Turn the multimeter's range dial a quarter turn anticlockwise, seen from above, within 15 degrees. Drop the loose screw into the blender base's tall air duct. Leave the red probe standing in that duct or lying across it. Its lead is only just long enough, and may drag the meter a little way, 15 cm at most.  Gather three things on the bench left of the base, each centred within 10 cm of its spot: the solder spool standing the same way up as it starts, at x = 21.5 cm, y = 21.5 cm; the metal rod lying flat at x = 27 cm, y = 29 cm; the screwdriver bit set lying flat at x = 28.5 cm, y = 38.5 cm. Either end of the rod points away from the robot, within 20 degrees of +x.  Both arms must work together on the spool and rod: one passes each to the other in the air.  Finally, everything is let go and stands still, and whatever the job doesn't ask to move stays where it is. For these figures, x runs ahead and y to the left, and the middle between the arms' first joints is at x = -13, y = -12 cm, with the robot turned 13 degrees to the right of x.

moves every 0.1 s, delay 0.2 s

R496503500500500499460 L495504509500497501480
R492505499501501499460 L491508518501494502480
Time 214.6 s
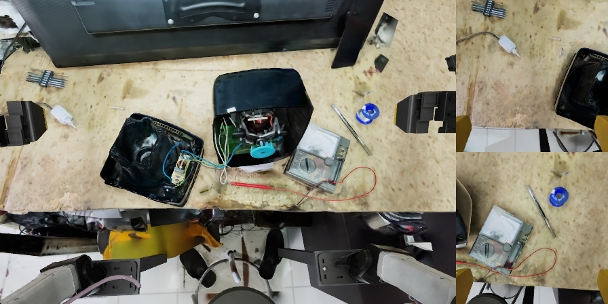C572 R596612303494590544600504505094 L414610295496588548600502505094

R486509498502501498460 L485515528501490502490
R483509496504503497469 L482521532500487502500
R482509493505504496481 L481523533500486502500
R490504494504504497495 L487516522499489502500
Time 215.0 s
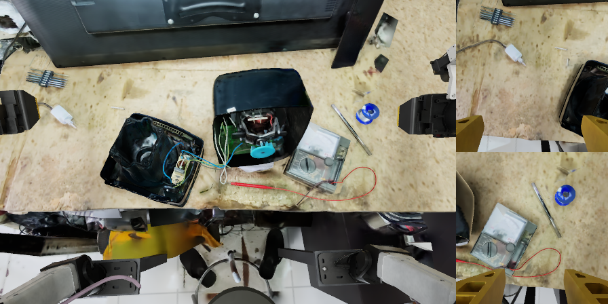C572 R591616303494590543600504508036 L410612302491586550599504510074

R491506494504505497500 L488517521500488502500
R489509496506505497500 L486517526502487502500
R484513493506505497500 L484523531502485503500
R491507494505505498500 L488521520499488501500
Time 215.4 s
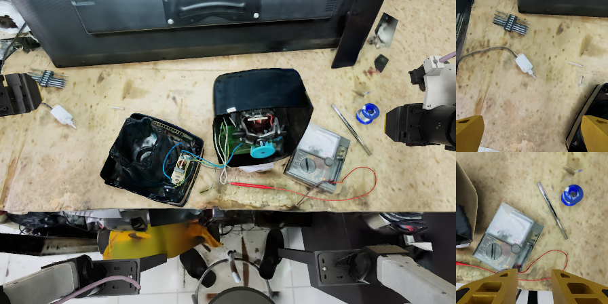C572 R586619302496589545600501507024 L405616309484585550598507520074

R492507494506506498500 L488521520500487502500
R490509495508506498500 L486520524503486502500
R486513492508505498500 L484525530504484503500
R493507494506506499500 L489524518501488502500
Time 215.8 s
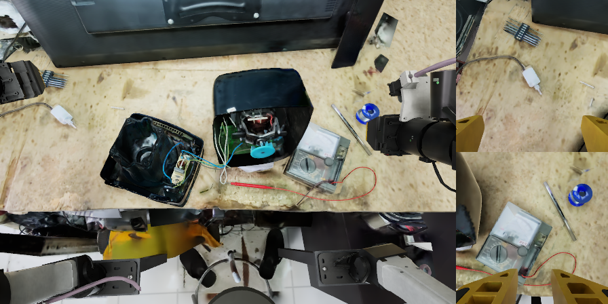C572 R581624300498588548600499507024 L401622318476583549594509532074

R494509495506506500500 L489525518501487502500
R492512496508506500500 L488524522504485502500
R488516492508505500500 L486527527505484503500
R489517492508505500500 L486535525504483502500
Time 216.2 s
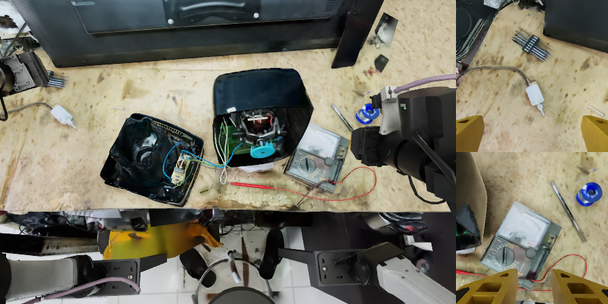C572 R575630297499585553600498506024 L395629328466579551589510545074

R490518493509505501500 L485536524505482503500
R492518494508506501500 L486533521505482503500
R493519494507505501500 L487535520506482503500
R493519495507505501500 L486536520507482503500
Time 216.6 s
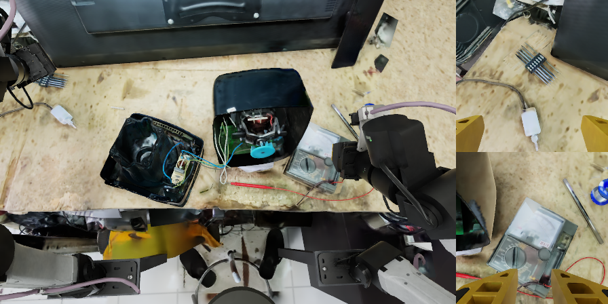C572 R568638294497581558600498507024 L391638338456574550581509558074

R494519495507505501500 L486536518506483503500
R495520496506505501500 L486539517505484503500
R497520496506504501500 L486539517506485503500
R497521496506504500500 L486540517506485503500
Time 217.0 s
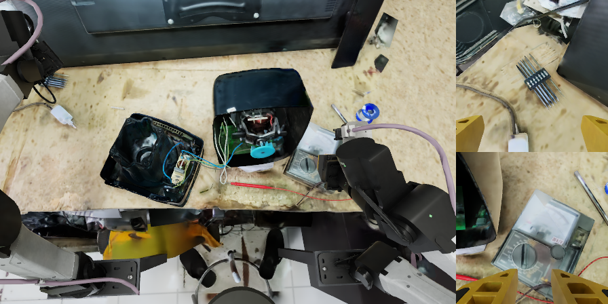C572 R564646291497579562600499507024 L386648346446568549570505571074

R500512498505503500500 L491530509503489502500
R500512499505504500500 L491530509502490503500
R500514501505503501500 L490526513505491503500
R500517499505503501500 L489529515504492503500
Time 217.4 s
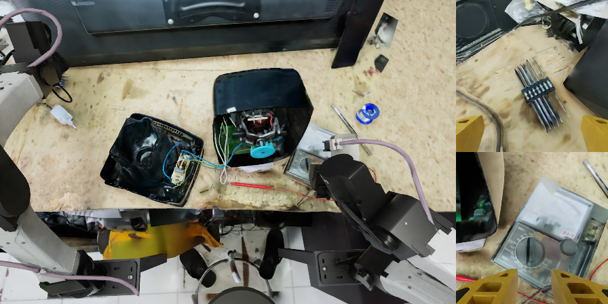C572 R562654290497577563600499507024 L381660351438564545561503579074

R501515499504502500500 L490527513503493502500
R501510501504502500500 L490518512503494502500
R502506504503503500500 L490508512505495502500
R503505504503503500500 L491503511505496502500
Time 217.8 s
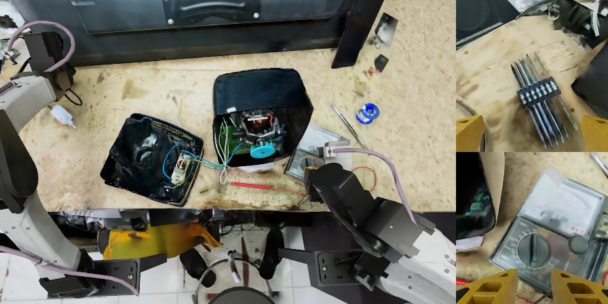C572 R561661289496576565600500507024 L379672354435563542557503582074

R503505504502502499500 L492503510504496502500
R504504503502502499500 L492504509503497502500
R503503504502502499500 L492504508503497502500
R503503504502502499500 L492504507503497502500
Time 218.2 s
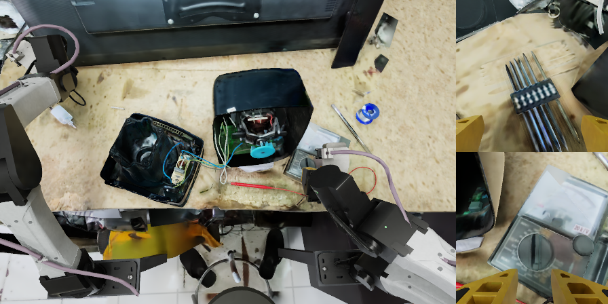C572 R561663289496575566600500506024 L378674356433561543555502583074

R503503504 L491503507503497501500
R504503503 L491503507503497501500
R504501503502502499500 L491500506503497501500
R504500503502502499500 L492498505503497501500
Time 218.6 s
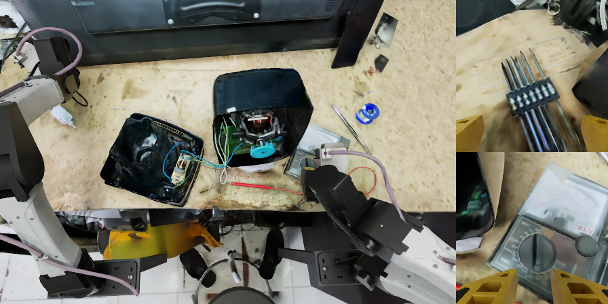C572 R560664289496575566600500506024 L378678357433561543555502583074

R504499503502502499500 L492496505503497501500
R504499503502502499500 L492495505503497501500
R504499503 L492496505503497501500
R503499502 L492496505503497501500
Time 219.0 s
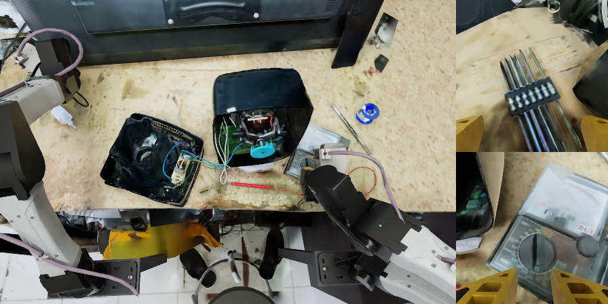C572 R560665290496575566600500506024 L377678357433560543555502583074

R502499501 L493497503502497501500
L496498501
hold
hold
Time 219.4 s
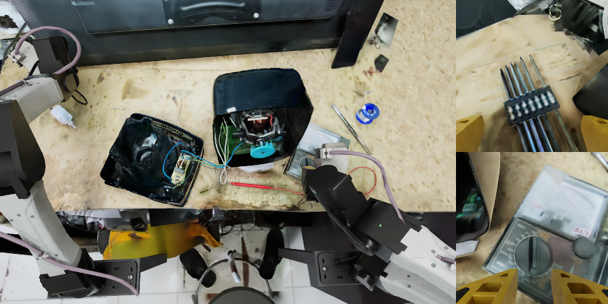C572 R561665290497574567600500505024 L376678358432559543553501584074

hold
hold
R499508506
R499515510
R500516507
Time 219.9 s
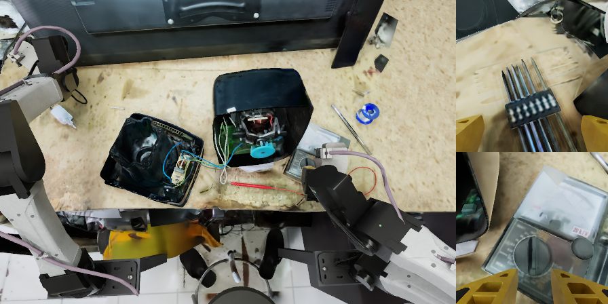C572 R561665291497574568600500504024 L375677359431558542552500585074

R500517503498497498500
R497514504498497500500
R497515503498497500500
R497514502497497500500
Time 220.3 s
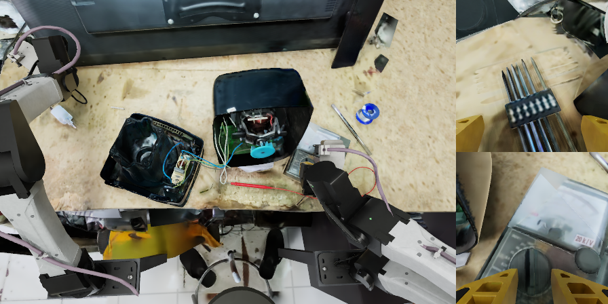C572 R562669294499572569600500502024 L375677359431558542552500585074

R497512501497496500500
R497511501498496500500
R496510501498496500500
R496511501498497500500
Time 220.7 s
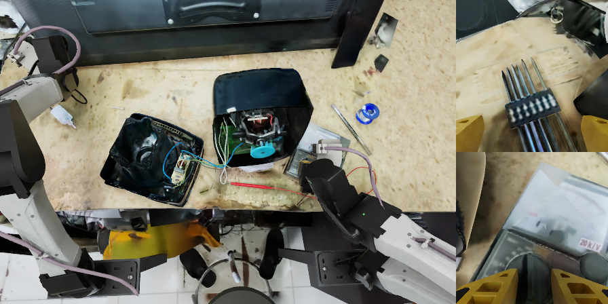C572 R562672296499573569600500502024 L375677359431558542552500585074

R496509500498497500500
R497506498497497500500
R498506497497497500500
R497505497497497500500
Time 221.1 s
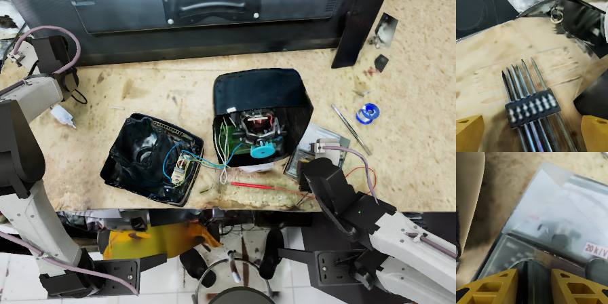C572 R562674297498572569600500502024 L375677359431558542552500585074

R498505496497497500500
R497505496497497500500
R497505496497497500500
R497505497497497500500
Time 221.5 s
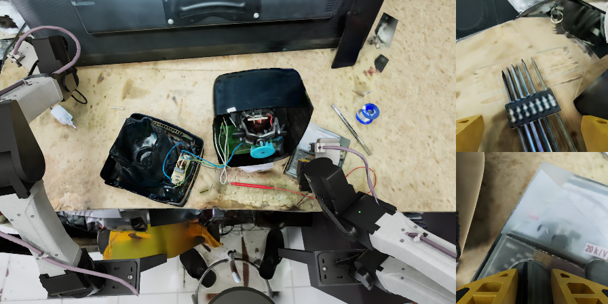C572 R562674297498572569600500502024 L375677359431558542552500585074

R498505497497498500500
R498505497498498500484
R498504497498498500484
R500505497498499499494
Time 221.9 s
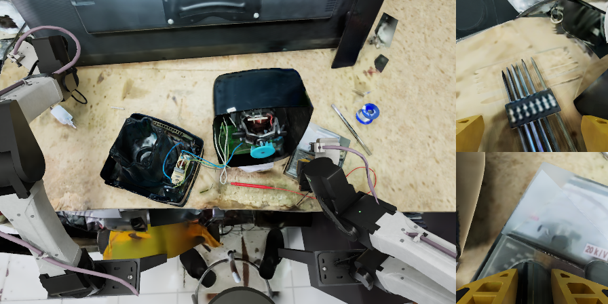C572 R561674297497572569600501503019 L375677359431558542552500585074

R502505497
R502504497
R501504497
R501504497498492498500
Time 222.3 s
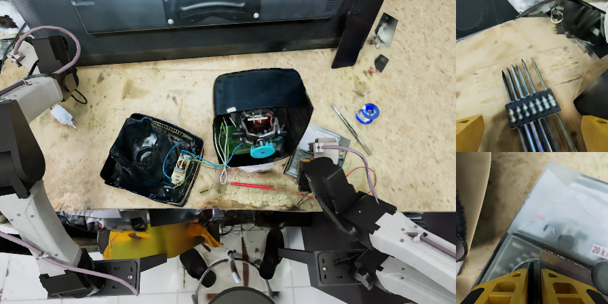C572 R561674297496572569600502504009 L375677359431558542552500585074

R500504497498484498500
R500505497498477498500
R499505496499474498500
R498505495499472497500
R498505495499471497500
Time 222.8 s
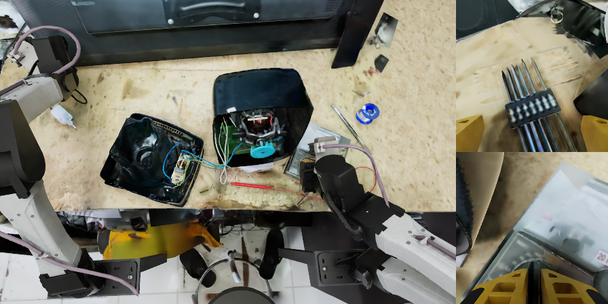C572 R560674298488573567599503515009 L375677359431558542552500585074

R498505495500471497500
R497505495500471497500
R497505495501471496500
R497504495501471496500
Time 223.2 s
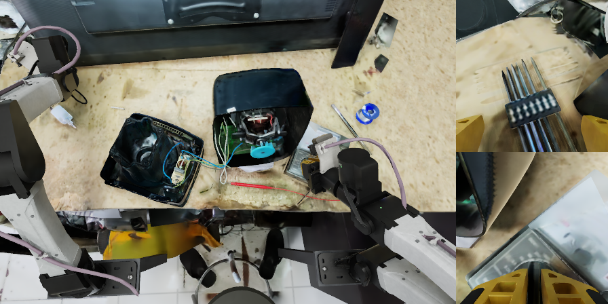C572 R560674298467573560590505544009 L375677359431558542552500585074

R497502496501471497500
R497501497502471497500
R497501497502471497500
R498501497502471497500
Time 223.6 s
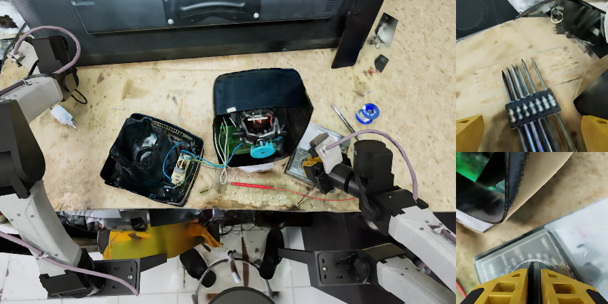C572 R559674298451572549574505567009 L375677359431558542552500585074

R498501498503471497500
R498502498503471498500
R499502498504472498500
R499503498504472498500
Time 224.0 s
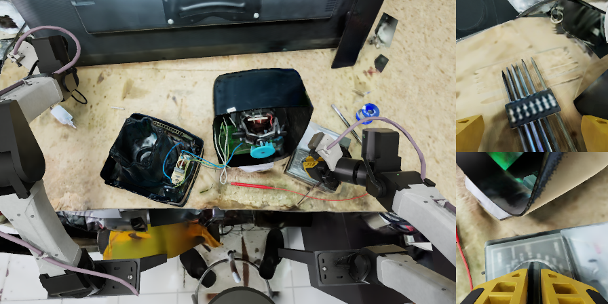C572 R559674297439572532552506585009 L375677359431558542552500585074

R499503499505472497500
R500503499505472497500
R500503500506472497500
R500503500506471498500
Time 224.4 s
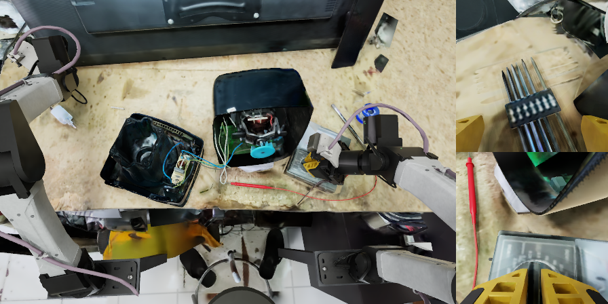C572 R558674297432572516531507595009 L375677359431558542552500585074

R500502500506471498500
R501501501506471498500
R501501502506479498500
R501502504507487498500
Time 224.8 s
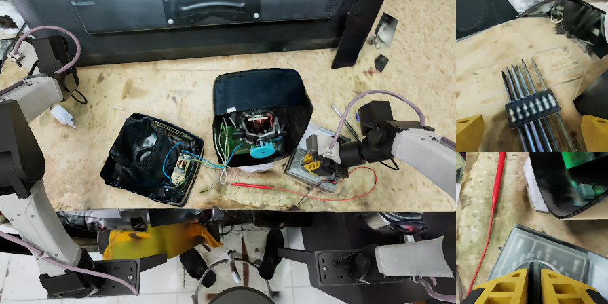C572 R558674296430571495500508600009 L375677359431558542552500585074

R501502505507493498500
R501502505505496497500
R501501505503497497500
R501502505503498497500
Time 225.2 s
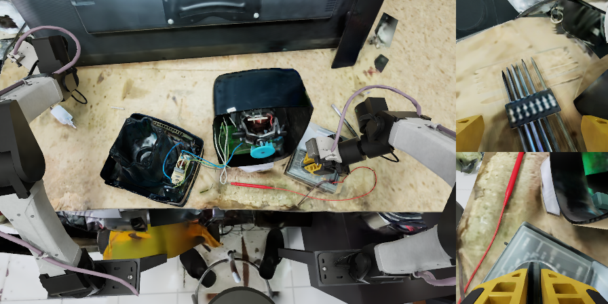C572 R558674296430571488488505599009 L375677359431558542552500585074

R502501505502498497500
R502501505502499497500
R502501505502499497515
R501501504502499497515
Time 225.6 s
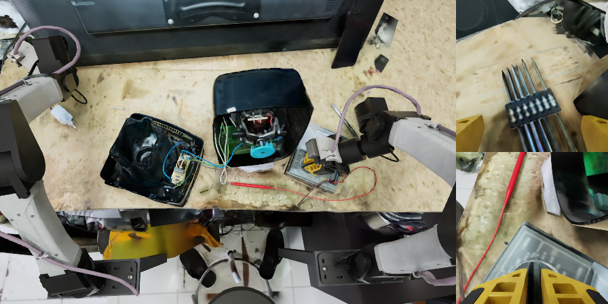C572 R558674296430570488487504599009 L375677359431558542552500585074

R501501503501499498509
hold
hold
hold
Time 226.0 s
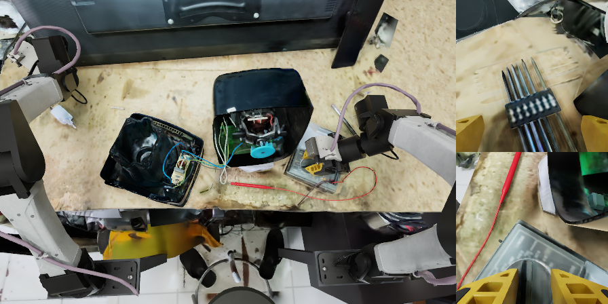C572 R558674297431572489486502599023 L375677359431558542552500585074

R501492500 L496504503498501498500
R502484500 L492507506497501496500
R502484501 L492506506498501495500
R502479504502501502500 L491508505499500496500
R502476505503502503500 L492509505500500497500
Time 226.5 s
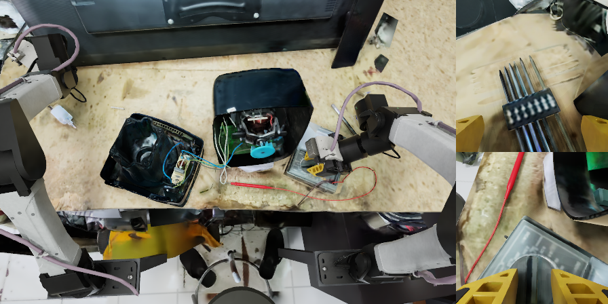C572 R559674296434574486485505599024 L375678359432561541553502585074

R502475505504502504500 L493510505
R502475507505502504500 L494511503499500497500
R502475507505502504500 L494508503
R502476507505502504500 L494506504
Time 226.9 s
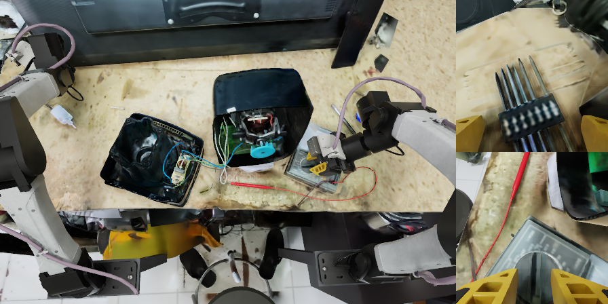C572 R560671296435574484484507598024 L372682361434563540553502585074

R502476506505502504500 L495507504500501498500
R502477506505502504500 L496508505
R501479506505503504500 L498507505
R500482506505503504500 L500505505501502498500
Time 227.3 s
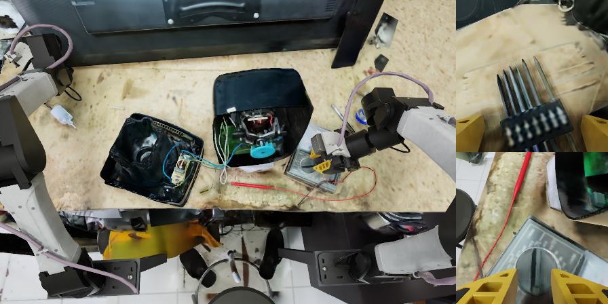C572 R561668296435574483483507598024 L370683361434564538552502586073

R499483505505503504500 L502504505501502498500
R499484504504503504500 L503503505501502498500
R499484504504503504500 L502503505501502498500
R499484504504503504500 L502503505501502498500
R498486504504502504500 L502503504
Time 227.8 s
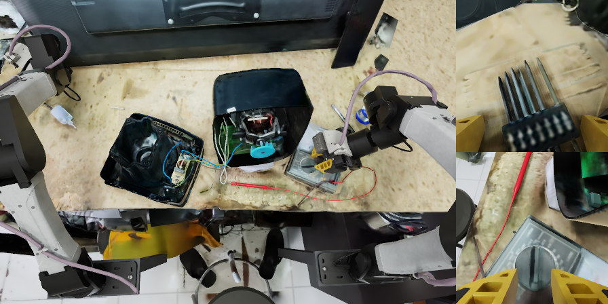C572 R562667296435575484483506598024 L369684361434564538551502586073

R497490503502501504500 L503503504
R497495501500501503500 L503502504
R498498501 L503502504
L503502504
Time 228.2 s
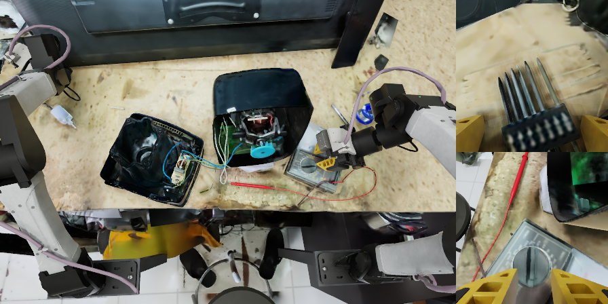C572 R562664297433574488485503599024 L369684361434564538551502586073

L503502504
L502503503
L503502504
R500500500500500500540 L503502503501502498463
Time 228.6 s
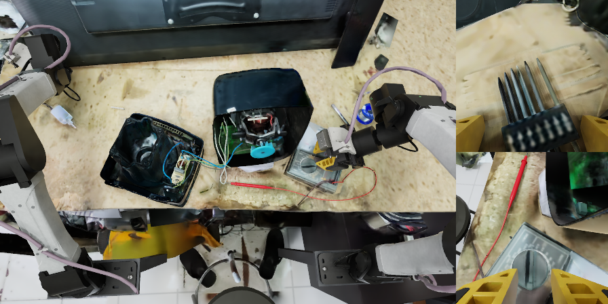C572 R561663297432573488485503599024 L369684361434564538551502586073

R500500500500500500540 L503502504501502498463
R500500500500500500527 L501502501500501499480
R500500500500500500509 L501501500500500500480
L500501500500500500480
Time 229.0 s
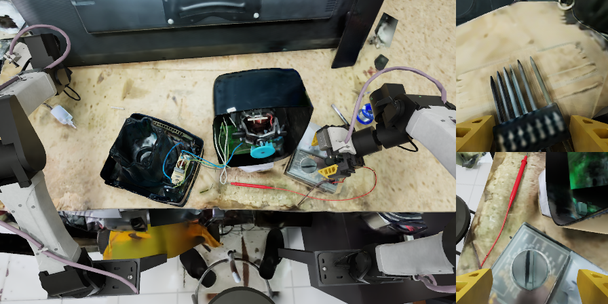C572 R561663297432573488485503599063 L370684362435565539552501585057

hold
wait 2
R505500504500504501500 L500490499
R509500507501508501500 L500478499
R517500513502513502500 L498465494498506497490
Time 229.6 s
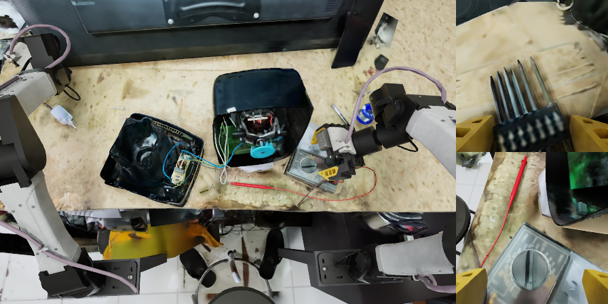C572 R562663298432572488486503599072 L370684362435565539552500585057

R521499515502517503500 L496452490499512495490
R517500510500515503500 L495450490500512495490
R519501507498517505500 L493447484501516495490
R523502508498520506500 L494453477501520495490
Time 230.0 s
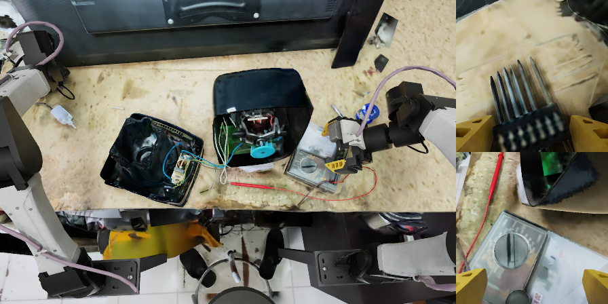C572 R568662303430572501499497600072 L370682360442571540558501581057

R528501508499522506500 L495461466499523495490
R527500507499522507500 L493465460500524495490
R519500503498517506500 L496469468501520497490
R516502501497515506500 L498473467502519499490
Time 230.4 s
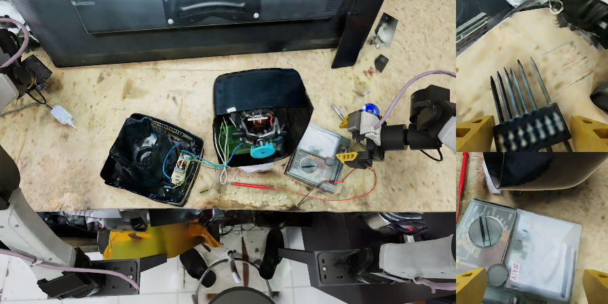C572 R578661309430569519520494598072 L367672353456575549571496570057

R516503501498514506500 L500477464503518500490
R519503502499515506500 L498479458503518501490
R512503500498512505500 L497478469504514502490
R511503500498512506500 L498479469504513503490
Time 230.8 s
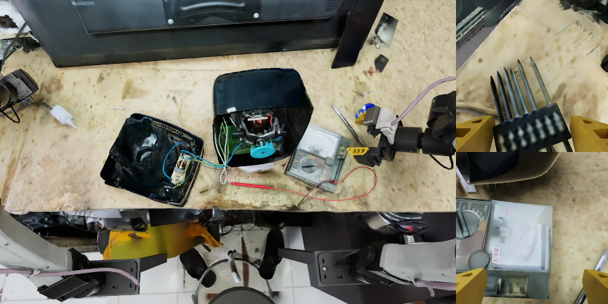C572 R586661312431565532537493593072 L365669341468577555581493558057

R513504501498513506500 L500483465504513503490
R519505502498515506500 L499487457504513503490
R512505499497511506500 L498486467504510504490
R511506499498512506500 L500487468505510505490
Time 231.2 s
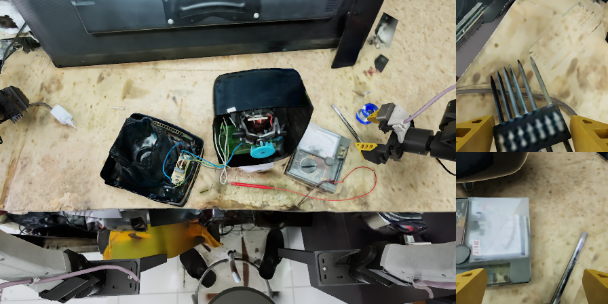C572 R593660315435562543549492587072 L363668330475577559587492548057

R513507501499513506500 L503489465505511505490
R518507502498515507500 L502492456505511505490
R511506500497512507500 L501490467505509505490
R510508501497512508500 L501494470506509506490
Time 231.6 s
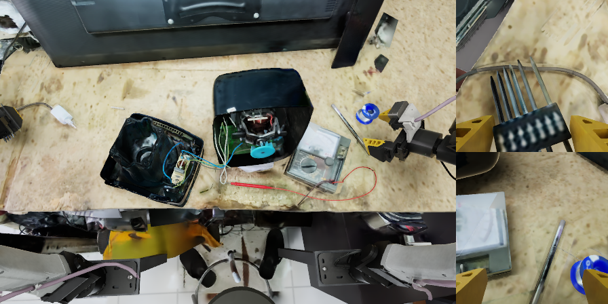C572 R599661317439560553560491579072 L361669318478575563591492541057

R512511502497513509500 L500498469507510506490
R516512504497515509500 L498503460506509506490
R509512500496512509500 L499499470505508505490
R508516500495512511500 L500503479505507505490
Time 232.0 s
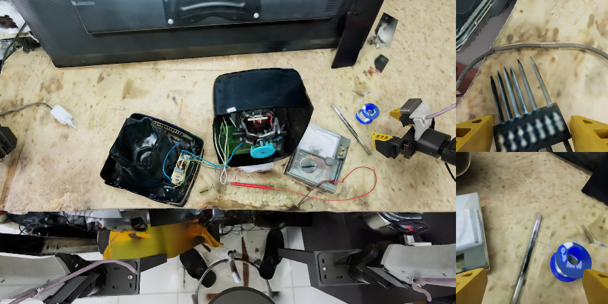C572 R606660320446556563570490570072 L359671307479571567593494535057

R509517502495512511500 L500505487506507506490
R510518503495512511500 L499512485504505504490
R506520501494511512500 L502518484502504501490
R502519498494508511500 L505516487501503500490
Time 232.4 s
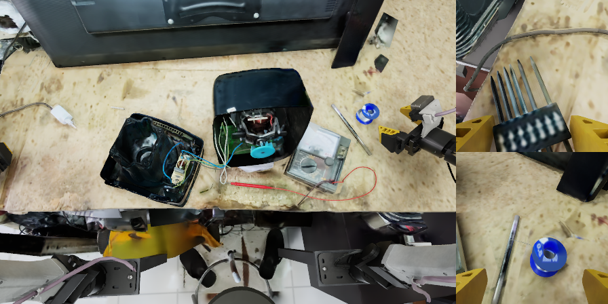C572 R612660324452552571579490561072 L356674301478567571595498531057

R499521499494507510500 L507513491
R497521502495506508500 L507510495
R495523502494505508500 L507511495
R494524501494504508500 L507511494
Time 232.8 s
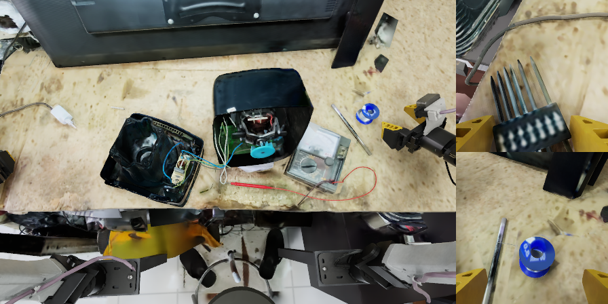C572 R615661326455549575584494554072 L355678298478565573596499529057

R494524501494504507500 L507510494
R493524501494504507500 L507510494
R492523501494504506500 L507510494
R492522499493503506500 L507508494
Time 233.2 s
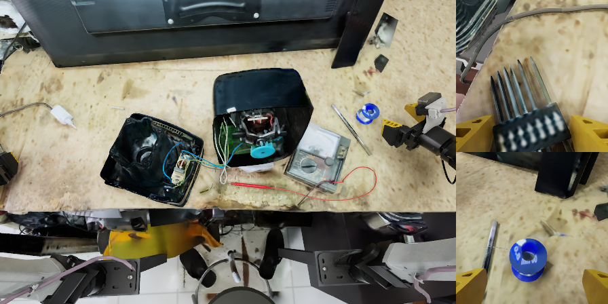C572 R616663328457547577586496551072 L355682298479565573596499529057

R492521497493502505500 L506505494
R493520496493502504500 L506502494
R493519496494501503500 L505500495
R493518496494501502500 L506500495
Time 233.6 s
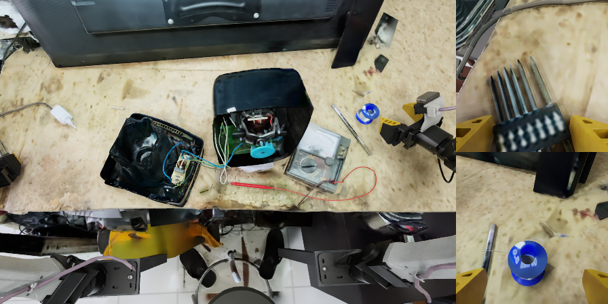C572 R616664329457546578587499549072 L355684298479565573596499529057

R493518496495501502500 L506500495
R495515496496501502500 L504499496
R497510498497501501500 L503499497
R499504499 L503499497
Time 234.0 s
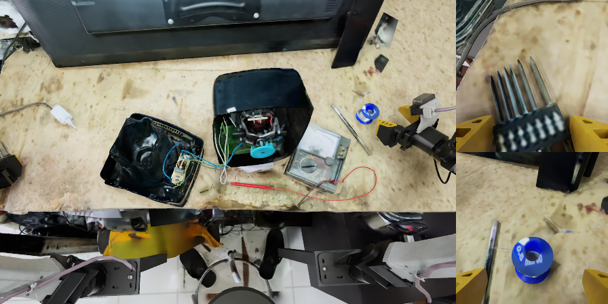C572 R614667329456548576587502549072 L356684297480565573596498528057

L502499498
hold
hold
hold
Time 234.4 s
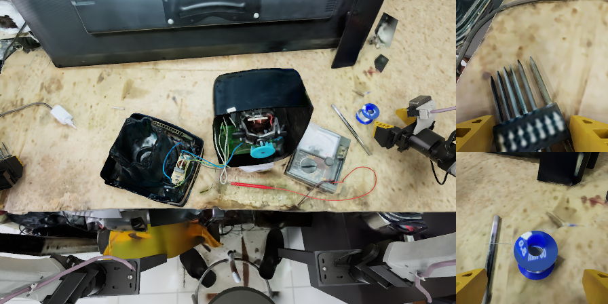C572 R614669328457549576588503548072 L357684297480565573596498528057

L499499500500500500521
L499499500500500500521
L499498501500500501515
L498498501
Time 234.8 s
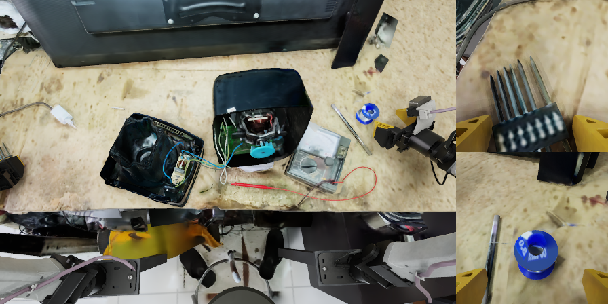C572 R614669328457549576588503548072 L357684296480566573596498528068

L498498501
L498498501
L498493501
L498488500
L497479500
L496472500
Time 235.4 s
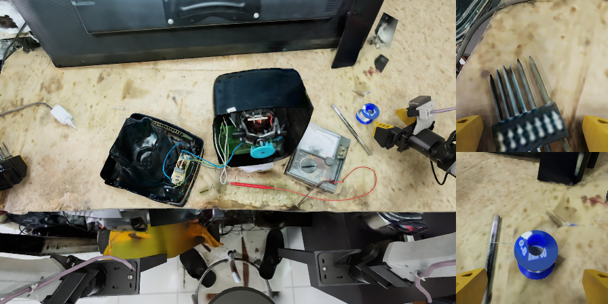C572 R614669328457549576588503548072 L357684296480566573596498528076

L493465501501499502500
L491459503501499503500
L491462507498495498500
L492468510494491494500
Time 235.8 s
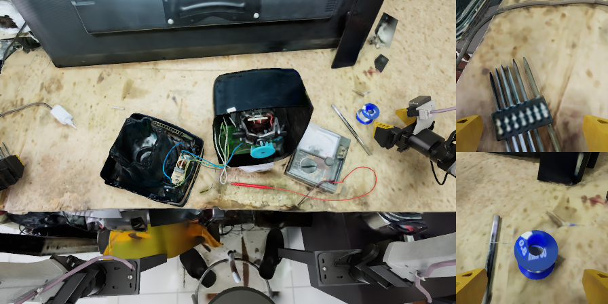C572 R614669328457549576588503548072 L359679294482568571596495528076

L493475512491487491500
L495479514490484490500
L499481517489483489500
L501481518489481489500
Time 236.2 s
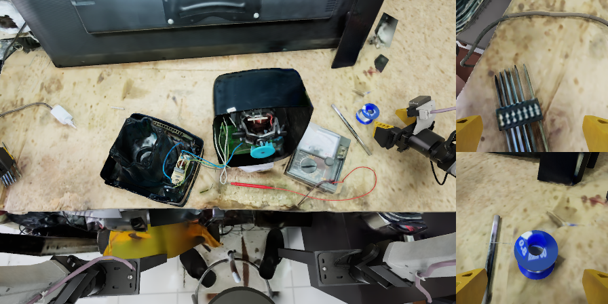C572 R614669328457549576588503548072 L360669295485575564592487536076

L505482522488481489500
L508485524488480489500
L513489529487479489500
L518492530486478489500
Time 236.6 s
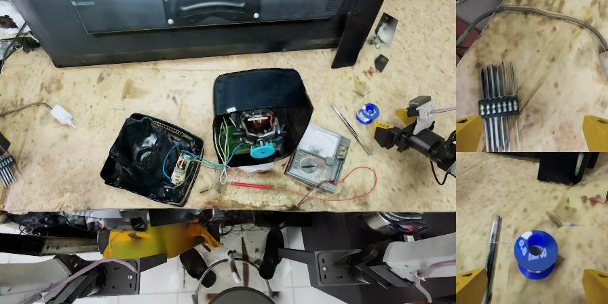C572 R614669328457549576588503548072 L364663300489585552584480551076

L511496523490482493500
L512496523492483495500
L517497524490483495500
L521497528490484495500
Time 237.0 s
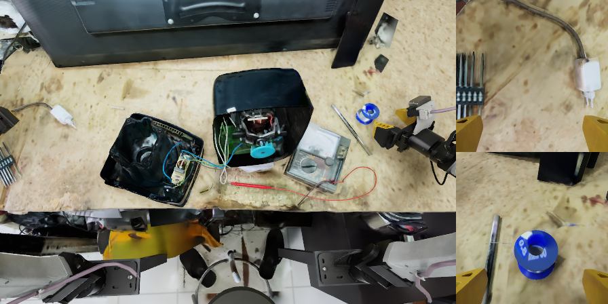C572 R614669328457549576588503548072 L372659307493591540573477565076

L524497530491484496500
L525498528491483497500
L528498529491483498500
L518500522494487500500
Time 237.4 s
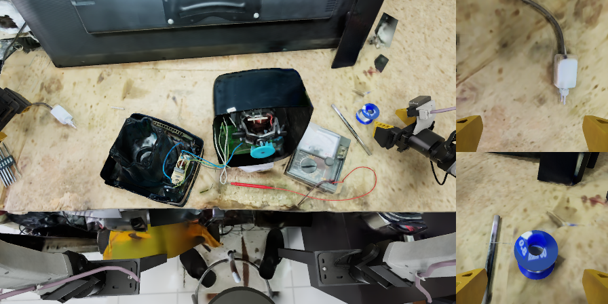C572 R614669328457549576588503548072 L380657314496595531564479573076

L518502521494486501500
L523503519492486501500
L530503524492485501500
L523504520494489502500
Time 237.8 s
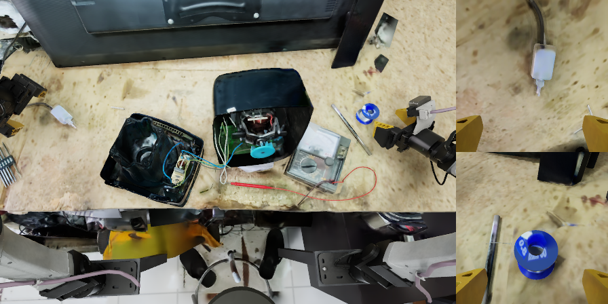C572 R614669328457549576588503548072 L390655321497597523554483582076

L522506518495488503500
L525507517494487503500
L532509520492486503500
L525509517494489503500
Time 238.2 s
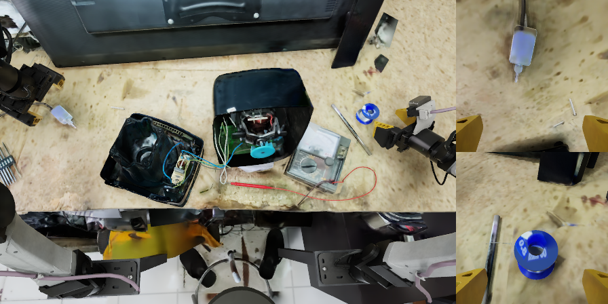C572 R614669328457549576588503548072 L400655326496599517546487588076

L523513517496489504500
L525516516495488504500
L530520518494487505500
L524518514495490504500
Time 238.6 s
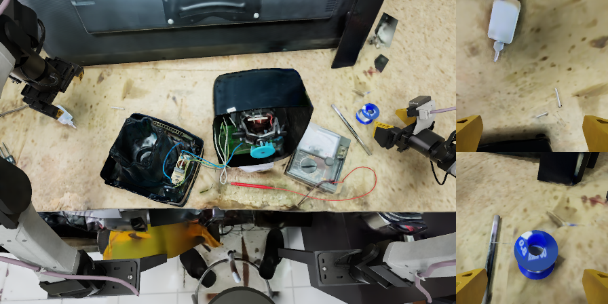C572 R614669328457549576588503548072 L410656331496599511539492592076

L521524513496491504500
L518526513496491504500
L517530514496491504500
L519530512496493503500
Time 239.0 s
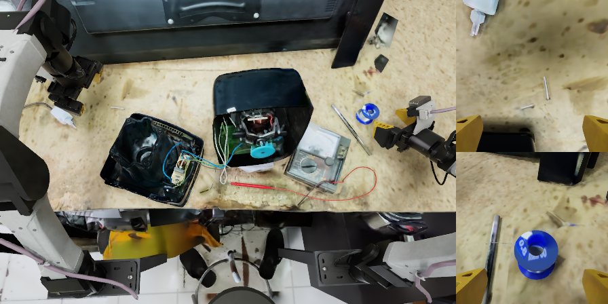C572 R614669328457549576588503548072 L419661335495600506531496595076

L514527510497495503500
L508523510499496503500
L505521509500497503500
L504520506499497504500
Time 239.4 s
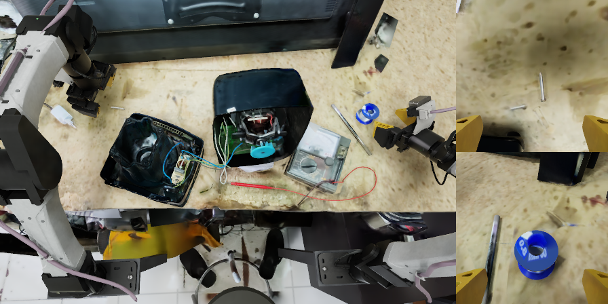C572 R614669328457549576588503548072 L424668336495600501526500597076

L505522503497498504500
L505525500496499504500
L504526500496499504500
L503526499495499504500
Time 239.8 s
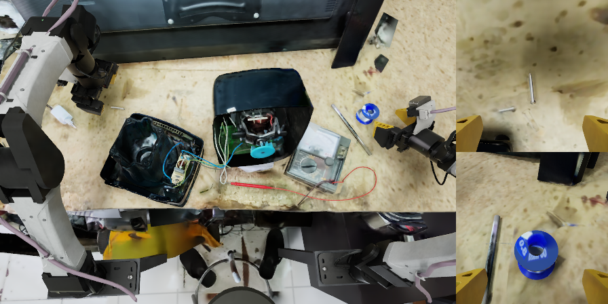C572 R614669328457549576588503548072 L425670339495600504524497597076

L503525498495499504500
L502522498496499504500
L501519498496499504500
L501517498496500504500
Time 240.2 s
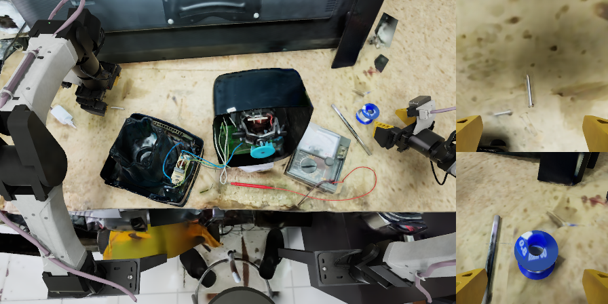C572 R614669328457549576588503548072 L426673339495600503523498597076

L501516498496500504500
L501516498496500504500
L500513498497500503500
L500507499
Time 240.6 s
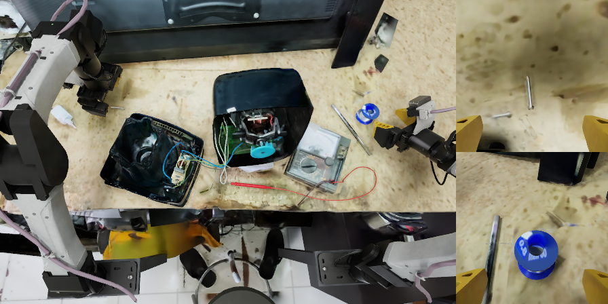C572 R614669328457549576588503548072 L426674339494600502523499597076

L498502500
hold
hold
hold
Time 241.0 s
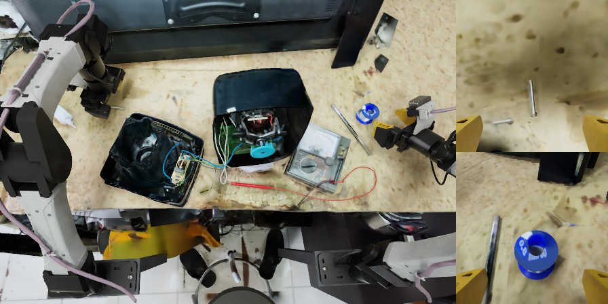C572 R614669328457549576588503548072 L426677339492600500523502597076

hold
hold
L501509499500501500460
L502515498500502500460
L501513497499502500473
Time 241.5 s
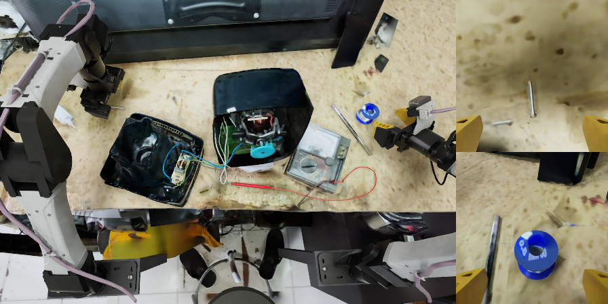C572 R614669328457549576588503548072 L426677339491600501523501597066

L501511497499502500490
L501509500500502500495
L501510499
L501509499
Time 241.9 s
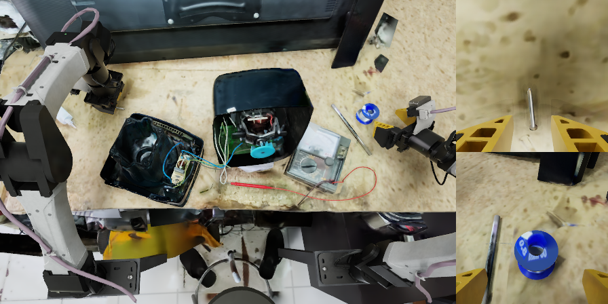C572 R614669328457549576588503548072 L426682339491600501523501597028

L501509498
L501509499
L501508499
L501506499
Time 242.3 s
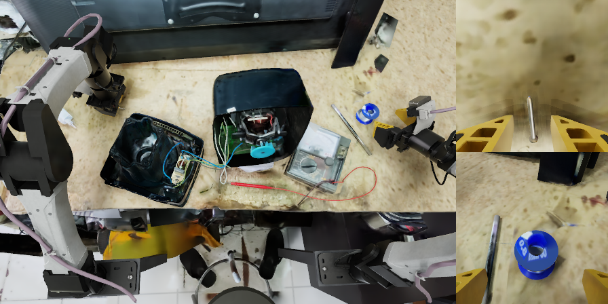C572 R614669328457549576588503548072 L426685339491600501523501597027

L501503499
L501502499
L501502499
L501502499
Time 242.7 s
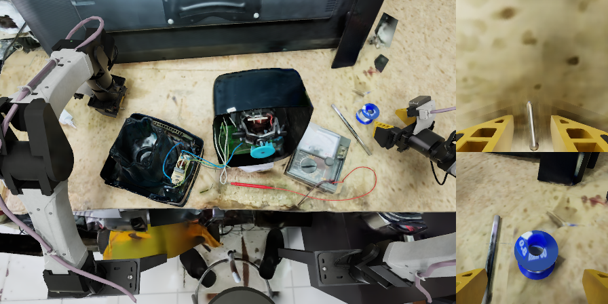C572 R614669328457549576588503548072 L426686338491600501523501597027

L501502499
L501502499
L501502499
L501502499
L501502499499502499473
L501502499499502499473
L501502498499502499492
L500502498
L500502497
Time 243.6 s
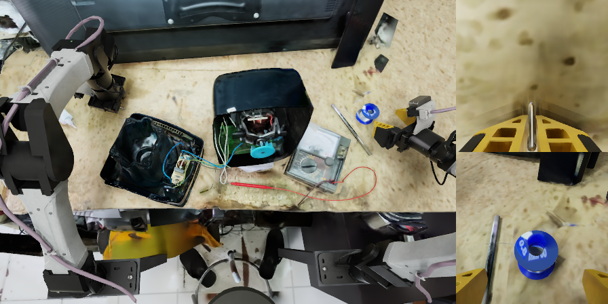C572 R614669328457549576588503548072 L426686339491600502523500597005

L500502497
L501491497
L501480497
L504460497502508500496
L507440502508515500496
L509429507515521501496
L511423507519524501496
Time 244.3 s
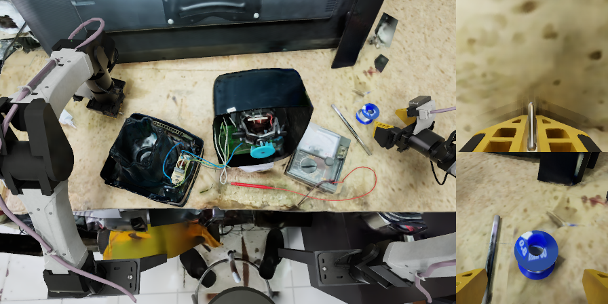C572 R614669328457549576588503548072 L426686335491599495525507597005

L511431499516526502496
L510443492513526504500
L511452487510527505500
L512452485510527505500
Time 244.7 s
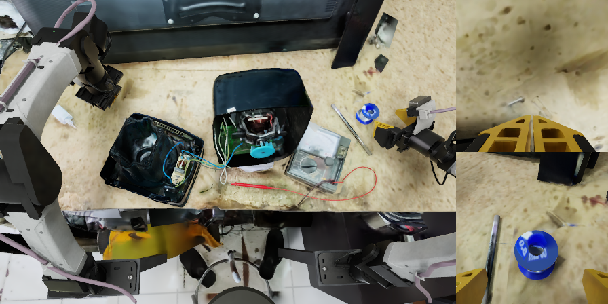C572 R614669328457549576588503548072 L430667335491599511547495588000

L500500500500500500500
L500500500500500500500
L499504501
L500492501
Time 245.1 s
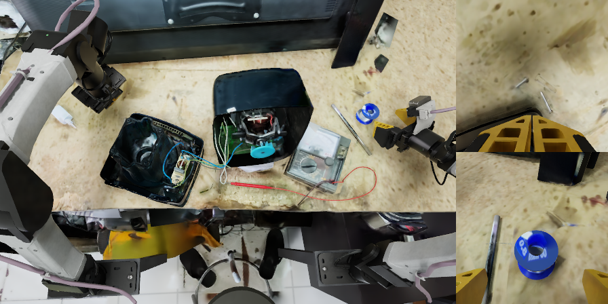C572 R614669328457549576588503548072 L434662331491599515563494578000

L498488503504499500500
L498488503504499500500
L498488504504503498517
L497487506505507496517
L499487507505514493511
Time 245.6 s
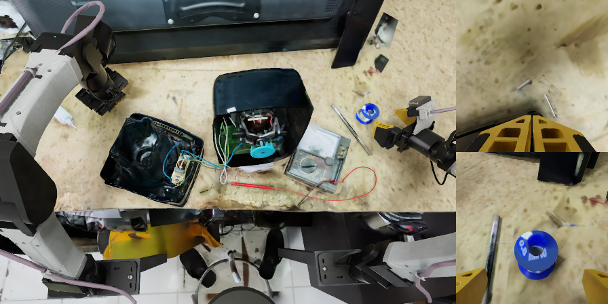C572 R614669328457549576588503548072 L434664331491599512562496578003

L499486507506519490500
L499486507506524489500
L502485506506527489500
L504485506507529489500
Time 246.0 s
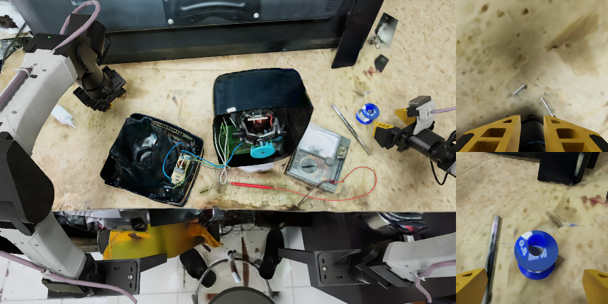C572 R614669328457549576588503548072 L433664333495599515569492572016

L506486506508529490500
L506488505508529490500
L506489504507530491500
L505491504507530491500
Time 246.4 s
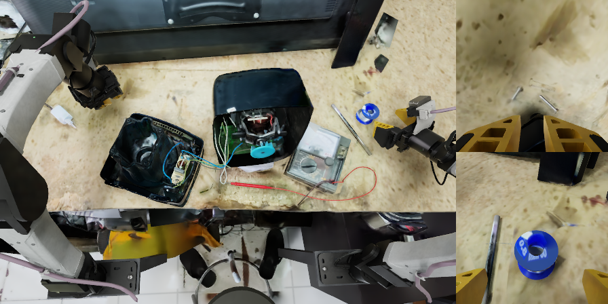C572 R614669328457549576588503548072 L432664334509598517585483550016

L505493504508530491500
L505495505508530491500
L506498505507530491500
L506499505508530490500
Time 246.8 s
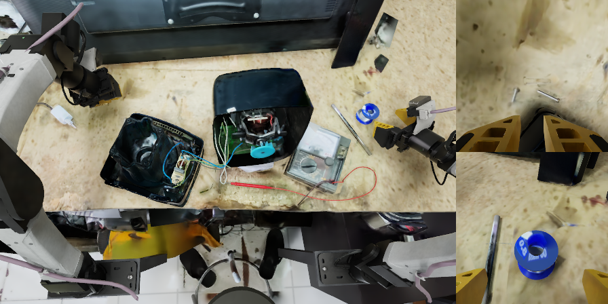C572 R614669328457549576588503548072 L433664334520596518594476524016

L506497506509529490500
L506493508511529490500
L506492509512529490500
L506493509513529489500
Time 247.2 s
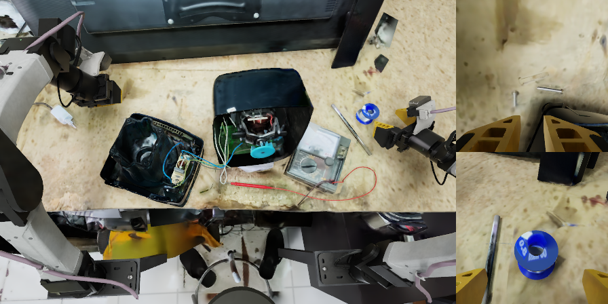C572 R614669328457549576588503548072 L434667334531594514595469497016

L506493508513528489500
L506493508514528488500
L506493509515527488500
L506492509516527487500
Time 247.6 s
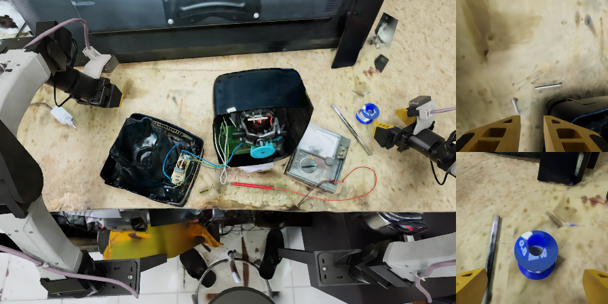C572 R614669328457549576588503548072 L434669334539591511590465473016

L505492508517526487500
L505492509518526487500
L505491509518526486500
L505491510519525486500
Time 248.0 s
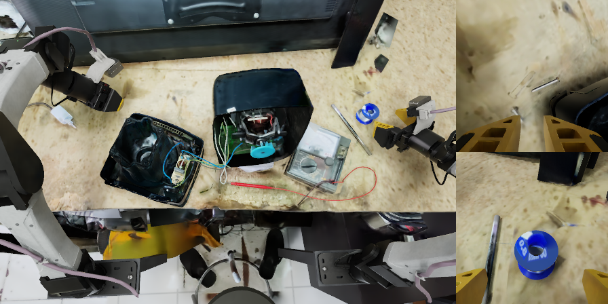C572 R614669328457549576588503548072 L435671334549587508576461448016

L505491510521524486500
L504491509521523486500
L504491509521523485500
L504491510522522485500
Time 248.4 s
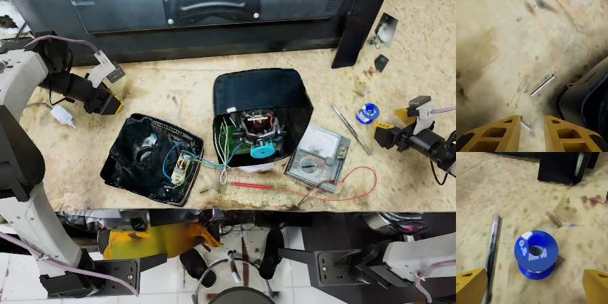C572 R614669328457549576588503548072 L436673333559580505555464425016

L503492510523522485500
L504492509524521485500
L503493509524521484500
L504494507523519485500
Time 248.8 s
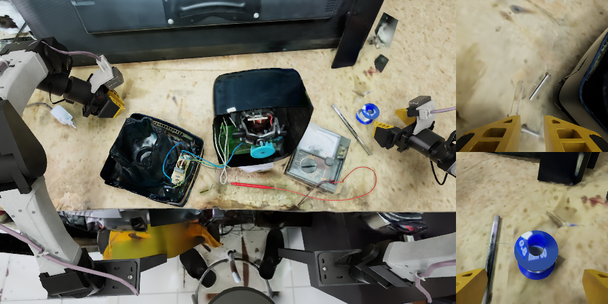C572 R614669328457549576588503548072 L436675333568573501533471410016

L503495507522518486500
L503493507519514487500
L503493508517512488500
L503493507516511489500
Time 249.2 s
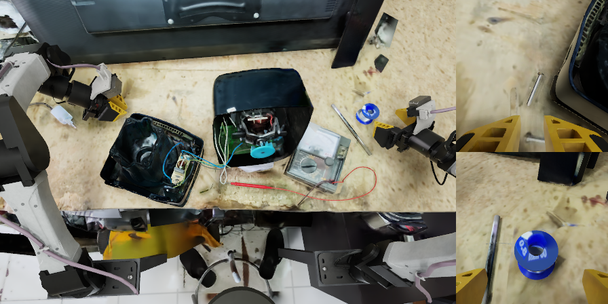C572 R614669328457549576588503548072 L437677332575566496511482402016

L502494507515510489500
L501493508512506491500
L500492510510502493500
L500489510507500494500
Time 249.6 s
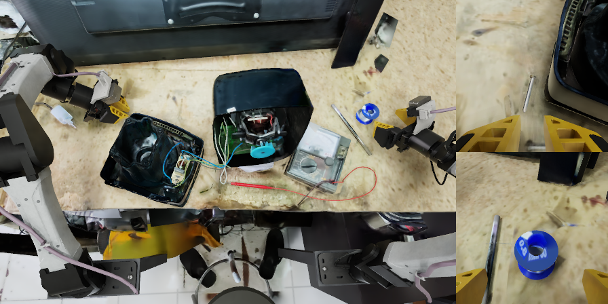C572 R614669328457549576588503548072 L438678331578562492498490401016

L500489510506498494500
L499489510505498494500
L499490509504497495500
L499491508503498496500
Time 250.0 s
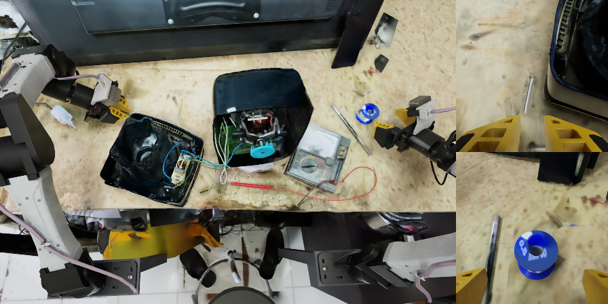C572 R614669328457549576588503548072 L439679331579561492493495400016

L500494505502498497500
L501496503
hold
hold
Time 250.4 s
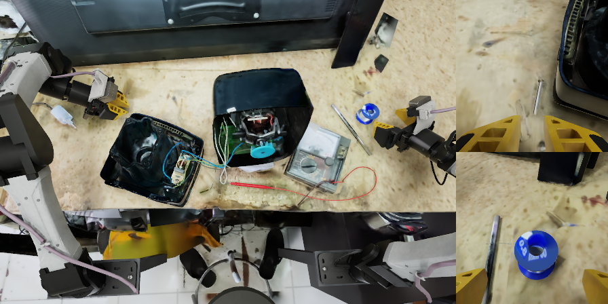C572 R614669328457549576588503548072 L438676333581558496495499400016

hold
hold
L504506498499501500500
L508512497498502500500
L511517496496502500500
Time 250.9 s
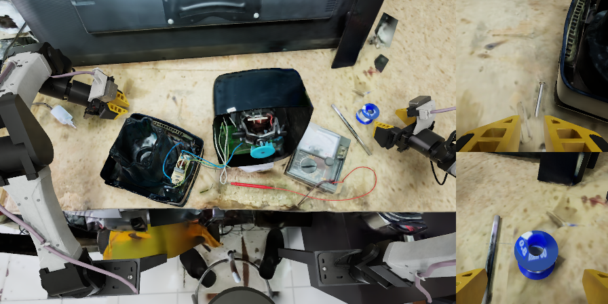C572 R614669328457549576588503548072 L439676333582557496496499400016

L512520494495502499500
L513519493495502499500
L514516492495503499500
L514513493495503499500
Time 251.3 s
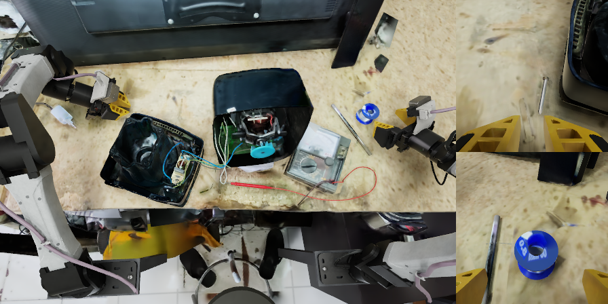C572 R614669328457549576588503548072 L439679334582557496495500400016

L512513493496502499500
L511512494497502500500
L511512494497501500500
L510511493496501500500
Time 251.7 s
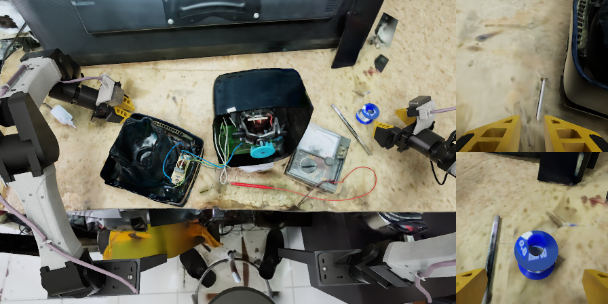C572 R614669328457549576588503548072 L441682333582557494494499400016

L510509493495501499500
L508506494495501499500
L508506494496501500500
L508504495496501500500
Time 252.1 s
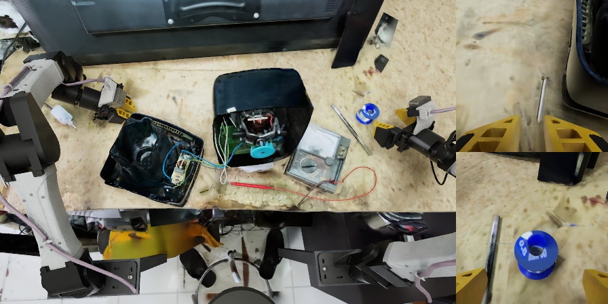C572 R614669328457549576588503548072 L441684333582557494494499400016

L507503495497501500500
L506503495497501500500
L504503496
L502502497
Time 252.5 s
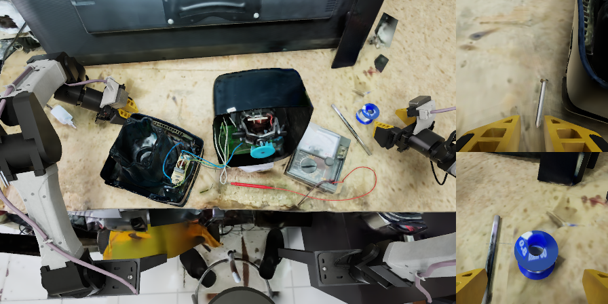C572 R614669328457549576588503548072 L442685333582557493493498400016

L500502498
L500502498
L500502498
L500502498
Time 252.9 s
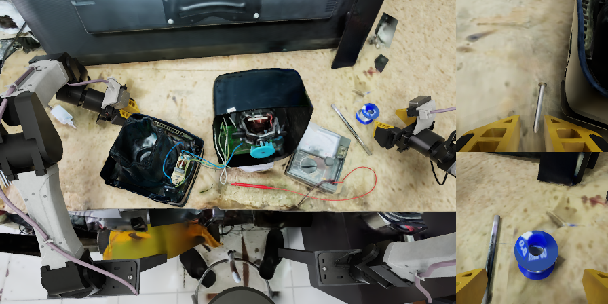C572 R614669328457549576588503548072 L443685332582556492493497400016

L500502498
L500502499
L499502499
L499502499
L499502499
L499502499
L499502499
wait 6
L501500499
L502498498
L503499498
L504499498
L504501498
L503502499
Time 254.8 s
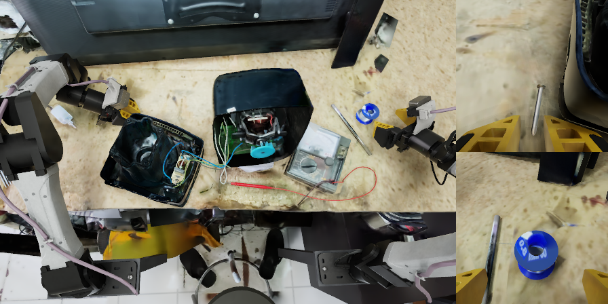C572 R614669328457549576588503548072 L444685332583555492493496400016

L502501499
L502501499
L502501499
L502501499
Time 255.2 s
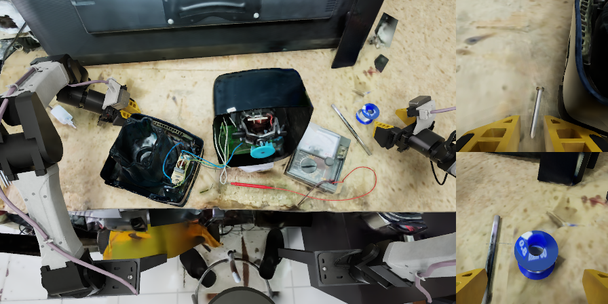C572 R614669328457549576588503548072 L444685332584554492494495400016

L502501499501501503500
L502501499501501503500
L502501499501501503500
L502501499501502503500
L502501499500502503500
L501501500501502503484
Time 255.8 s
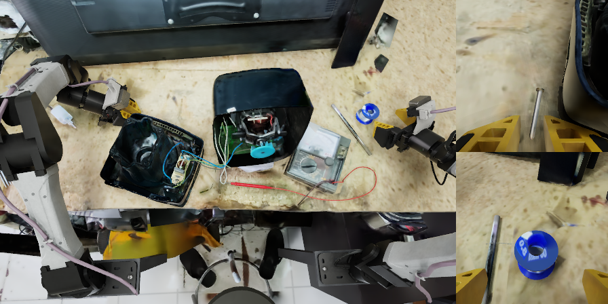C572 R614669328457549576588503548072 L444685332584554493495495400016

L501501500501502503484
L501501500501501503500
hold
hold
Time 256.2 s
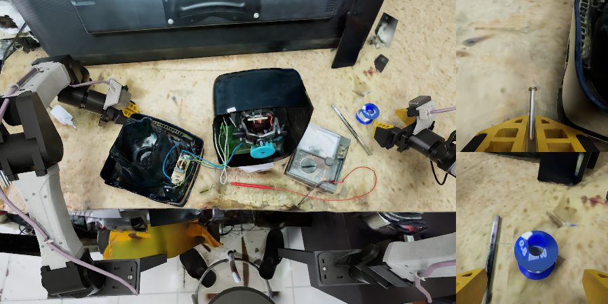C572 R614669328457549576588503548072 L445685331584554492494495400003

hold
hold
hold
hold
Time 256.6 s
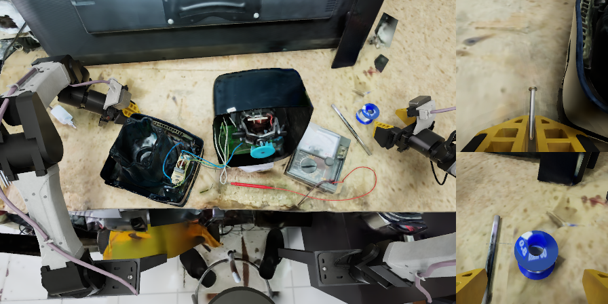C572 R614669328457549576588503548072 L445685331584554492495494400003

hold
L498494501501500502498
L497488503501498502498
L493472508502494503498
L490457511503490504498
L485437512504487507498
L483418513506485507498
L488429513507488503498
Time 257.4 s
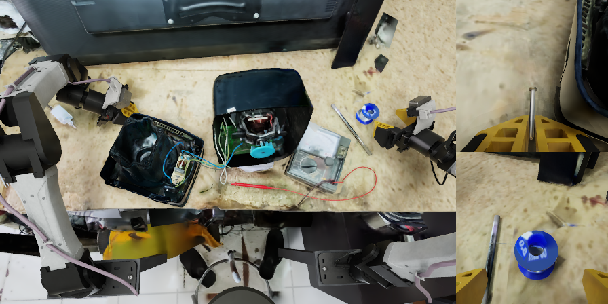C572 R614669328457549576588503548072 L444683331581559493498490400003

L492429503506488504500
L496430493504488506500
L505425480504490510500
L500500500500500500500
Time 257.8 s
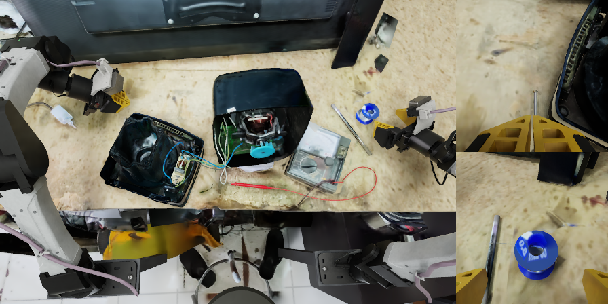C572 R614669328457549576588503548072 L441667332575567501508493401000

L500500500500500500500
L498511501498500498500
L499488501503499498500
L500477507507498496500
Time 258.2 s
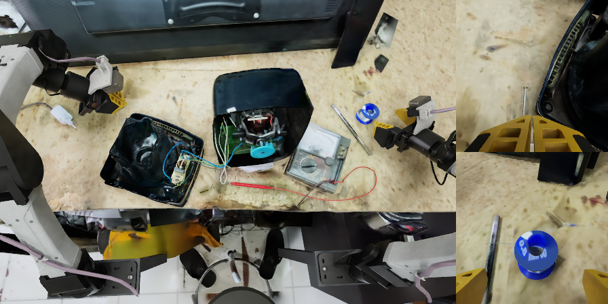C572 R614669328457549576588503548072 L441663329569572501511490401000

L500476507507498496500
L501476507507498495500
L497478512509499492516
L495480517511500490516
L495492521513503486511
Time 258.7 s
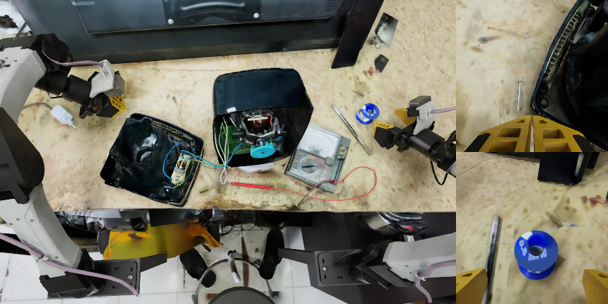C572 R614669328457549576588503548072 L441666328568573498511487401002

L495505522512504483500
L497517518509505483500
L501518512507505485500
L504510510507504487500
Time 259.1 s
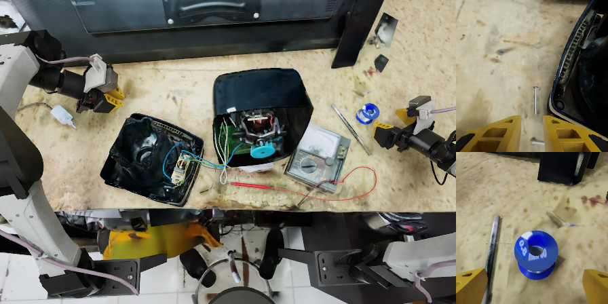C572 R614669328457549576588503548072 L439664332573568503508496400016

L505504509507503489500
L504503509507502490500
L503504508505501492500
L503505507505501492500
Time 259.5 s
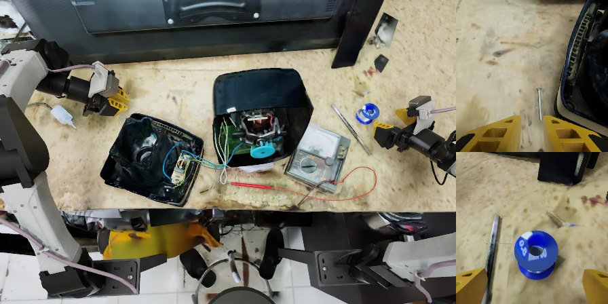C572 R614669328457549576588503548072 L440671333580560501502498400016

L503506507504501492500
L503507507504501492500
L502504507504500493500
L502501507504500495500
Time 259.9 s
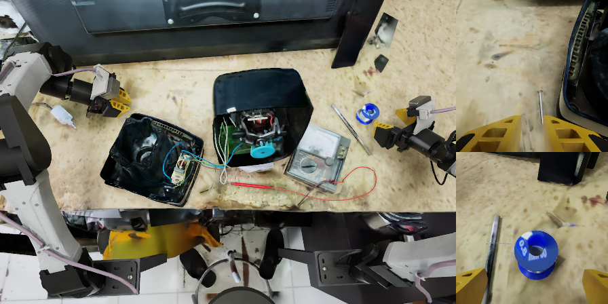C572 R614669328457549576588503548072 L441673334583556500500500400016

L501498507503499495500
L501498506503499496500
L500498507503499496500
L500498506503499496500
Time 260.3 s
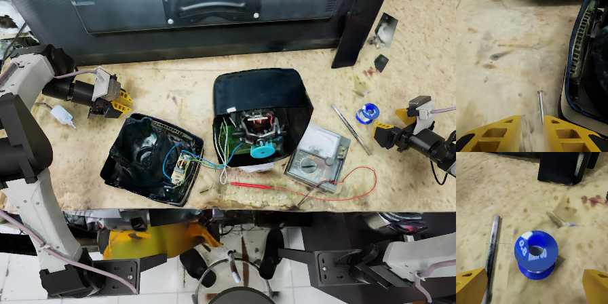C572 R614669328457549576588503548072 L442674334583555500499500400016

L500499506502499496500
L499500504
L499500502
hold
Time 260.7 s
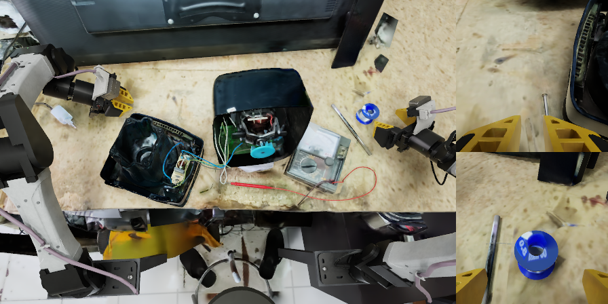C572 R614669328457549576588503548072 L442674335585553501500503400016

L498499500
hold
hold
hold
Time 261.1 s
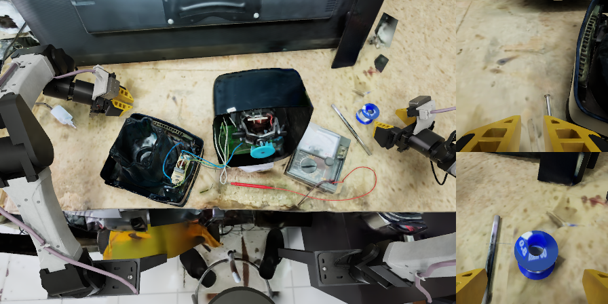C572 R614669328457549576588503548072 L442674335586552502500503400016

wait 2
L500509496498503502500
L500517493497505503500
L500518493498505503500
L501520492498505504500
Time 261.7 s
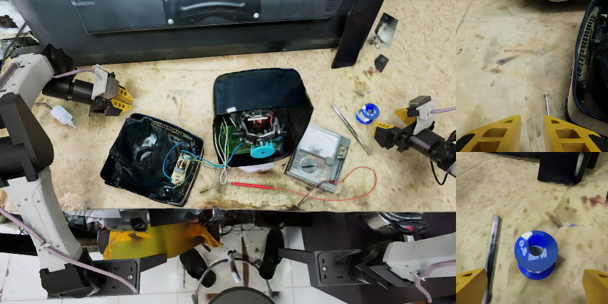C572 R614669328457549576588503548072 L442674335586551501500502400016

L503518492498505504500
L504517492497505504500
L505518491497505504500
L504516492497505504500
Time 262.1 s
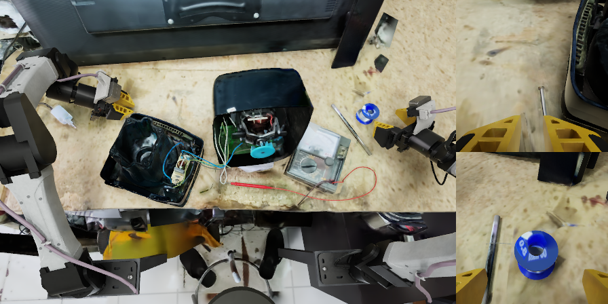C572 R614669328457549576588503548072 L442678334585552498497500400016

L505514492498505504500
L506512493498505503500
L509511494499504503500
L511510495499504503500
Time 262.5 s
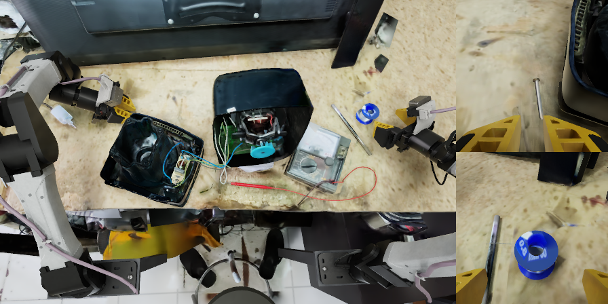C572 R614669328457549576588503548072 L441682333585553495496498400016

L510509495499503503500
L508508494498503502500
L506508493497502502500
L505507493497502502500
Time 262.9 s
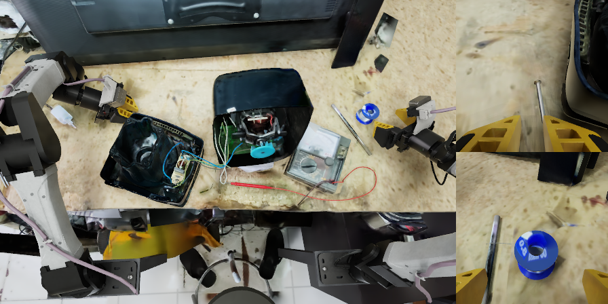C572 R614669328457549576588503548072 L443683333584554494494500400016

L505507492497502502500
L505507492497502502500
L505507493497501502500
L503504496
L501501498
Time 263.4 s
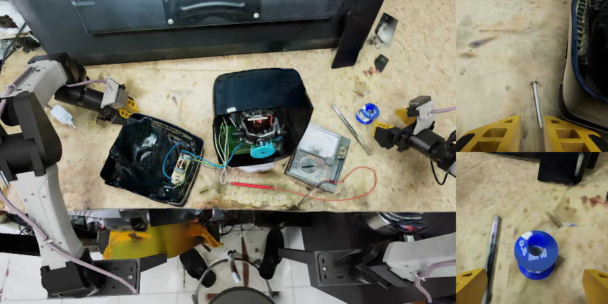C572 R614669328457549576588503548072 L444684332584554493493498400016

hold
hold
L501499502
L502499504
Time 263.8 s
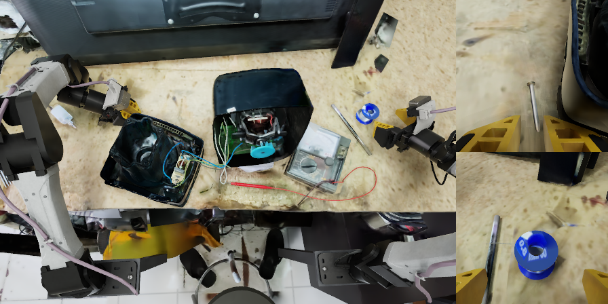C572 R614669328457549576588503548072 L444685332583555492493497400016

L503498508
L504498511
L505498514
L505500514
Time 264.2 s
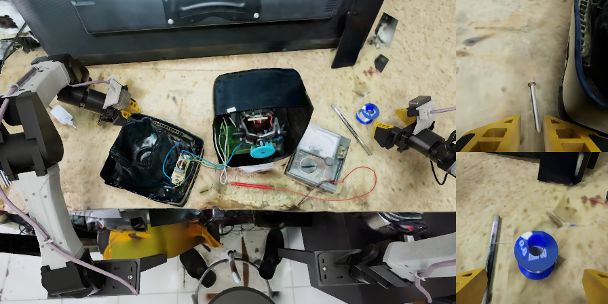C572 R614669328457549576588503548072 L445685332583555492493496400016

L505501513500498500500
L505501513500497500500
L506501513500495500500
L507500514501495500500
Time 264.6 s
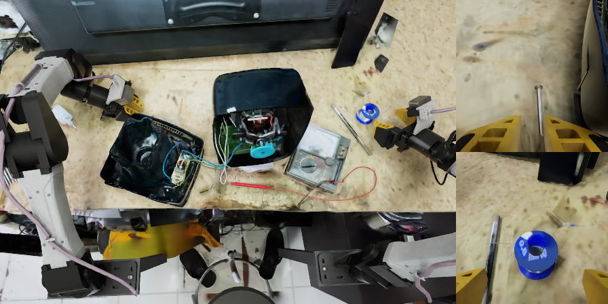C572 R614669328457549576588503548072 L446684335582556492493496400016

L509500512501494500500
L509500508500495501500
L509500504499495502500
L509501502498495502500
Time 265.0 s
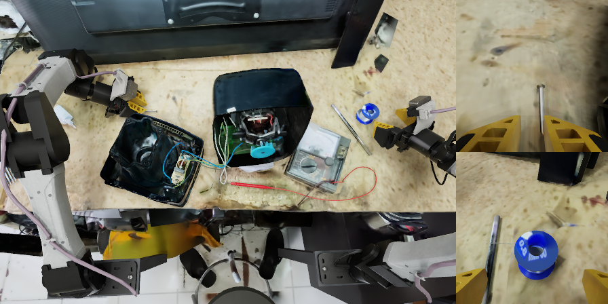C572 R614669328457549576588503548072 L449684339583556497499497400016

L508501501498495502500
L508501500497495502500
L507501499497495503500
L506501498497495503500
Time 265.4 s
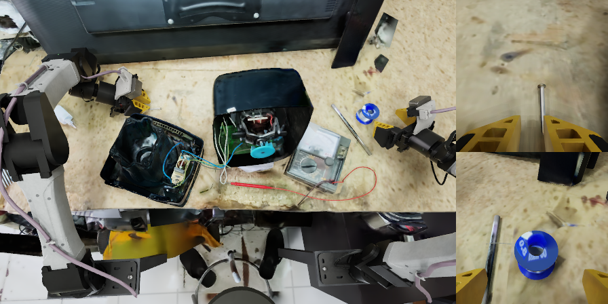C572 R614669328457549576588503548072 L451684341583556502504498400016

L504501498498497503500
L502501498498498502500
L500501498
hold
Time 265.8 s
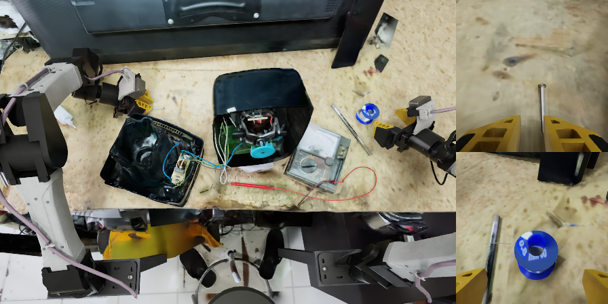C572 R614669328457549576588503548072 L453684341582557506509497400016

hold
hold
hold
hold
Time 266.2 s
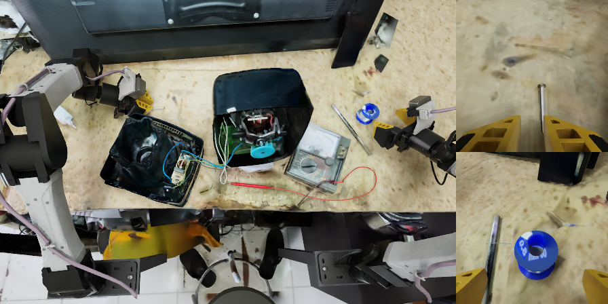C572 R614669328457549576588503548072 L453684340582557506510496401016

hold
hold
hold
hold
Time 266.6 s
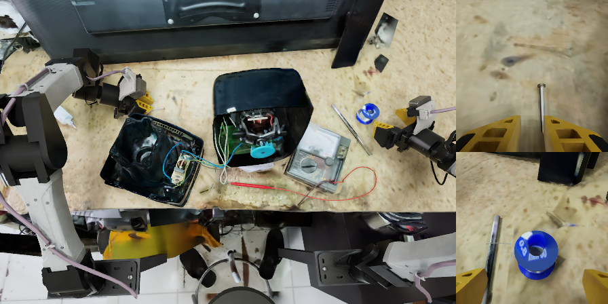C572 R614669328457549576588503548072 L453684340582557506510496401016

L499495501500500501506
L500489502500500502506
L503487503500502509500
L506485504500503516500
L507485508502503521500
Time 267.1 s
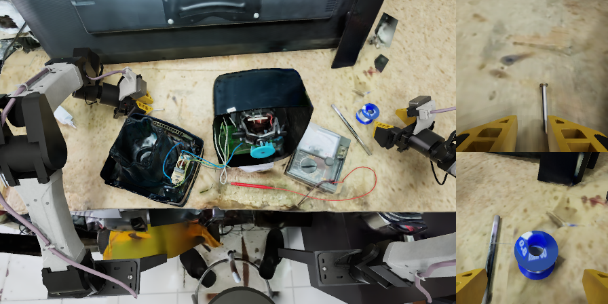C572 R614669328457549576588503548072 L453685340580560505510495401021

L506484511503502523500
L504483511503501523500
L502483512503500523500
L501483511504500523500
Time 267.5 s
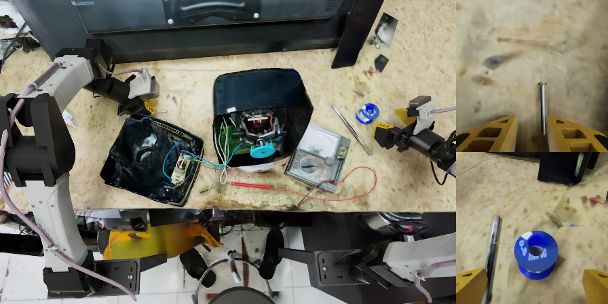C572 R614669328457549576588503548072 L456685338564576498505493400021

L500482512505500523500
L500481511506500523500
L500481512506499522500
L500481511506499522500
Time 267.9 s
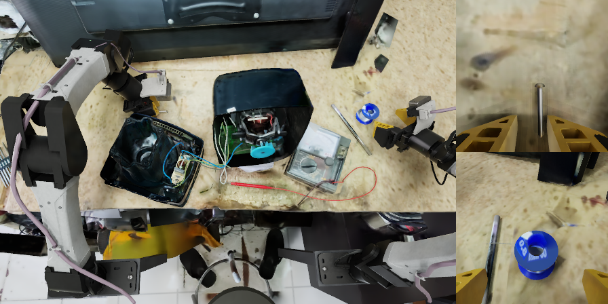C572 R614669328457549576588503548072 L457686338541591494502492400022

L500482511507499522500
L499484510507499520500
L498486509506499518500
L498487510505498511500
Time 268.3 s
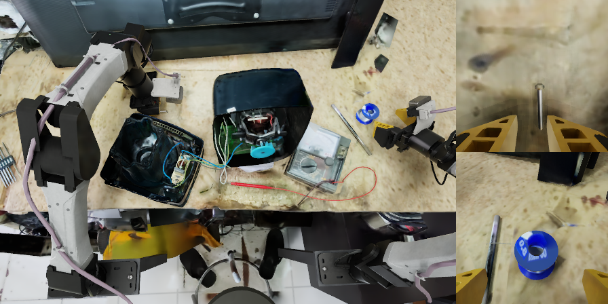C572 R614669328457549576588503548072 L457684338515599495501494400022

L499489511505498505500
L500493509503497500500
L502494507502498498500
L504494506502498497500
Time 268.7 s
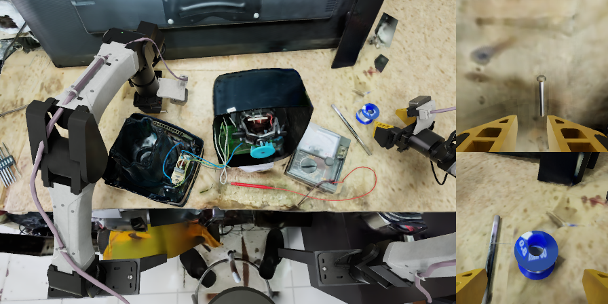C572 R614669328457549576588503548072 L456682338501600498500498400022

L505494506501498496500
L505495506501498496500
L504497504501499497500
L503502500499499497500
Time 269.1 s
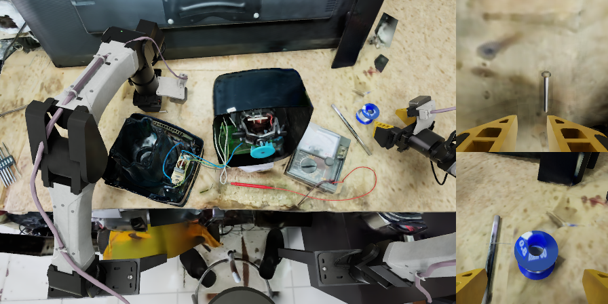C572 R614669328457549576588503548072 L456681339499600499501499400022

L502503499
L502503499
L501503499
L500503499
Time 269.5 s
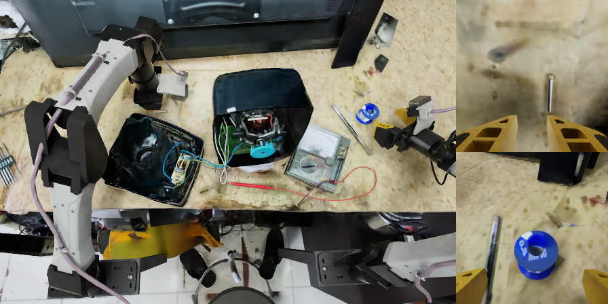C572 R614669328457549576588503548072 L457679340502600500502500400022

L499503499
L499503499
L499503499
L499502499
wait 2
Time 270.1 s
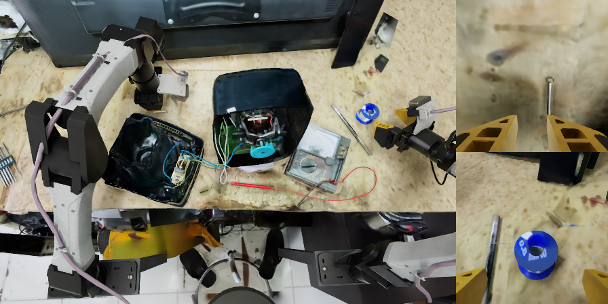C572 R614669328457549576588503548072 L457680340503600500502500400022

hold
L501503496500504502494
L503505493500507503494
L502509490500509504500
L502508491500511505500
L502504492501511505500
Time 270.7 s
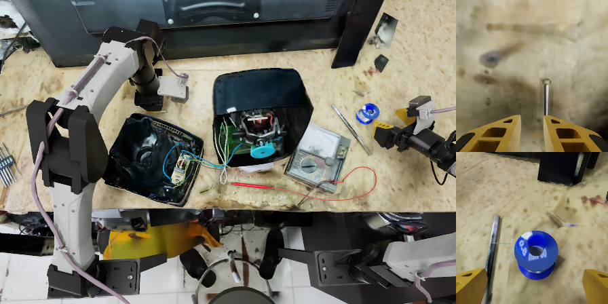C572 R614669328457549576588503548072 L457682339502600498500498400016

L501501495503510504500
L500500495502508504500
L499497497503506503500
L499500497502505503500
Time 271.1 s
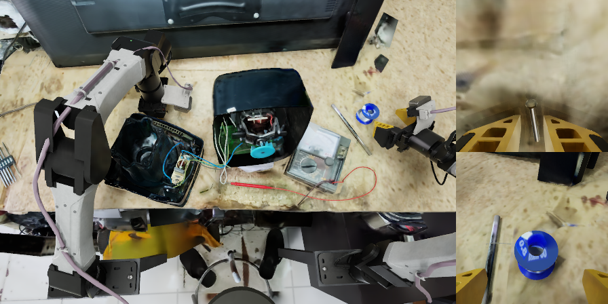C572 R614669328457549576588503548072 L458687337500600497493497400016

L499502497501504503500
L499502497501503503500
L499501497501503502500
L499502497501503502500
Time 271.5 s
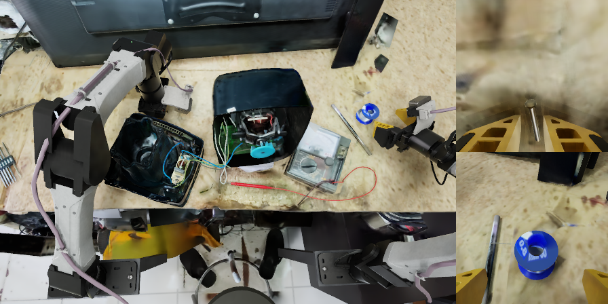C572 R614669328457549576588503548072 L458687337499600498490498400016

L499502497501503502500
L499501497500503502500
L499501497500503502500
L499501497500503502500
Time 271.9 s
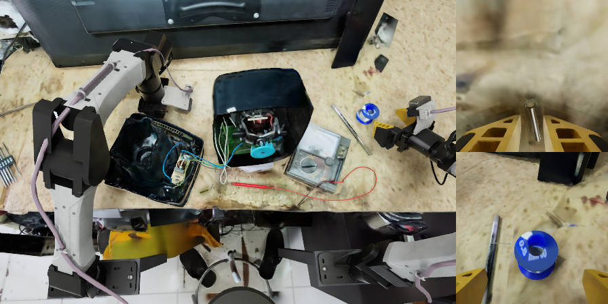C572 R614669328457549576588503548072 L458687337499600499490499400016

L499501497500503502500
L499501497500502502495
L499501497500502502495
L499501496500502502495
L499501495499502502495
L499501496499501502495
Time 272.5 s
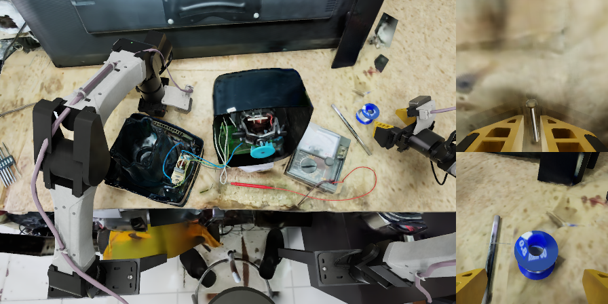C572 R614669328457549576588503548072 L458687337498600500489500401011

L499501497499501501495
L499501497499500501495
L499501497
L499501497499500500506
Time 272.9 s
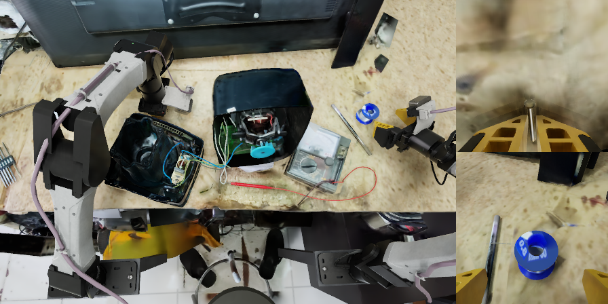C572 R614669328457549576588503548072 L458687337497600501488500401005

L499501497
L499501497
L499501498
L500501498
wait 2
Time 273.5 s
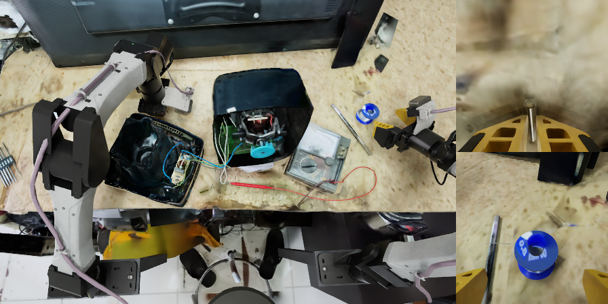C572 R614669328457549576588503548072 L458687337497600500488500401005

hold
hold
hold
hold
hold
hold
hold
hold
L500500500500500500490
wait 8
L500500500
L500499499
L500497500
L500496501
L500494502
L501493502
L502493506
L502493508
L502493508
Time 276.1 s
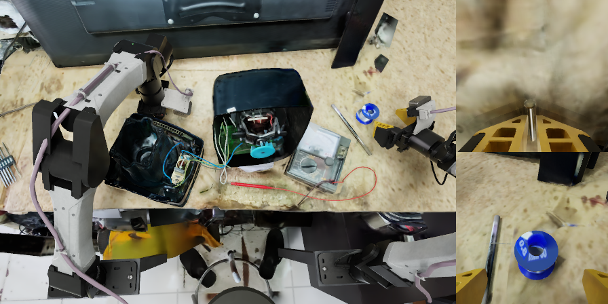C572 R614669328457549576588503548072 L458686335496600497488497401005

L502493509
L502493509
L502493509
L502494508
L501496505
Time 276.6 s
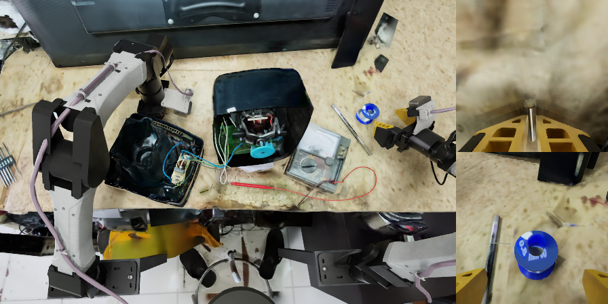C572 R614669328457549576588503548072 L458686335497600498488497401005

L500499503
hold
hold
hold
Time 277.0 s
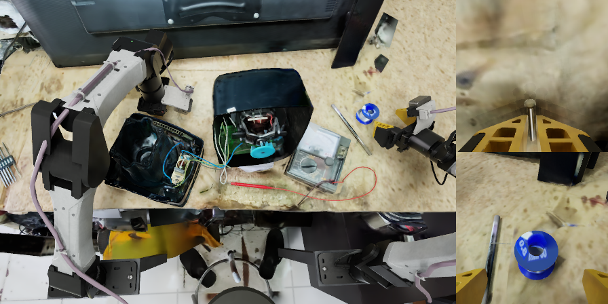C572 R614669328457549576588503548072 L458685337497600500488499401005

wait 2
L500494502
L501488503
L501474506
L502465507
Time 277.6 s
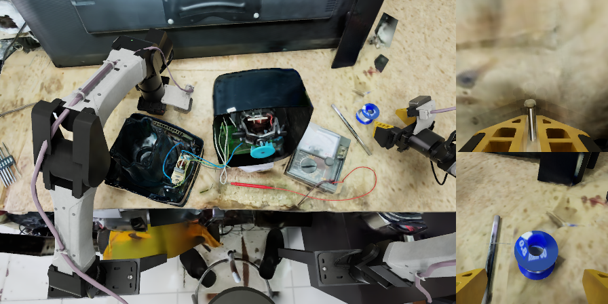C572 R614669328457549576588503548072 L458684337497600499488499401005

L502459507
L502459504502499498496
L504461499503499496496
L507462494503498494496
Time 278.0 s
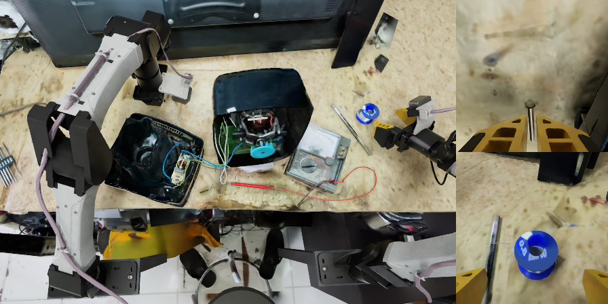C572 R614669328457549576588503548072 L459671338497600499488499401005

L509459487503497492496
L513449485506496489496
L513442479507495487496
L511443471505495487496
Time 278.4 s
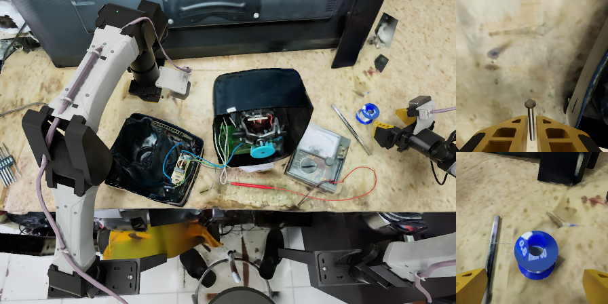C572 R614669328457549576588503548072 L459665337498600498488497401005

L507454463502496489496
L504464458499496491496
L500472454498496493496
L498476453498496495496
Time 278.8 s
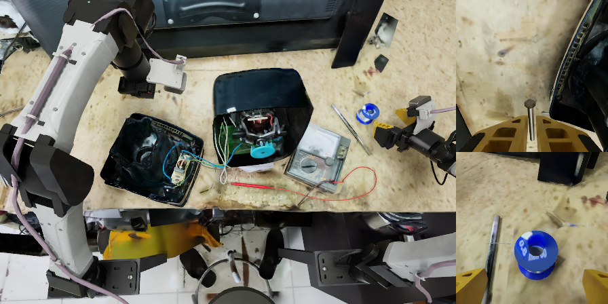C572 R614669328457549576588503548072 L461648330508600505492506401005

L496480452498496496496
L495484453498496496496
L497489465498497496496
L498496471498497496496
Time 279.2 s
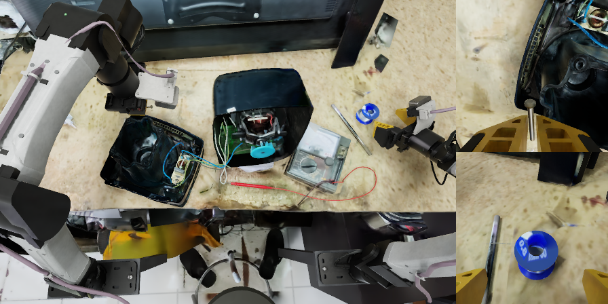C572 R614669328457549576588503548072 L459642316510599502494503400005

L499502473498497497496
L498504473498497497496
L499500476499497497496
L501501482500498497496
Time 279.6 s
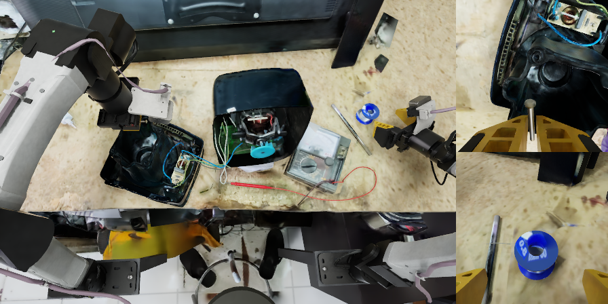C572 R614669328457549576588503548072 L457643308510599499496500400005

L502503487500498497496
L503505489500498497496
L503505489500498497496
L503504489500498497496
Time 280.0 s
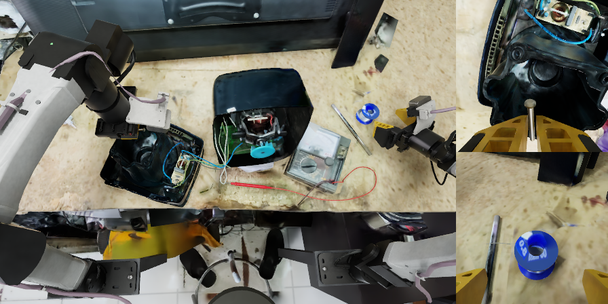C572 R614669328457549576588503548072 L456645304510599499497499400005

L503504489500499497496
L503502490500499497496
L503500491501499497496
L504497492501499497496
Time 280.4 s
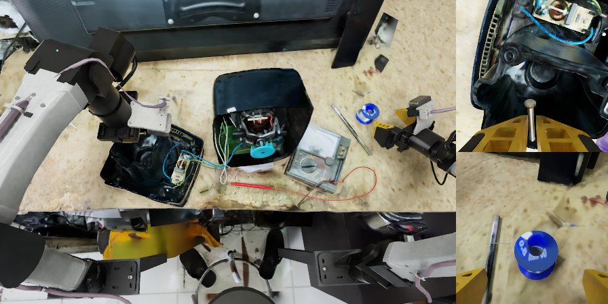C572 R614669328457549576588503548072 L456648303510600498497498400005

L504496492501499497496
L504496492501499497496
L504496492501499497496
L503496494501499497496
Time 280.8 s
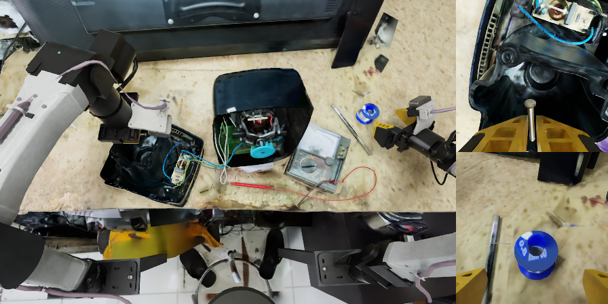C572 R614669328457549576588503548072 L456648303510599498497498400005

L502498496
L501500498
hold
hold
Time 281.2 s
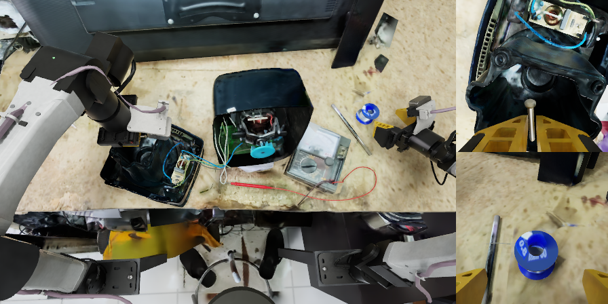C572 R614669328457549576588503548072 L457647302512599499497500400005

hold
hold
L500500500500500500521
L500500500500500500521
L500500500500500500514
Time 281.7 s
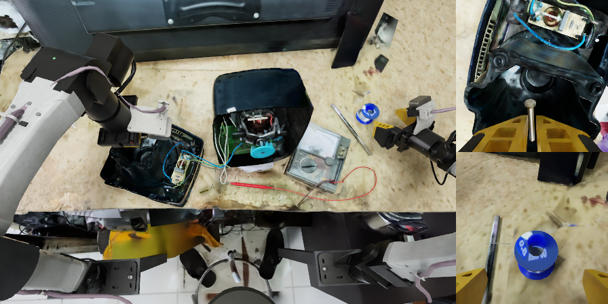C572 R614669328457549576588503548072 L457647301513599499498499400005

hold
hold
hold
L501491499501500501500
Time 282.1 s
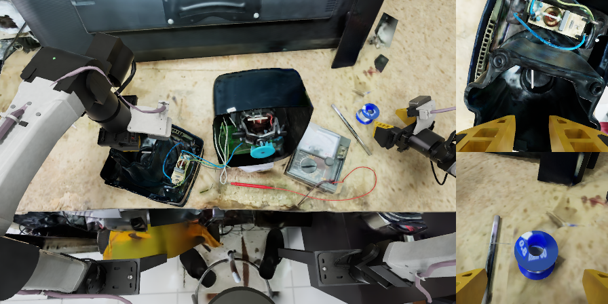C572 R614669328457549576588503548072 L457647301513599499498499400025

L503481498
L516466491509499502500
L528454488517499503500
L534457484518498504500
L532466486516495504500
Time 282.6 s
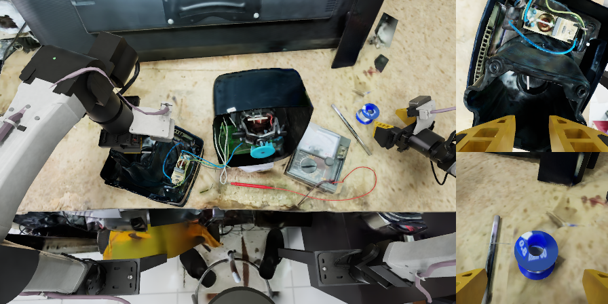C572 R614669328457549576588503548072 L461643298512599501496501400025

L527478489512493505500
L527489490509493505500
L530492491508493504500
L531495492508494503500
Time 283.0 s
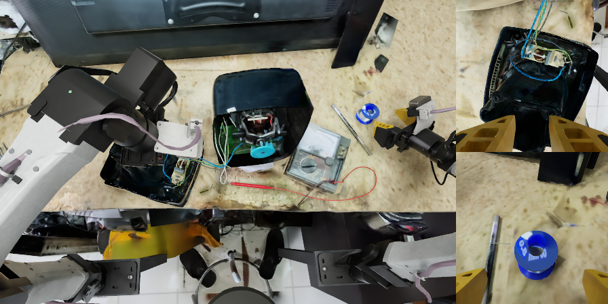C572 R614669328457549576588503548072 L473634292511598514493514401025

L533500494507494503500
L534508495506494503500
L534512495505495504500
L534514494504495504500
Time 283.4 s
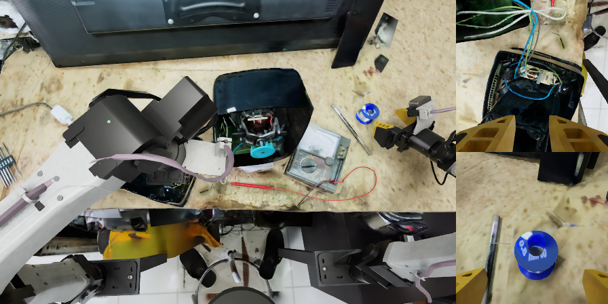C572 R614669328457549576588503548072 L486633284509598519494520402025

L534515493504496504500
L535515494505496503500
L534516493505496502500
L535517494506496502500
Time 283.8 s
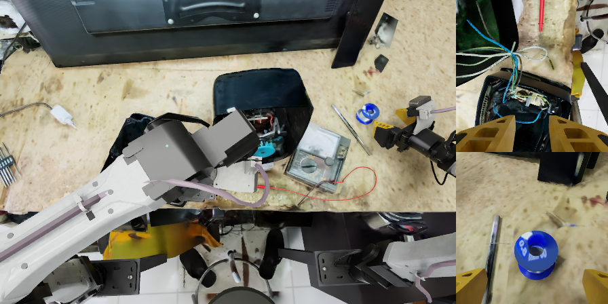C572 R614669328457549576588503548072 L498639279506598519493520402025

L534518494506496502500
L535521496505496502500
L535523498505496501500
L535523499505497501500
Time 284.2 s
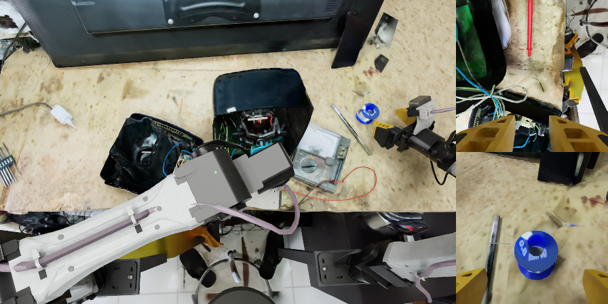C572 R614669328457549576588503548072 L508644274506598521493521402025

L533526504505497501500
L534528508505497500500
L532529512505497500500
L529531513504497500500
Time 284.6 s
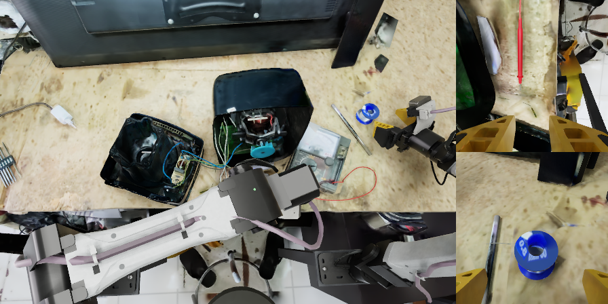C572 R614669328457549576588503548072 L520654271506597522494522403025

L527531514504498500500
L523528514504498500500
L519524513503499501500
L514520512503499501500
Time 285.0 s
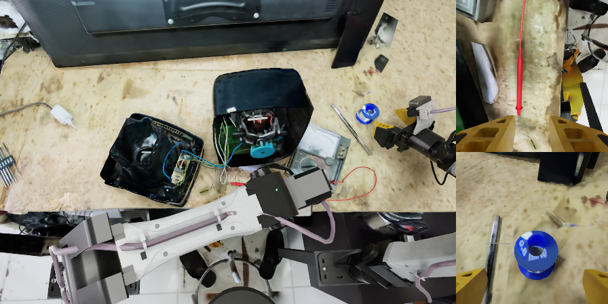C572 R614669328457549576588503548072 L528665273507597522496523403025

L512517513504499500500
L508515512503499500500
L504515512503499502500
L501517511502499503500
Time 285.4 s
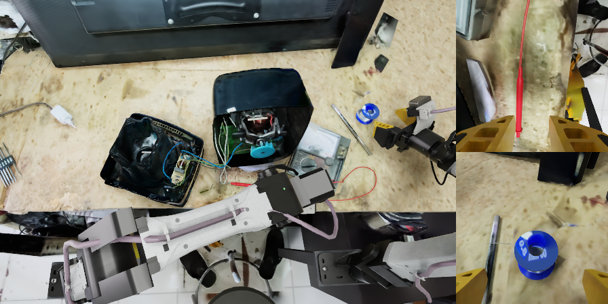C572 R614669328457549576588503548072 L532670274508597523497523403025

L501519510502499504500
L501518510502500503500
L500518511502499503500
L499516510502499504500
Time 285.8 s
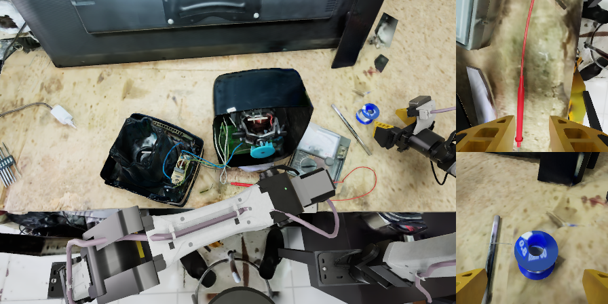C572 R614669328457549576588503548072 L534672275510597524497524403025

L496516509502499505500
L496515509502499505500
L496512509502500504500
L496511509502500504500
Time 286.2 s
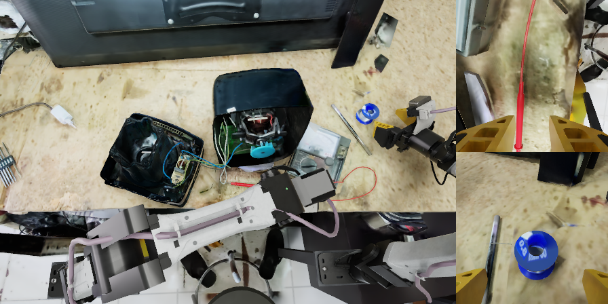C572 R614669328457549576588503548072 L535674276510597524497524403025

L496511509502499504500
L496510509502499503500
L497505508
L499500506
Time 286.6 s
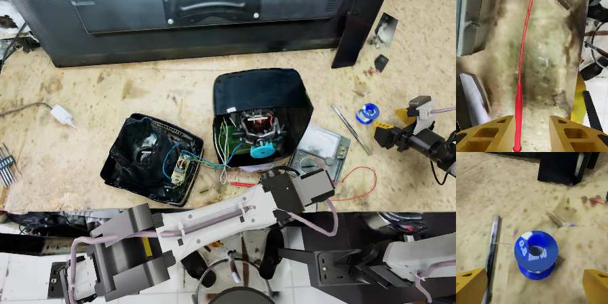C572 R614669328457549576588503548072 L534676276508597524497524403025

L500499502
hold
hold
hold
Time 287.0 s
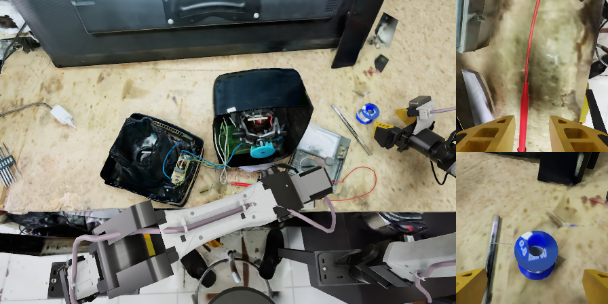C572 R614669328457549576588503548072 L534677278507597525497525403025

hold
L500506505
L499511509
L496512508
L493516506499500503500
L493518503498501503500
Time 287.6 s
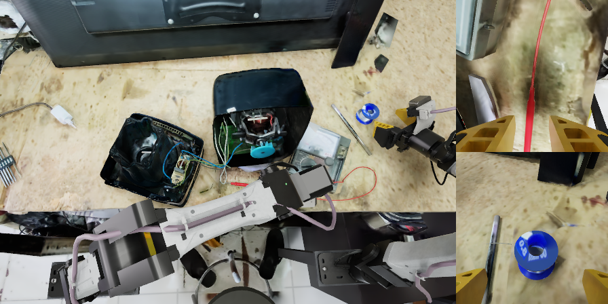C572 R614669328457549576588503548072 L535677279509596526498527404025

L494518502
L493517501
L493515501
L494513499
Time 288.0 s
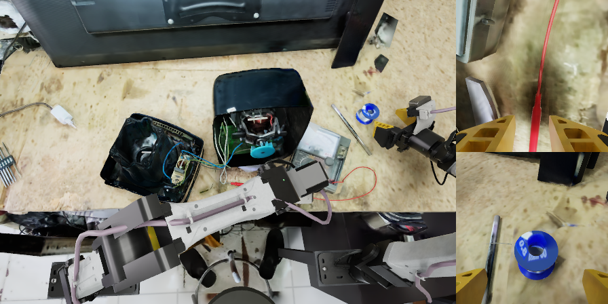C572 R614669328457549576588503548072 L534680282508596527497527404025

L494513498
L495514498
L495514497
L494512497
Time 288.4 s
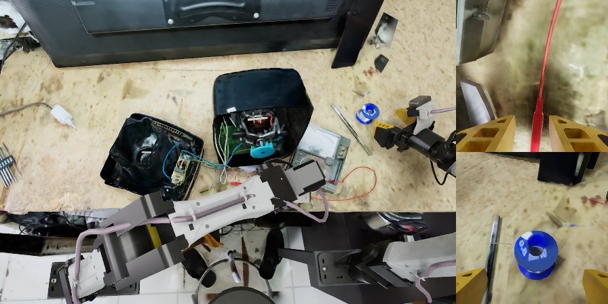C572 R614669328457549576588503548072 L534683283508596527497527404025

L494509497
L495507497
L495506497
L495506497
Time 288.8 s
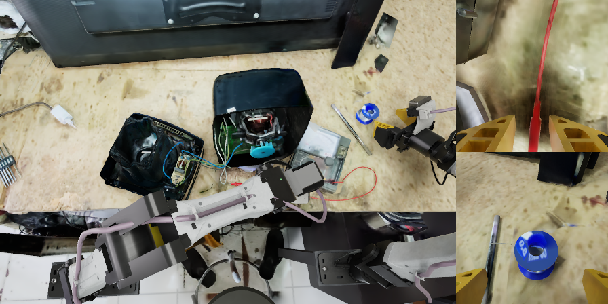C572 R614669328457549576588503548072 L534685283508596527497527404025

L496505498
L498503499
L498503499
L498503499499500500475
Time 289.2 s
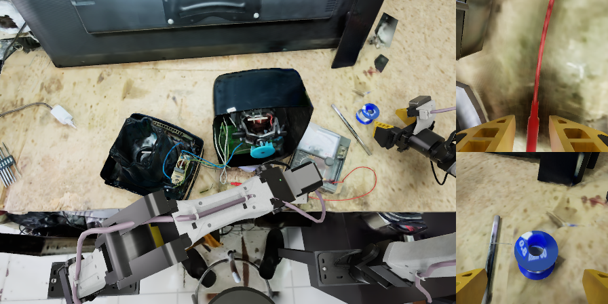C572 R614669328457549576588503548072 L533686282507596526496526404025

L498503499499500500475
L499502499499500500493
L499502497499499500494
L499502497499499500494
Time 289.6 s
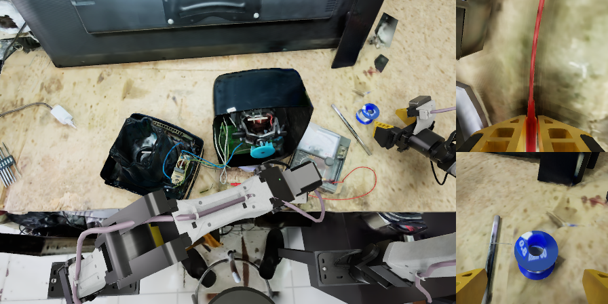C572 R614669328457549576588503548072 L533686283507596526496527404007

L499502497
L499502497
L499502497
L499502497
L499502497
L499502497
L499502497
L499502497
L500491492
L501481487
L500460477497499496494
L501440471497498492494
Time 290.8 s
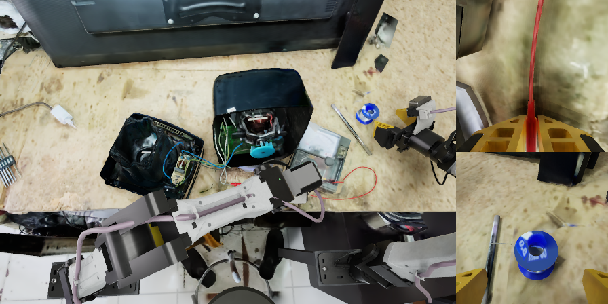C572 R614669328457549576588503548072 L533686283507596527496527404007

L501422467496497484494
L506432476498497483494
L498434477495496481494
L483439483491496482494
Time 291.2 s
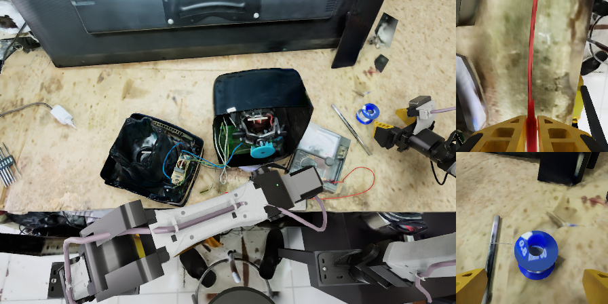C572 R614669328457549576588503548072 L529677276506597522498522402007

L472434488488497480494
L468428504488497477494
L464431517489498477494
L467447520492502480494
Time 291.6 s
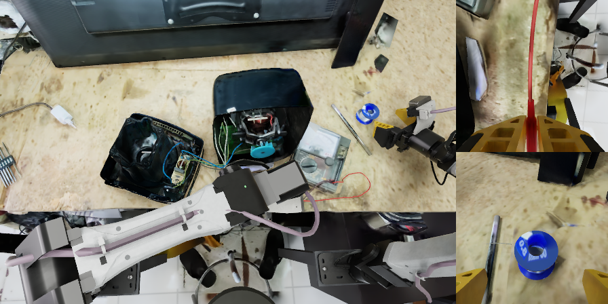C572 R614669328457549576588503548072 L524661270521597514505514401007

L473459517494505483494
L477465514496507485494
L486471507498507488494
L485468508501507488494
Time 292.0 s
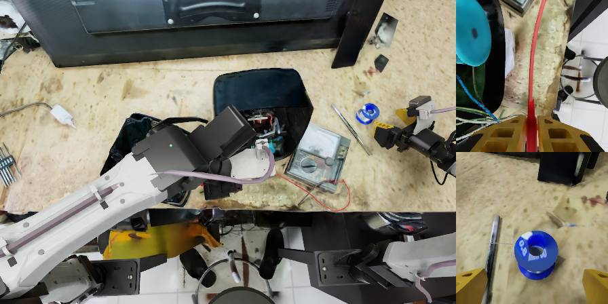C572 R614669328457549576588503548072 L510645281540591507515501401007

L482466511502506487494
L476462518503505485494
L484465512504505487494
L485464510506506486494
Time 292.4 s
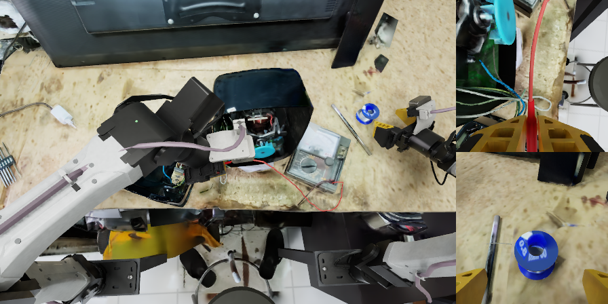C572 R614669328457549576588503548072 L503640287548588503514496401007

L482461511507506485494
L475457516508505483494
L483462510508505486494
L485464511508506484494
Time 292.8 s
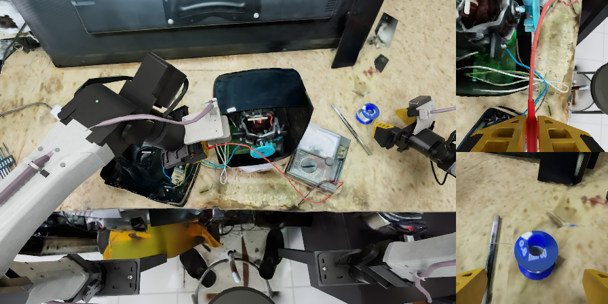C572 R614669328457549576588503548072 L494636293556583504515495401007

L482465514508507483494
L475465520509505481494
L486468513509506485494
L486474509509507485494
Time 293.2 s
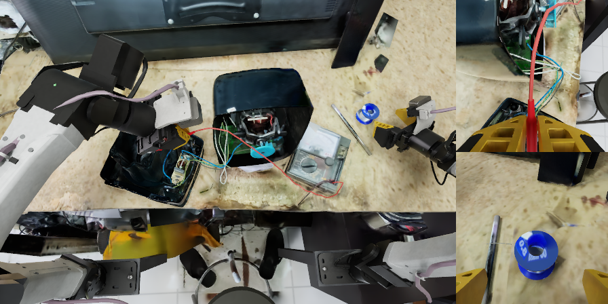C572 R614669328457549576588503548072 L485632299565576506515495401007

L481481508507508485494
L477485507506506487494
L480488502507506489494
L485488498508506490494
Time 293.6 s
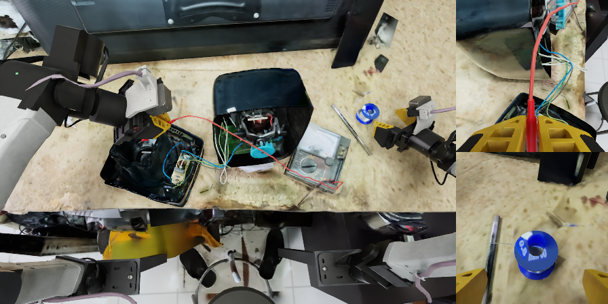C572 R614669328457549576588503548072 L476630303573568507514495401007

L484490495507505491494
L487498496506504492494
L491505498506504493494
L495512499505504495494
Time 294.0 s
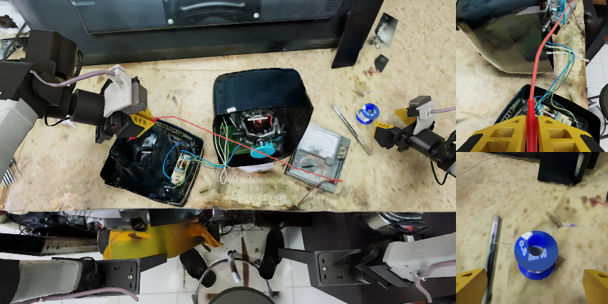C572 R614669328457549576588503548072 L468630304578562508513496401007

L498514501506503495494
L499517501505503496494
L499517500504502496494
L500509500503502497494
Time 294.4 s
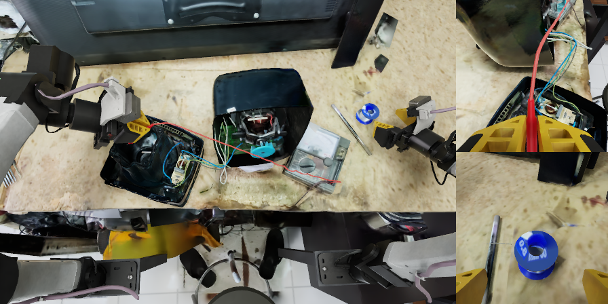C572 R614669328457549576588503548072 L465638303580560507511498401007

L500506499503502497494
L500504500504502497494
L500505500504501497494
L500504500503501497494
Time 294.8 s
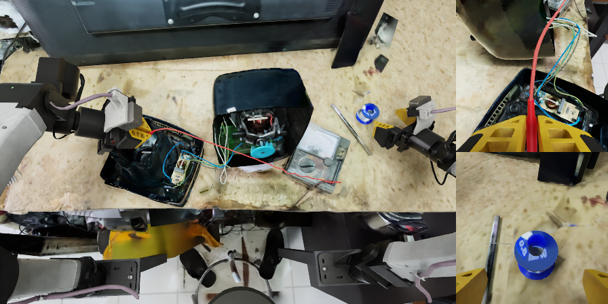C572 R614669328457549576588503548072 L464644302580560507510498401007

L501501500503501497494
L501500500503501497494
L501500500503501497494
L501500500503502497494
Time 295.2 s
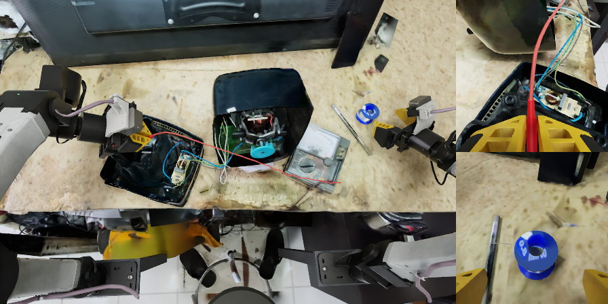C572 R614669328457549576588503548072 L464648302580559507511498401007

L501499501503502496494
L502497502504502497494
L503494502504501497494
L503492502504501497494
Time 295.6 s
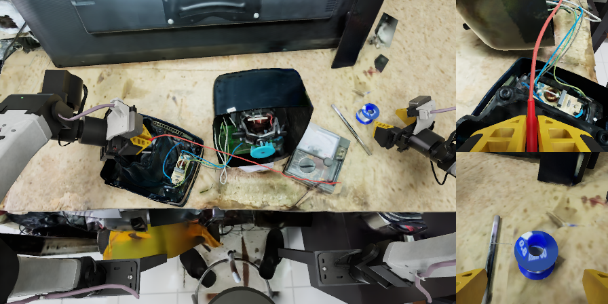C572 R614669328457549576588503548072 L463651301580559507510497401007

L503491501503501497494
L503490501503501497494
L503490502503501497494
L502491502503501498494
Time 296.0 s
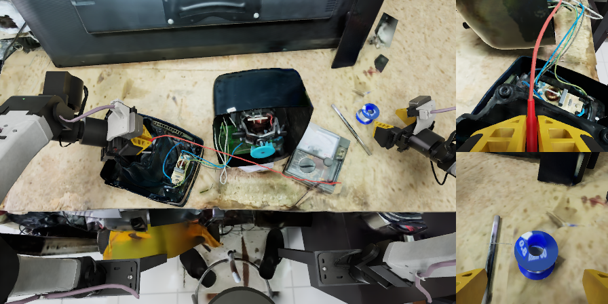C572 R614669328457549576588503548072 L463652301581559507510498401007

L502492502503501498494
L501493502503501499494
L501494502
L500494502
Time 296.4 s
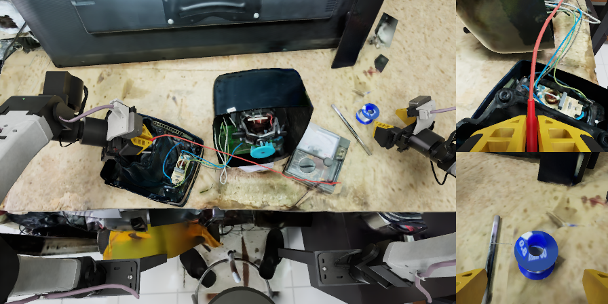C572 R614669328457549576588503548072 L464651301582557507510498400007

L500495502
L500495502
L500496502
L500497501
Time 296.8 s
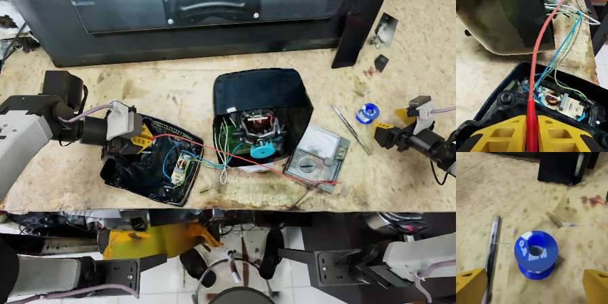C572 R614669328457549576588503548072 L464650301582557507509500400007

hold
hold
hold
hold
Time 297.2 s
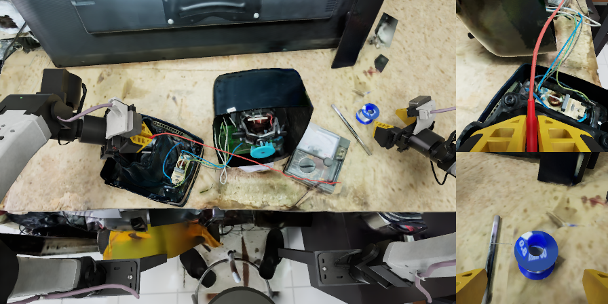C572 R614669328457549576588503548072 L464649302582556508509501400007

L500501500499500500524
L500501500500500500524
L500501500500500500516
hold
hold
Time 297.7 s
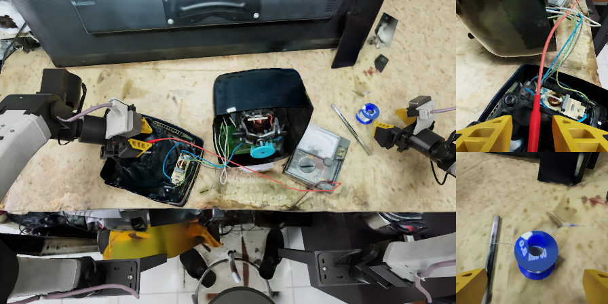C572 R614669328457549576588503548072 L464649302582556508509501400030

hold
R497507508 L495492500
R494515515 L490483500
R489523520 L484471501503498501500
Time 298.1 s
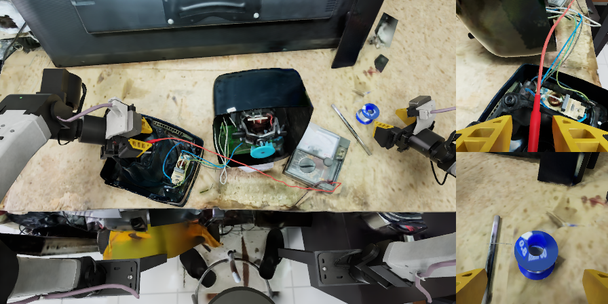C572 R614669328457548576588502548072 L464649302582557508509501400030

R487530521495501503500 L482465501507498502500
R488529521495502503500 L481463498509498502500
R494521515496503502500 L481463495514495504500
R500511509497503501500 L481465491517492506500
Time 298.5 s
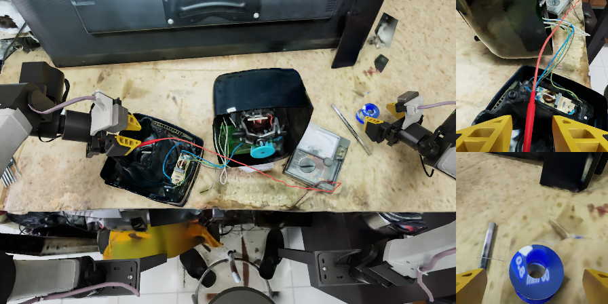C572 R610674334455547576586500551072 L459640300582557510512500401030

R504504506498503500500 L487476491512493505500
R504503505 L490480487511492506500
R504503505 L490485486509489506500
R503503505 L495482479510488505500
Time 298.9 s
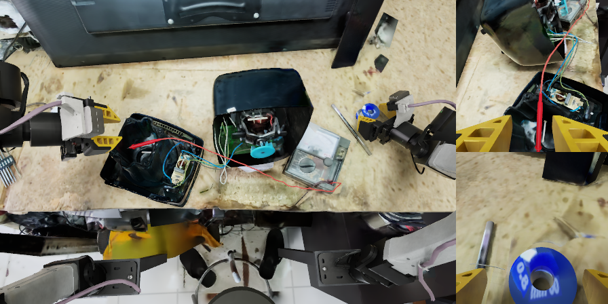C572 R608677336455548575587503550072 L455625298579556526517522404030

R502503504 L501479475510489503500
R501502502 L504488480505490501500
L514496483499495498500
L524502484494499496500
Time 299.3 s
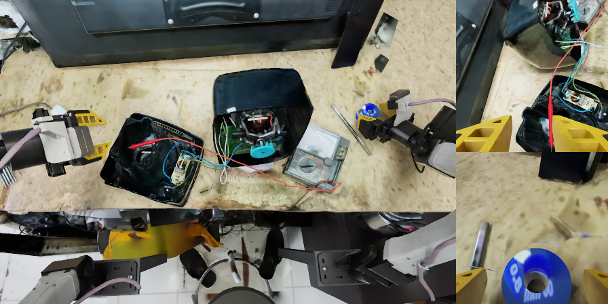C572 R609678337456549576587503549072 L454615292573552543523541412030

L529502483493502495500
L532504484490503494500
L535508485487505494500
L535512488484505494500
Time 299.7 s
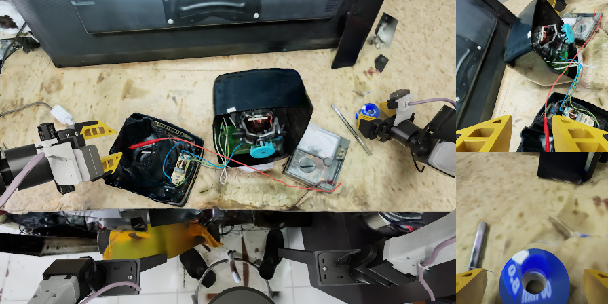C572 R609678337457549576588503548072 L463607284577545545522548415030

L535519491480505495500
L537524493477504496500
L530526497478502498500
L526532501477499500500
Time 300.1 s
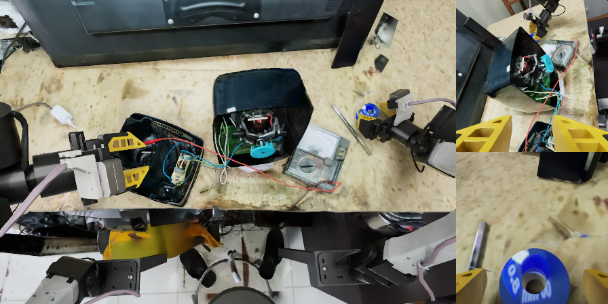C572 R609678337457549576588503548072 L474605278585541534515542411030

L522533504478498502500
L521534504479498503500
L516531505482497503500
L513530505484496504500
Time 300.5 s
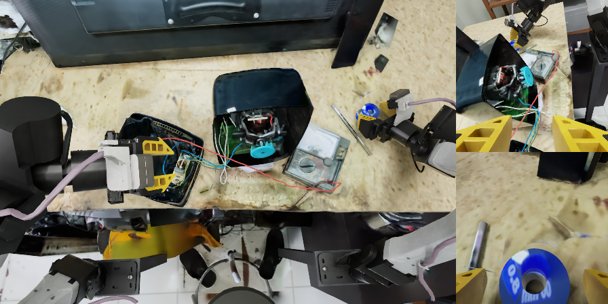C572 R609678337457549576588503548072 L485610277589542520510524403030

L510527504487496504500
L509527504488497504500
L508526504489497504500
L507525504490497504500
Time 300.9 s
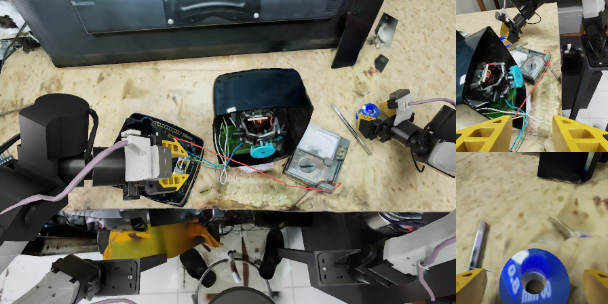C572 R609678337457549576588503548072 L490614277589544515510513401030

L507525503491497504500
L507525503491497505500
L506524503491497505500
L504521504493497505500
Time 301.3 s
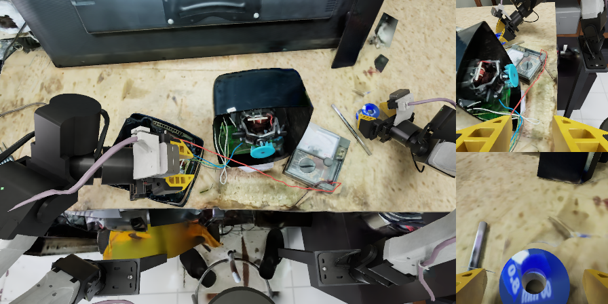C572 R609678337457549576588503548072 L492616277589544512510508401030

L502519504495497504500
L502518503496498504500
L501518503496498504500
L501518503495498504500
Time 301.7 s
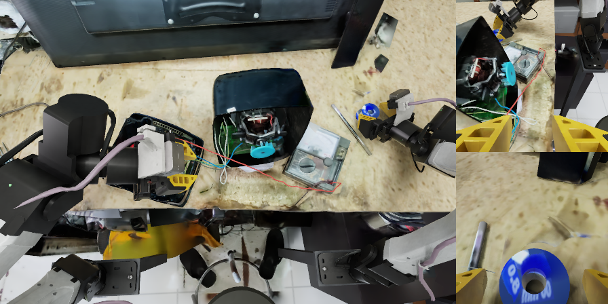C572 R609678337457549576588503548072 L493618278588545511510505401030

L501515503496498503500
L501509502498498502500
L500503500
L500501500
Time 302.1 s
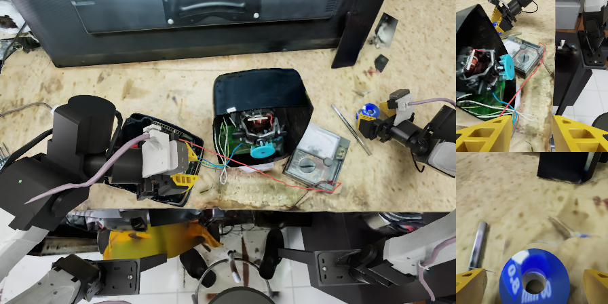C572 R609678337457549576588503548072 L493621278587548511511502401030

hold
hold
hold
hold
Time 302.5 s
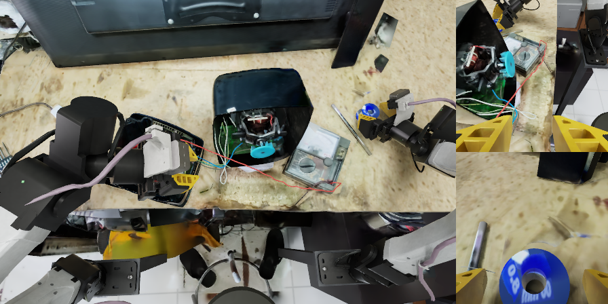C572 R609678337457549576588503548072 L493622278587549512513501401030

R499500500500500500464 L500499500500501500540
R499500500500500500464 L500499500500501500540
R500500500500500500483 L500499500500501500521
R499500500500500500487
R499500500500500500487
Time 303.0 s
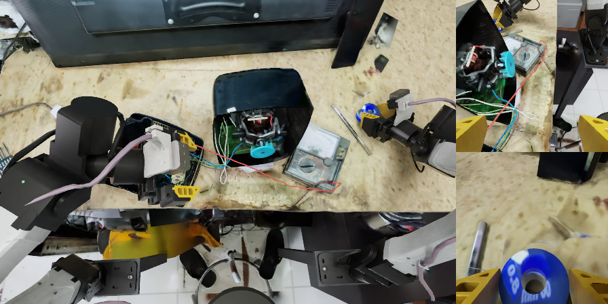C572 R609678337457549576588503548050 L493622278587549511513501401070

R500500500500500500487
L500497500
L500496500
R500489500 L500496500
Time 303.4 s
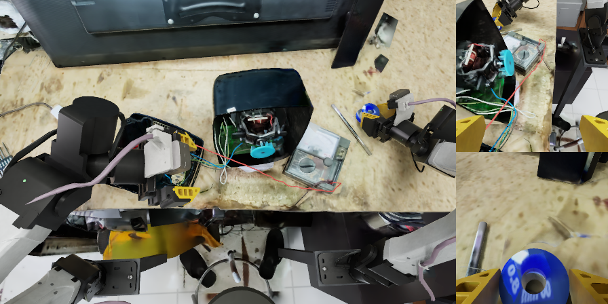C572 R609678337457549576588503548050 L493623278586549511513500401072

R500477501 L501495500
R496463502502499500490 L501496500
R493450506505498498490 L501496500
R494438511509497496490 L500497500
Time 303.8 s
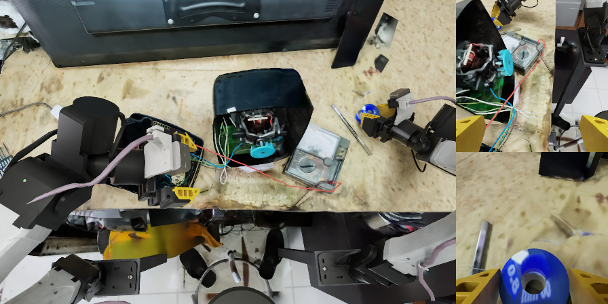C572 R608678336456551573587507548050 L493623278586549510512500401072

R497446511509498496490 L500498501
R493449510510496496490
R486452508509495497490
R480446508510493497490
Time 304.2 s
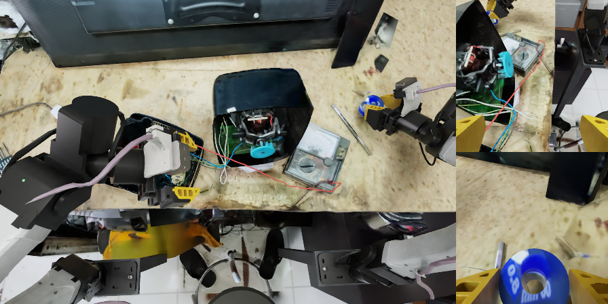C572 R606666338454550573586504551050 L493622278587549510511501401072

R486451507510494497490
R485449506511494497490
R481449503510493497490
R474445502511492497490
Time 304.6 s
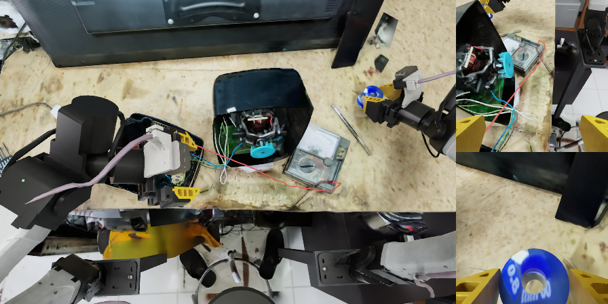C572 R601658339451549572583502555050 L493622278587549510511501401072

R481450503511493497490
R481450500511493498490
R478451497510492498490
R471447495511491498490
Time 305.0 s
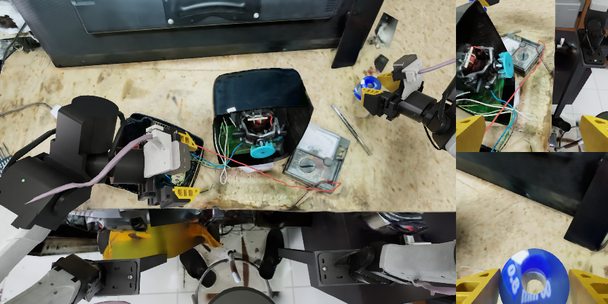C572 R594647340447546571579498561050 L493622278587549510511501401072

R477451497511492498490
R477451495511492499490
R475453492510492499490
R469449489510490499490
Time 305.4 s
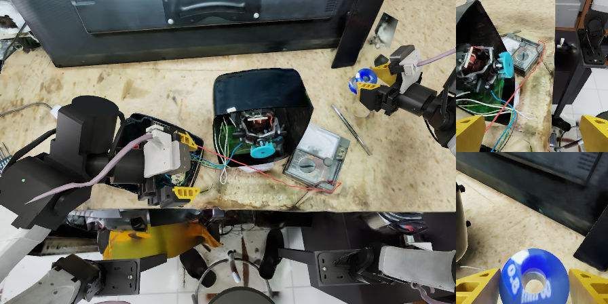C572 R586638339442544569575495566050 L493622278587549510511501401072

R476454491510492499490
R477453489511492499490
R474456485510491499490
R468453482510489499490
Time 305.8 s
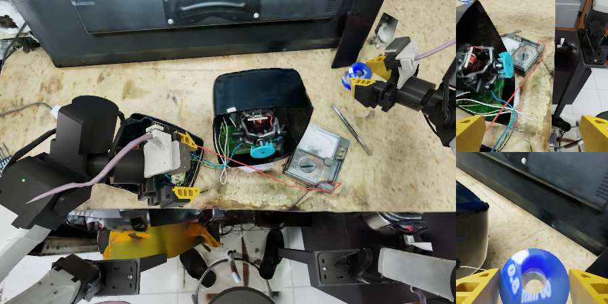C572 R578630337437542565569493572050 L493622278587549510511501401072

R475457486510491499490
R475458484510491500490
R473460481509490500490
R467459477509488500490
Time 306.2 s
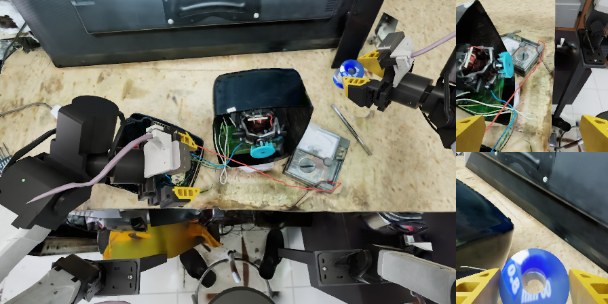C572 R569623333431541560563491577050 L493622278587549510511501401072

R475461481510491500490
R475462479510490500490
R472465476508489500490
R467464472508487500490
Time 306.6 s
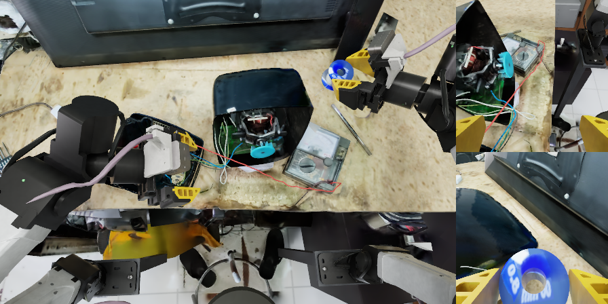C572 R560617328426539554555490583050 L493622278587549510511501401072

R475467477509490500490
R476468475508490501490
R474470472507489501490
R468471468506487501490
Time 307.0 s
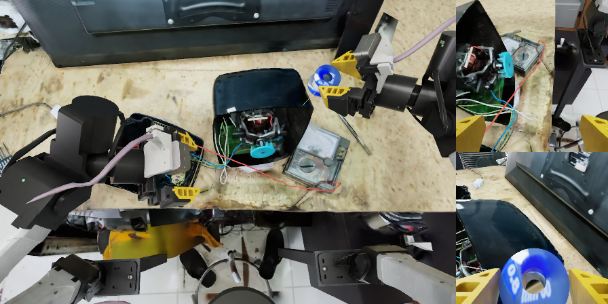C572 R551612322421539546546490588050 L493622278587549510511501401072

R477472474507489501490
R478474473507489501490
R476477470506488501490
R470478464505486501490
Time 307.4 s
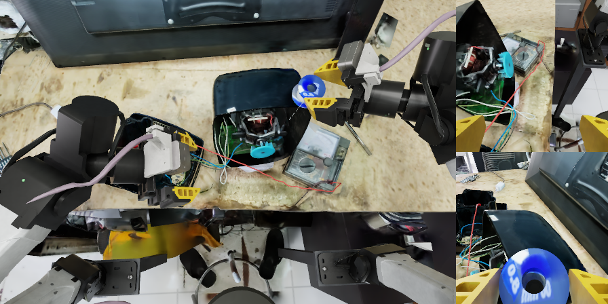C572 R542609314416540536536491593050 L493622278587549510511501401072

R478478471506489501490
R479482472505489501490
R478487470503488500490
R473491465502485500490
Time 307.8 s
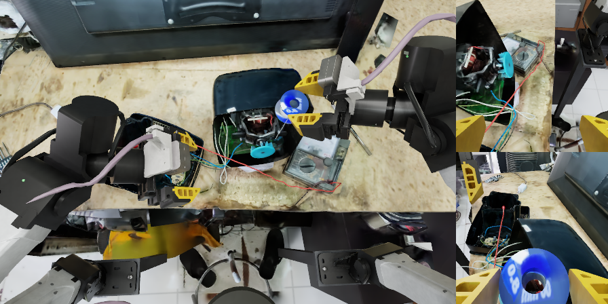C572 R533609305412541525524493597050 L493622278587549510511501401072

R481489475504489501490
R482495478503490500490
R480502476500489499490
R475510472498487498490
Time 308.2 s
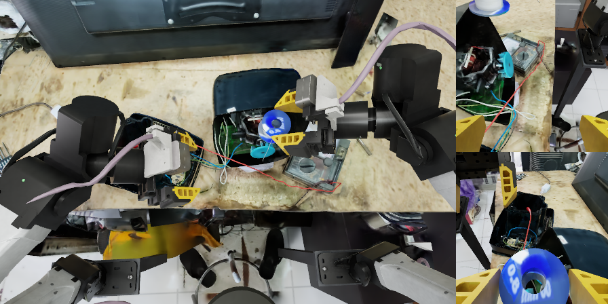C572 R526610297411544512512496599050 L493622278587549510511501401072

R483508481499490499490
R481512484498492498490
R478514483498492497490
R475517481497492497490
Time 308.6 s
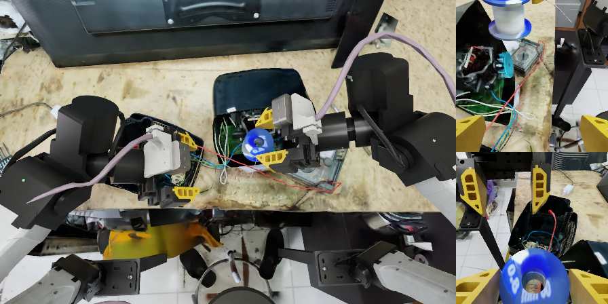C572 R518612288411546499498499600050 L493622278587549510511501401072

R479515486498494497490
R483512491498498498490
R485509495
R487506497
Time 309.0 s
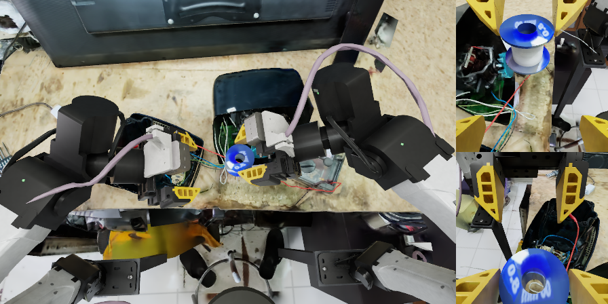C572 R509616282413548489488501599050 L493622278587549510511501401072

R490507498497501499490
R492507498497501499490
R493505499
R493503498
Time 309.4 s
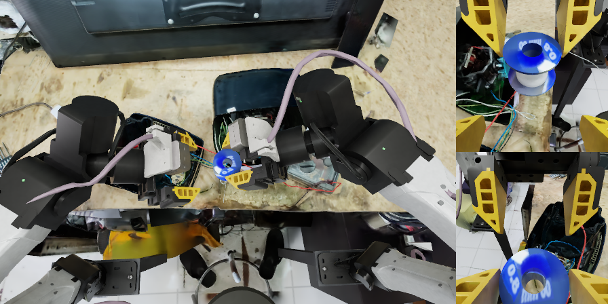C572 R505617281413548488487501599050 L493622278587549510511501401072

R493503498
R493503499
R496503500
R499503501
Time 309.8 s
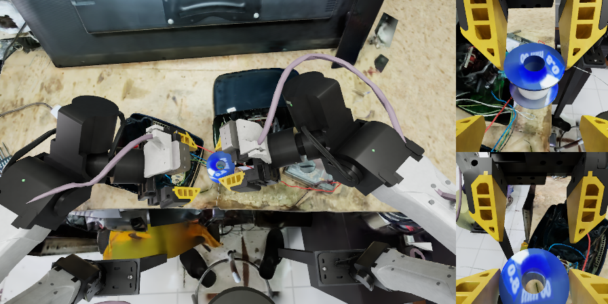C572 R502618280414549487487502599050 L493622278587549510511501401072

hold
hold
hold
L508504500501500500500
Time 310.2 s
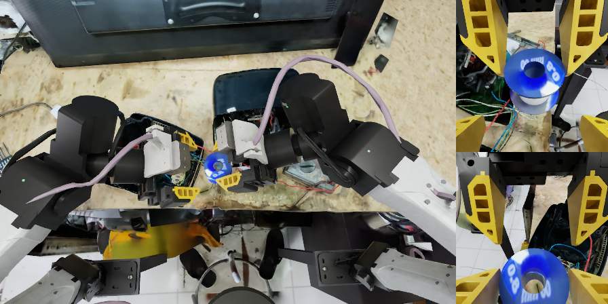C572 R501619280414549487487503599050 L493622278587549510511501401072

L514509500502500501500
L512512500
L509518500497497503500
L508521501496496503500
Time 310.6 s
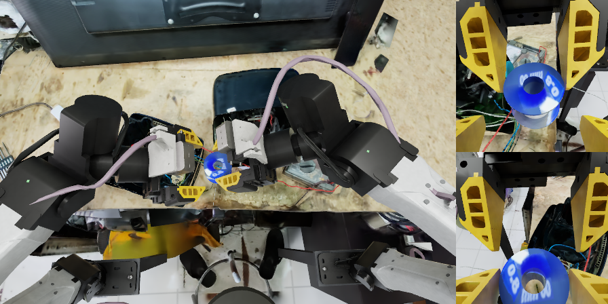C572 R501619280414549488488503599050 L495621279588546511510505401072

R501498500 L509522500495497504500
R501498500 L507522500495497504500
R501498500 L506520500496497504500
R501498499 L505519500496497503500
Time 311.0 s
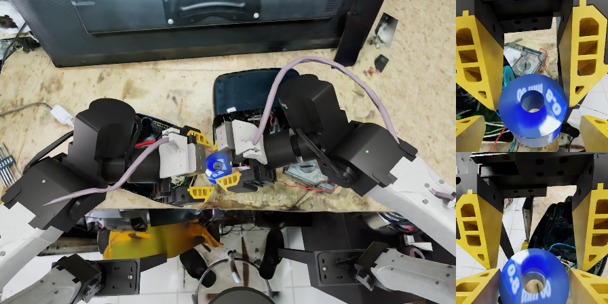C572 R501620280414549488488503599050 L499622279588546511509507401072

R501498499 L505519500496497503500
R501498499 L505520500495497503500
R500497499 L503518499495497504500
R500497499 L500517499495497504500
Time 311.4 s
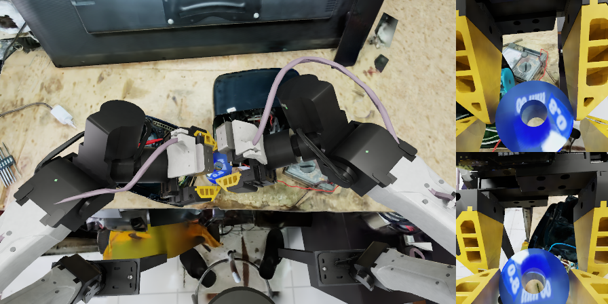C572 R501620280414549488488504599050 L502624279588546512509507401072

R501497500 L498515499496497503500
R501498500 L498514499496497503500
R500498500 L498514499496497503500
L498514499497498503500
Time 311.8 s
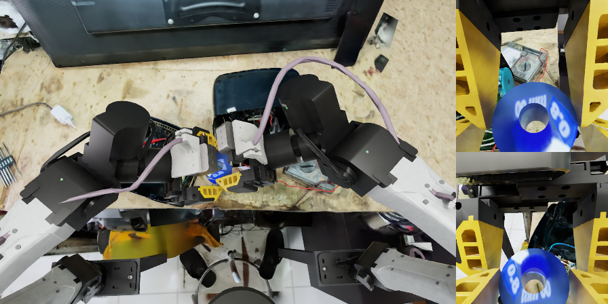C572 R501620280414549488488503599050 L503625280588547512510506401072

L498511499498498502500
L499506499
L500503499
hold
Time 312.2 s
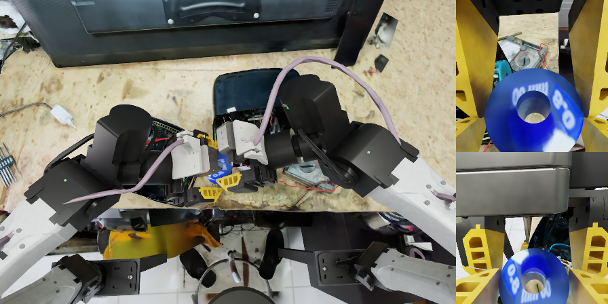C572 R501619280414549488488503599050 L503628279586549512512504401072

hold
hold
L500498500500500500464
L500498500500500500464
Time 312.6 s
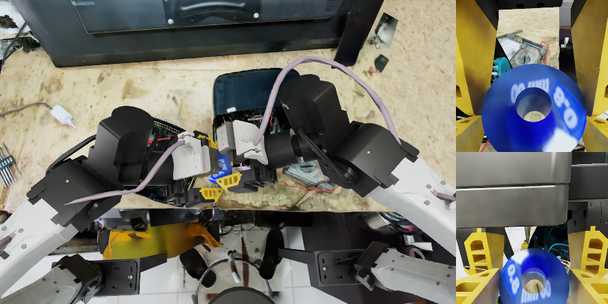C572 R501619280414549488488503599050 L503628279586549512512503401072

L500498500500500500483
L500498501501500500486
L500498501501500500486
L500498501501500500486
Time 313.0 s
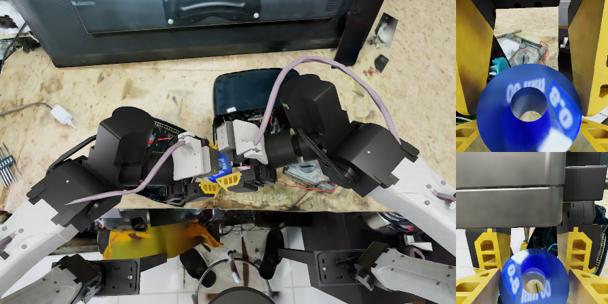C572 R501619280414549488488503599050 L503629279586550512512503401051

L500498501
L500498501
L500498501
hold
L500498501
L500498501
L500498501
hold
L500498501
L500498501
L500498501
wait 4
R500500499500500500519
R500500499500500500519
R500500500500500500513
L501497498
L501497498
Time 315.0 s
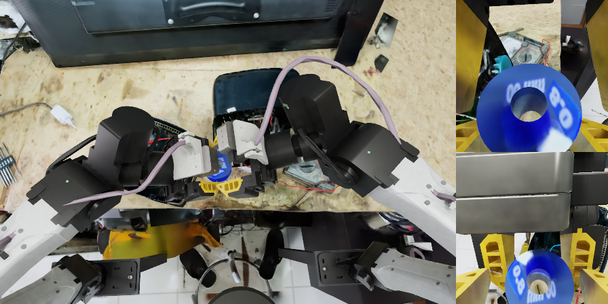C572 R501619280413548487487503599067 L502629280585550513513504401051

R500501502 L501497498
R509496503 L489497497
R518490505 L478496497499501498490
R529487507502503499500 L466491498500496497490
R535483509504504501500 L461487498501493496490
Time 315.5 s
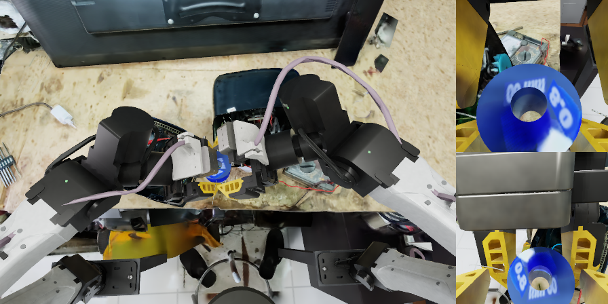C572 R502619280414549487488505599067 L501629279585551513513503401051

R538483509505504502500 L458490496500491497490
R527487506505502502500 L471500495498495498490
R528494506505504501500 L473505496497493499490
R533499507504506500500 L471507497496490499490
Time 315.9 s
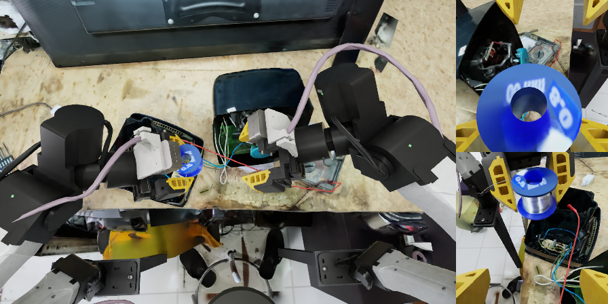C572 R513616283414551492495506600067 L488621280585547524524506403051

R541503509503509499500 L465505498496486498490
R542511507502509498500 L464505498497485498490
R542518506500509497500 L465509498495485498490
R541521506500510496500 L467513499494485498490
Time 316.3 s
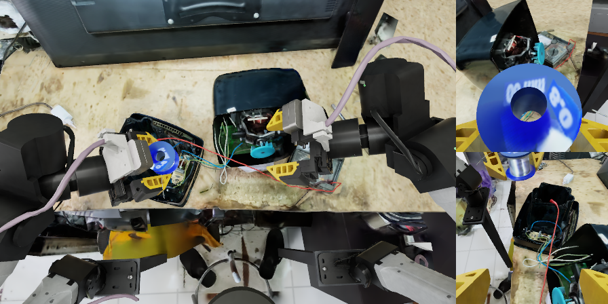C572 R525612287413550503505502600067 L478618281582545536536509407051

R540522507500510496500 L467516502494485498490
R540522507500511496500 L467519504494485498490
R540524507499511496500 L468521505494485498490
R539525507499510496500 L468525508495486498490
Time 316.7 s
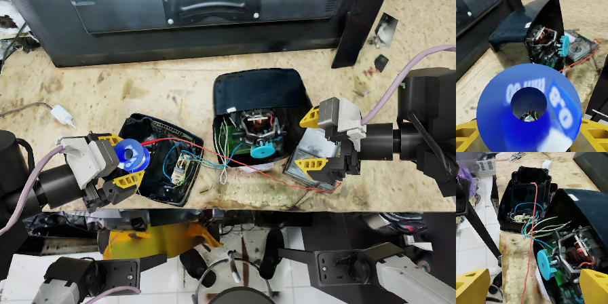C572 R537615290416552514517501598067 L467617281575544550551509414051

R537526507498510496500 L467529511495487498490
R536527507498510496500 L466532514495488499490
R525522503498506498500 L478526509496493499490
R525523502498506498500 L480528511496496499490
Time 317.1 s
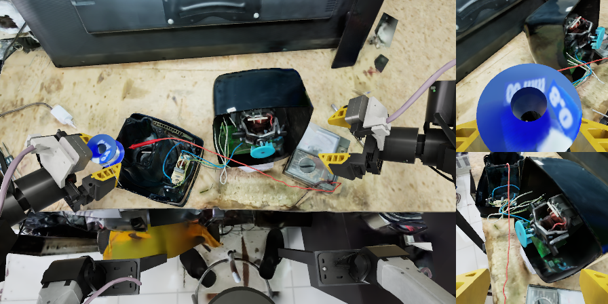C572 R551620294421556527533501595067 L454620284564544563567508426051

R528525503497507497500 L478532513496496498490
R533528505496509497500 L472537516496495498490
R524524503497506497500 L481532510495497498490
R525527503495506497500 L482532507496499498490
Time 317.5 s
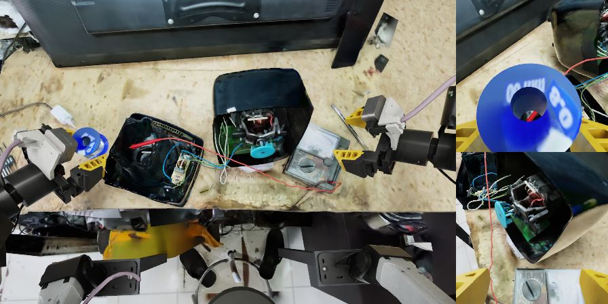C572 R562625297427558536544500590067 L443626290555545570576509435051

R529531504494507497500 L479534507497499498490
R535535506493510497500 L474539509498498498490
R526531502493507498500 L483533505497499497490
R526530501494506497500 L484534501497499496490
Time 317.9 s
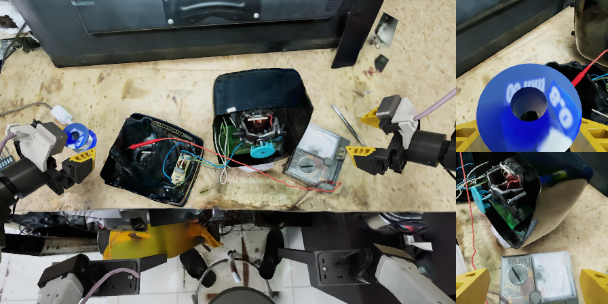C572 R571629300432560542553500585067 L434633295550547573579509440051

R530531501495507497500 L481534499498499496490
R535536501494509497500 L476540500498498496490
R526531500494506498500 L485535497498499496490
R525531498494506498500 L487534494498500496490
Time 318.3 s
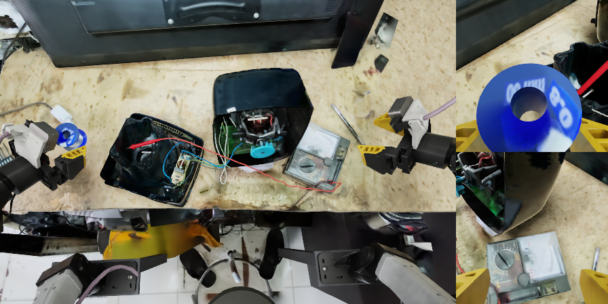C572 R581635302437562547561502579067 L425642298547548574582508443051

R528533498494507498500 L485536492498499495490
R533537497494508498500 L481542492498498495490
R524533496494505499500 L490535491498499495490
R523534496494505499500 L493536489499500495490
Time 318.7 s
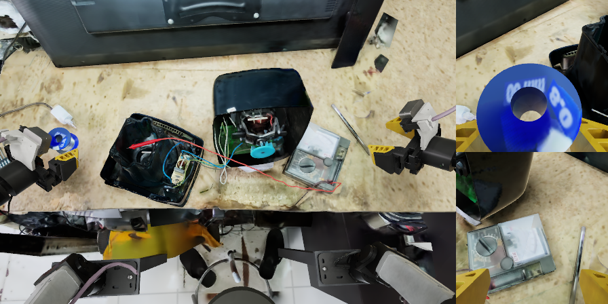C572 R590641303443565551568503573067 L416651298543549576585507447051

R524536497494505498500 L493538488499500495490
R529541497493507499500 L491546486497499494490
R520535495494505500500 L497537486497500494490
R518538496494505500500 L501536487499501494490
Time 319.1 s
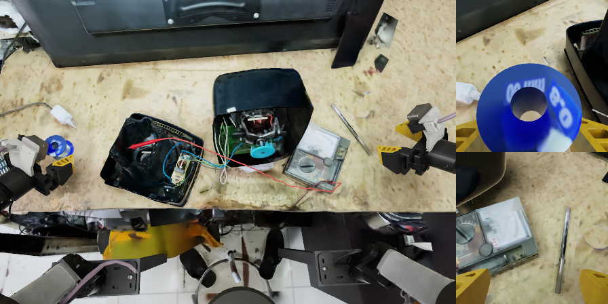C572 R599648305448567554574503567067 L409662297540550577586507450051

R516539498495504499500 L504535488500501495490
R516542498493504500500 L506537486499500493490
R513539496493504501500 L509532485498500492490
R507535496494503501500 L511526487499501493490
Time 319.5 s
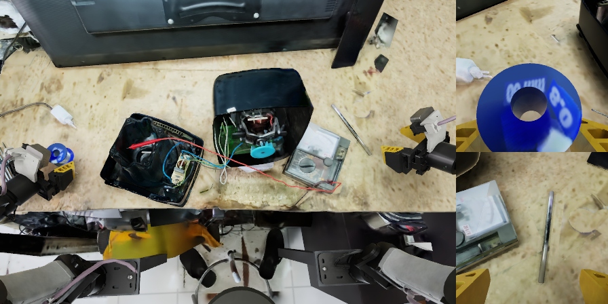C572 R606656307453568556578501563067 L405672296539551577587507451051

R502532495494502502500 L513520489499501493490
R498529494494502503500 L514517489499501493490
R497527494494502503500 L514515489499501493490
R496525494494502503500 L514514489499501493490
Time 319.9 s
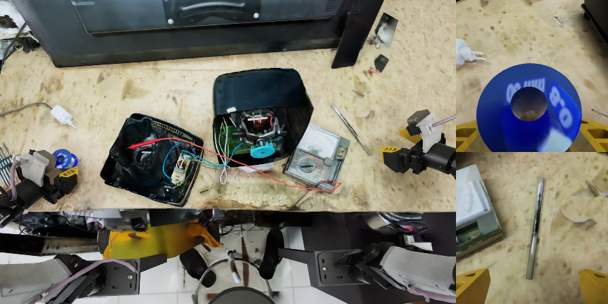C572 R610663309456570556579500561067 L404679295539552576587507451051

R495524494494502503500 L515514489499500492490
R495524493493502503500 L515513489499500492490
R494524493493502503500 L515513488499500492490
R494522493494501503500 L515511488498500491490
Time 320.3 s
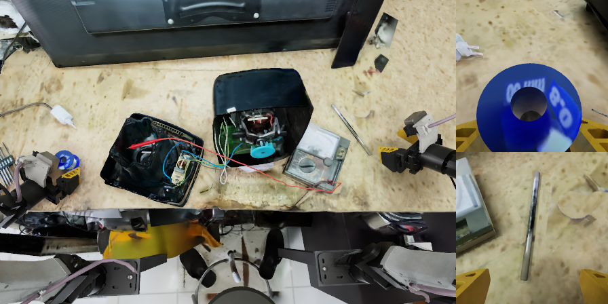C572 R611666310457570557580500560067 L404681295539551577587508451051

R493520492494501503500 L515509488498500491490
R493517492494501503500 L514507489499500492490
R493516492494500503500 L514506489499500492490
R493516492495500503500 L514506489499500492490
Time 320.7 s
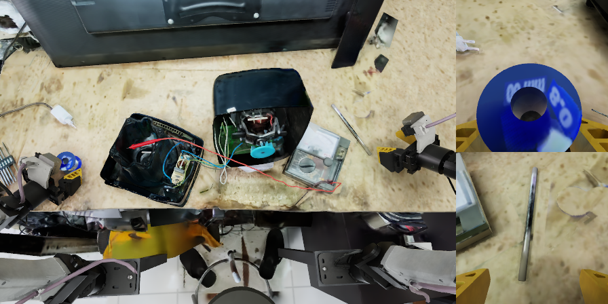C572 R611668310457570557581501559067 L404683295539552576587507451051

R493515492495500503500 L515506489499500492490
R494512493496500502500 L512504492499500493490
R497507496 L507501496500500496490
R499503498 L502499499
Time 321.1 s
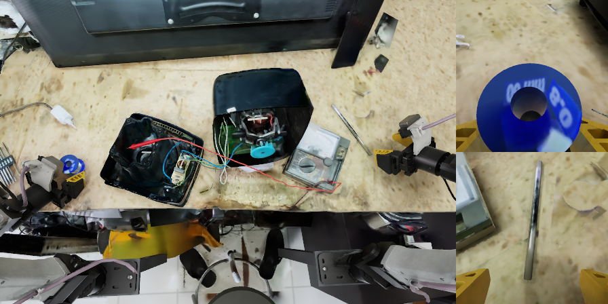C572 R610670309456571555581504559067 L406685293541550576587504451051

L501500499
hold
hold
hold
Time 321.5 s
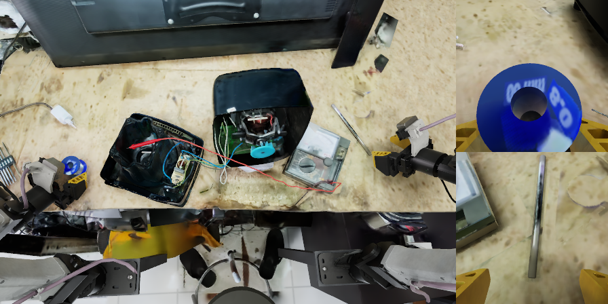C572 R610672308456572554581505559067 L407684293542549576587502451051

R499500500500500500466 L500501500499500500518
R500500500500500500466 L500501500499500500518
R500500500500500500483 L500501500499500500513
hold
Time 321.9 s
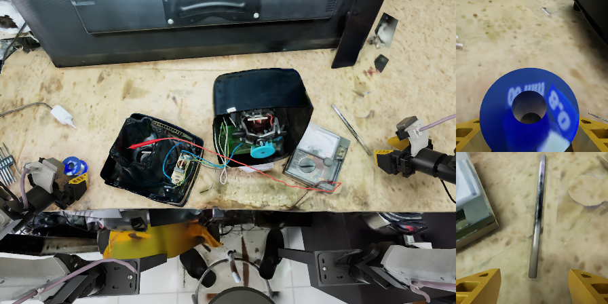C572 R610672308456572554581505559050 L408684293542549576587502451055

L499502499
L499502499
R498504503 L494495492
R497509506 L488489486
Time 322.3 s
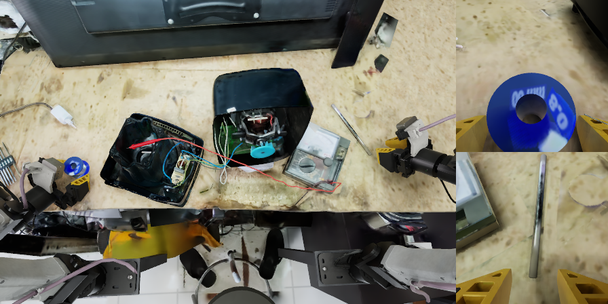C572 R609672308456572554581506559033 L408684293543548576587501451067

R492518509 L482474486502501506500
R489522510 L480465491506502510500
R489522509497501502500 L479461496509503513500
R491517506497502502500 L481467498509503513500
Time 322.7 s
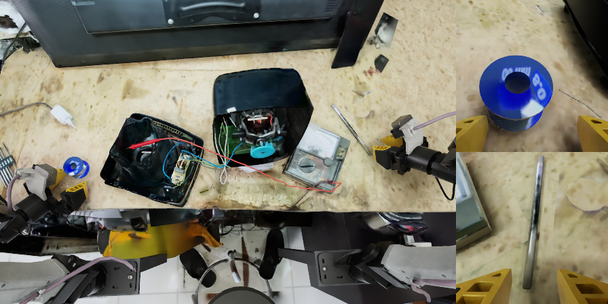C572 R608675311456571555580503560033 L408681286546550574588488454068

R494514504497502502500 L487472500508504511500
R496512503498502501500 L490474502507503510500
R497511502 L492476503506503509500
R497509501 L492478504505502507500
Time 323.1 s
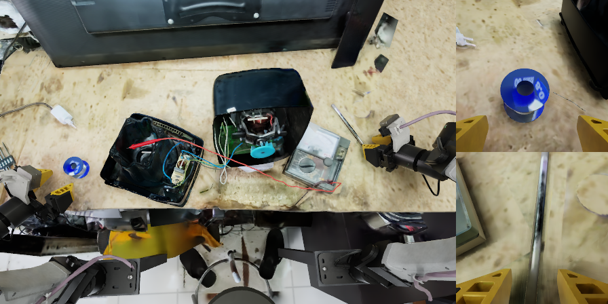C572 R606680314456572554580504560033 L405673284544550575588492453068

R497508500 L493482504505501506500
R498507501 L493483503505501506500
R498506501 L494483503504501506500
R498506501 L493482503504501506500
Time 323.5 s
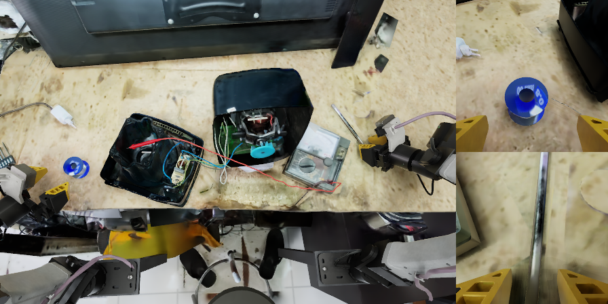C572 R605683314456572554581504559033 L404668284544550575587496451068

R498505501 L493483503504501506500
R499504500 L493487503504501505500
R499503499 L493490503504501505500
L494491504504501505500
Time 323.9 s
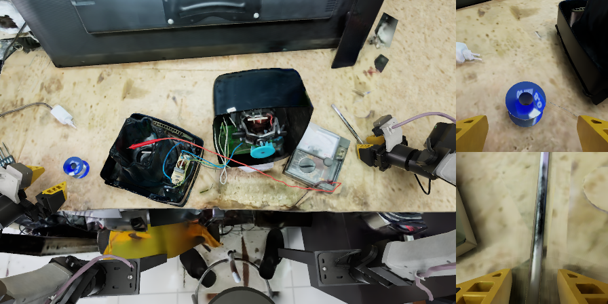C572 R604685315456572554581505559033 L404665283544550575587496451068

L494491504504501505500
L494491504504501505500
L496492503503500504500
L498495501502500503500
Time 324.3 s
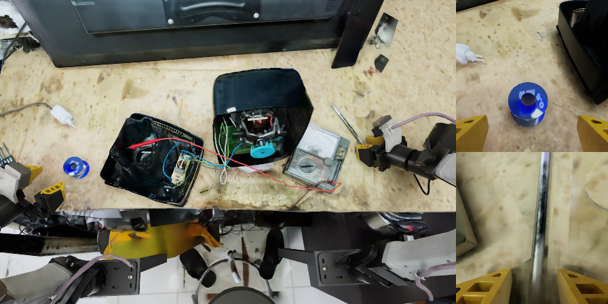C572 R604685315456572554581505559033 L403664284544550575587498451068

L499498501
hold
hold
hold
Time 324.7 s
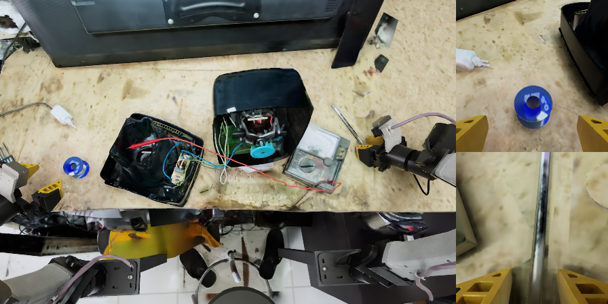C572 R604686315456572554581505559033 L403663284542549576587501451068

R500500500500500500467 L500500500500500499472
R500500500500500500467 L500500500500500499472
R500500500500500500490 L500500500500500500487
R501500500500500500492
R501500500500500500492
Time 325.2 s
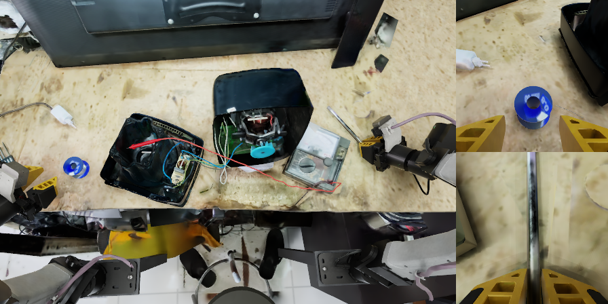C572 R604685315456572554581505559009 L403663284542549576587501451040

R500500500500500500492
R501489501 L504496502499502500500
R501478501 L508492505499505501500
R503463505502499499492 L515485509498508501500
R507449512507498496492 L521481512497511502500
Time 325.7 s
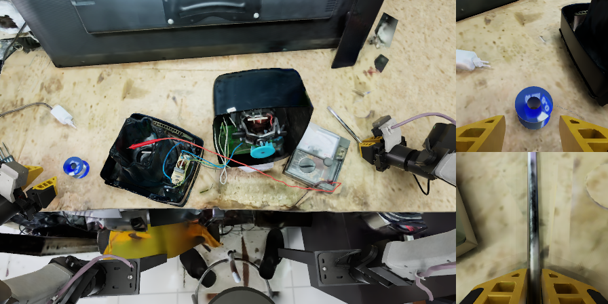C572 R603685314455572553581507559009 L403662284543549576587501450040

R510439519511497494492 L523479513496511503500
R509450518511498495492 L515487509495507503500
R506443519513495494492 L521484509494509503500
R502433518514493494492 L530479510492512503500
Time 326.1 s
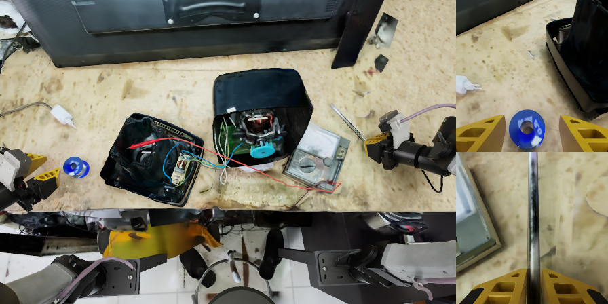C572 R603676314455573550581510558009 L408655289550550571580504441040

R497418519518490492492 L538472511493514504500
R493410520521488492492 L538469509494514505500
R481413512519485493492 L539470504493513505500
R473417507518484494492 L539471502494512505500
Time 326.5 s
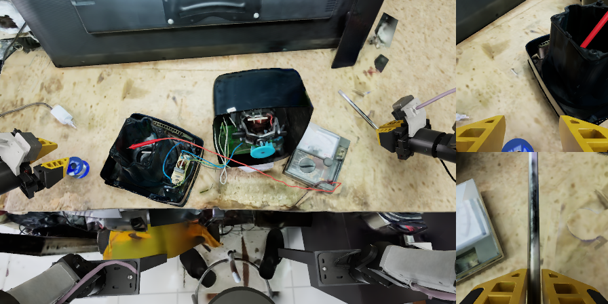C572 R604663316455573552579505561009 L417648293558553562572503431040

R468427503517484495492 L535476498495510506500
R468436500515485497492 L530480496495508505500
R468444497513486498492 L527483494495507505500
R478457498511490498492 L517490496495504504500
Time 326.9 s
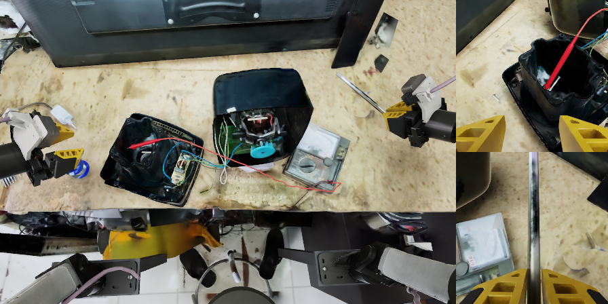C572 R595640318450569552568495573009 L432635295565558549558504419040

R475459496511489499492 L517489494496504504500
R470459492510488499492 L520488492496505504500
R462455490510486499492 L526483490497507504500
R472459493511489499491 L518488493497504504500
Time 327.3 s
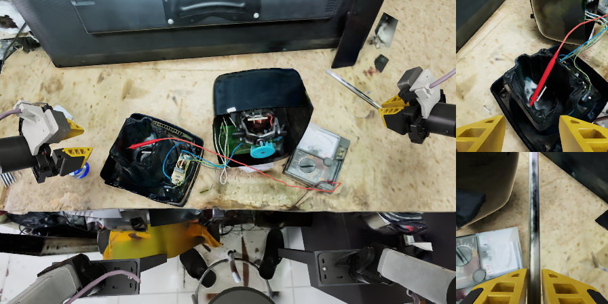C572 R587632316445568548560493579009 L439630294568560543552503414040

R472463491509489500491 L517489492497504504500
R468467486507487501491 L519488489496505505500
R460466483507485501491 L524484487497507505500
R471469488508489501491 L516489491498504504500
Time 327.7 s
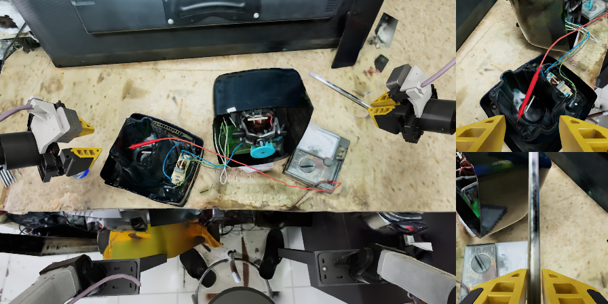C572 R578626313440568542551492586009 L446624291569562537545503411040

R471469486508489501491 L516490490498504504500
R468471482506487502491 L518489487497504505500
R461470478505485502491 L523485484498506505500
R473472484506489502491 L515489488498503504500
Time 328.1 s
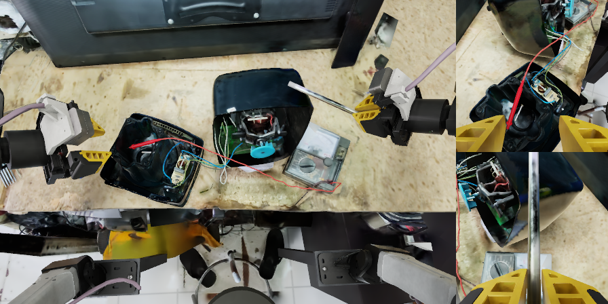C572 R567623308435568533539493592009 L453619288571564531538502407040

R473472482506489502491 L515490488498504504500
R470474478505488502491 L518490487497505505500
R463473473504485502491 L523487485497506505500
R475475480505490502491 L515493490497503505500
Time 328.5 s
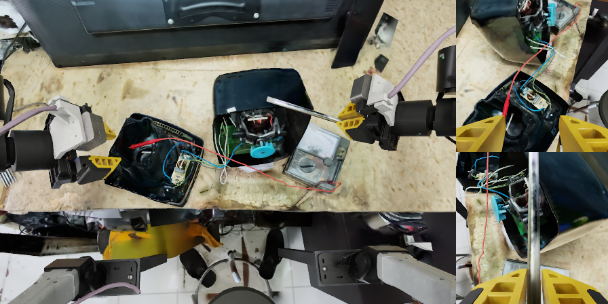C572 R557620302431569523527495596009 L460614284572565525530503405040

R476478481503490502491 L517495492496503505500
R472481477501489501491 L522495492496505506500
R467483474501486501491 L527492492496506506500
R465489479499487499491 L528497494496505506500
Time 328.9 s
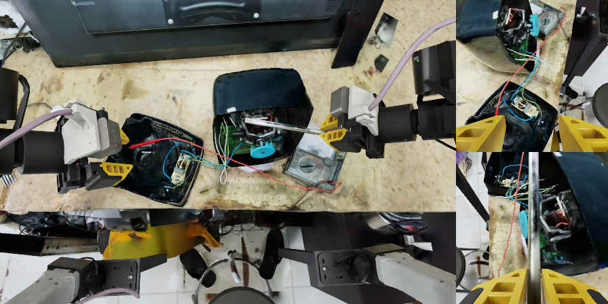C572 R548618295428569511512497599009 L468609280572566519522504403040

R464495483498489498491 L529503496495503506500
R462499485497490497491 L530506497496503507500
R476497492498495499491 L519506501497500506500
R474493497500498500491 L516515504498498505500
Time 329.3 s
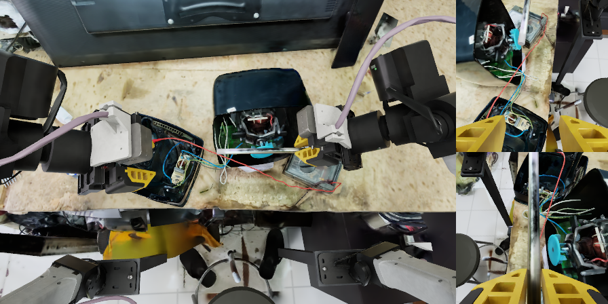C572 R537618287429571497496500600009 L477606277572568511512503401040

R470490498502499501491 L516521506499497504500
R466490496501498501491 L517529502497498505500
R471491497 L513531500495497506500
R476489499 L509528500496497505500
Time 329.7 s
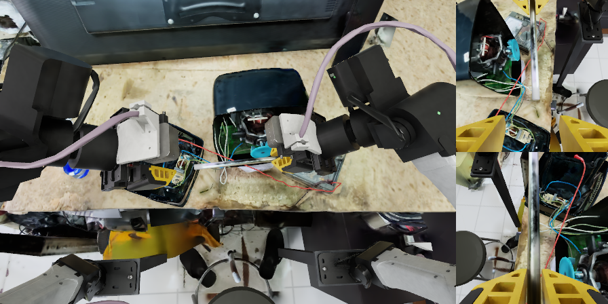C572 R525620283432573489487503599009 L486607278572568509509505400040

R480488499501502501491 L506525499496497505500
R484486500502502502491 L504523498497497505500
R486486502502502503491 L504519498498497504500
R488486502503502503491 L502518498498497504500
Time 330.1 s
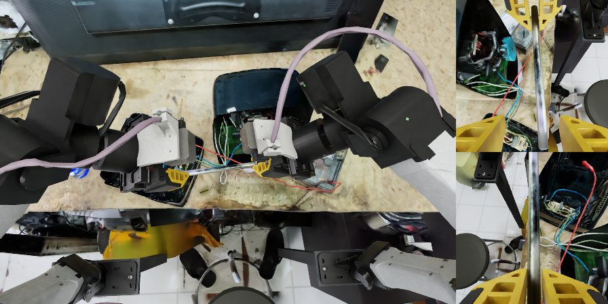C572 R518621282434574487486505599009 L489612278572569508509503400040

R488486501503502503491 L501516498498497504500
R489486501503502503491 L501516498499498504500
R489486502502501503491 L502516498499498504500
R490486502502501503491 L501516498499498504500
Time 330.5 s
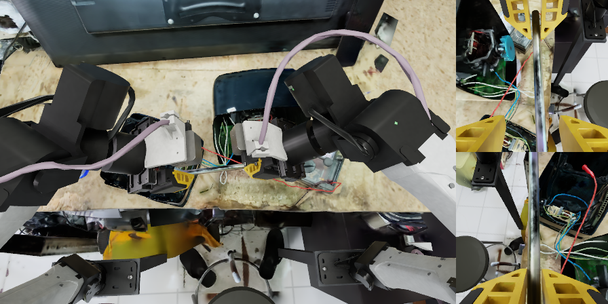C572 R514622281434574488487505599009 L491615278571570508510502400040

R492486503503501503491 L500514498499498504500
R495485502503501504491 L499512498499498504500
R496484503503501504491 L498510498499498504500
R497485502503500504491 L498510498499498504500
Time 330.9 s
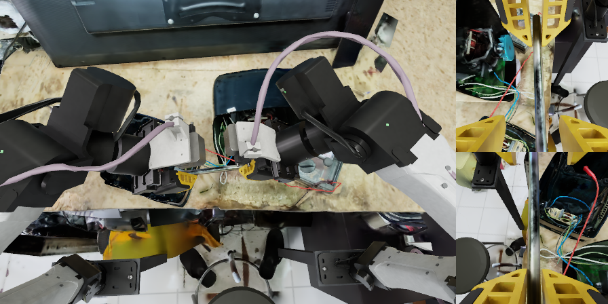C572 R512622281434574488488506599009 L492616278571570508510502400040

R497485502503500504491 L498510498499498503500
R497485502504500504491 L498510498499498503500
R498487502503500503491 L499508499500499503500
R499491500 L499505500
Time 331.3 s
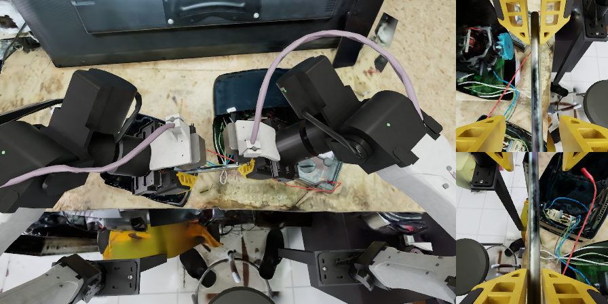C572 R512621281433574489488505599009 L492617278570571508510501401040

R500494499 L499503500
R501497498 L500502500
R501498498
R501498498
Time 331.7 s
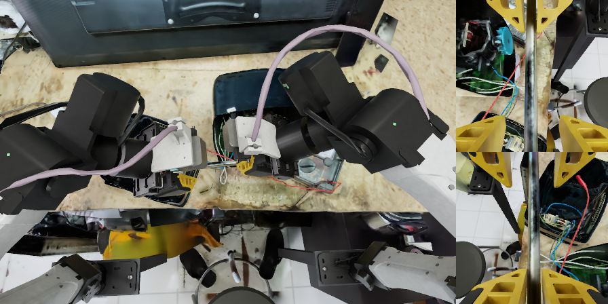C572 R511619282432573490489503599009 L491619278569572509511501401040

R501498499
R501498499
R501498499
R501498499
R500498499
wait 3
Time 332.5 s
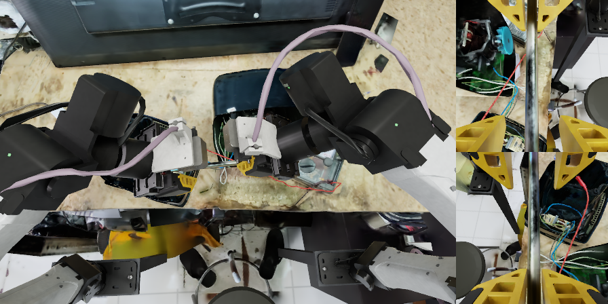C572 R511618282432573490488503599010 L492619278569572509511501401040

hold
L500500500500500500460
L500500500500500500460
L500500500500500500485
L500500500500500500491
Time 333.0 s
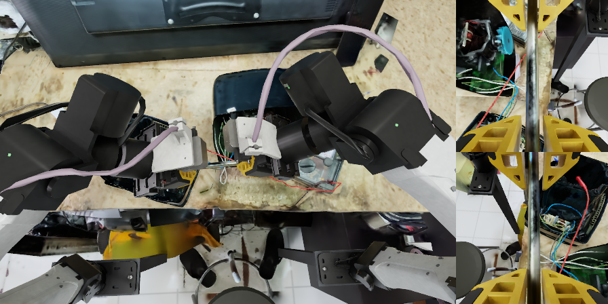C572 R511618281432572490488502599010 L492619278569572509511501401012

L500500500500500500491
L500500500500500500491
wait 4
R500500500500500500531
R500500500500500500531
R500500500500500500521
hold
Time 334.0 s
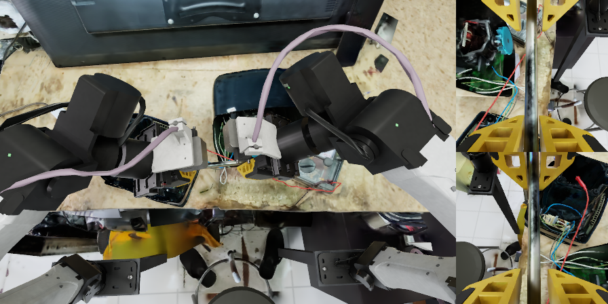C572 R511618281432572490488502599028 L492619278569572509511501401009

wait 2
R507494501 L489500500
R513488502 L478500501499499500492
R522482504501503501500 L466500503499496499492
R529481508502506502500 L460499507499493498492
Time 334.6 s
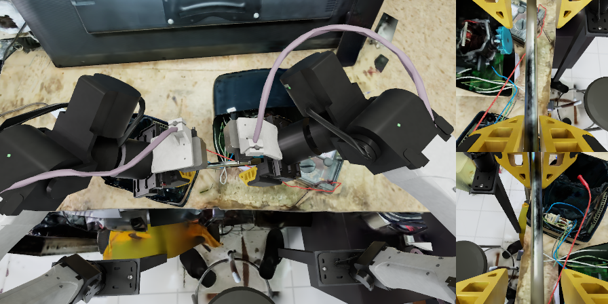C572 R512617280433573489488504599039 L490619277568573509512501401009

R533481508503508501500 L459499507498492497491
R531485508503509501500 L460500509498490496491
R529491508503510501500 L462501511497488495492
R523497507502509500500 L471501509497490496491
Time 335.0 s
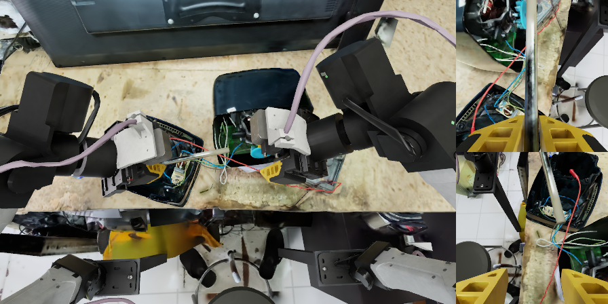C572 R520612281432573493495505600039 L478620279566573514522499402009

R514504504499506499500 L471502509497488495492
R508511503497503497500 L468503509497486495491
R505515504496502496500 L473503506497488496492
R504515505496502497500 L473503506498488496491
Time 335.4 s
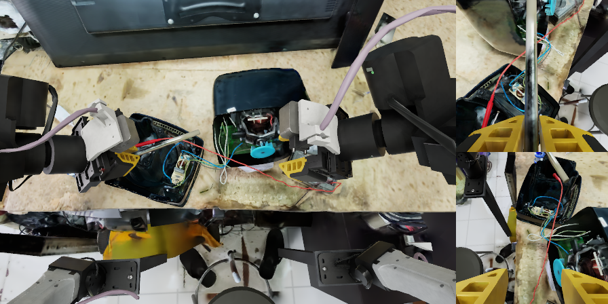C572 R527605282429570503503499600039 L464621284565572525540495408009

R503514506497502497500 L469506508498485495492
R503514505497502497500 L473505506498487496491
R502512505497501497500 L473506507498487496491
R501509504 L469508509499485496491
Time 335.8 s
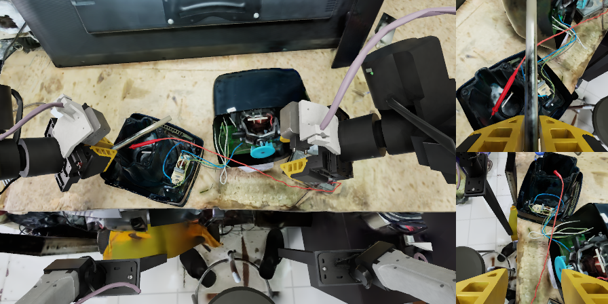C572 R528606282429571502504501600039 L453623287561572534556492417009

R501506504 L473507508499487496491
R500505502 L472510508499486496491
R501503501 L469511509500485497491
L471511508499486497491
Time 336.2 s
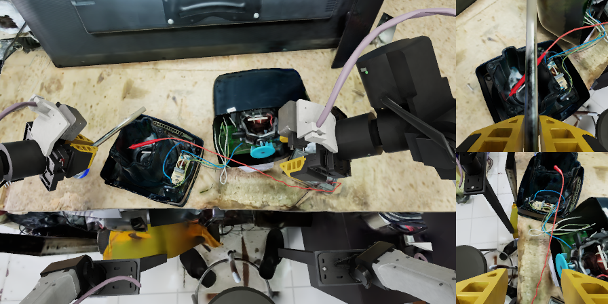C572 R528608283430572501505503600039 L443627289555572543568490428009

L471513507499485497491
L468517508499484498491
L468518506498484498491
L467520505498484499491
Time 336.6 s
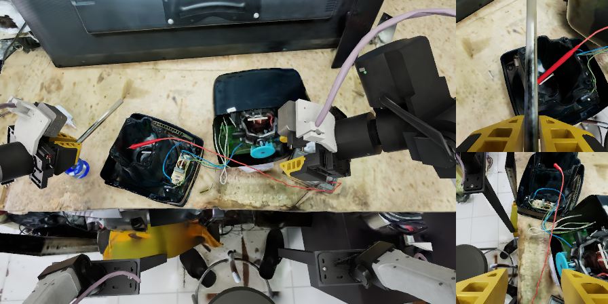C572 R528609283431572501505503600039 L433631292548571552579491439010

L465523506498483500491
L464525505497483500491
L464527504497482501491
L463529504497482501491
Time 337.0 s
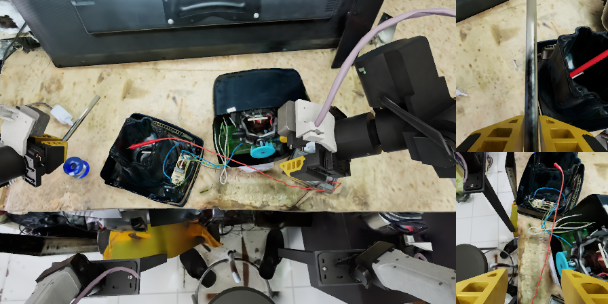C572 R528609283431572501505503600039 L422637294538570560588492453010

L463532503496482501491
L463533501496481500491
L462534499496481500491
L464533497495481500491
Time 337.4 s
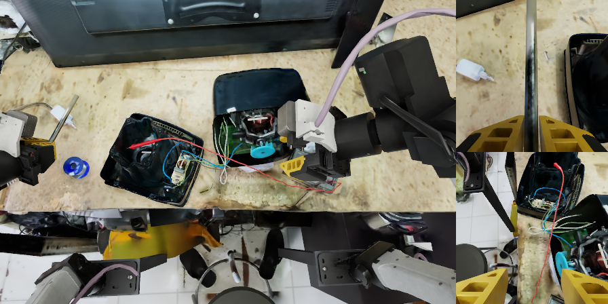C572 R528609283431572501505503600039 L411645297524571567595497469010

L464533495496481500491
L463534493496481500491
L465533491496481500491
L467536490496482499491
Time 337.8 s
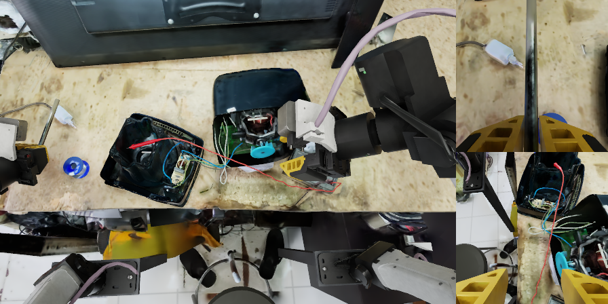C572 R528609283431572501505503600039 L399654297509571570599500487009

L468537490497482499491
L468539488497482499491
L475541489496485498491
L481539490496488498491
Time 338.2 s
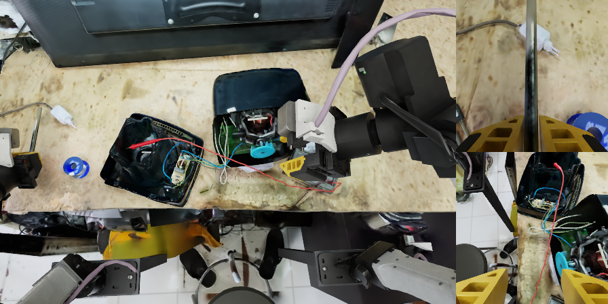C572 R528609283431572501505503600039 L390663296497570571600503501010

L487535491496491497491
L489530491496493497491
L491521493497494498491
L493518494498496498491
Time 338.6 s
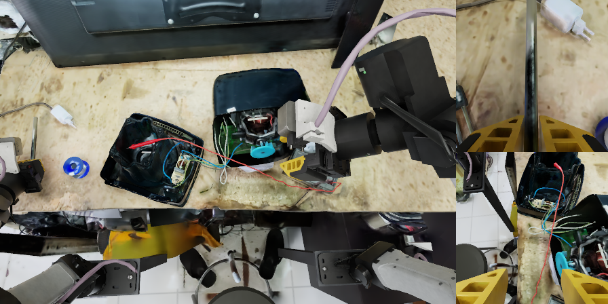C572 R528609283431572501505503600039 L384675294488571570599503513009

L495517494498496498491
L496517494497497498491
L497516494497497498491
L496515495498497498491
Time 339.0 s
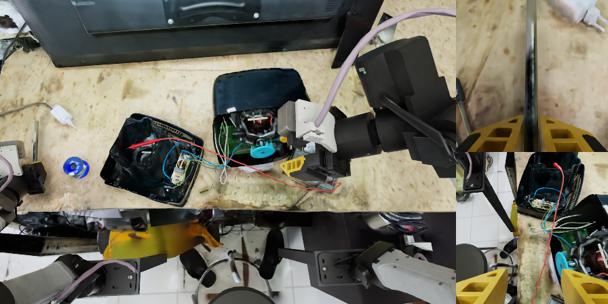C572 R528609283431572501505503600039 L383679294487571569599503515010

L497515494498497498491
L498516494498497498491
L497512494498498498491
L497509494498498498491
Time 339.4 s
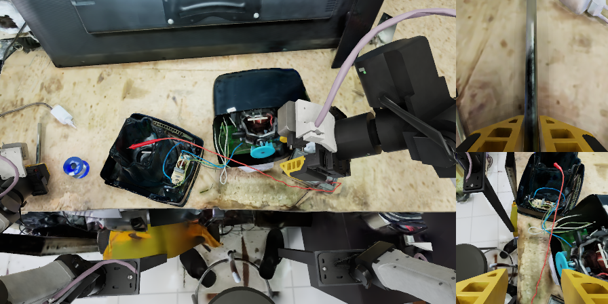C572 R528609283431572501505503600039 L383682293487571569599503516010

L496507495498498499491
L497506496498498499491
L497506496498498499491
L497506496498498499491
L497505496
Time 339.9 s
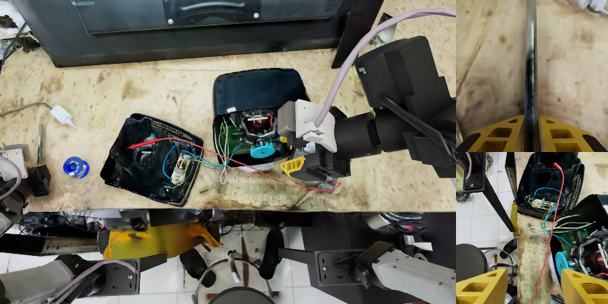C572 R528609283431572501505503600039 L383683293487571569599503516010

L497503497
L498501498
L499501499
hold
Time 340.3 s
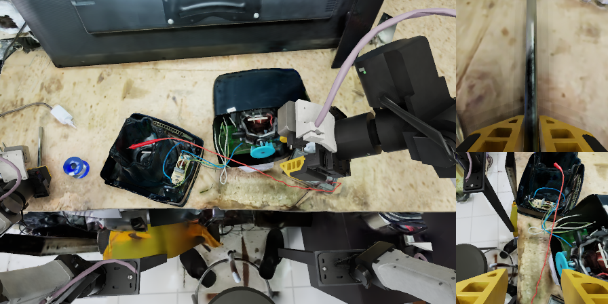C572 R528609283431572501505503600039 L382685292486572568598502517010

L500500500500500500521
L500500500500500500521
L500500500500500500515
hold
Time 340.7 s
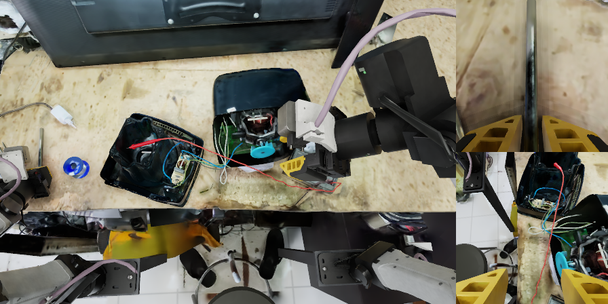C572 R528609283431572501505503600039 L382685292486572568598502518022

hold
hold
L500490495
L501481490
L500457489
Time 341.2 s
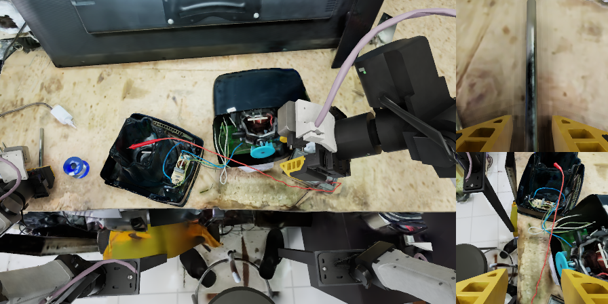C572 R528609283431572501505503600039 L382685292486572568598502518029

L498437493504502503500
L495428503506503506500
L492426510508504507500
L495449510507504506500
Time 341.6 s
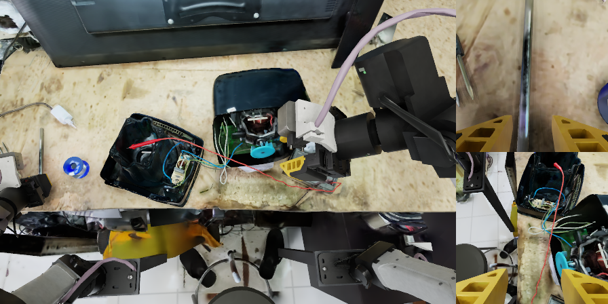C572 R528609283431572501505503600039 L385676284489577563598497521029

L497470509506503504500
L499483507504503503500
L500486506503503502500
L500486506503503502500
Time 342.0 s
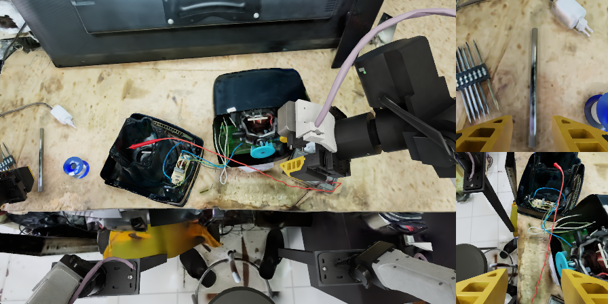C572 R528609283431572501505503600039 L383664286486574565598501520029

L499486506503503502500
L499487506504503502500
L500491504503502501500
L501495502
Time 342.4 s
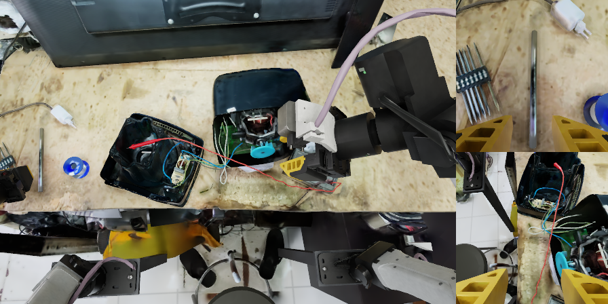C572 R528609283431572501505503600039 L383662286486574566598501519029

L500498501
hold
hold
hold
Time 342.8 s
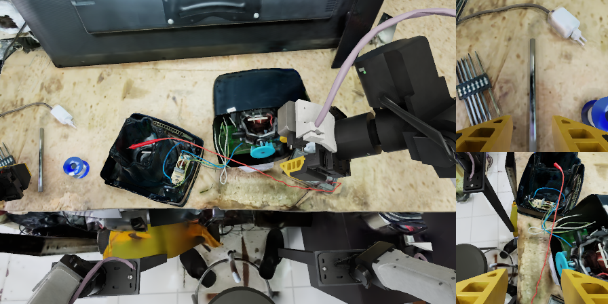C572 R528609283431572501505503600039 L383661287487572568598501518029

hold
hold
hold
hold
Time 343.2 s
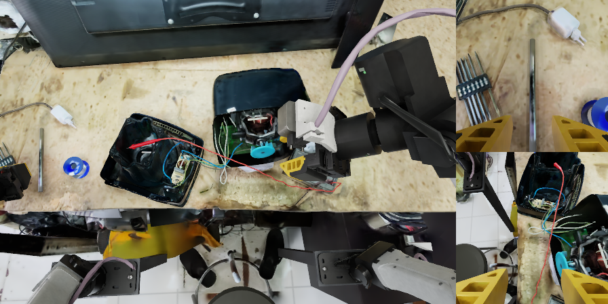C572 R528609283431572501505503600039 L383661287487572568598501518029

hold
hold
hold
hold
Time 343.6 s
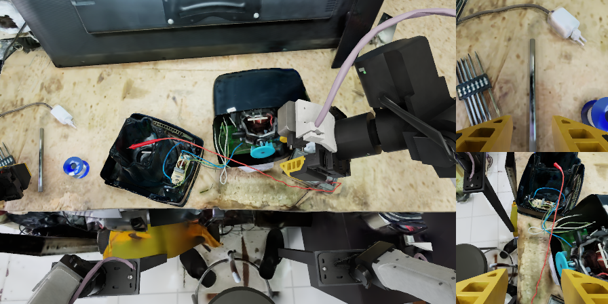C572 R528609283431572501505503600039 L383661287487572568598501518029

hold
hold
hold
hold
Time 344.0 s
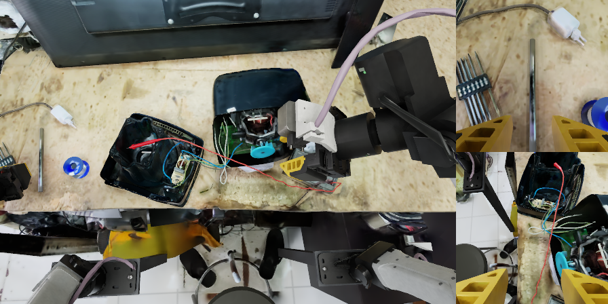C572 R528609283431572501505503600039 L383661287487572568598501518029

done
